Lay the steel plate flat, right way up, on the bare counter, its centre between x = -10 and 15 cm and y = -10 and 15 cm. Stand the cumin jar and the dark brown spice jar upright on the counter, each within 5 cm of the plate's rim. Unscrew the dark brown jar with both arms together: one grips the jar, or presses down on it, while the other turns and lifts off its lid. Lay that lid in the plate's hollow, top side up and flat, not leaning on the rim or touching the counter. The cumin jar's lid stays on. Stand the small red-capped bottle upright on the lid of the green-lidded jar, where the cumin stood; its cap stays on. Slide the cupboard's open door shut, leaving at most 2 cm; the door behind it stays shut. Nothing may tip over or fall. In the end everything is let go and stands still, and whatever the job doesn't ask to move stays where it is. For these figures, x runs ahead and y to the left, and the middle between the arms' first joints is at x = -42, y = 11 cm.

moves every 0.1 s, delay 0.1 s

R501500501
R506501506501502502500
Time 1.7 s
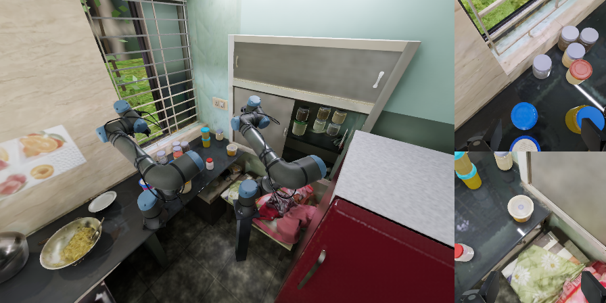C536 R536657534494588546599500514088 L354653507490588547598502517087

R513502512503504503500
R521503518505506505500
R530504522506507506500
R540504525508509507500
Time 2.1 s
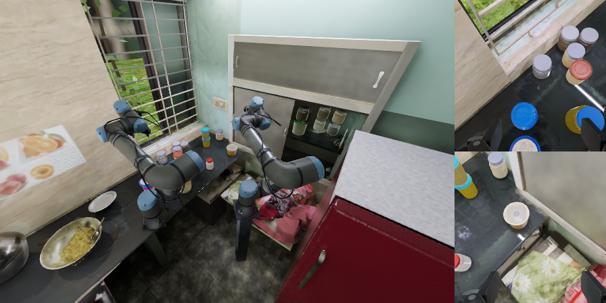C536 R542657540492585551600505508088 L354653507490588547598502517087

R551504526510510507500
R562503524513511506500
R572502519514512504500
R580501511516512502500
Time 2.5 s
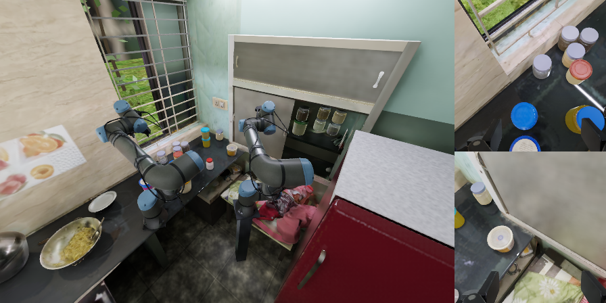C536 R564658548494576565599512495088 L354653507490588547598502517087

R586499501516512500500
R590499491517512498500
R590498480516512496500
R587498470516512494500
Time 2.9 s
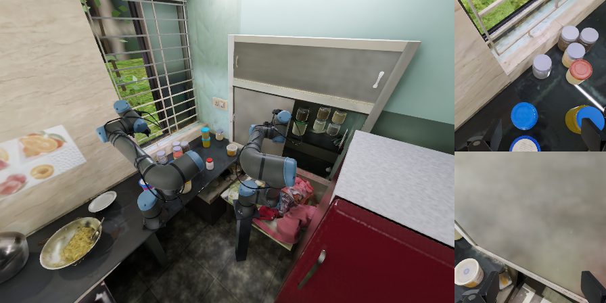C536 R596658546506560579598513483088 L354653507490588547598502517087

R581497462514511492500
R572497456513511491500
R562497454511510490500
R550498455509508491500
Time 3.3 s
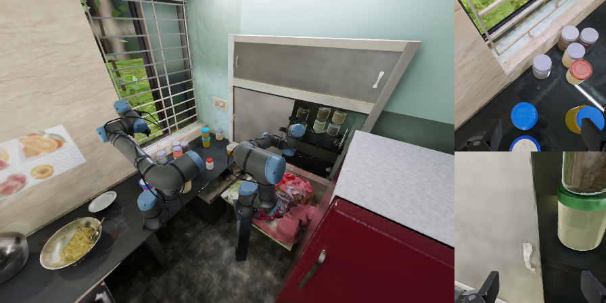C536 R623656531523544586595507471088 L354653507490588547598502517087

R539498461506507492500
R527499469504505494500
R516499481503503496500
R506501491
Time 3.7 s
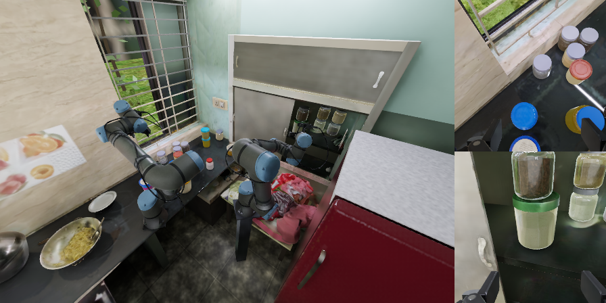C536 R634656519533536587593501464088 L354653507490588547598502517087

R501501498
hold
hold
hold
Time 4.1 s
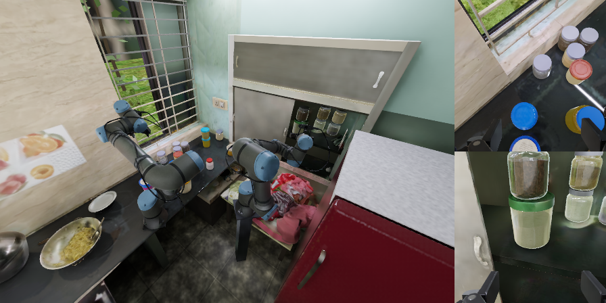C536 R635656519533536587593501464088 L354653507490588547598502517087

R502495506501499500500
R507482522504495500500
R514466542509488500500
R519456559513482499500
R523455564515479499500
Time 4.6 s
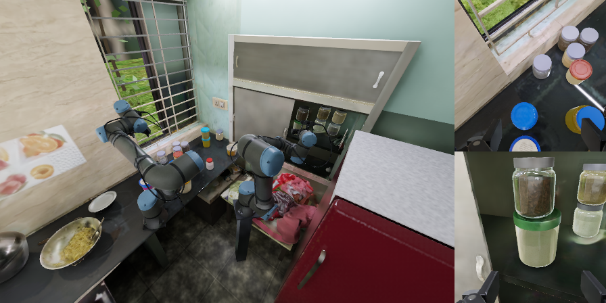C536 R639646531522527594597503477088 L354653507490588547598502517087

R523462563515477499500
R523474555514477498500
R519487543511478498500
R515497530508483498500
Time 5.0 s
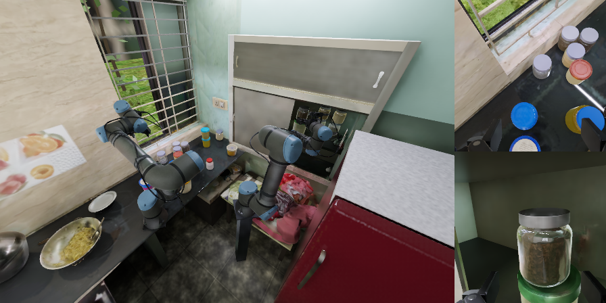C536 R647635552494510599600502506088 L354653507490588547598502517087

R509501517505488499500
R504502507503495499500
hold
hold
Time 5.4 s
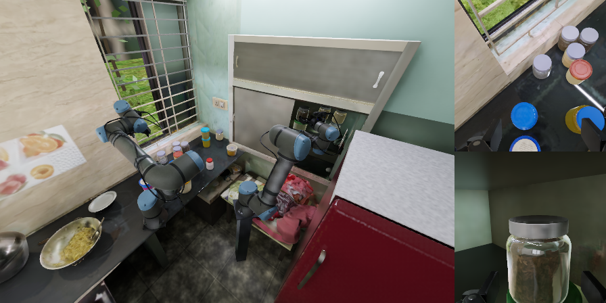C536 R649635556484505599599500516088 L354653507490588547598502517087

hold
hold
R499500505
R498501509
R497501513
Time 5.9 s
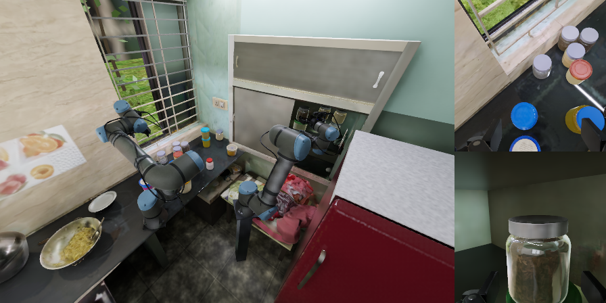C536 R649636558484505599599500516088 L354653507490588547598502517087

R498501513
R499501509
R499501508
R499501508
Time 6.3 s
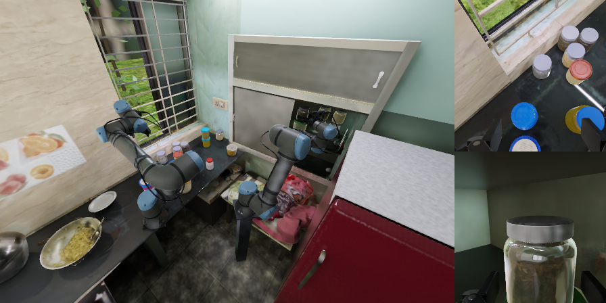C536 R648636561484505599599500516088 L354653507490588547598502517087

R499500509
R499500508
R499500508
R499501509
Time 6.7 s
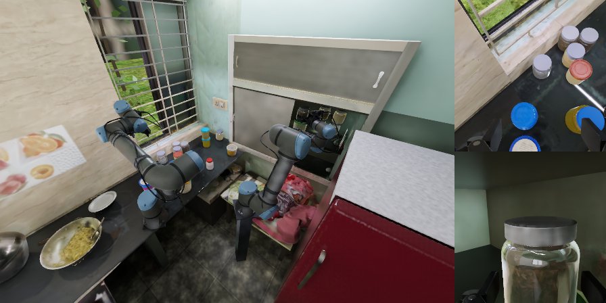C536 R648636564484505599599500516088 L354653507490588547598502517087

R499501506
R499501506
R499500505
R499500506
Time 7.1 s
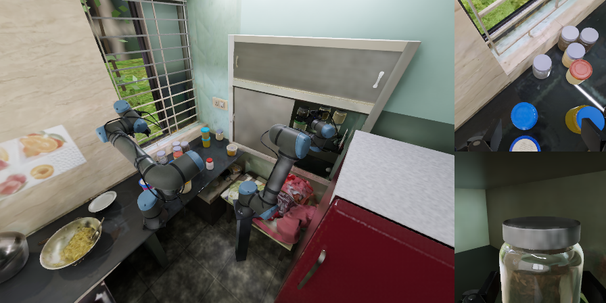C536 R647636566484505599599500516088 L354653507490588547598502517087

R499500505
R499501505
R500500503500500500460
R500500501500500500460
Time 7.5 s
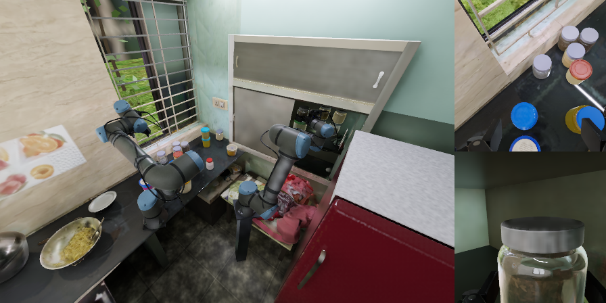C536 R647636567484505599599500516088 L354653507490588547598502517087

R500500501500500500460
R500500501500500500460
R500500500500500500460
R500500500500500500460
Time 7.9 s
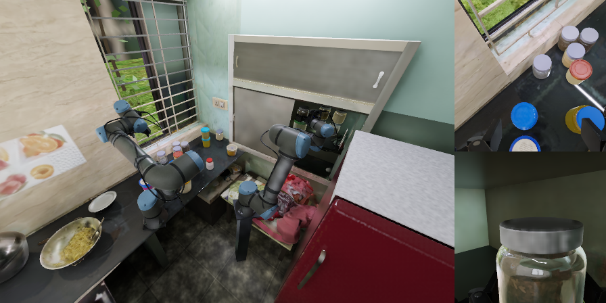C536 R647636567485505599599500515081 L354653507490588547598502517087

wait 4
R500497500
R500493500
R500490500
R499488500
R499492500
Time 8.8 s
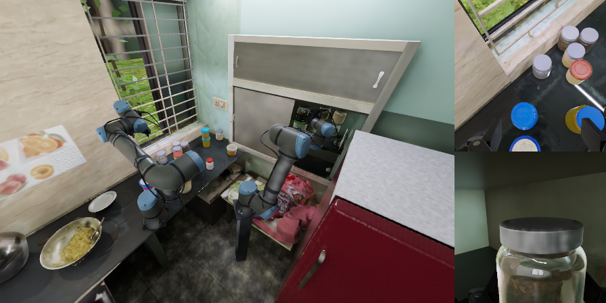C536 R647634568485505599599501515081 L354653507490588547598502517087

R499495500
R500498499
R500498499
hold
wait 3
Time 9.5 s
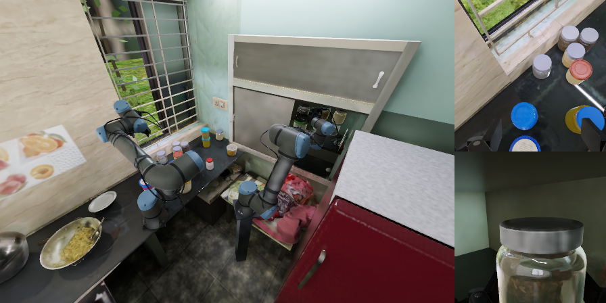C536 R647633567485505599599500515081 L354653507490588547598502517087

hold
R498499496
R494499486500501500490
R486499470500502501490
R478501455501503501490
R470502442501504502490
R462505434501505502490
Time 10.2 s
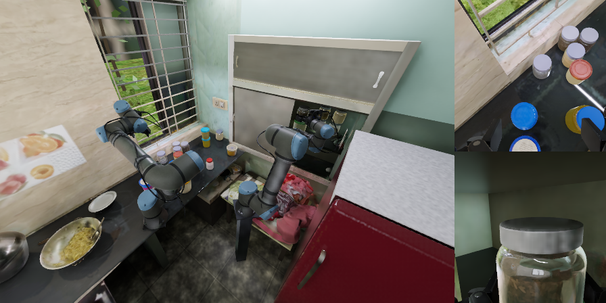C536 R640633553488504599599501512081 L354653507490588547598502517087

R455509428501506503490
R449514426502506502490
R445518427502506502490
R443521432501506502490
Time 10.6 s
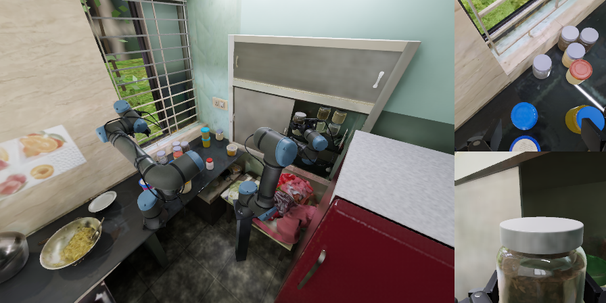C536 R623637526495502600600504505081 L354653507490588547598502517087

R444524439501506503490
R448525447501505502490
R455524456501504502490
R465519468501503501490
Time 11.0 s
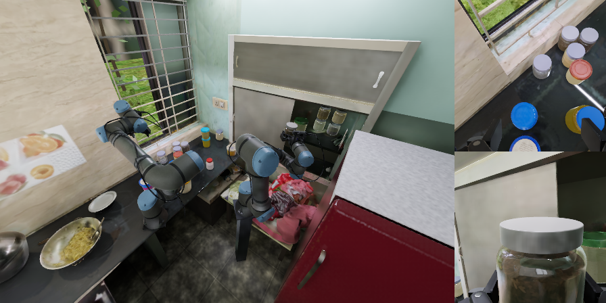C536 R603645506502501600600506498081 L354653507490588547598502517087

R477513481
R490506492
R498502498
hold
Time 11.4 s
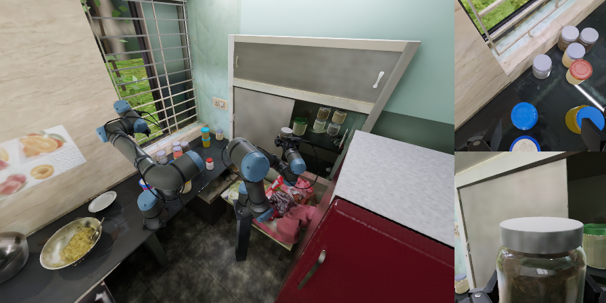C536 R598648501504500600600507496081 L354653507490588547598502517087

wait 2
R501502503
R502506510500499500490
R503512521500497500490
R502519534499495500490
R500525546499494500490
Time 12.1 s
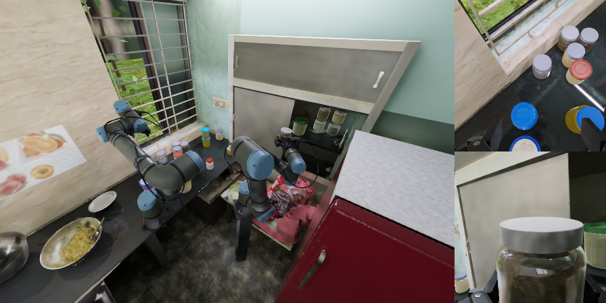C536 R598652508500500600600507500081 L354653507490588547598502517087

R495530557499493499490
R489537566499492499490
R479542573499490499490
R467549577499489499490
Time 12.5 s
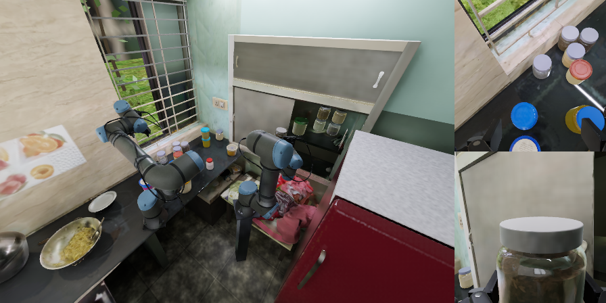C536 R595664530490502600599506510081 L354653507490588547598502517087

R453554578500489499490
R440559576499489499490
R428561570499488499490
R418563562499488498490
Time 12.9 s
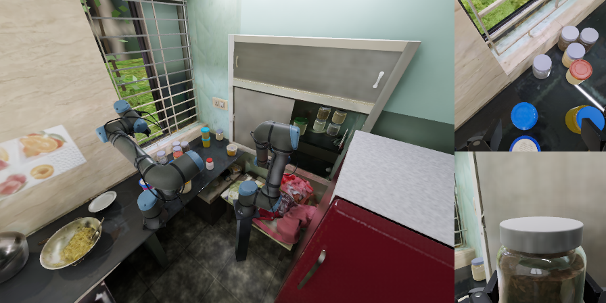C536 R575685558476503597597505524081 L354653507490588547598502517087

R409564550500488498490
R405565537500489498490
R404563524499489498490
R407560512499489498490
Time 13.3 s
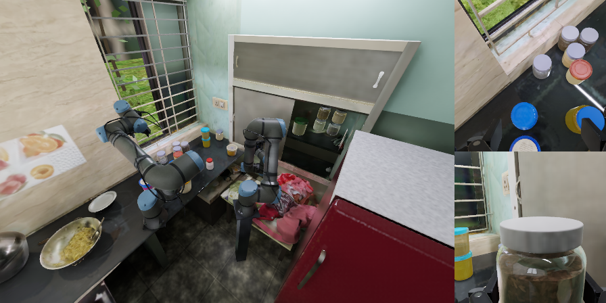C536 R541708573462504592593503538081 L354653507490588547598502517087

R412555501500489498490
R420551493500490499490
R431544487500492499490
R443537484500493499490
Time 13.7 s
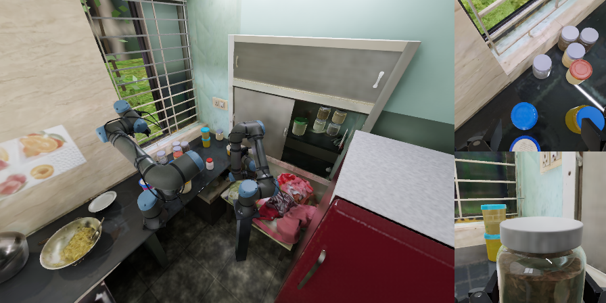C536 R511727572451505587587501549081 L354653507490588547598502517087

R455530484500495499490
R468522487500496499490
R481513492
R493505496
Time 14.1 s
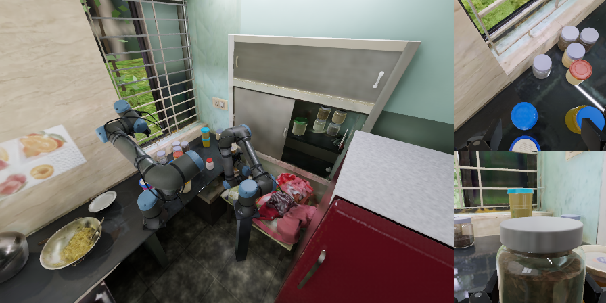C536 R498736567446506584584500554081 L354653507490588547598502517087

R498502499
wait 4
R501504503
R501507506
R502511509
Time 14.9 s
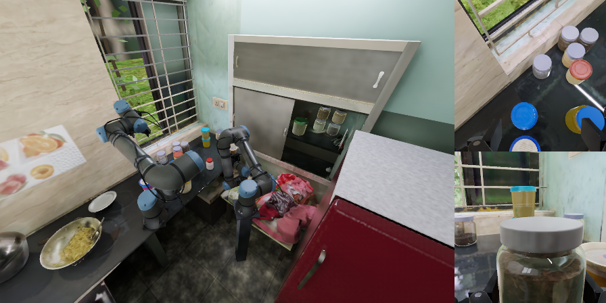C536 R497737568446505584584500554081 L354653507490588547598502517087

R502511509
R502512509
R501511508
R501510505
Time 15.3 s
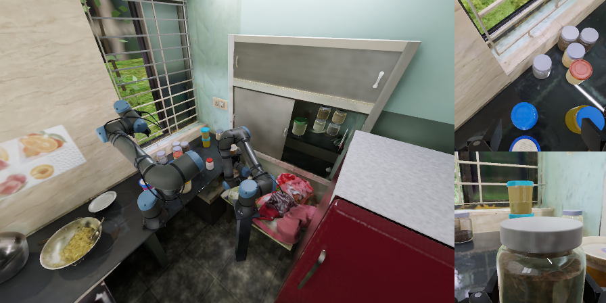C536 R498741571446505584584500554081 L354653507490588547598502517087

R501508503
R501507501
R500506500
R500504499500499500514
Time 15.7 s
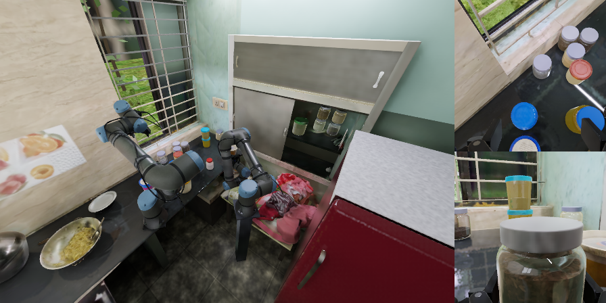C536 R498744572446505584584500554081 L354653507490588547598502517087

R500502500500499500507
R500501500500500500507
R500501500500500500505
hold
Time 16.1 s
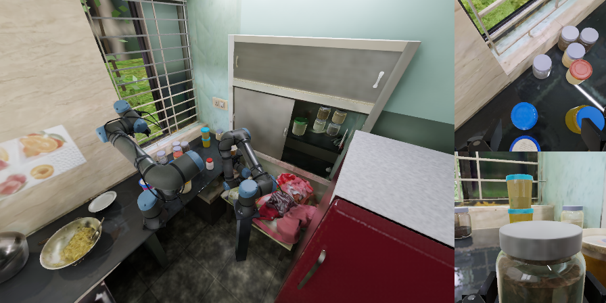C536 R498744572446505584584500554088 L354653507490588547598502517087

hold
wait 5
R500495500
R500489500
R501484499
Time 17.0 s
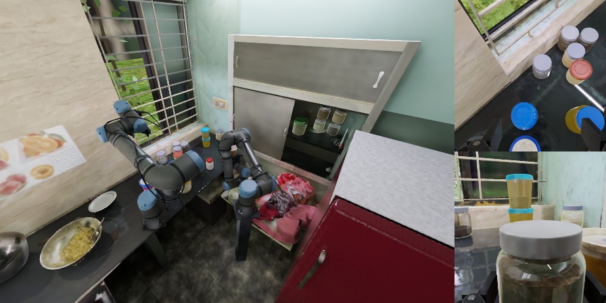C536 R498743572445506584584500555088 L354653507490588547598502517087

R501483499
R501484499
R501484499
R501484499
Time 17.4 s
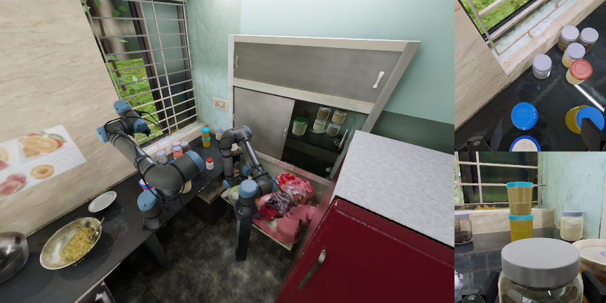C536 R498738571445506584584500555088 L354653507490588547598502517087

R501483498
R502483498
R502484497
R502484497
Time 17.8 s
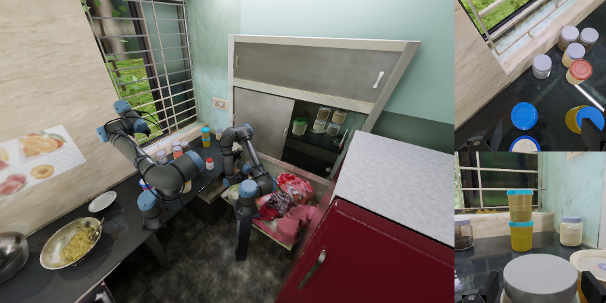C536 R499732571445506584584500555088 L354653507490588547598502517087

R502484497
R502484497
R502484497
R502485497
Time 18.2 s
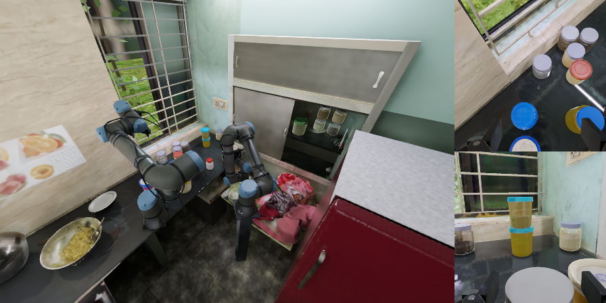C536 R499727570445506584584500555088 L354653507490588547598502517087

R502485497
R501491498
R501495499
hold
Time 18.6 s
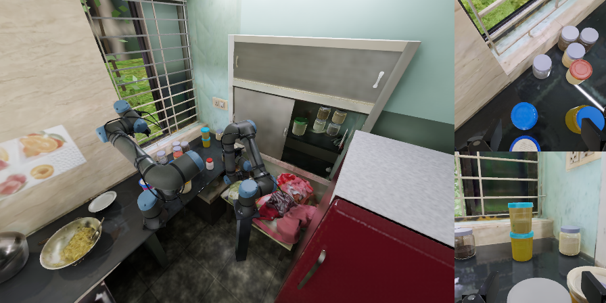C536 R500723569445506584584500555088 L354653507490588547598502517087

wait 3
R495499498500499499500
R482498494497495496500
R465497485494490493500
R451496475490485491500
R444497464489481489500
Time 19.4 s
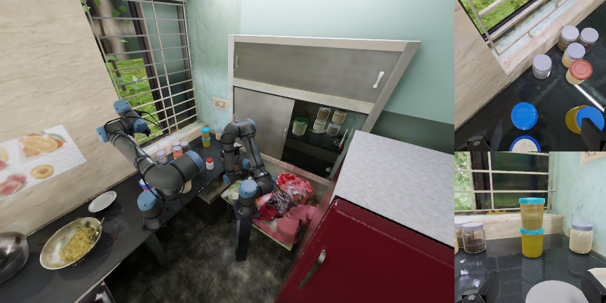C536 R490723564438515577578499563088 L354653507490588547598502517087

R444498455488479488500
R451500448489479488500
R460502447490481490500
R472503455492485492500
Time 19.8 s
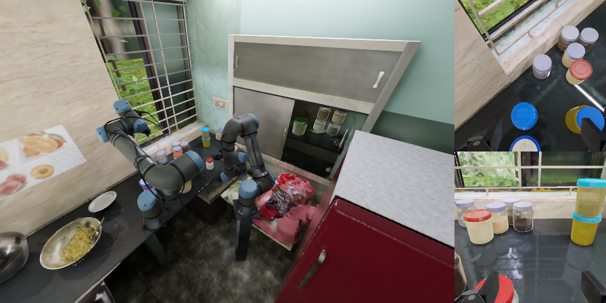C536 R472723547424535555559499581088 L354653507490588547598502517087

R483502470495490495500
R493501486498496497500
R498500496
hold
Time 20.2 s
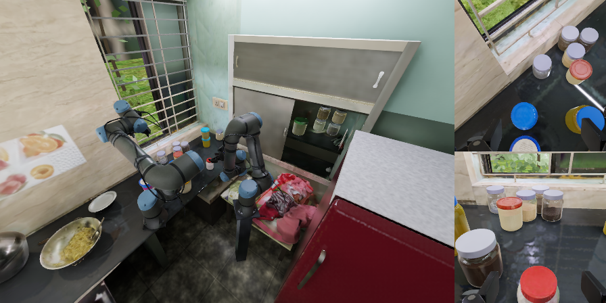C536 R467723539422541547552500586088 L354653507490588547598502517087

hold
hold
R498504501501502503500
R496508503503505505500
R493513504504507507500
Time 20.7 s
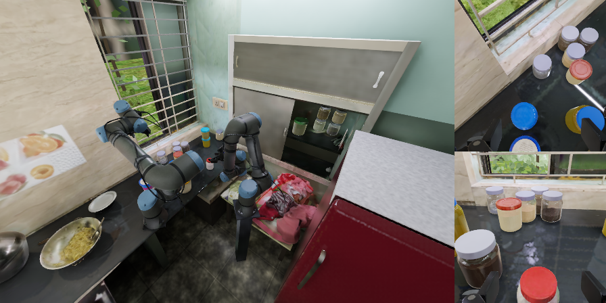C536 R467724540422538550554500584088 L354653507490588547598502517087

R493514504505508507500
R495510502503505505500
R496510503503505504500
R496510504503505504500
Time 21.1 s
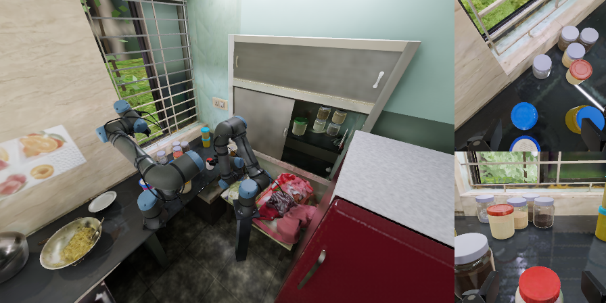C536 R465728541424530557560500580088 L354653507490588547598502517087

R495515504504506505500
R496515503504505505500
R497516503504505505500
R497517503504505505500
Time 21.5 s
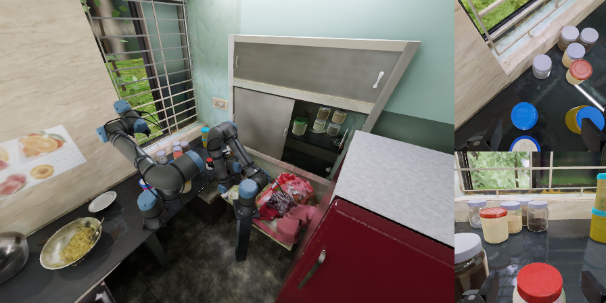C536 R463733542426522564565500576088 L354653507490588547598502517087

R497517503504505505500
R497516503504505505500
R496515503504504504500
R496515504503504504500
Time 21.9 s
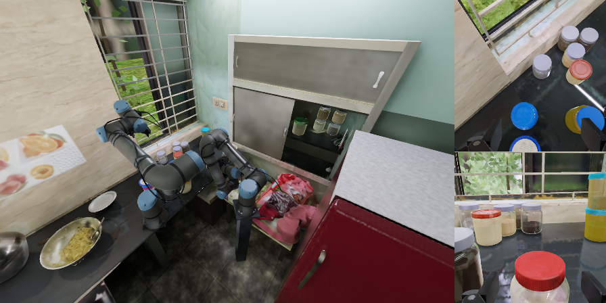C536 R462738544429514569570500571088 L354653507490588547598502517087

R495514505503503503500
R495513505502502502500
R495511505502501501500
R495511505501500501500
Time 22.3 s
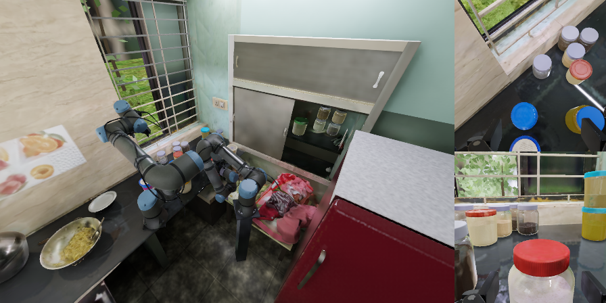C536 R460743545431510572572500569088 L354653507490588547598502517087

R494511506501500502500
R494510506
R496507504501500501460
R499503501501500500460
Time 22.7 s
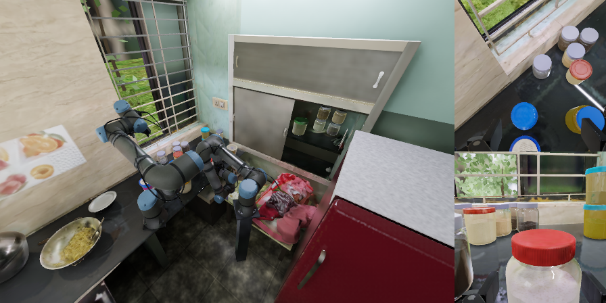C536 R458746547431507572572500569088 L354653507490588547598502517087

R500501500501500500460
R501501500500500500460
R501501500500500500460
R501501500500500500460
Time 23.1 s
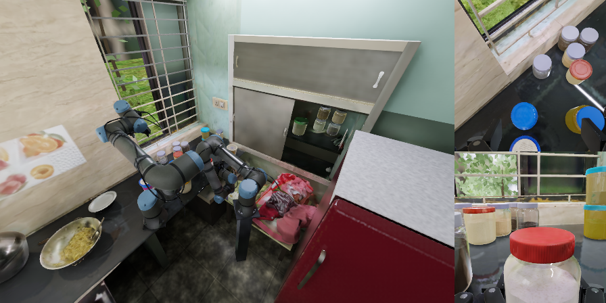C536 R458746547431507572572500569065 L354653507490588547598502517087

R500501500500500500460
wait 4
R500495500
R500490500
R500484500
R500483500
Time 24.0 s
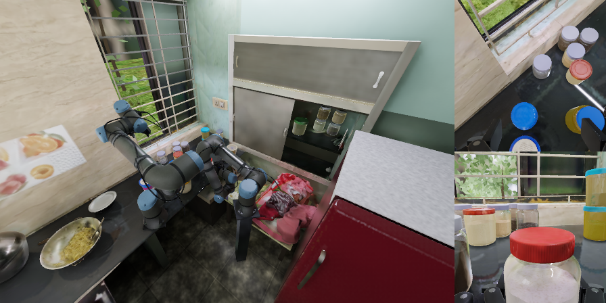C536 R458744547431507572572500569064 L354653507490588547598502517087

R500482500
R501483499500499500490
R501483499500498500490
R501483499500497500490
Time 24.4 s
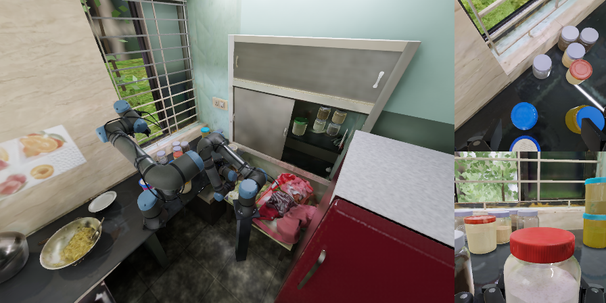C536 R459738547430507571571500570064 L354653507490588547598502517087

R501482499
R502482499500497500490
R502483498
R502483499500497500490
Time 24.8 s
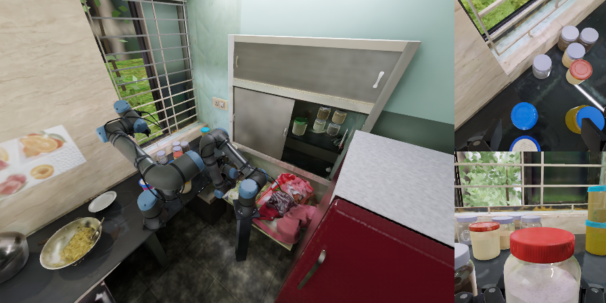C536 R459732547428508569569500573064 L354653507490588547598502517087

R501483498500497500490
R501482499500497501490
R501483499500498501490
R501483499501498501490
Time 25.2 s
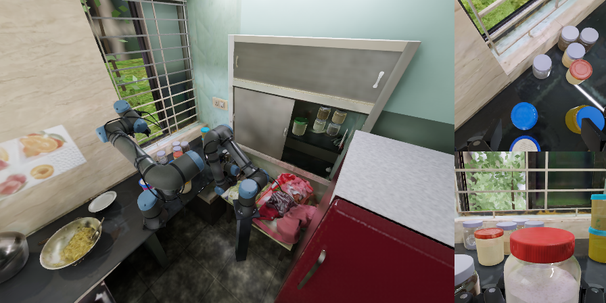C536 R459726546425507566566500575064 L354653507490588547598502517087

R502484499501498500490
R502484498501497500490
R501489499
R500494500
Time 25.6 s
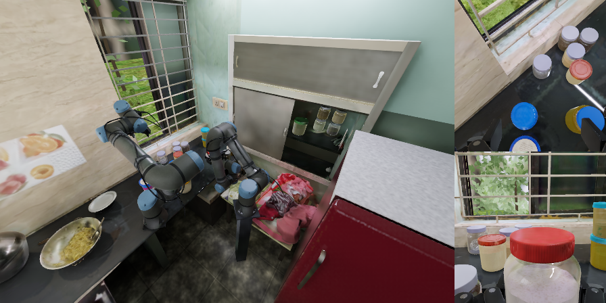C536 R460721546423507564564500577064 L354653507490588547598502517087

R500499500
hold
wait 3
R502499502
R508496507500502500490
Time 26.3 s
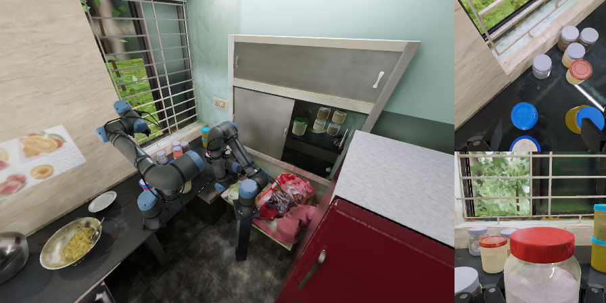C536 R460721546423507564564500577064 L354653507490588547598502517087

R517492515499504500490
R527487522500506501490
R538483528500507501490
R549479533500509502490
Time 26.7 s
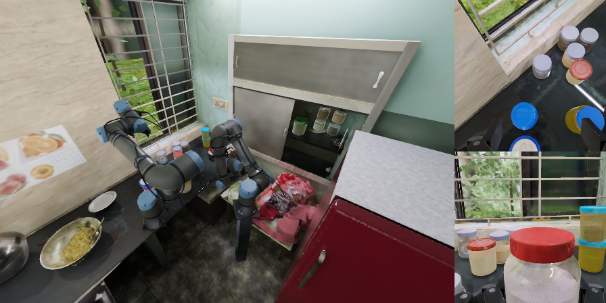C536 R468718553428507569569500573064 L354653507490588547598502517087

R560474535500510502490
R570471536500512502490
R579467533500513502490
R589463529500514502490
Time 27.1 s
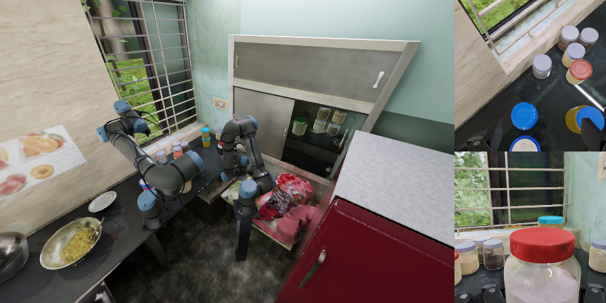C536 R493708566438506578579502562064 L354653507490588547598502517087

R598459522501514502490
R605456514501515502490
R609454504501516501490
R611452492501516501490
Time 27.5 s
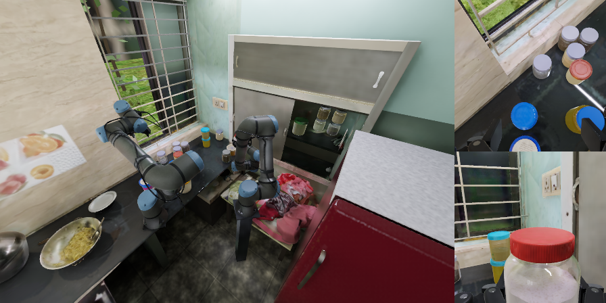C536 R530693572454504589589504546064 L354653507490588547598502517087

R611451480502516501490
R607450468502516501490
R601450458502516501490
R593450449502515501490
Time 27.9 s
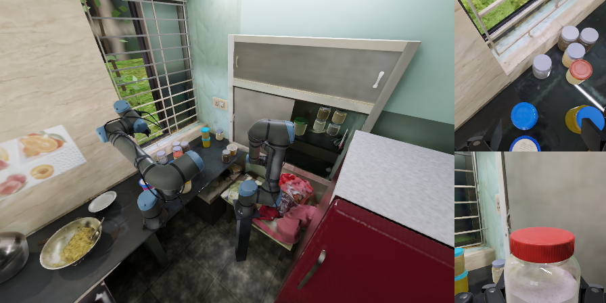C536 R570675562473502596596504527064 L354653507490588547598502517087

R584452442502515501490
R572454437501514500490
R561457435501514500490
R549460436501512500490
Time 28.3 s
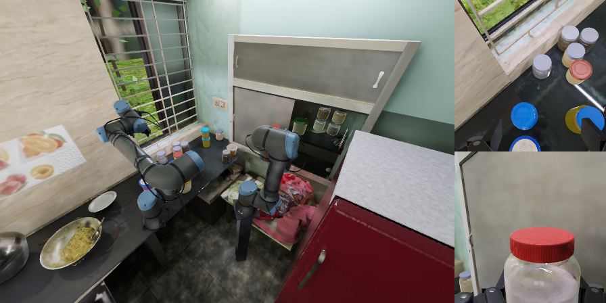C536 R597658539491500600600504509064 L354653507490588547598502517087

R539464439501511500490
R529468445501510500490
R521473452501509499490
R515479461501507500490
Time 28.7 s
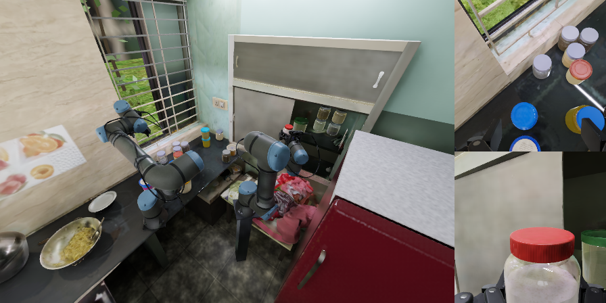C536 R609646519504499600600504496064 L354653507490588547598502517087

R509484471500505500490
R505491483
R502495493
R501499499
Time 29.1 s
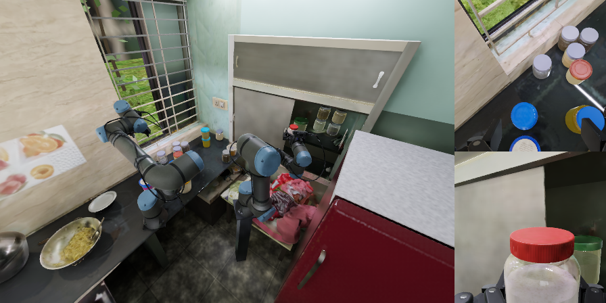C536 R612642511509499600600504491064 L354653507490588547598502517087

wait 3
R504498504
R514493515499498499490
R528487532498496499490
R540483548498493499490
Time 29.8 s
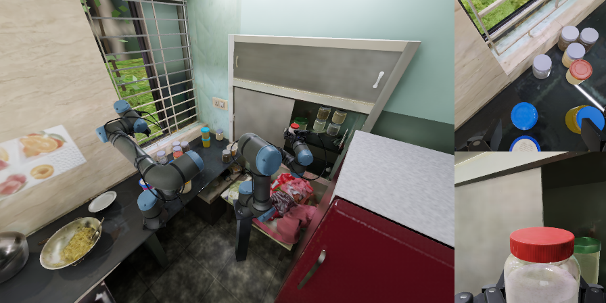C536 R617640516507500600600503493064 L354653507490588547598502517087

R548482561497492499490
R552483570497491499490
R551485575496491498490
R547490576497490499490
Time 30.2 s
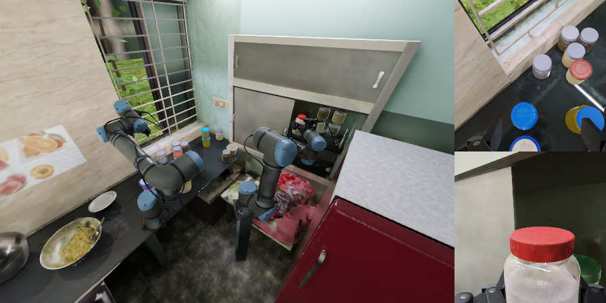C536 R635634540496503600600502504064 L354653507490588547598502517087

R540494572497491498490
R532499563498492499490
R523501549498494499490
R514501532499496500490
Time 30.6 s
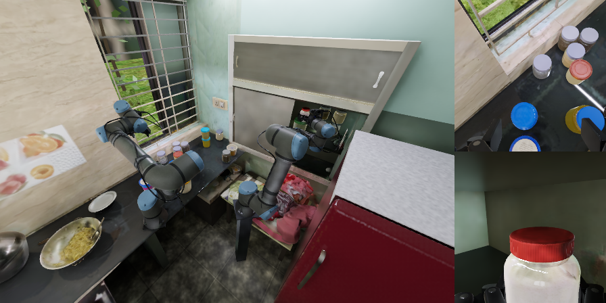C536 R648633563486507599599500514064 L354653507490588547598502517087

R505500514
R500500504
hold
hold
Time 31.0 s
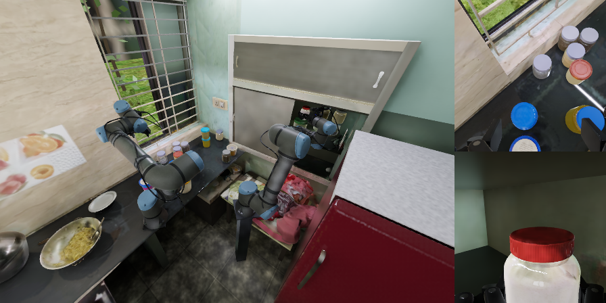C536 R649633567485507599599500515064 L354653507490588547598502517087

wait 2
R499502505
R499505509
R499507511
R500507508
R500507504
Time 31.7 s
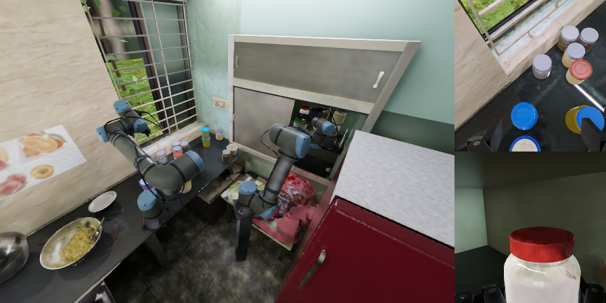C536 R648635570485507599599500515064 L354653507490588547598502517087

R501507502
R501505501500500500519
R501503501500500500519
R500501500500500500519
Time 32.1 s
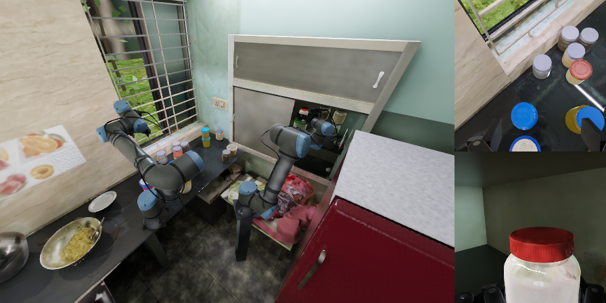C536 R649636570485507599599500515070 L354653507490588547598502517087

R500501500500500500513
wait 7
R501499496
R501498491
R501498491
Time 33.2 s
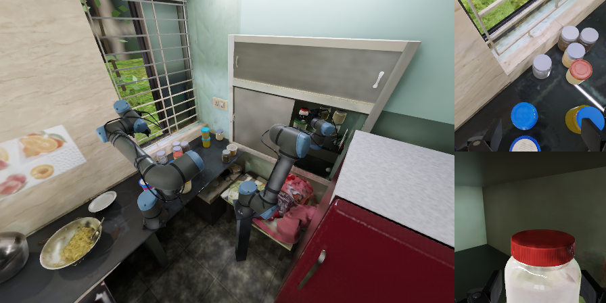C536 R649637569485507599599500515083 L354653507490588547598502517087

R501496491
R501496492
R501495490
R501496491
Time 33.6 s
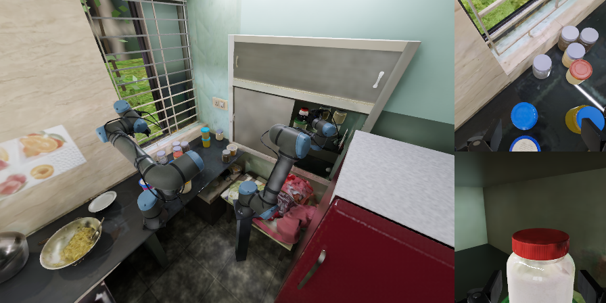C536 R649636567485507599599500515083 L354653507490588547598502517087

R501496491
R501496492
R500496492
R500497495
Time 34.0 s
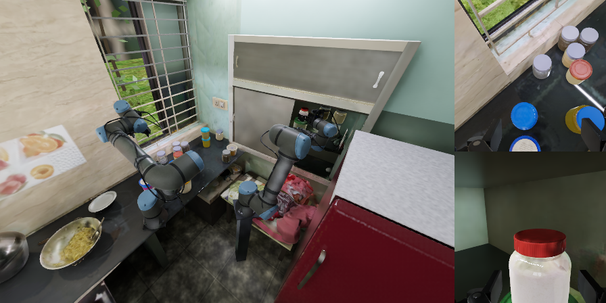C536 R650635564485507599599500515083 L354653507490588547598502517087

R500497495
R501497495
R501497494
R500497495
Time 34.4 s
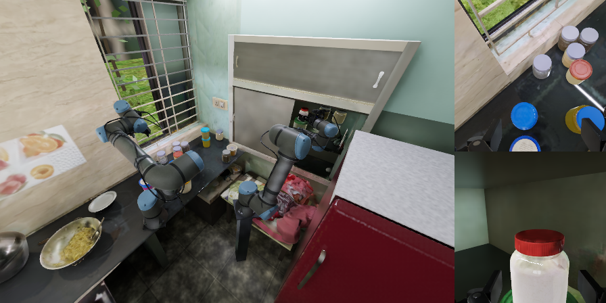C536 R650635562485507599599500515083 L354653507490588547598502517087

R500497496
R500497496
R500498496
R500497496
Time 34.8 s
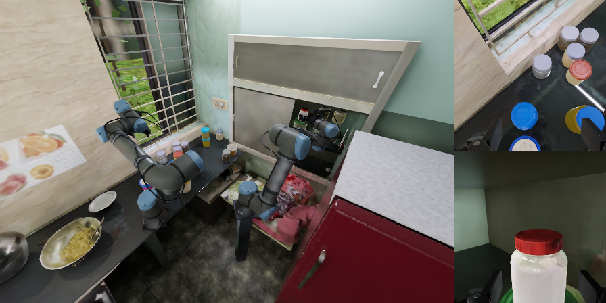C536 R650634561485507599599500515083 L354653507490588547598502517087

R500498496
R500497496
R500497496
R500497496
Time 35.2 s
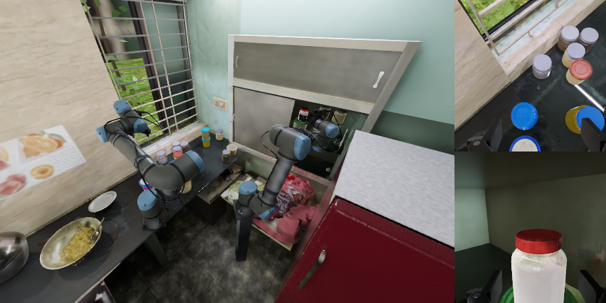C536 R650634560485507599599500515083 L354653507490588547598502517087

R500498497
R500498497
R500498496
R500497496
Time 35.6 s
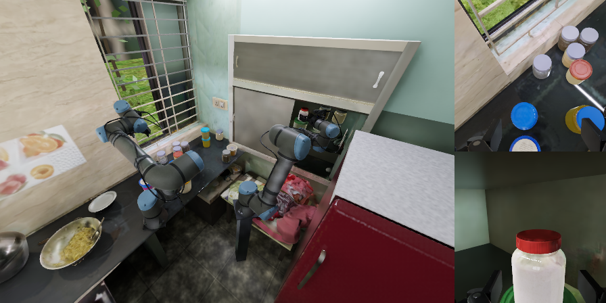C536 R650634560485507599599500515083 L354653507490588547598502517087

R500497496
R500497497
R500498498
R499498499
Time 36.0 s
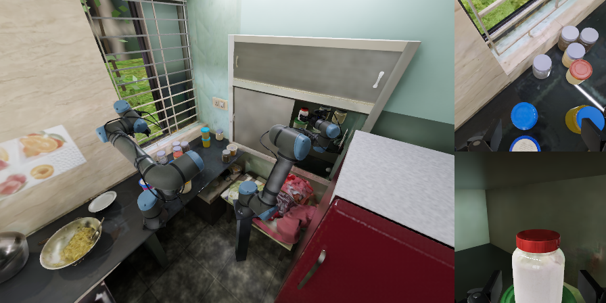C536 R651634559485507599599500515083 L354653507490588547598502517087

R499498499
hold
hold
hold
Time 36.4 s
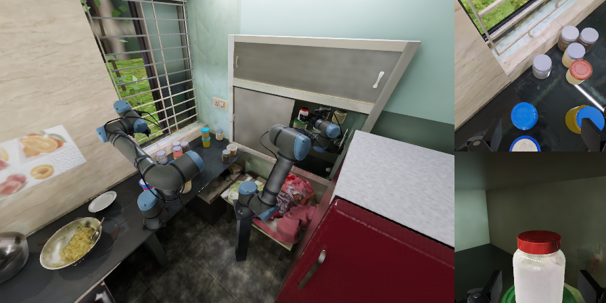C536 R650633559485507599599500515083 L354653507490588547598502517087

hold
R500502498
R498509492500503500500
R495518483500507500500
R491527473500512500500
R487532464501514500500
R483534457502516499500
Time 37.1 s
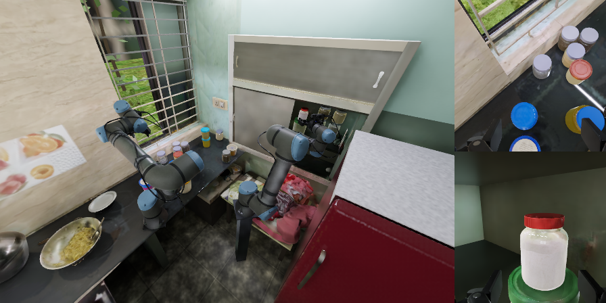C536 R647642550496507600600500504083 L354653507490588547598502517087

R479534452503516500500
R477532449503516500500
R476529449503515501500
R477523453503513500500
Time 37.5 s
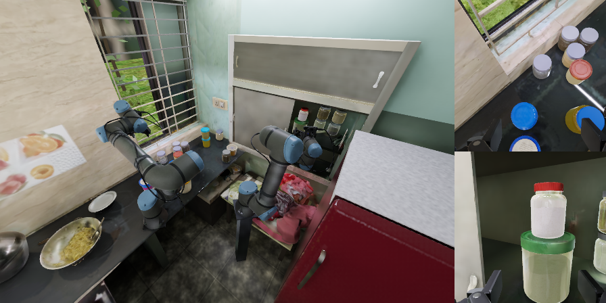C536 R639654532516503599599499484083 L354653507490588547598502517087

R481517462503510500500
R488510476502507500500
R495505489501503500500
R499501498
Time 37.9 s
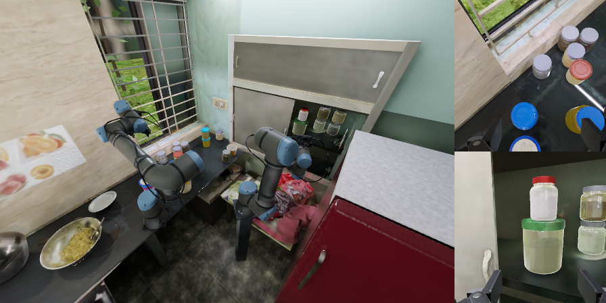C536 R633658521526500597597500474083 L354653507490588547598502517087

hold
hold
hold
hold
R497502505502502501488
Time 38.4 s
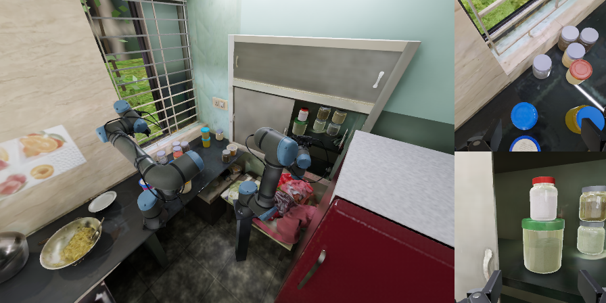C536 R633658521526500597597500474083 L354653507490588547598502517087

R493504509504504502488
R489506511505505502488
R492505509504504501500
R492505509504504501486
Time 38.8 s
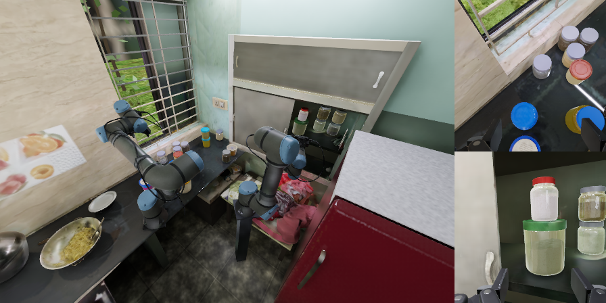C536 R631659525530495595595503470071 L354653507490588547598502517087

R491505510505504501486
R489506511505505502487
R490505511505505502500
R494503507503503501500
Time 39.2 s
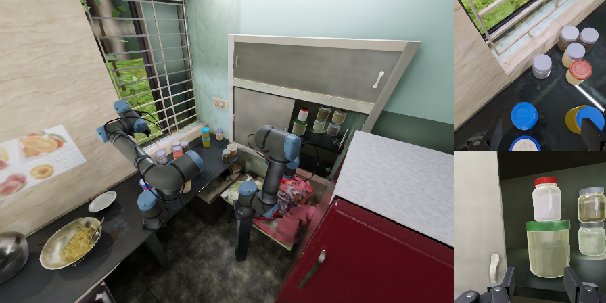C536 R627661528536490593593506464057 L354653507490588547598502517087

R493503507504503501486
R492504507504504501486
R489506511506505502487
R490506511505505502500
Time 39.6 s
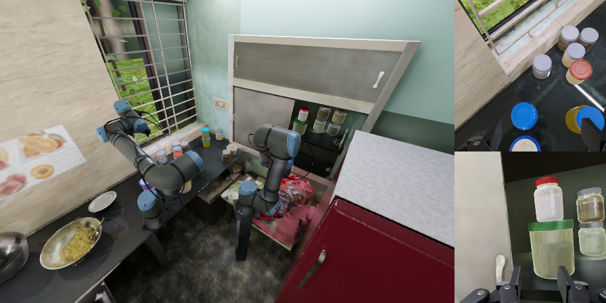C536 R624662531541486590591509460043 L354653507490588547598502517087

R494504507503503501500
R493504507503503501486
R493504508504504501486
R489506512505505502486
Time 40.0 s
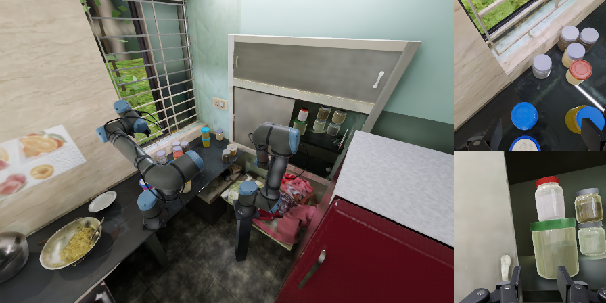C536 R621664535545482588589513457030 L354653507490588547598502517087

R490505510505505502500
R493504506503503501500
R493504507504503501486
R493504508504504501486
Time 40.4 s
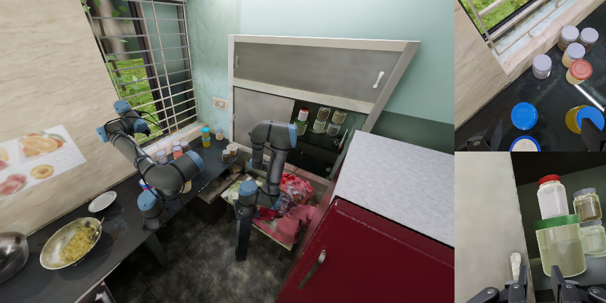C536 R619665537549478584587517453029 L354653507490588547598502517087

R489506511505505501487
R490505510505505501500
R493504507503503501500
R494503508504503501486
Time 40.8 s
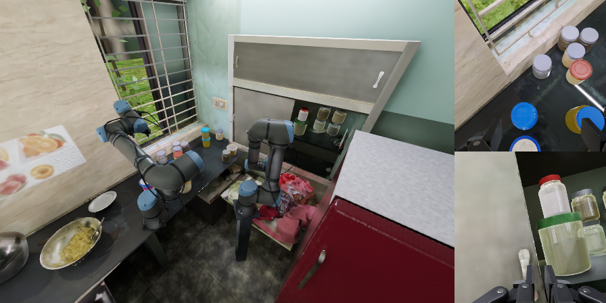C536 R615667541554474580584521450015 L354653507490588547598502517087

R493503508504503501486
R490504512506504501486
R491504511505505501500
R491504512506505501500
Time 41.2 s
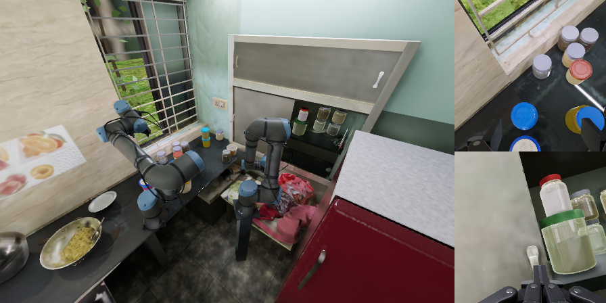C536 R612668545558470575581525447002 L354653507490588547598502517087

R490504511506505500500
R493503508504503500500
R494502508504503500500
R494502509505503500499
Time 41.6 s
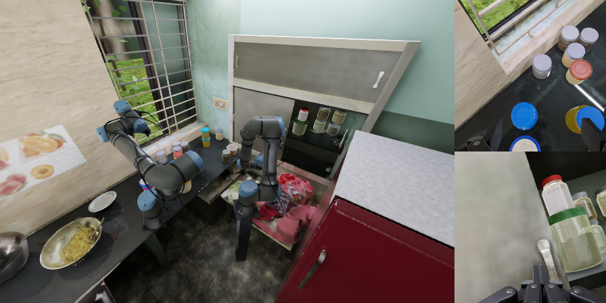C536 R610669548562466571579529445002 L354653507490588547598502517087

R491502513508504500500
R492503513508505500500
R495502509505503500500
R500502508503502500500
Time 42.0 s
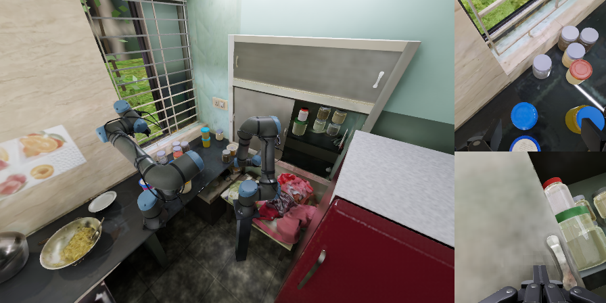C536 R607670553565459564576534444002 L354653507490588547598502517087

R503501508502502500500
R507500509
R511500506
R512501501
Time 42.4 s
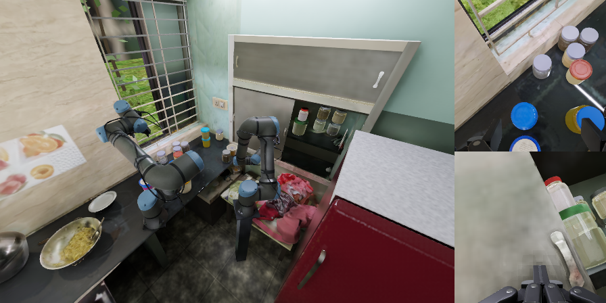C536 R609670555567458562575535443002 L354653507490588547598502517087

R511501497501500500500
R510500494
R511500492501500501500
R511500491502500502500
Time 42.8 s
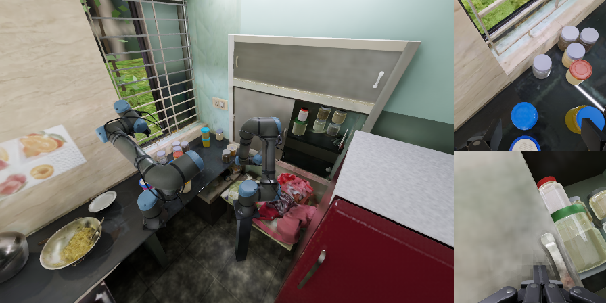C536 R613670554567458561574536444002 L354653507490588547598502517087

R512499490503500502500
R513499490504500502500
R514499489503501502500
R514500489504501503500
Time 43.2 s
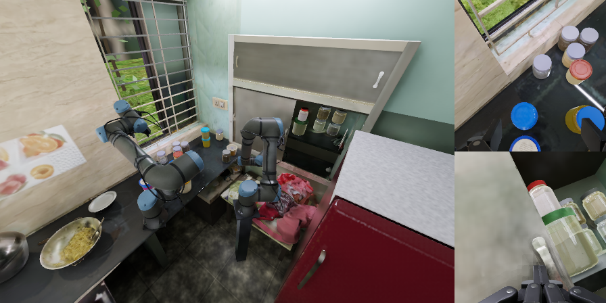C536 R617670550568457560573540445001 L354653507490588547598502517087

R514499489504501503500
R514499489504501503500
R514499490504501503500
R514499490504501503500
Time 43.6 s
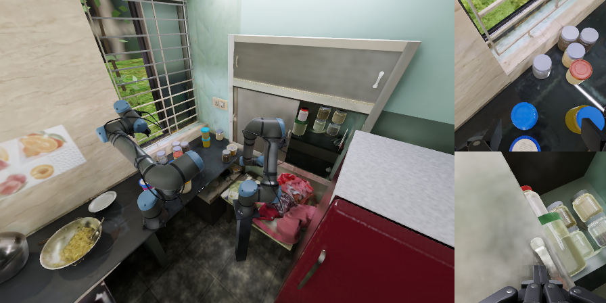C536 R622669547570457557571545446001 L354653507490588547598502517087

R514499489504501503500
R513499489503501502500
R513499489503501502500
R514499489504501502500
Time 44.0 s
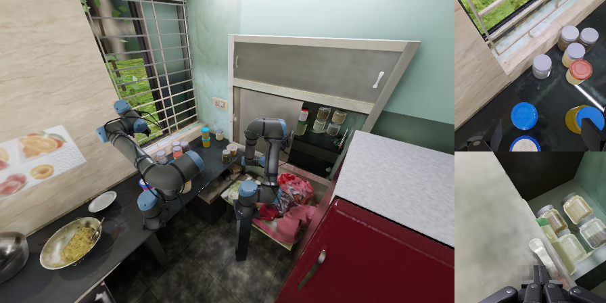C536 R627669543572457554569550447001 L354653507490588547598502517087

R514499489504501503500
R514499489504501502500
R513499490503501502500
R514499489504501502500
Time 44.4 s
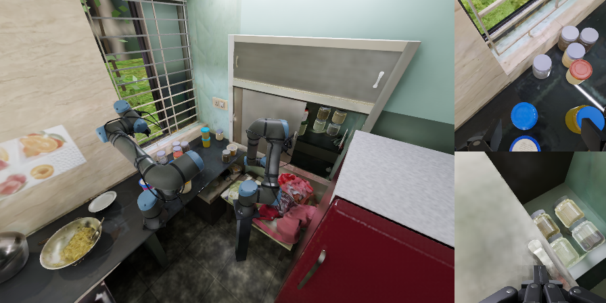C536 R632669539574456551567554449001 L354653507490588547598502517087

R514500490504501502500
R514499489504501502500
R513500490503501502500
R513500489503501502500
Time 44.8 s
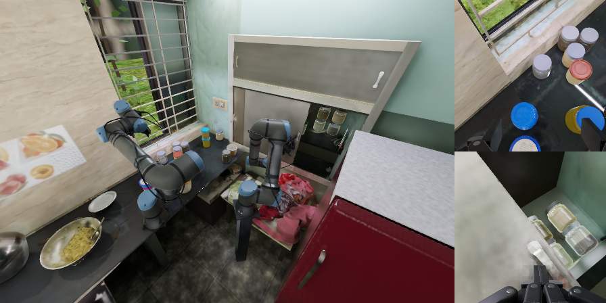C536 R636669536576456548565558451001 L354653507490588547598502517087

R514499489503501502500
R514499489503501501500
R514499490503502501500
R513499489503502501500
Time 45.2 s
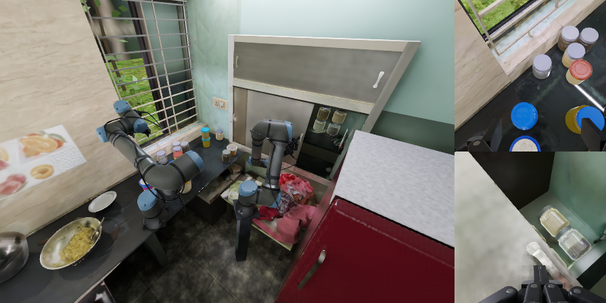C536 R641668532577456546564561452001 L354653507490588547598502517087

R514500489503502502500
R514500489503501502500
R514500490503501501500
R513500490503501501500
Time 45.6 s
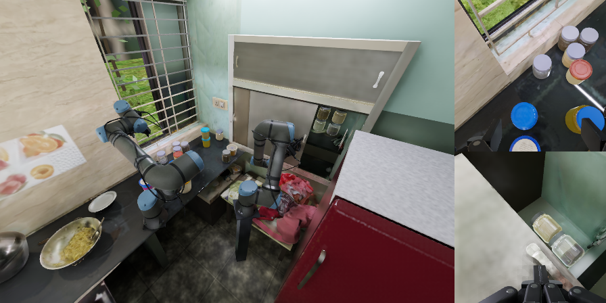C536 R646668528579455543561564454001 L354653507490588547598502517087

R514500489503502501500
R513500489503502502500
R514500489503502501500
R513500490503501501500
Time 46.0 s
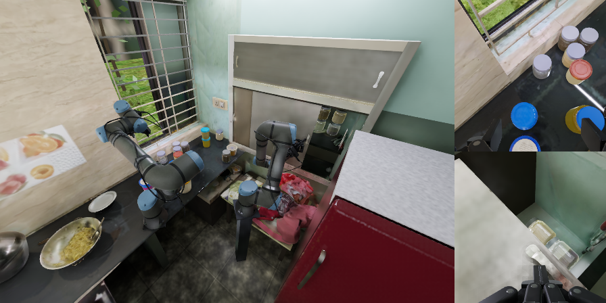C536 R650668525580455539559567455001 L354653507490588547598502517087

R514500490503501501500
R513500490503501501500
R514500490502502501500
R514500490502502501500
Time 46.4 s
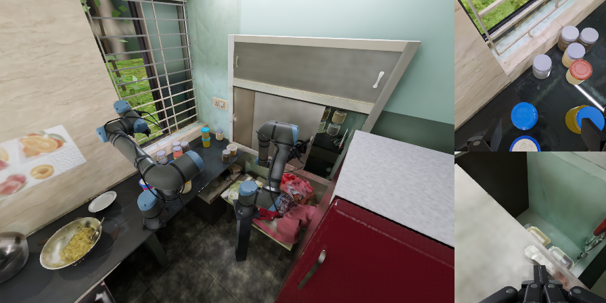C536 R655668521581454536558569456001 L354653507490588547598502517087

R514500490502502501500
R513500490503501501500
R513500490503501501500
R514500489503502501500
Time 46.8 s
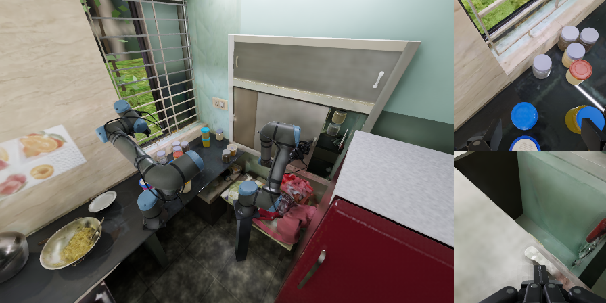C536 R660668517582454533556571458001 L354653507490588547598502517087

R514500489502502500500
R514500489502502500500
R513500490502501501500
R513500490503502501500
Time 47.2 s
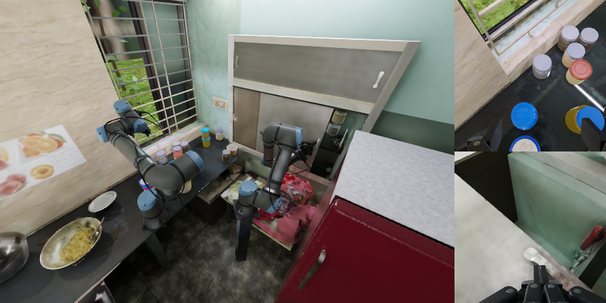C536 R665668514583454530555572459001 L354653507490588547598502517087

R513500490502502501500
R514500489502502500500
R514501489502502500500
R514501489503502500500
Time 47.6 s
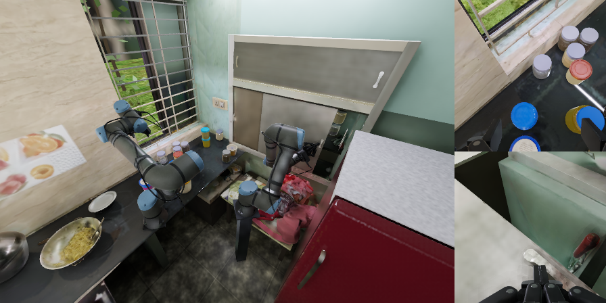C536 R670668510584453527554574459001 L354653507490588547598502517087

R514500490502502501500
R514500489502502501500
R513500490
R513500490503502500500
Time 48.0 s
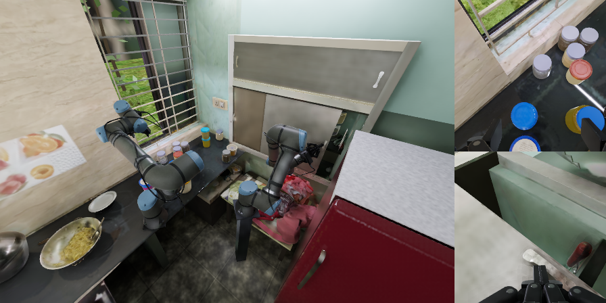C536 R674667506585453524552575460001 L354653507490588547598502517087

R514500490
R514500489503502500500
R514501489
R513501490502502500500
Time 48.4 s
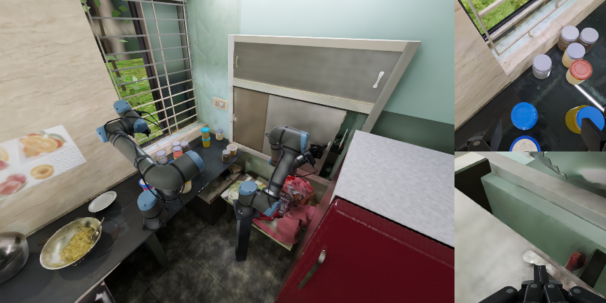C536 R679667503586452520552576462001 L354653507490588547598502517087

R514501490502502501500
R513500490502502501500
R514501489502502501500
R514501489502502500500
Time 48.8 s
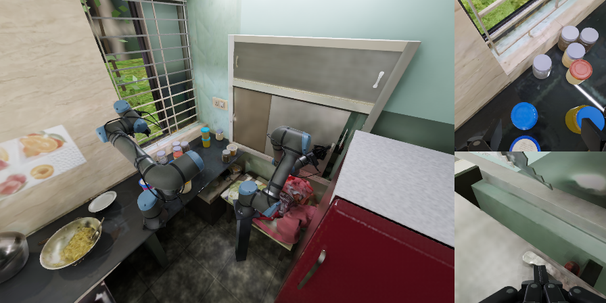C536 R684667499586453517550578462001 L354653507490588547598502517087

R514501489502502500500
R514500489502502500500
R513500490502502500500
R514500490502502500500
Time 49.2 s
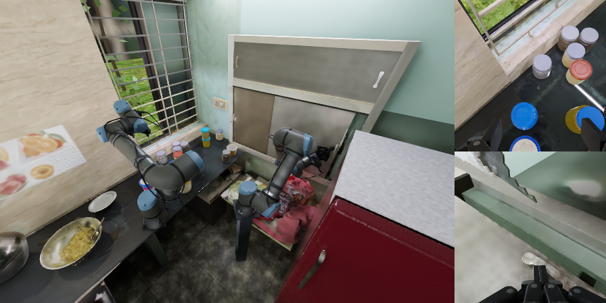C536 R689667495587452514549579463001 L354653507490588547598502517087

R513501490502502500500
R514501489502502500500
R512501490
R511501491501502500500
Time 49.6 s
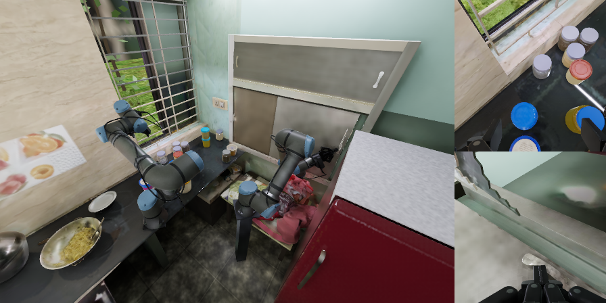C536 R693667492587452511549579464001 L354653507490588547598502517087

R510501493
R510500493501502500500
R510501492
R501500496
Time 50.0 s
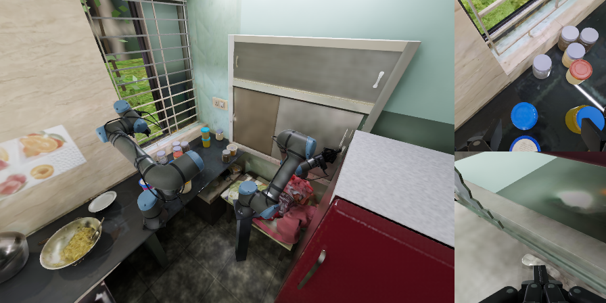C536 R697667489587451509548580464001 L354653507490588547598502517087

R492501498
R485500501501501500514
R484498500501501500514
R484497499500500500539
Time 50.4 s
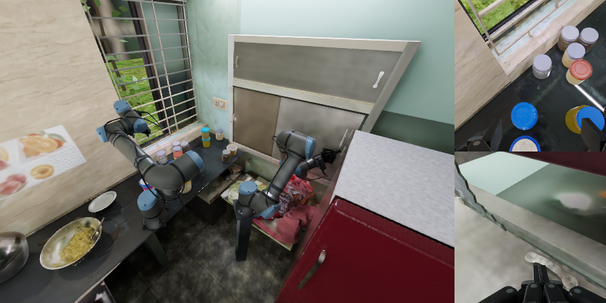C536 R693668489587451507548580464014 L354653507490588547598502517087

R484496498500500500527
R484496498500500500540
R485496499500500500538
R490497499500500500525
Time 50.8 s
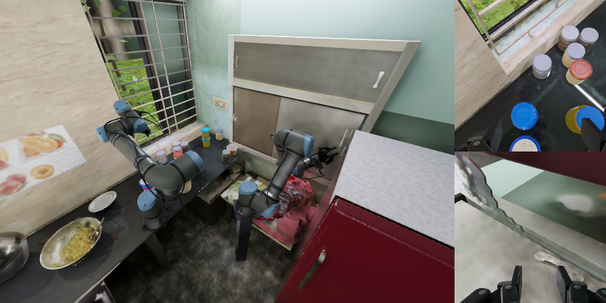C536 R688666489587452508548580464054 L354653507490588547598502517087

R491495499500500500534
R490493499500500500522
R488489499500500500521
R490487500500500500508
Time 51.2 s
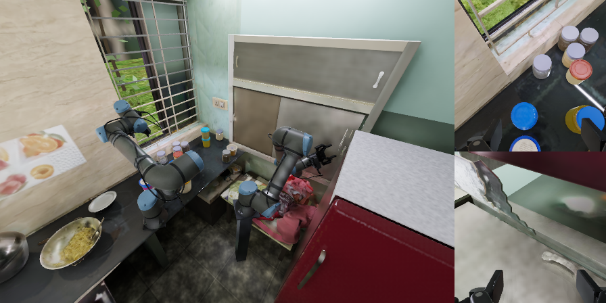C536 R684664488587452508548580464088 L354653507490588547598502517087

R492485500
R493485501
R493486501
R494486501
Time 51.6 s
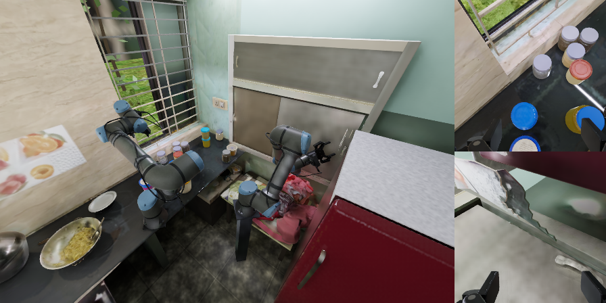C536 R681659489587452508548580464088 L354653507490588547598502517087

R496491501
R498496500
hold
hold
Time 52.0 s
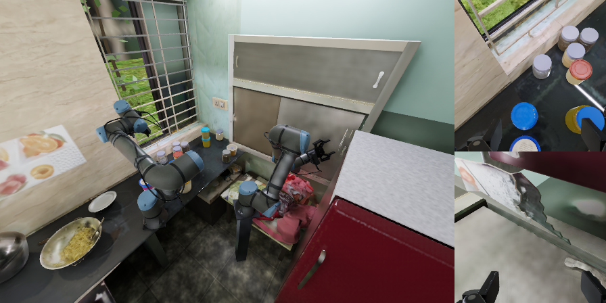C536 R680657489587452508548580464088 L354654507490588547598502517087

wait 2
L500504498498500499500
L500515493494499497500
L502532484487497494500
L504548474480496490500
L508561463472495488500
L512566450466496487500
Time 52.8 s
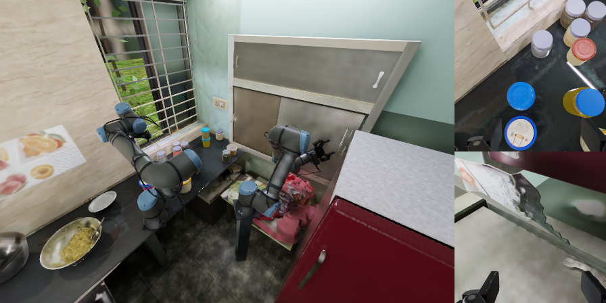C536 R680657489587452508548580464088 L355668498499597526597495522087

L516566437460498487500
L518559425455500488500
L518547417450504489500
L515530412447509491500
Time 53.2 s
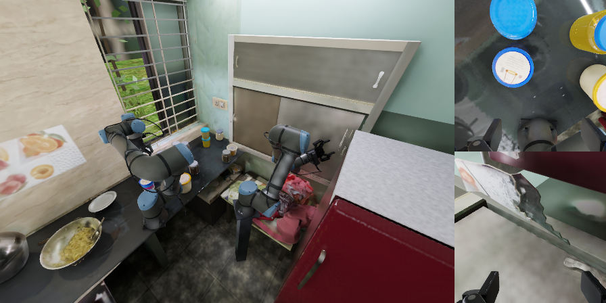C536 R680657489587452508548580464088 L361690473513595471596494526087

L507512413445514492500
L497494420445520494500
L484480433446526494500
L472470450449531493500
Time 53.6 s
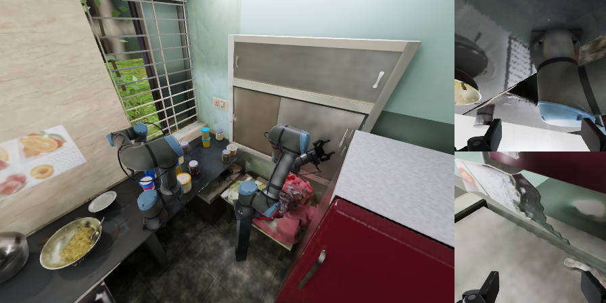C536 R680657489587452508548580464088 L361691443506552415600497505087

L461467470453535492500
L454470491457537490500
L451479510462538488500
L452490524466537485500
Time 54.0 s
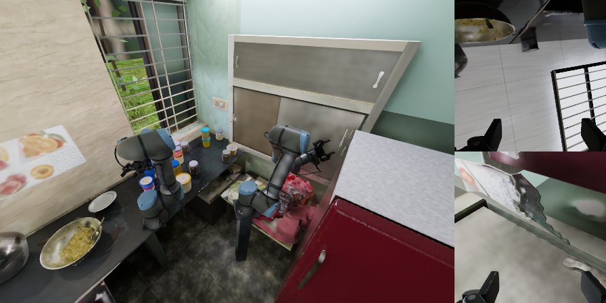C536 R680657489587452508548580464088 L346680437466501406592478467087

L458502533471535483500
L465512537475532482500
L473519536479527482500
L480523532483523484500
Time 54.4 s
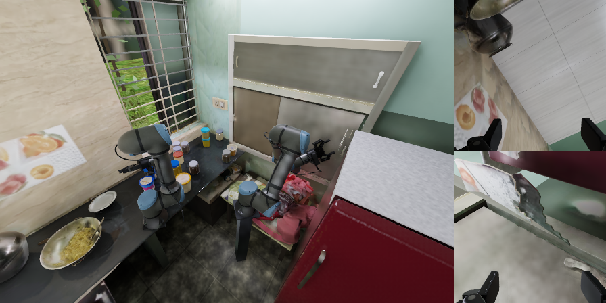C536 R680657489587452508548580464088 L332682449429485431564445446087

L487523526487517486500
L492520519491513489500
L496513511494507493500
L498506505497503497500
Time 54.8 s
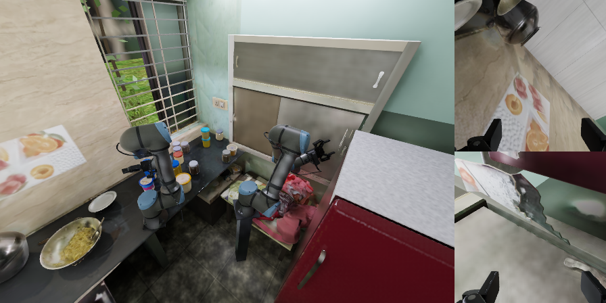C536 R680657489587452508548580464088 L328689457416488447545430445087

hold
hold
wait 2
L498502499499500498500
L494506496497500494500
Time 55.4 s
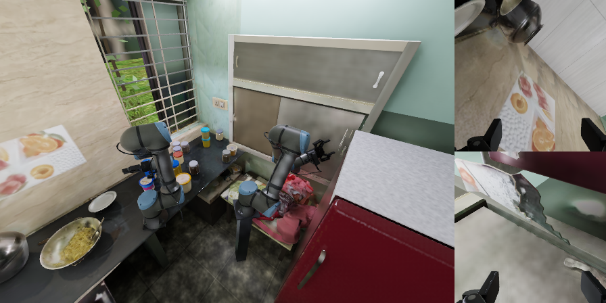C536 R680657489587452508548580464088 L328690457416488448544429445087

L487513492494501488500
L481520488491502482500
L478527485488503477500
L478533483487505473500
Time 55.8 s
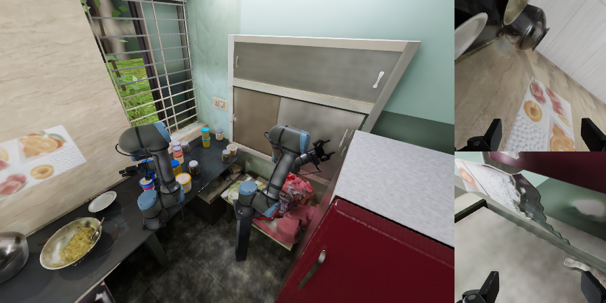C536 R680657489587452508548580464088 L322696454413500450527416453087

L481537483486507472500
L484539485486510471500
L489540487486511472500
L494539490487513473500
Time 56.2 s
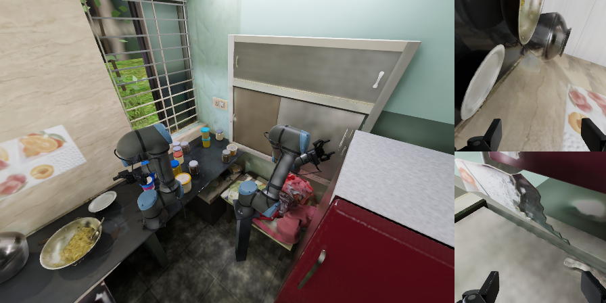C536 R680657489587452508548580464088 L316710448413524458490406468087

L499538493488515476500
L502534496490516479500
L504530499491515482500
L505524501493512486500
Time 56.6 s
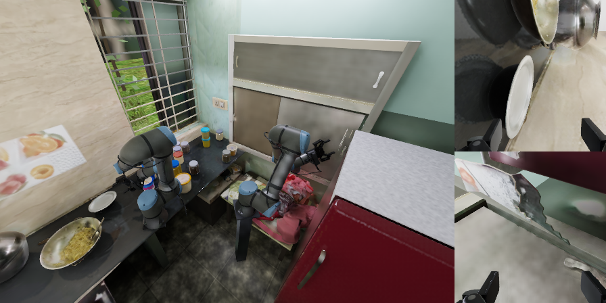C536 R680657489587452508548580464088 L316723447415543470459410486087

L505518502495510490500
L504511501498506494500
L502505501499503498500
hold
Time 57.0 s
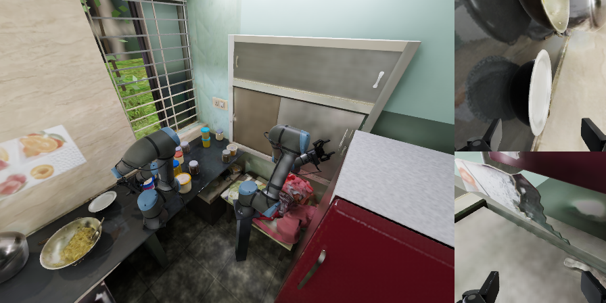C536 R680657489587452508548580464088 L317728447417550475450414494087

hold
hold
hold
L499502499500500500490
L497504499500500500490
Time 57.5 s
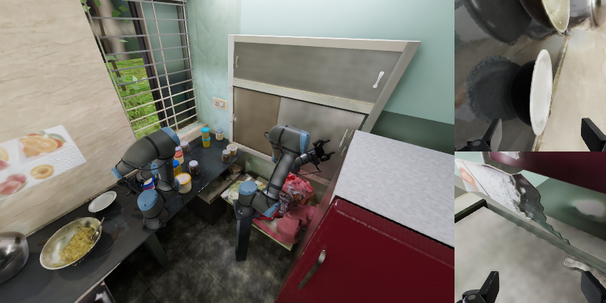C536 R680657489587452508548580464088 L317728447417550475450414494087

L495506499500500500481
L495506499500500500490
L495506499500500500481
L495506499500500500491
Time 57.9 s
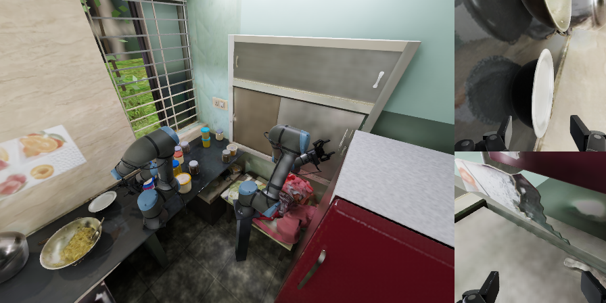C536 R680657489587452508548580464088 L315730447417550475450414494067

L495506499500500500481
L495506499500500500490
L495506499500500500481
L495506499500500500490
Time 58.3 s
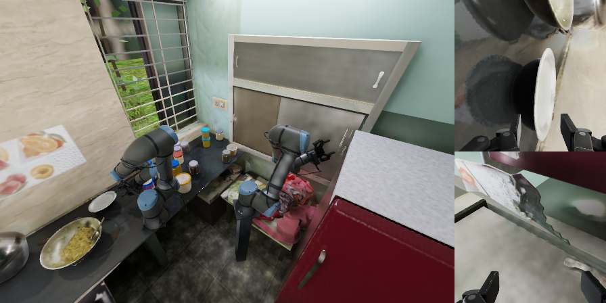C536 R680657489587452508548580464088 L314732447417550475450414494048

L495506499500500500481
L495506499500500500489
L495506499500500500481
L496506499500500500491
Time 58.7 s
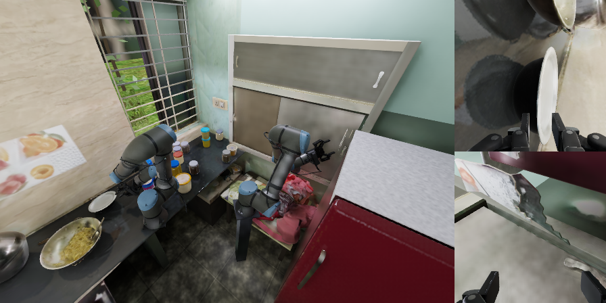C536 R680657489587452508548580464088 L312734446417550475450414494028

L494506498500500500492
L493505498
L492505497
L492505498
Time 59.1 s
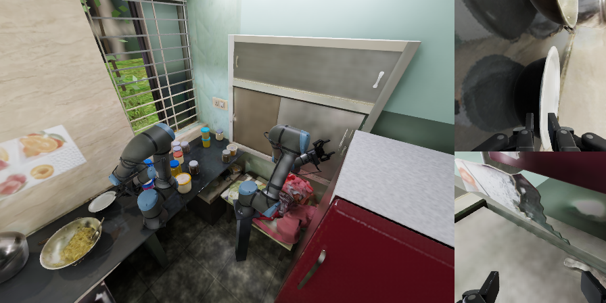C536 R680657489587452508548580464088 L310736446417550475450414494020

L491506497
L491505497
L492505497
L492505498
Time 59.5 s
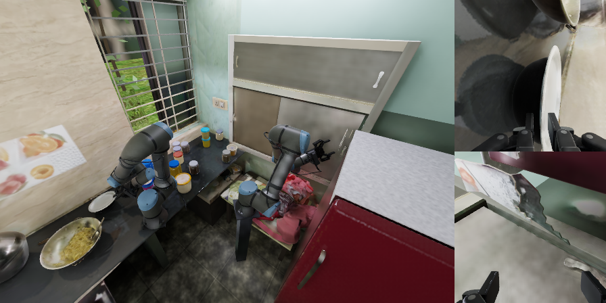C536 R680657489587452508548580464088 L306738445417550475450414494020

L492505498
L492505497
L495503498500500500480
L498502499499500500480
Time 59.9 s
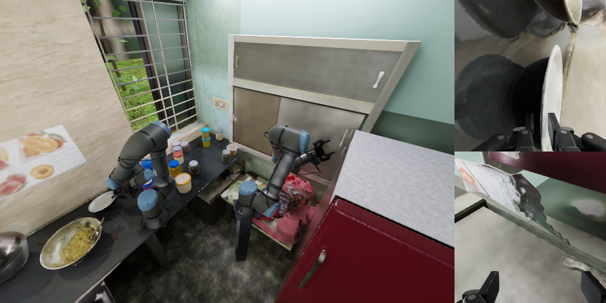C536 R680657489587452508548580464088 L304740444417550475450414494019

L500500500500500500481
L500500500500500500493
L500500500500500500493
L500501500500500500493
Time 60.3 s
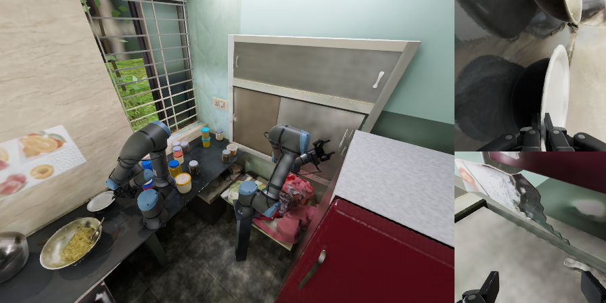C536 R680657489587452508548580464088 L304740444417550475450414495007

hold
hold
hold
hold
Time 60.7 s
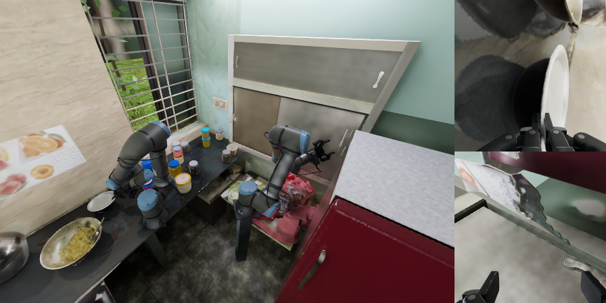C536 R680657489587452508548580464088 L304740444417550475450414495007

L500496500
L500493500
L501489501
L500488501
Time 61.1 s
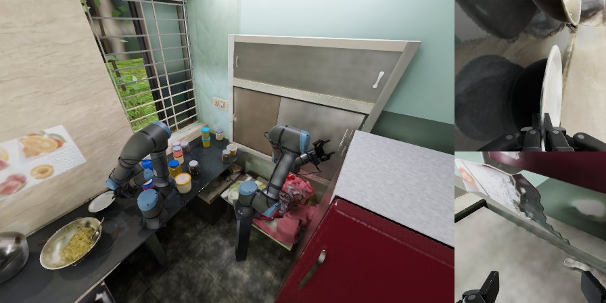C536 R680657489587452508548580464088 L304738444417550475450414495006

L501486501
L501485501
L501484501
L501484501
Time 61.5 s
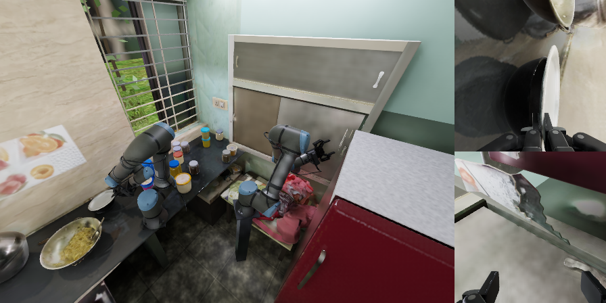C536 R680657489587452508548580464088 L305733444417550475450414495006

L501485501
L502485501
L500490501
L500495500
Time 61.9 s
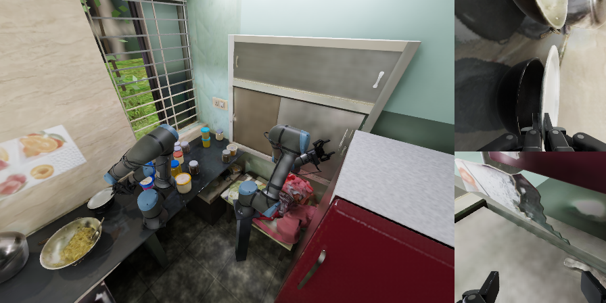C536 R680657489587452508548580464088 L306729444417550475450414495006

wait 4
L500498502
L503496509501501499494
L508493518502502498494
L514489527504504497494
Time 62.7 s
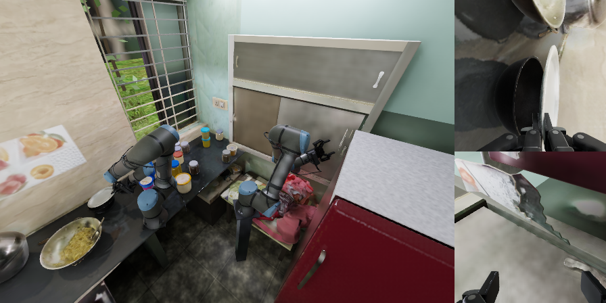C536 R680657489587452508548580464088 L307727447417551477449414494006

L519484534504505497494
L525479539505505497494
L530474543504506498494
L536469544504506498494
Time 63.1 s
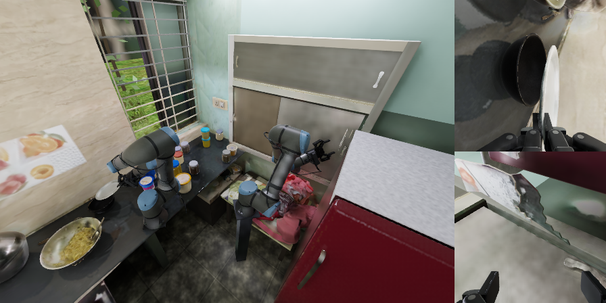C536 R680657489587452508548580464088 L315721460418555485445417493006

L540465544503507499494
L544461542503508500494
L547458540503509501494
L548456536503509502494
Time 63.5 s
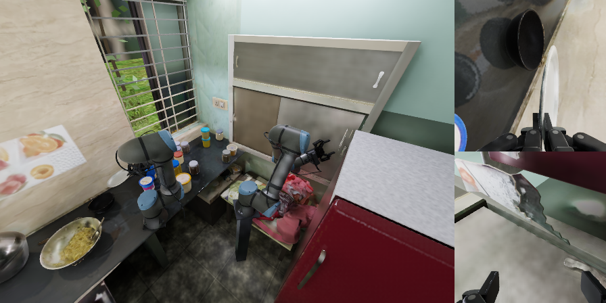C536 R680657489587452508548580464088 L331707476417556495444417495006

L547456532503508503494
L545457527503508504494
L541461523503508504494
L535467517503507503494
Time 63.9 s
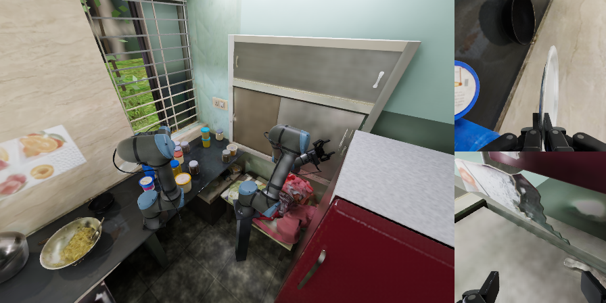C536 R680657489587452508548580464088 L347691486415552506448415497006

L526474512503505503494
L516483507502503502494
L507492504
L502498501
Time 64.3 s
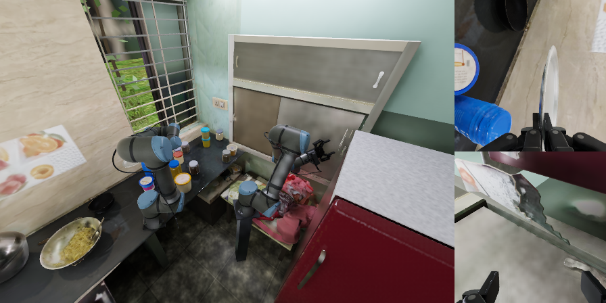C536 R680657489587452508548580464088 L354684489414550512450414498006

hold
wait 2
L503500505500501500494
L511499520499504500494
L525500541499508501494
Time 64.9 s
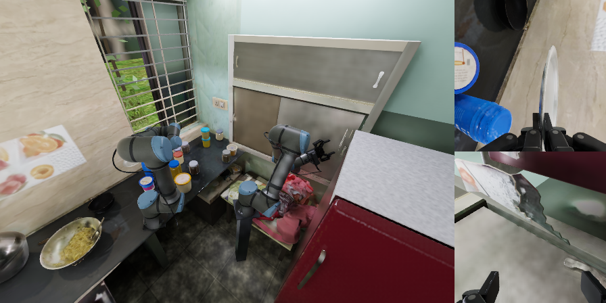C536 R680657489587452508548580464088 L356684492414550513450414498006

L543502560499512501494
L563507573499516502494
L583513580498519502494
L605523580498521503494
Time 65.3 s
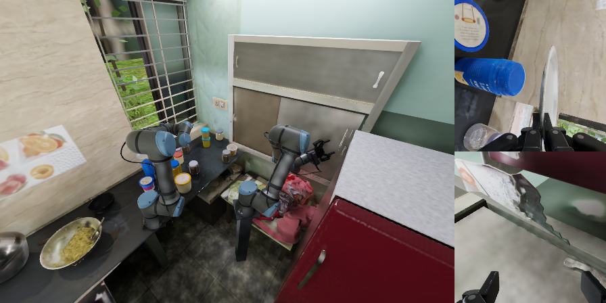C536 R680657489587452508548580464088 L376686516417548528452413509006

L624533572498522503494
L639542557499523503494
L592529531499515502494
L595534518500514502494
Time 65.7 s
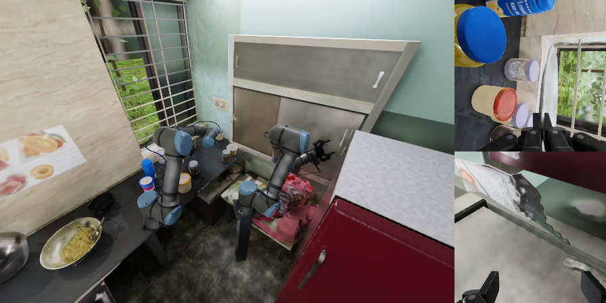C536 R680657489587452508548580464088 L421699538426546549460411523006

L606542507500515503494
L595538505500514502494
L585538494500513502494
L585540486500513502494
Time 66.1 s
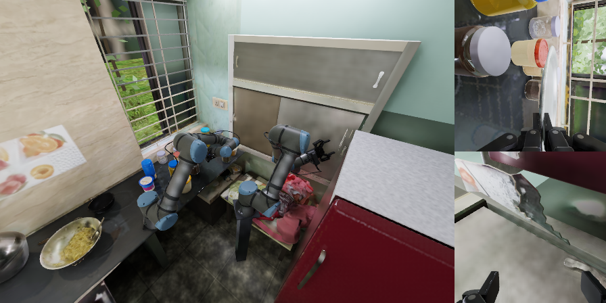C536 R680657489587452508548580464088 L450711540433544559466410528006

L606551478501516502494
L577540477500512502494
L546525483500508501494
L520511492500503501494
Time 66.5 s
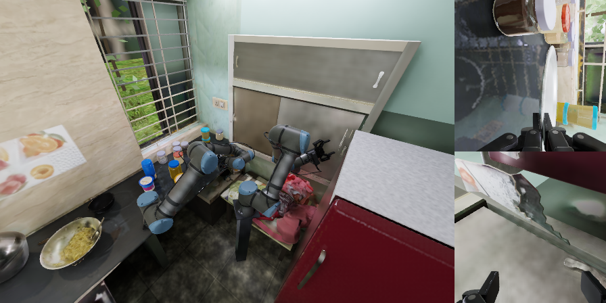C536 R680657489587452508548580464088 L482726532443543570473410533006

L504503498
hold
hold
hold
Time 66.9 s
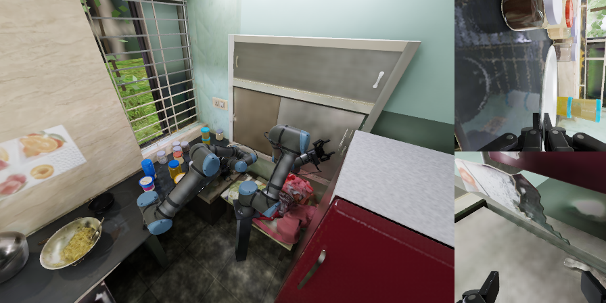C536 R680657489587452508548580464088 L483727531443542570473409533006

hold
L499506501
L499512501
L498516502
L497517502
L496517502
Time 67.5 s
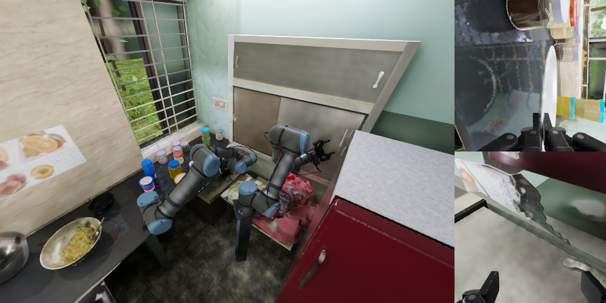C536 R680657489587452508548580464088 L483731532443542570473409533006

L497518502
L498511501
L498511502
L497513502
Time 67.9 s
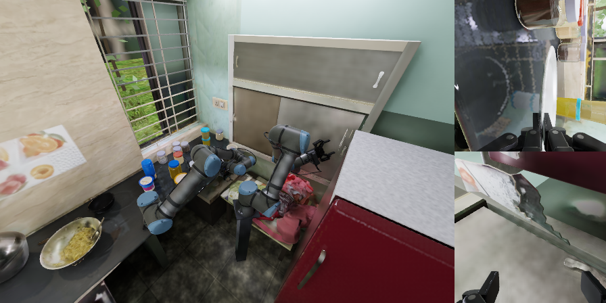C536 R680657489587452508548580464088 L482736532443542570473409533006

L498511502
L498512501
L498513501
L498511501
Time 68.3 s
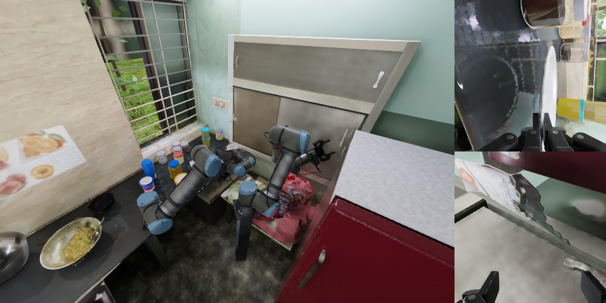C536 R680657489587452508548580464088 L481740533443542570473409533006

L498511501
L498513501
L498512501
L498512501
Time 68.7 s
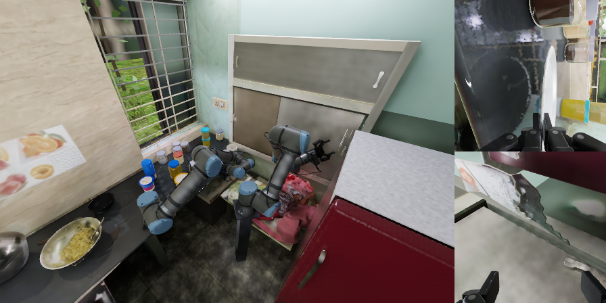C536 R680657489587452508548580464088 L481744533443542570473409533006

L498513501
L499516501
L499514500
L500511500
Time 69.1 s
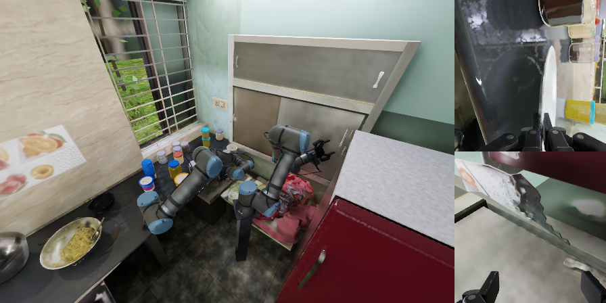C536 R680657489587452508548580464088 L480749533443542570474409533006

L500510500
L500507500500500500514
L500504500500500500506
L500501500500500500506
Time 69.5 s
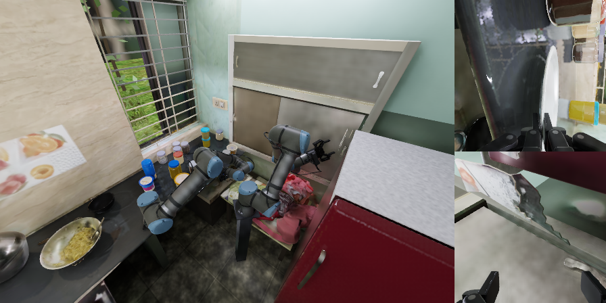C536 R680657489587452508548580464088 L480751533443542570473409533016

hold
hold
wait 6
L500500500497500497500
L500500500493500494500
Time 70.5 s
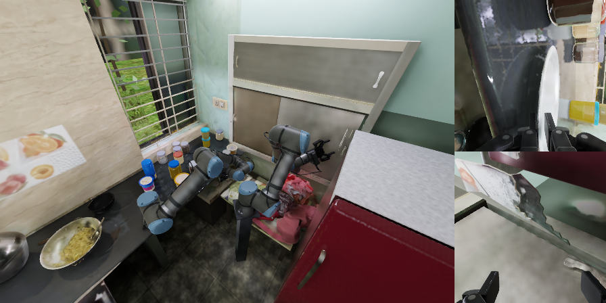C536 R680657489587452508548580464088 L480752533443543570473410533011

L500499500488500490505
L500498501486500488505
L501498499487500489506
L503498497490500491500
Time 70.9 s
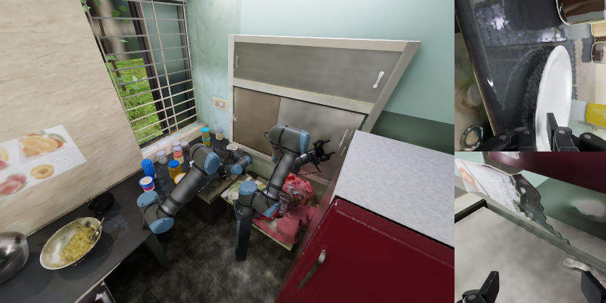C536 R680657489587452508548580464088 L480752533450561562462421547017

L506498493493500494500
L508498491494500495500
L509497490495500496500
L509495490496500496500
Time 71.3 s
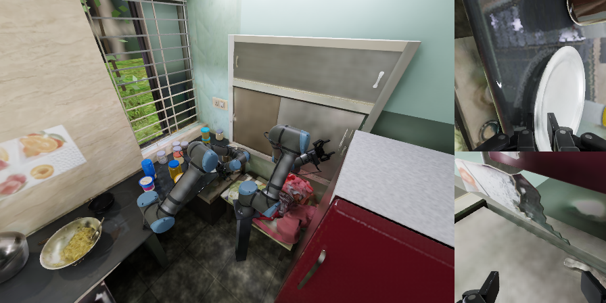C536 R680657489587452508548580464088 L482752530454569556457428554018

L507490493
L505487495
L503483498501500500526
L502482499501500500526
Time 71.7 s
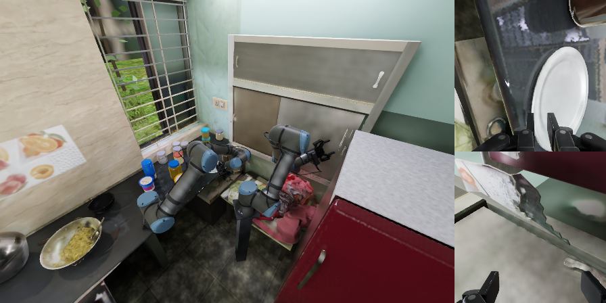C536 R680657489587452508548580464088 L484748528455571554456429555019

L501481500501500500540
L501481500500500499534
L501482501500500499540
L501483501500500499529
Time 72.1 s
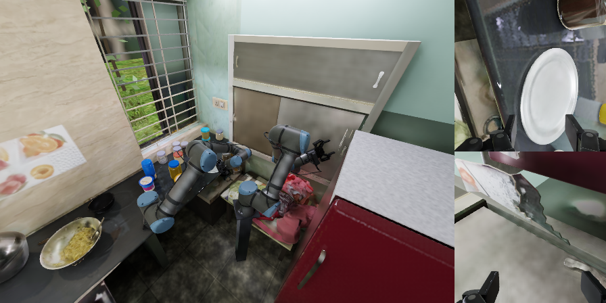C536 R680657489587452508548580464088 L484742528455571555456429555068

L501489501500500500519
L501494500500500500506
L501498501
hold
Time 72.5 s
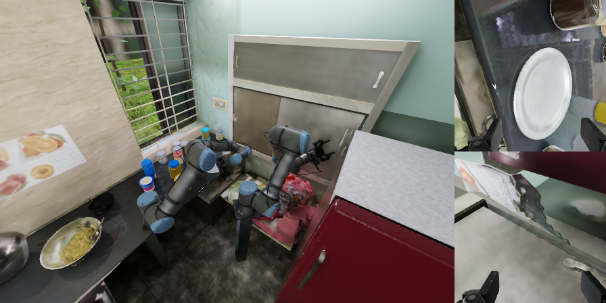C536 R680657489587452508548580464088 L484740528455571555456429555087

hold
L497499501499500500500
L488498505495501500500
L474496509489501500500
L460492512483502500500
L450489511479503499500
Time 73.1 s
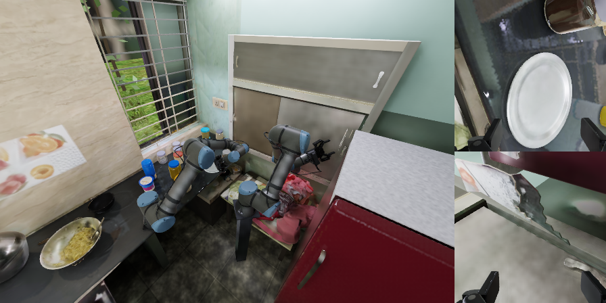C536 R680657489587452508548580464088 L477739531456576547457436563087

L443486509477505497500
L440484505476506494500
L440481501476507490500
L443478496477508487500
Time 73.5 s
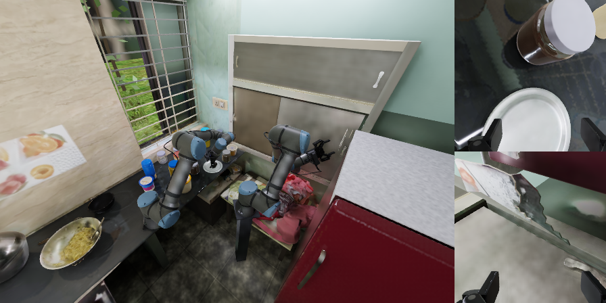C536 R680657489587452508548580464088 L456734533464590524459461582087

L447475493480509485500
L453474490483509484500
L460474489487508483500
L468475489490507484500
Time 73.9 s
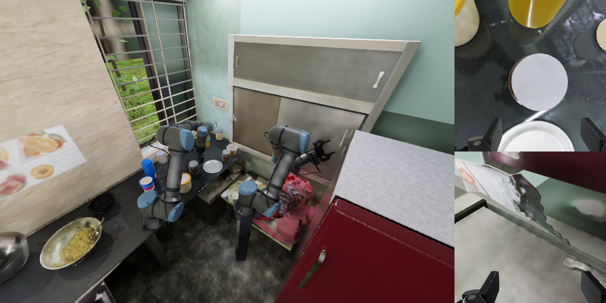C536 R680657489587452508548580464088 L438725530484599505463489592087

L475477491494506486500
L483482493497505489500
L490488495499503493500
L496494497499501497500
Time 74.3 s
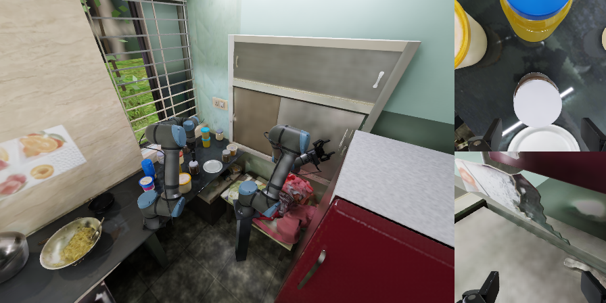C536 R680657489587452508548580464088 L431718528499600500469499595087

L499498498
hold
hold
hold
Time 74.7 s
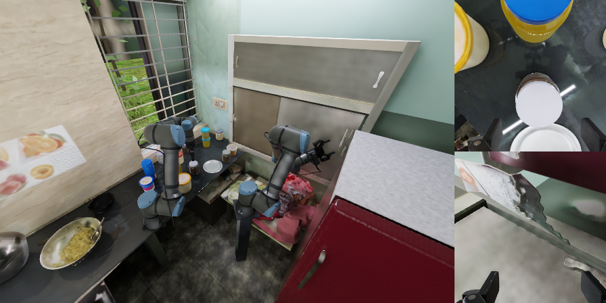C536 R680657489587452508548580464088 L431718527500600500469500595087

L500506500
L501511501
L501516502
L501516502
L501517501
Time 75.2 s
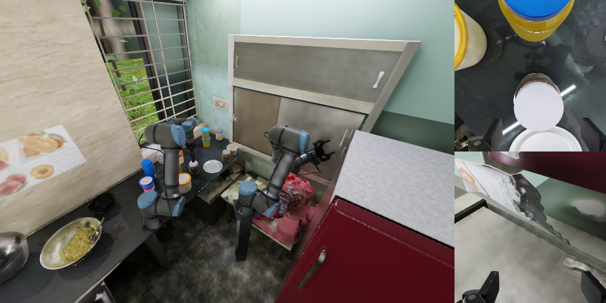C536 R680657489587452508548580464088 L431722528500600500469500595087

L502516501
L502511501
L501510501
L501510500
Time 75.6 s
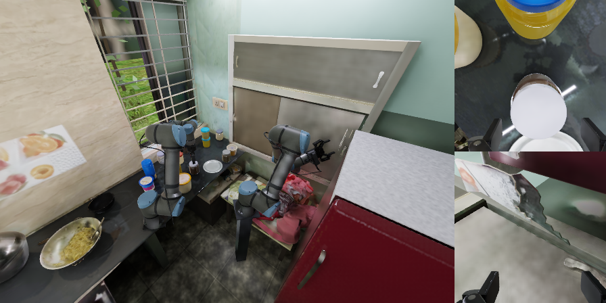C536 R680657489587452508548580464088 L431727528500600500469500595087

L501510500
L501509500
L500508500
L500508500
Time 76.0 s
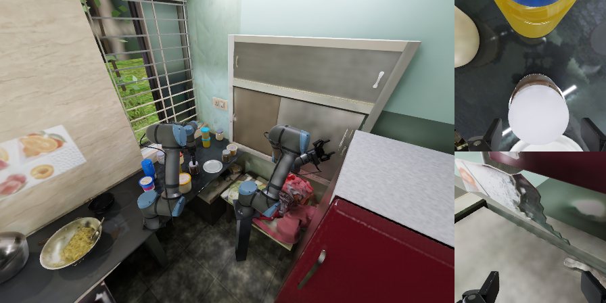C536 R680657489587452508548580464088 L431730529500600500469500595087

L500507500
L500507500
L500507500
L500507500
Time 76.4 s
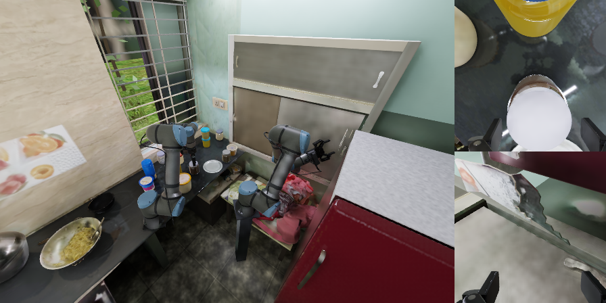C536 R680657489587452508548580464088 L431732529500600500469500595087

L500504500
L500504499
L500504500
L500505500
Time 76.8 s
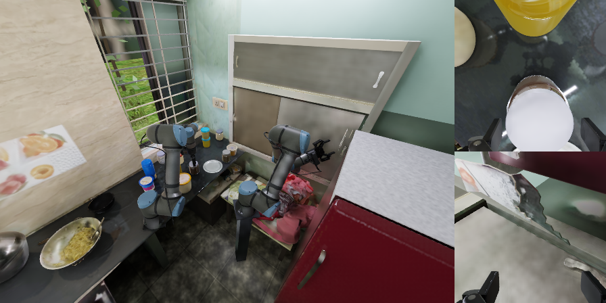C536 R680657489587452508548580464088 L431734528500600500469500595087

L500504500
L500503500
L500503500
L500503500
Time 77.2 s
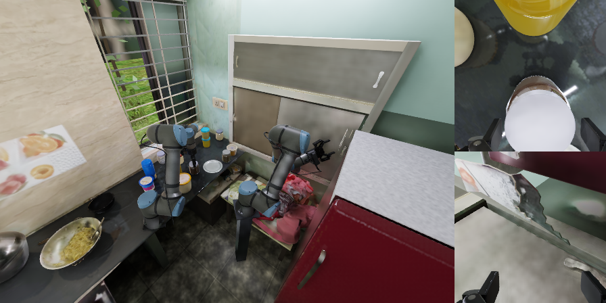C536 R680657489587452508548580464088 L431735529500600500469500595087

L500502500500501500460
L500501500500501500460
L500500500500500500460
L500500500500500500460
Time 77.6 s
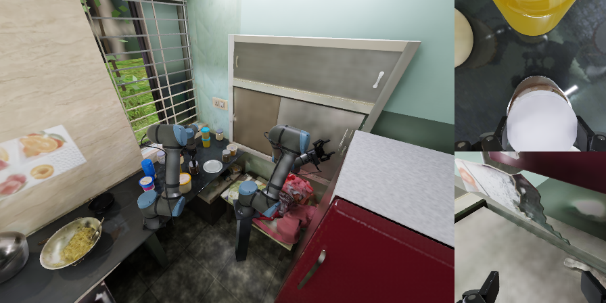C536 R680657489587452508548580464088 L431735529500600500469500595072

L500500500500500500460
L500500500500500500460
hold
hold
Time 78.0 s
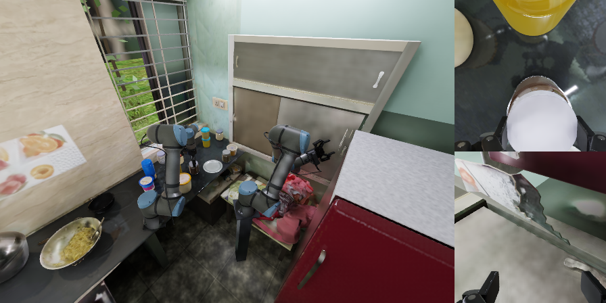C536 R680657489587452508548580464088 L431735529500600500469500595072

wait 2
L500498500
L500496500
L500494500
L500493500
L500495500
L500497500
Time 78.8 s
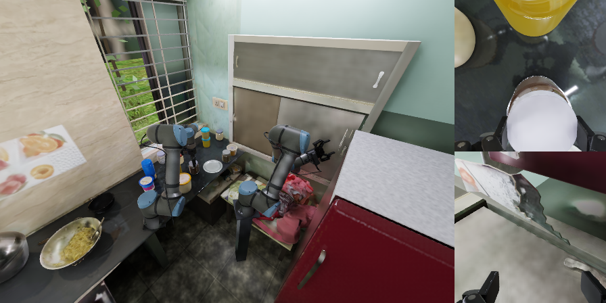C536 R680657489587452508548580464088 L431734528500600499469500595072

L500498501
L500498501
hold
hold
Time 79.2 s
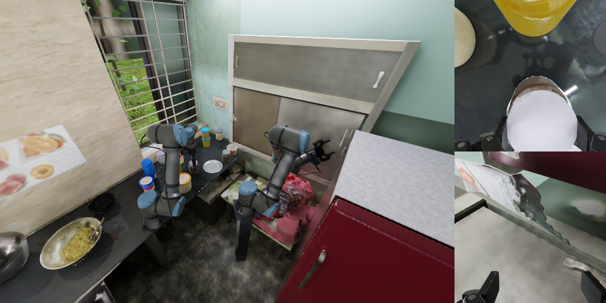C536 R680657489587452508548580464088 L431733529500600500469500595072

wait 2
L504500501
L510501503
L513502503
L508503502
L503502500
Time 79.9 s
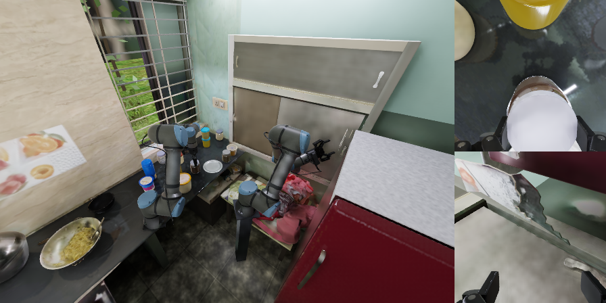C536 R680657489587452508548580464088 L435733529500600500469500595072

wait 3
R498498504498499500500
R491491514493497499500
R479483529486492497500
R465476543479488495500
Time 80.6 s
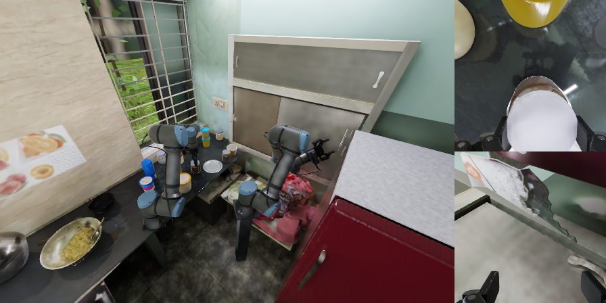C536 R677654493586452515550577460088 L435734529500600500469500595072

R451475553473483492500
R437477559470480490500
R424483559468477487500
R411490555468475485500
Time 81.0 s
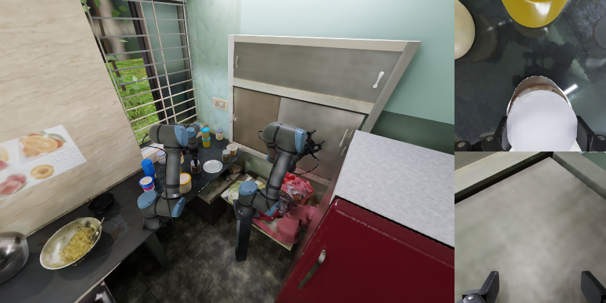C536 R656646514573454552569553450088 L435734529500600500469500595072

R401499546469474483500
R395507535471472482500
R393514523474472482500
R397519511479472483500
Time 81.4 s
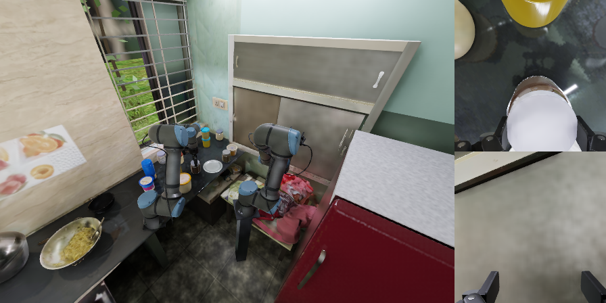C536 R619648528539469586592518465088 L435734529500600500469500595072

R406521502483475485500
R421520495487478487500
R439516492491483490500
R463511493495489494500
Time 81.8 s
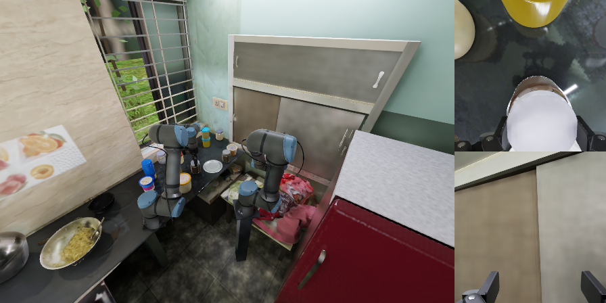C536 R589655527508481598600497491088 L435734529500600500469500595072

R483505497498495497500
R496501499
hold
hold
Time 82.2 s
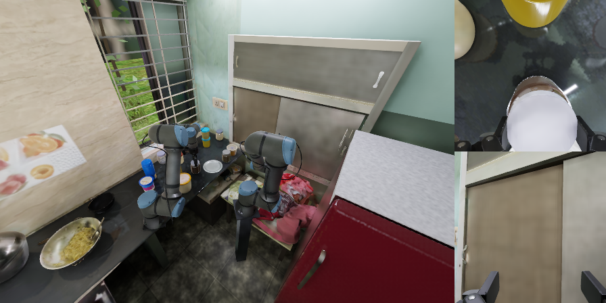C536 R585656526503483598600494496088 L435734529500600500469500595072

hold
R498502503
R493506509499498501500
R485512519498495501500
R475518529497491502500
R464524538497488502500
R453530544496486502500
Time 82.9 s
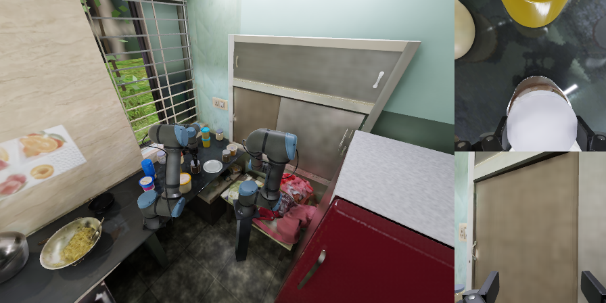C536 R577662535494486599600496505088 L435734529500600500469500595072

R441536546495484502500
R429541546494483501500
R417546543493481500500
R407551537493480500500
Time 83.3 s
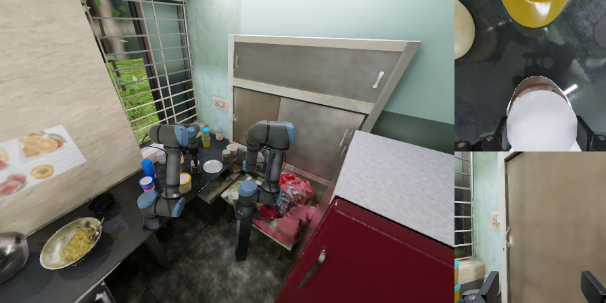C536 R552676552473492596596499527088 L435734529500600500469500595072

R399554528493479499500
R392557517493478498500
R388559505493478497500
R388560492493478497500
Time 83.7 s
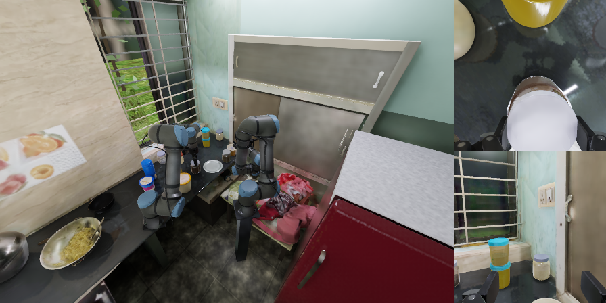C536 R514696559448502585585501552088 L435734529500600500469500595072

R391561480493478496500
R396559469494479495500
R405557460495480495500
R415553454496481495500
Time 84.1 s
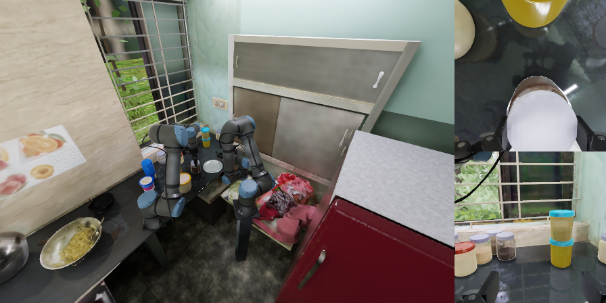C536 R475718550427511568568501573088 L435734529500600500469500595072

R428549452497482495500
R439543452497484495500
R451537455498487495500
R463530462498490496500
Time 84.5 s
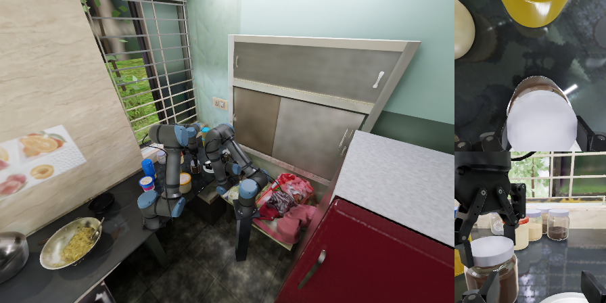C536 R452734532416518551552501586088 L435734529500600500469500595072

R474522471499492497500
R485513482500495498500
R493506492
R498502498
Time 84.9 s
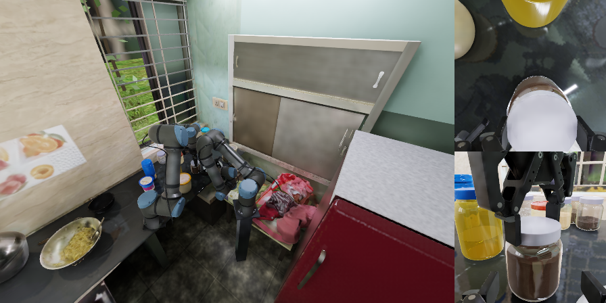C536 R445740525413521544545500589088 L435734529500600500469500595072

hold
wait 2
R496502502
R491505503
R487506505
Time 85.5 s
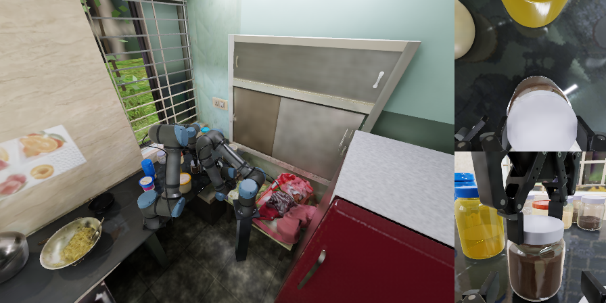C536 R443741525413521544545500589088 L435734529500600500469500595072

R487507505
R488506505
R488504505
R488504505
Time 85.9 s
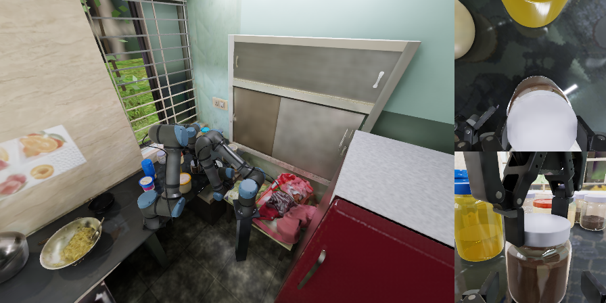C536 R439743527413521544545499589088 L435734529500600500469500595072

R489503505
R489503505
R489502505
R489502506
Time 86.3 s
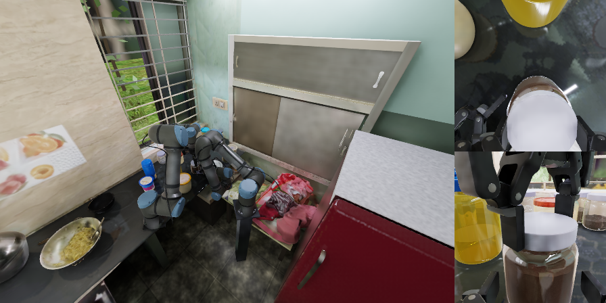C536 R435744529413521544545499589088 L435734529500600500469500595072

R489502506
R489502506
R489502505
R493500503500500501460
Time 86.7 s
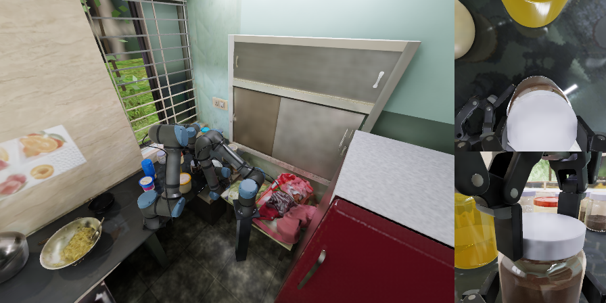C536 R431745531413521544545499589088 L435734529500600500469500595072

R497500501500500501460
R500500500499500500460
R500500500499500500460
R500500500500500500460
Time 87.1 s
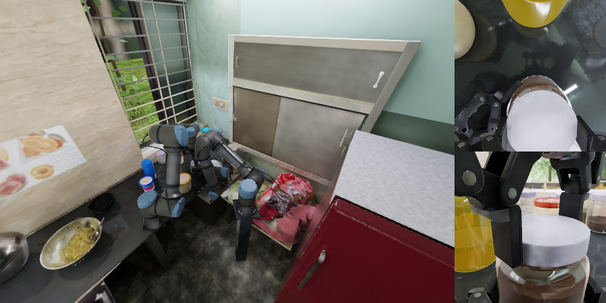C536 R430745531413521544545500589082 L435734529500600500469500595072

R500500500500500500460
hold
hold
hold
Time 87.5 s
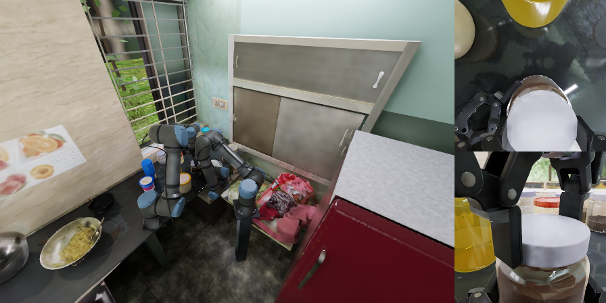C536 R430745531413521544545500589082 L435734529500600500469500595072

hold
L500500500500496500490
L500500500500492500490
L500500500500486500490
L500500500500483500490
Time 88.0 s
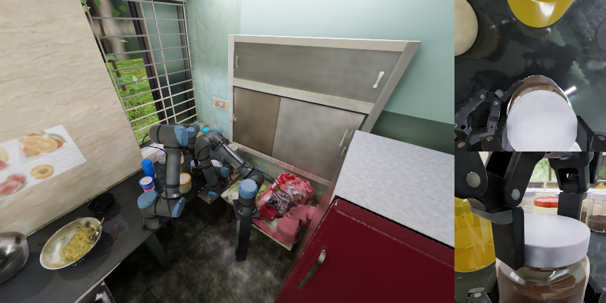C536 R430745531413521544545500589082 L435734529500600500461500592072

L500500500500477500490
L500499500500473500490
L500499500500468500490
L500499499501466500490
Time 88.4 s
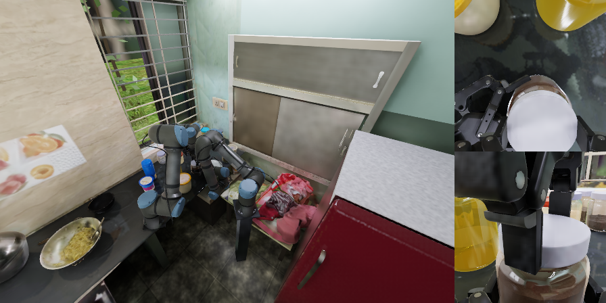C536 R430745531413521544545500589082 L435734530500600499434500575072

L500499499501464500490
L500499499500464500490
L501499499500464500490
L501499499500465500490
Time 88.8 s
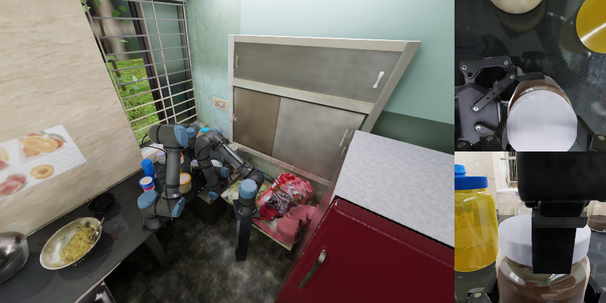C536 R430745531413521544545500589082 L435734530500600500407500538072

L501500499500466500490
L501499499500467499490
L501499499500469499490
L501499499500471500490
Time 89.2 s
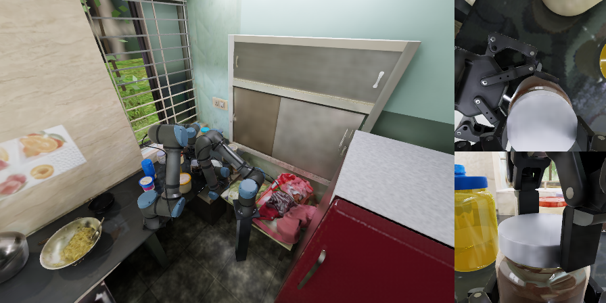C536 R430745531413521544545500589082 L435734530500600500400500496072

L501499499500475500490
L501498499500477500490
L501495500500481500490
L501493500500482500490
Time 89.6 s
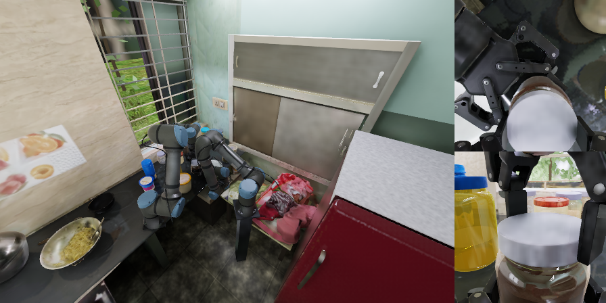C536 R430745531413521544545500589082 L435733530500600500406500466072

L501488500500486500490
L501485500500487500490
R500501500 L501482500500492500490
R500503500 L500482500500496500490
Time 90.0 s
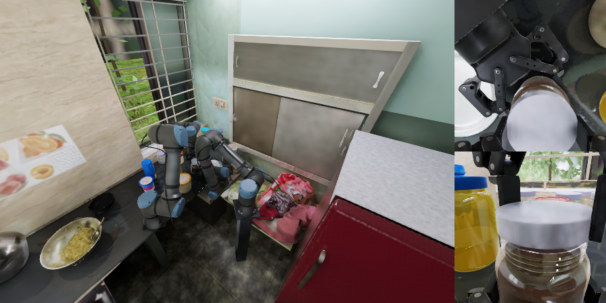C536 R430745531413521544545500589082 L435729530500600500413499451072

R501504500 L500483500500499500490
R501504500500500500514 L500483500
R501502500500500500507 L500483500
R505500497500500500507 L500483500
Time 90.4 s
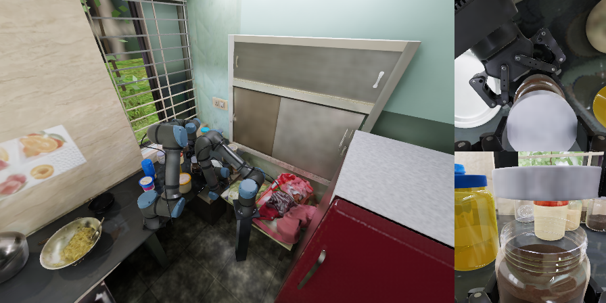C536 R430746531413521544545500589084 L435723530500600499413499450072

R510499495 L500483500
R514499493 L500484500
R514499493 L500485499
R514499493 L500486500
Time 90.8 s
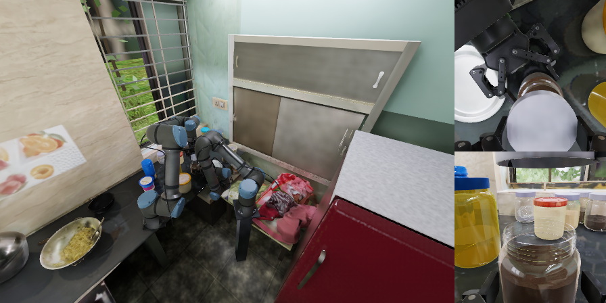C536 R433745529413520544545500589088 L435718530500600499413499450072

R514498493 L500487500
R514499493 L500488500
R514499493 L500489499
R510500495 L500492500
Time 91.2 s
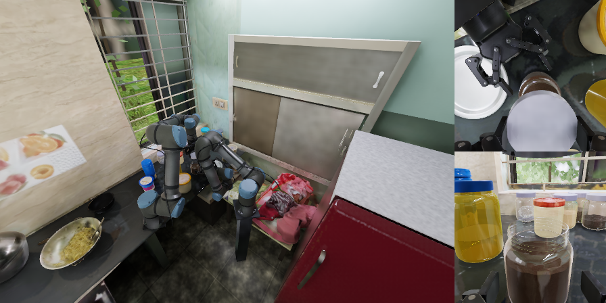C536 R439743526413520544545500589088 L435713530500600499413499450072

R508497496 L500493500
R508494496 L500493500
R508491496 L500493499
R505491498 L500494500
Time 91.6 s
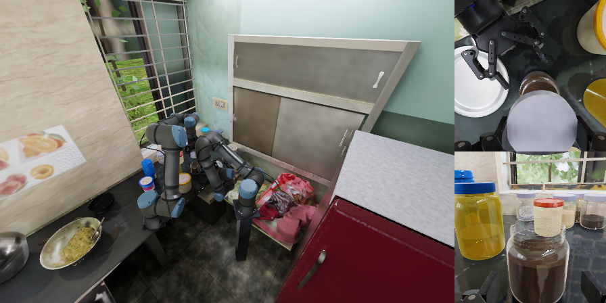C536 R442742525413521544545500589088 L435711530500600499413499450072

R503492499 L500495500
R502494499 L500495500
R502497499 L500497499
R501497500 L500497500
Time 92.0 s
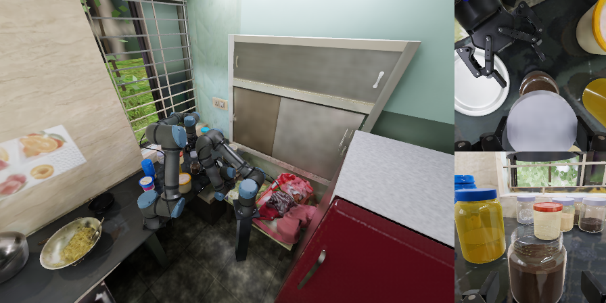C536 R443739525413520544545500589088 L435710530500600499413499450072

R501496500 L500497500
R502495499 L500497500
R502496499 L500498499
R501497499 L500498499
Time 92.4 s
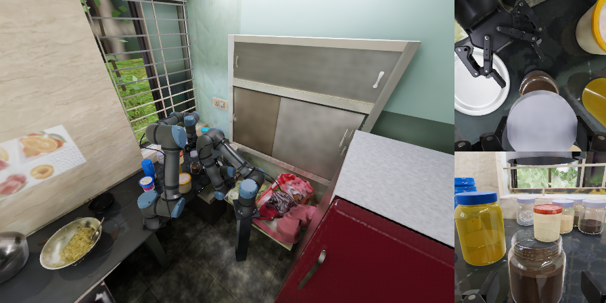C536 R443737525413521544545500589088 L435710530500600499413499450072

R501497500 L500498500
R501498499 L500498500
R501499500
R501499499
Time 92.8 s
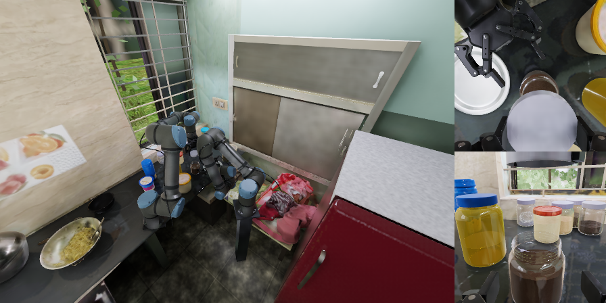C536 R443736524413521544545500589088 L435709530500600500413499450072

R501498500
R501498499
R501498500 L500499500
R501498500
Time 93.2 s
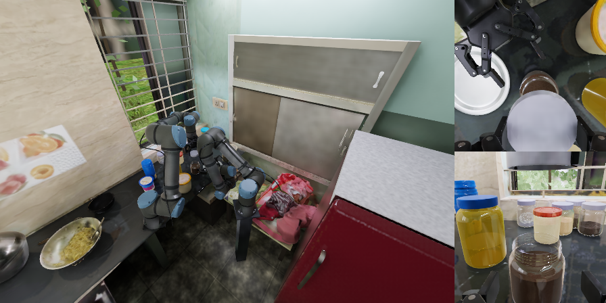C536 R443735524413521544545500589088 L435709530500600499413499450072

R501498500
R501498499 L500499500
R501498499
R501498499
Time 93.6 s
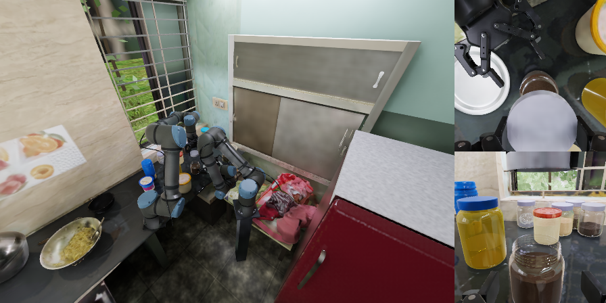C536 R444734524413521544545500589088 L435709530500600500413499450072

R501498500
hold
hold
hold
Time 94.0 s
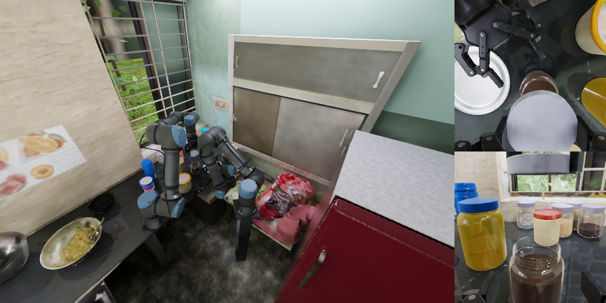C536 R444734524413520544545500589088 L435709530500600500413499450072

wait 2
R503497504
R510489515500503500500
R523475530500506501500
R537462543500508502500
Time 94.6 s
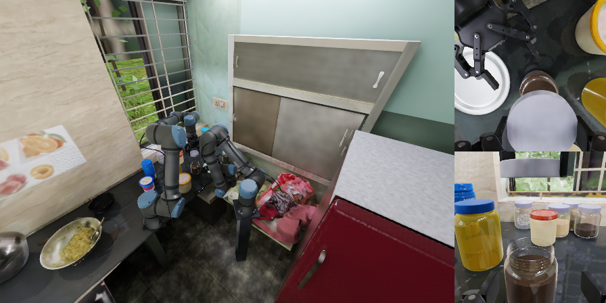C536 R447730529414521547548500588088 L435709530500600500413499450072

R554450551501510502500
R568441552501511502500
R580435546502512502500
R588432536502512502500
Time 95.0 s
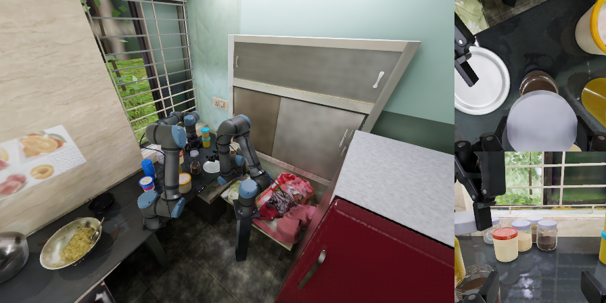C536 R470711547421519558559501581088 L435709530500600500413499450072

R590433523502512502500
R586438511502512502500
R574447501502510502500
R557459495502508501500
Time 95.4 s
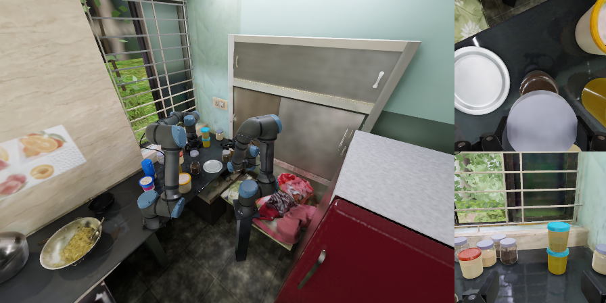C536 R501688553430515570571501571088 L435709530500600500413499450072

R535474494502504501500
R515488497
R504498500
hold
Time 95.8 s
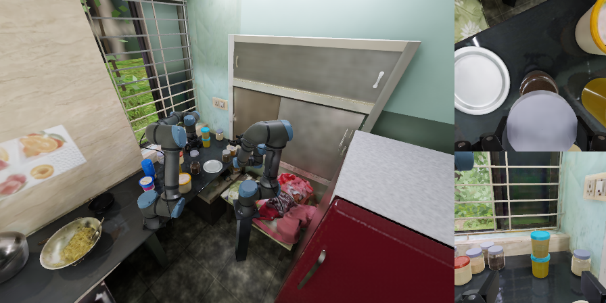C536 R510682551432514572573500568088 L435709530500600500413499450072

hold
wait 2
L507506506
L525524521
L549549537
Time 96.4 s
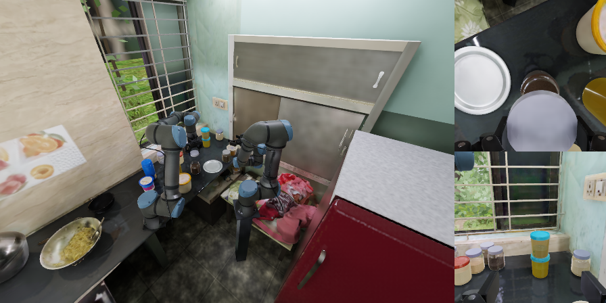C536 R510682551432513572573500568088 L438711532500600500413500450072

L569573544
L578584538
L572581527
L550559514
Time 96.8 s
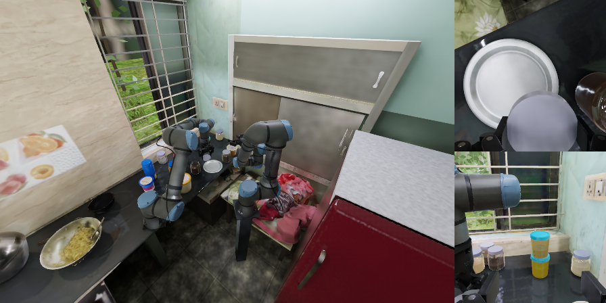C536 R510682551432513572573500568088 L464738546500600500413500450072

L523530506
L506509501
hold
L500502500
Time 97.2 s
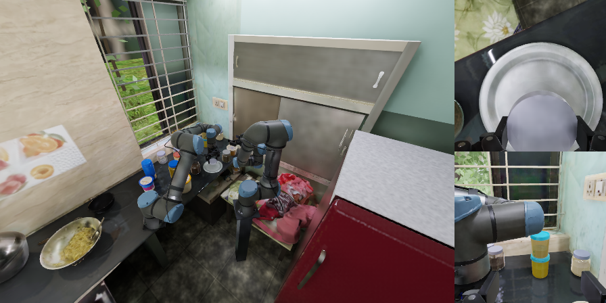C536 R510682551432513572573500568088 L470745547500600500413499450072

L499502500
L499502500
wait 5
L500505499
L499510499
L498514498
L498515499
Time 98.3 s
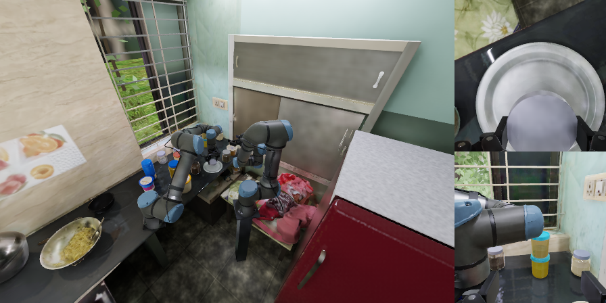C536 R510682551432513572573500568088 L469748547500600500413499450072

L499514499
L499514499
L499511499
L499509499
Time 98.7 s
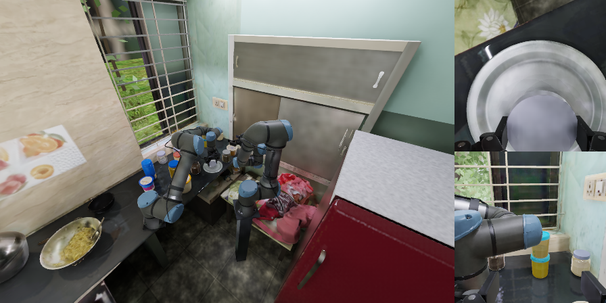C536 R510682551432513572573500568088 L469753546500600500413499450072

L500507500
L500507500
L500507500
L500506500
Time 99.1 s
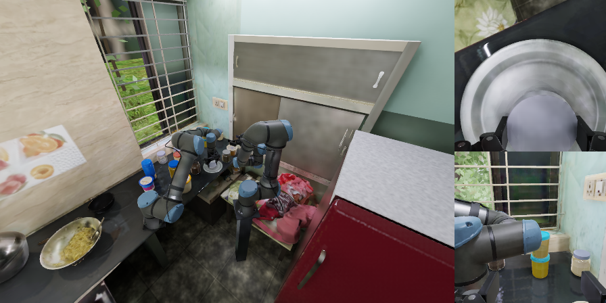C536 R510682551432513572573500568088 L469756546500600500413499450072

L500504500500500500515
L500502500500500500515
L500500500500500500515
L500500500500500500510
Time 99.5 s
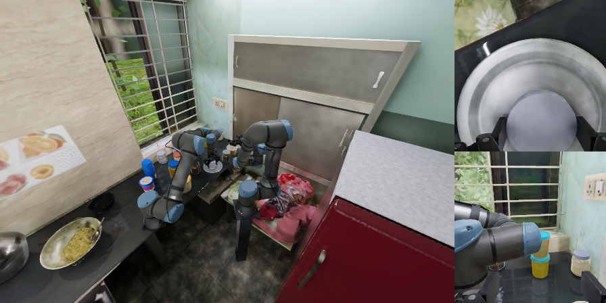C536 R510682551432513572573500568088 L469757546500600500413499450087

hold
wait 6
L500494500
L500489500
L500484500
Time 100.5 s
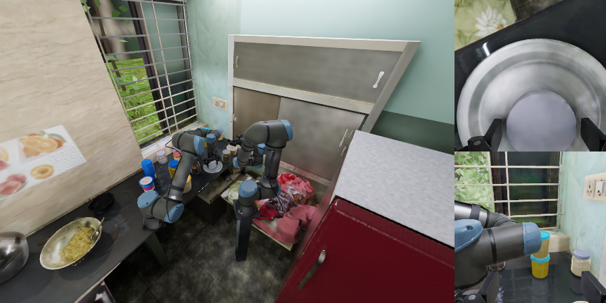C536 R510682551432513572573500568088 L469756546499600499413499450087

L500482501
L500487501
L500487501
L501486500
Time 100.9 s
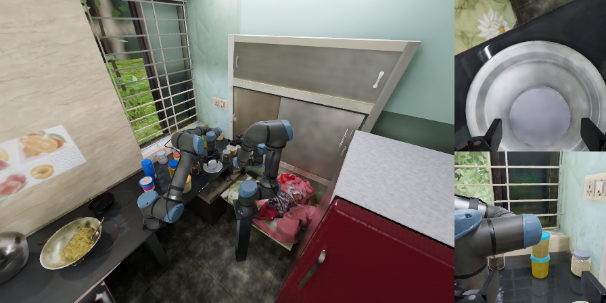C536 R510682551432513572573500568088 L469751546499600499413499450087

L501481500
L501483500
L500483500
L501483500
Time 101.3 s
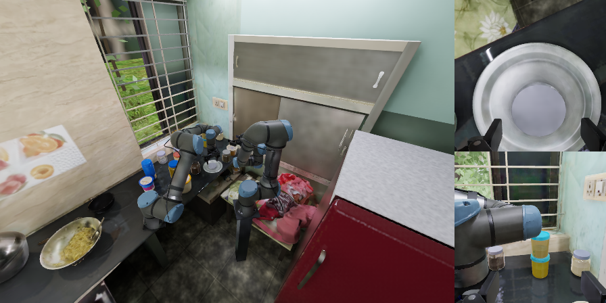C536 R510682551432513572573500568088 L469746546499600499413499450087

L501481500
L501483501
L500483500
L500483500
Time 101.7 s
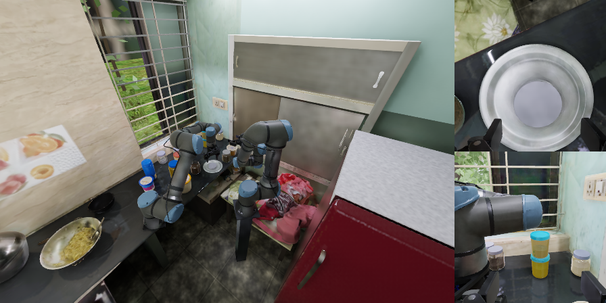C536 R510682551432513572573500568088 L469740546499600499413499450087

L500481500
L501483501
L501483500
L501482500
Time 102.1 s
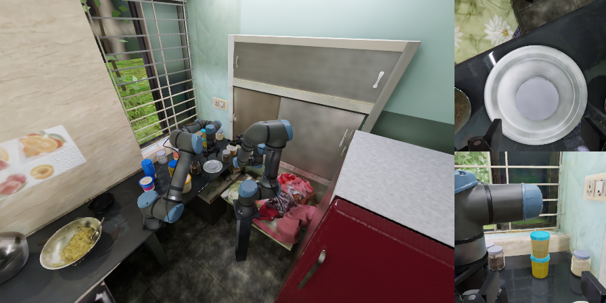C536 R510682551432513572573500568088 L469735547499600499413499450087

L500484500
L500490500
L500496500
L501498500
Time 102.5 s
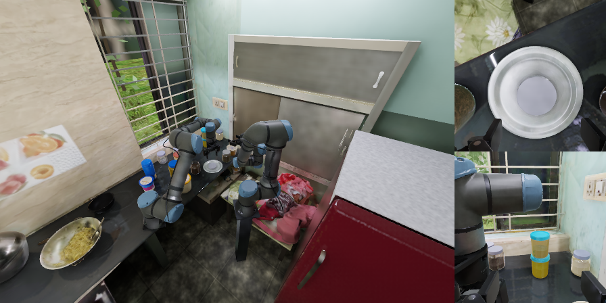C536 R510682551432513572573500568088 L469731546499600499413499450087

hold
hold
hold
hold
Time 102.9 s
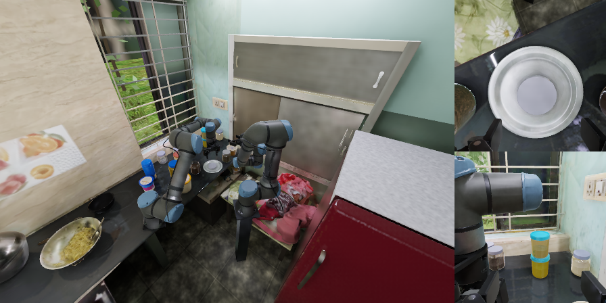C536 R510682551432513572573500568088 L469731547500600499413499450087

hold
hold
hold
hold
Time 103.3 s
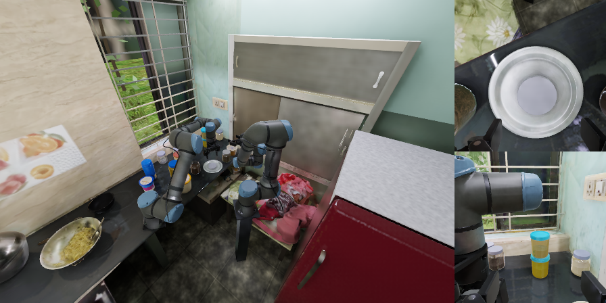C536 R510682551432513572573500568088 L469731546500600499413499450087

hold
hold
hold
hold
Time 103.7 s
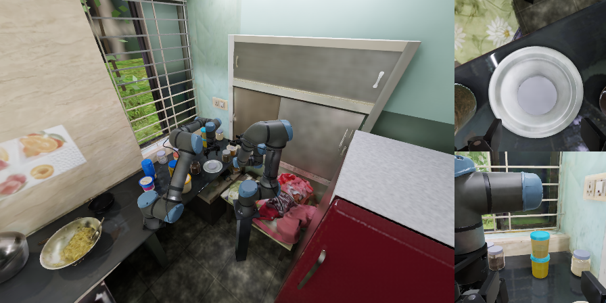C536 R510682551432513572573500568088 L469731546500600500413499450087

done
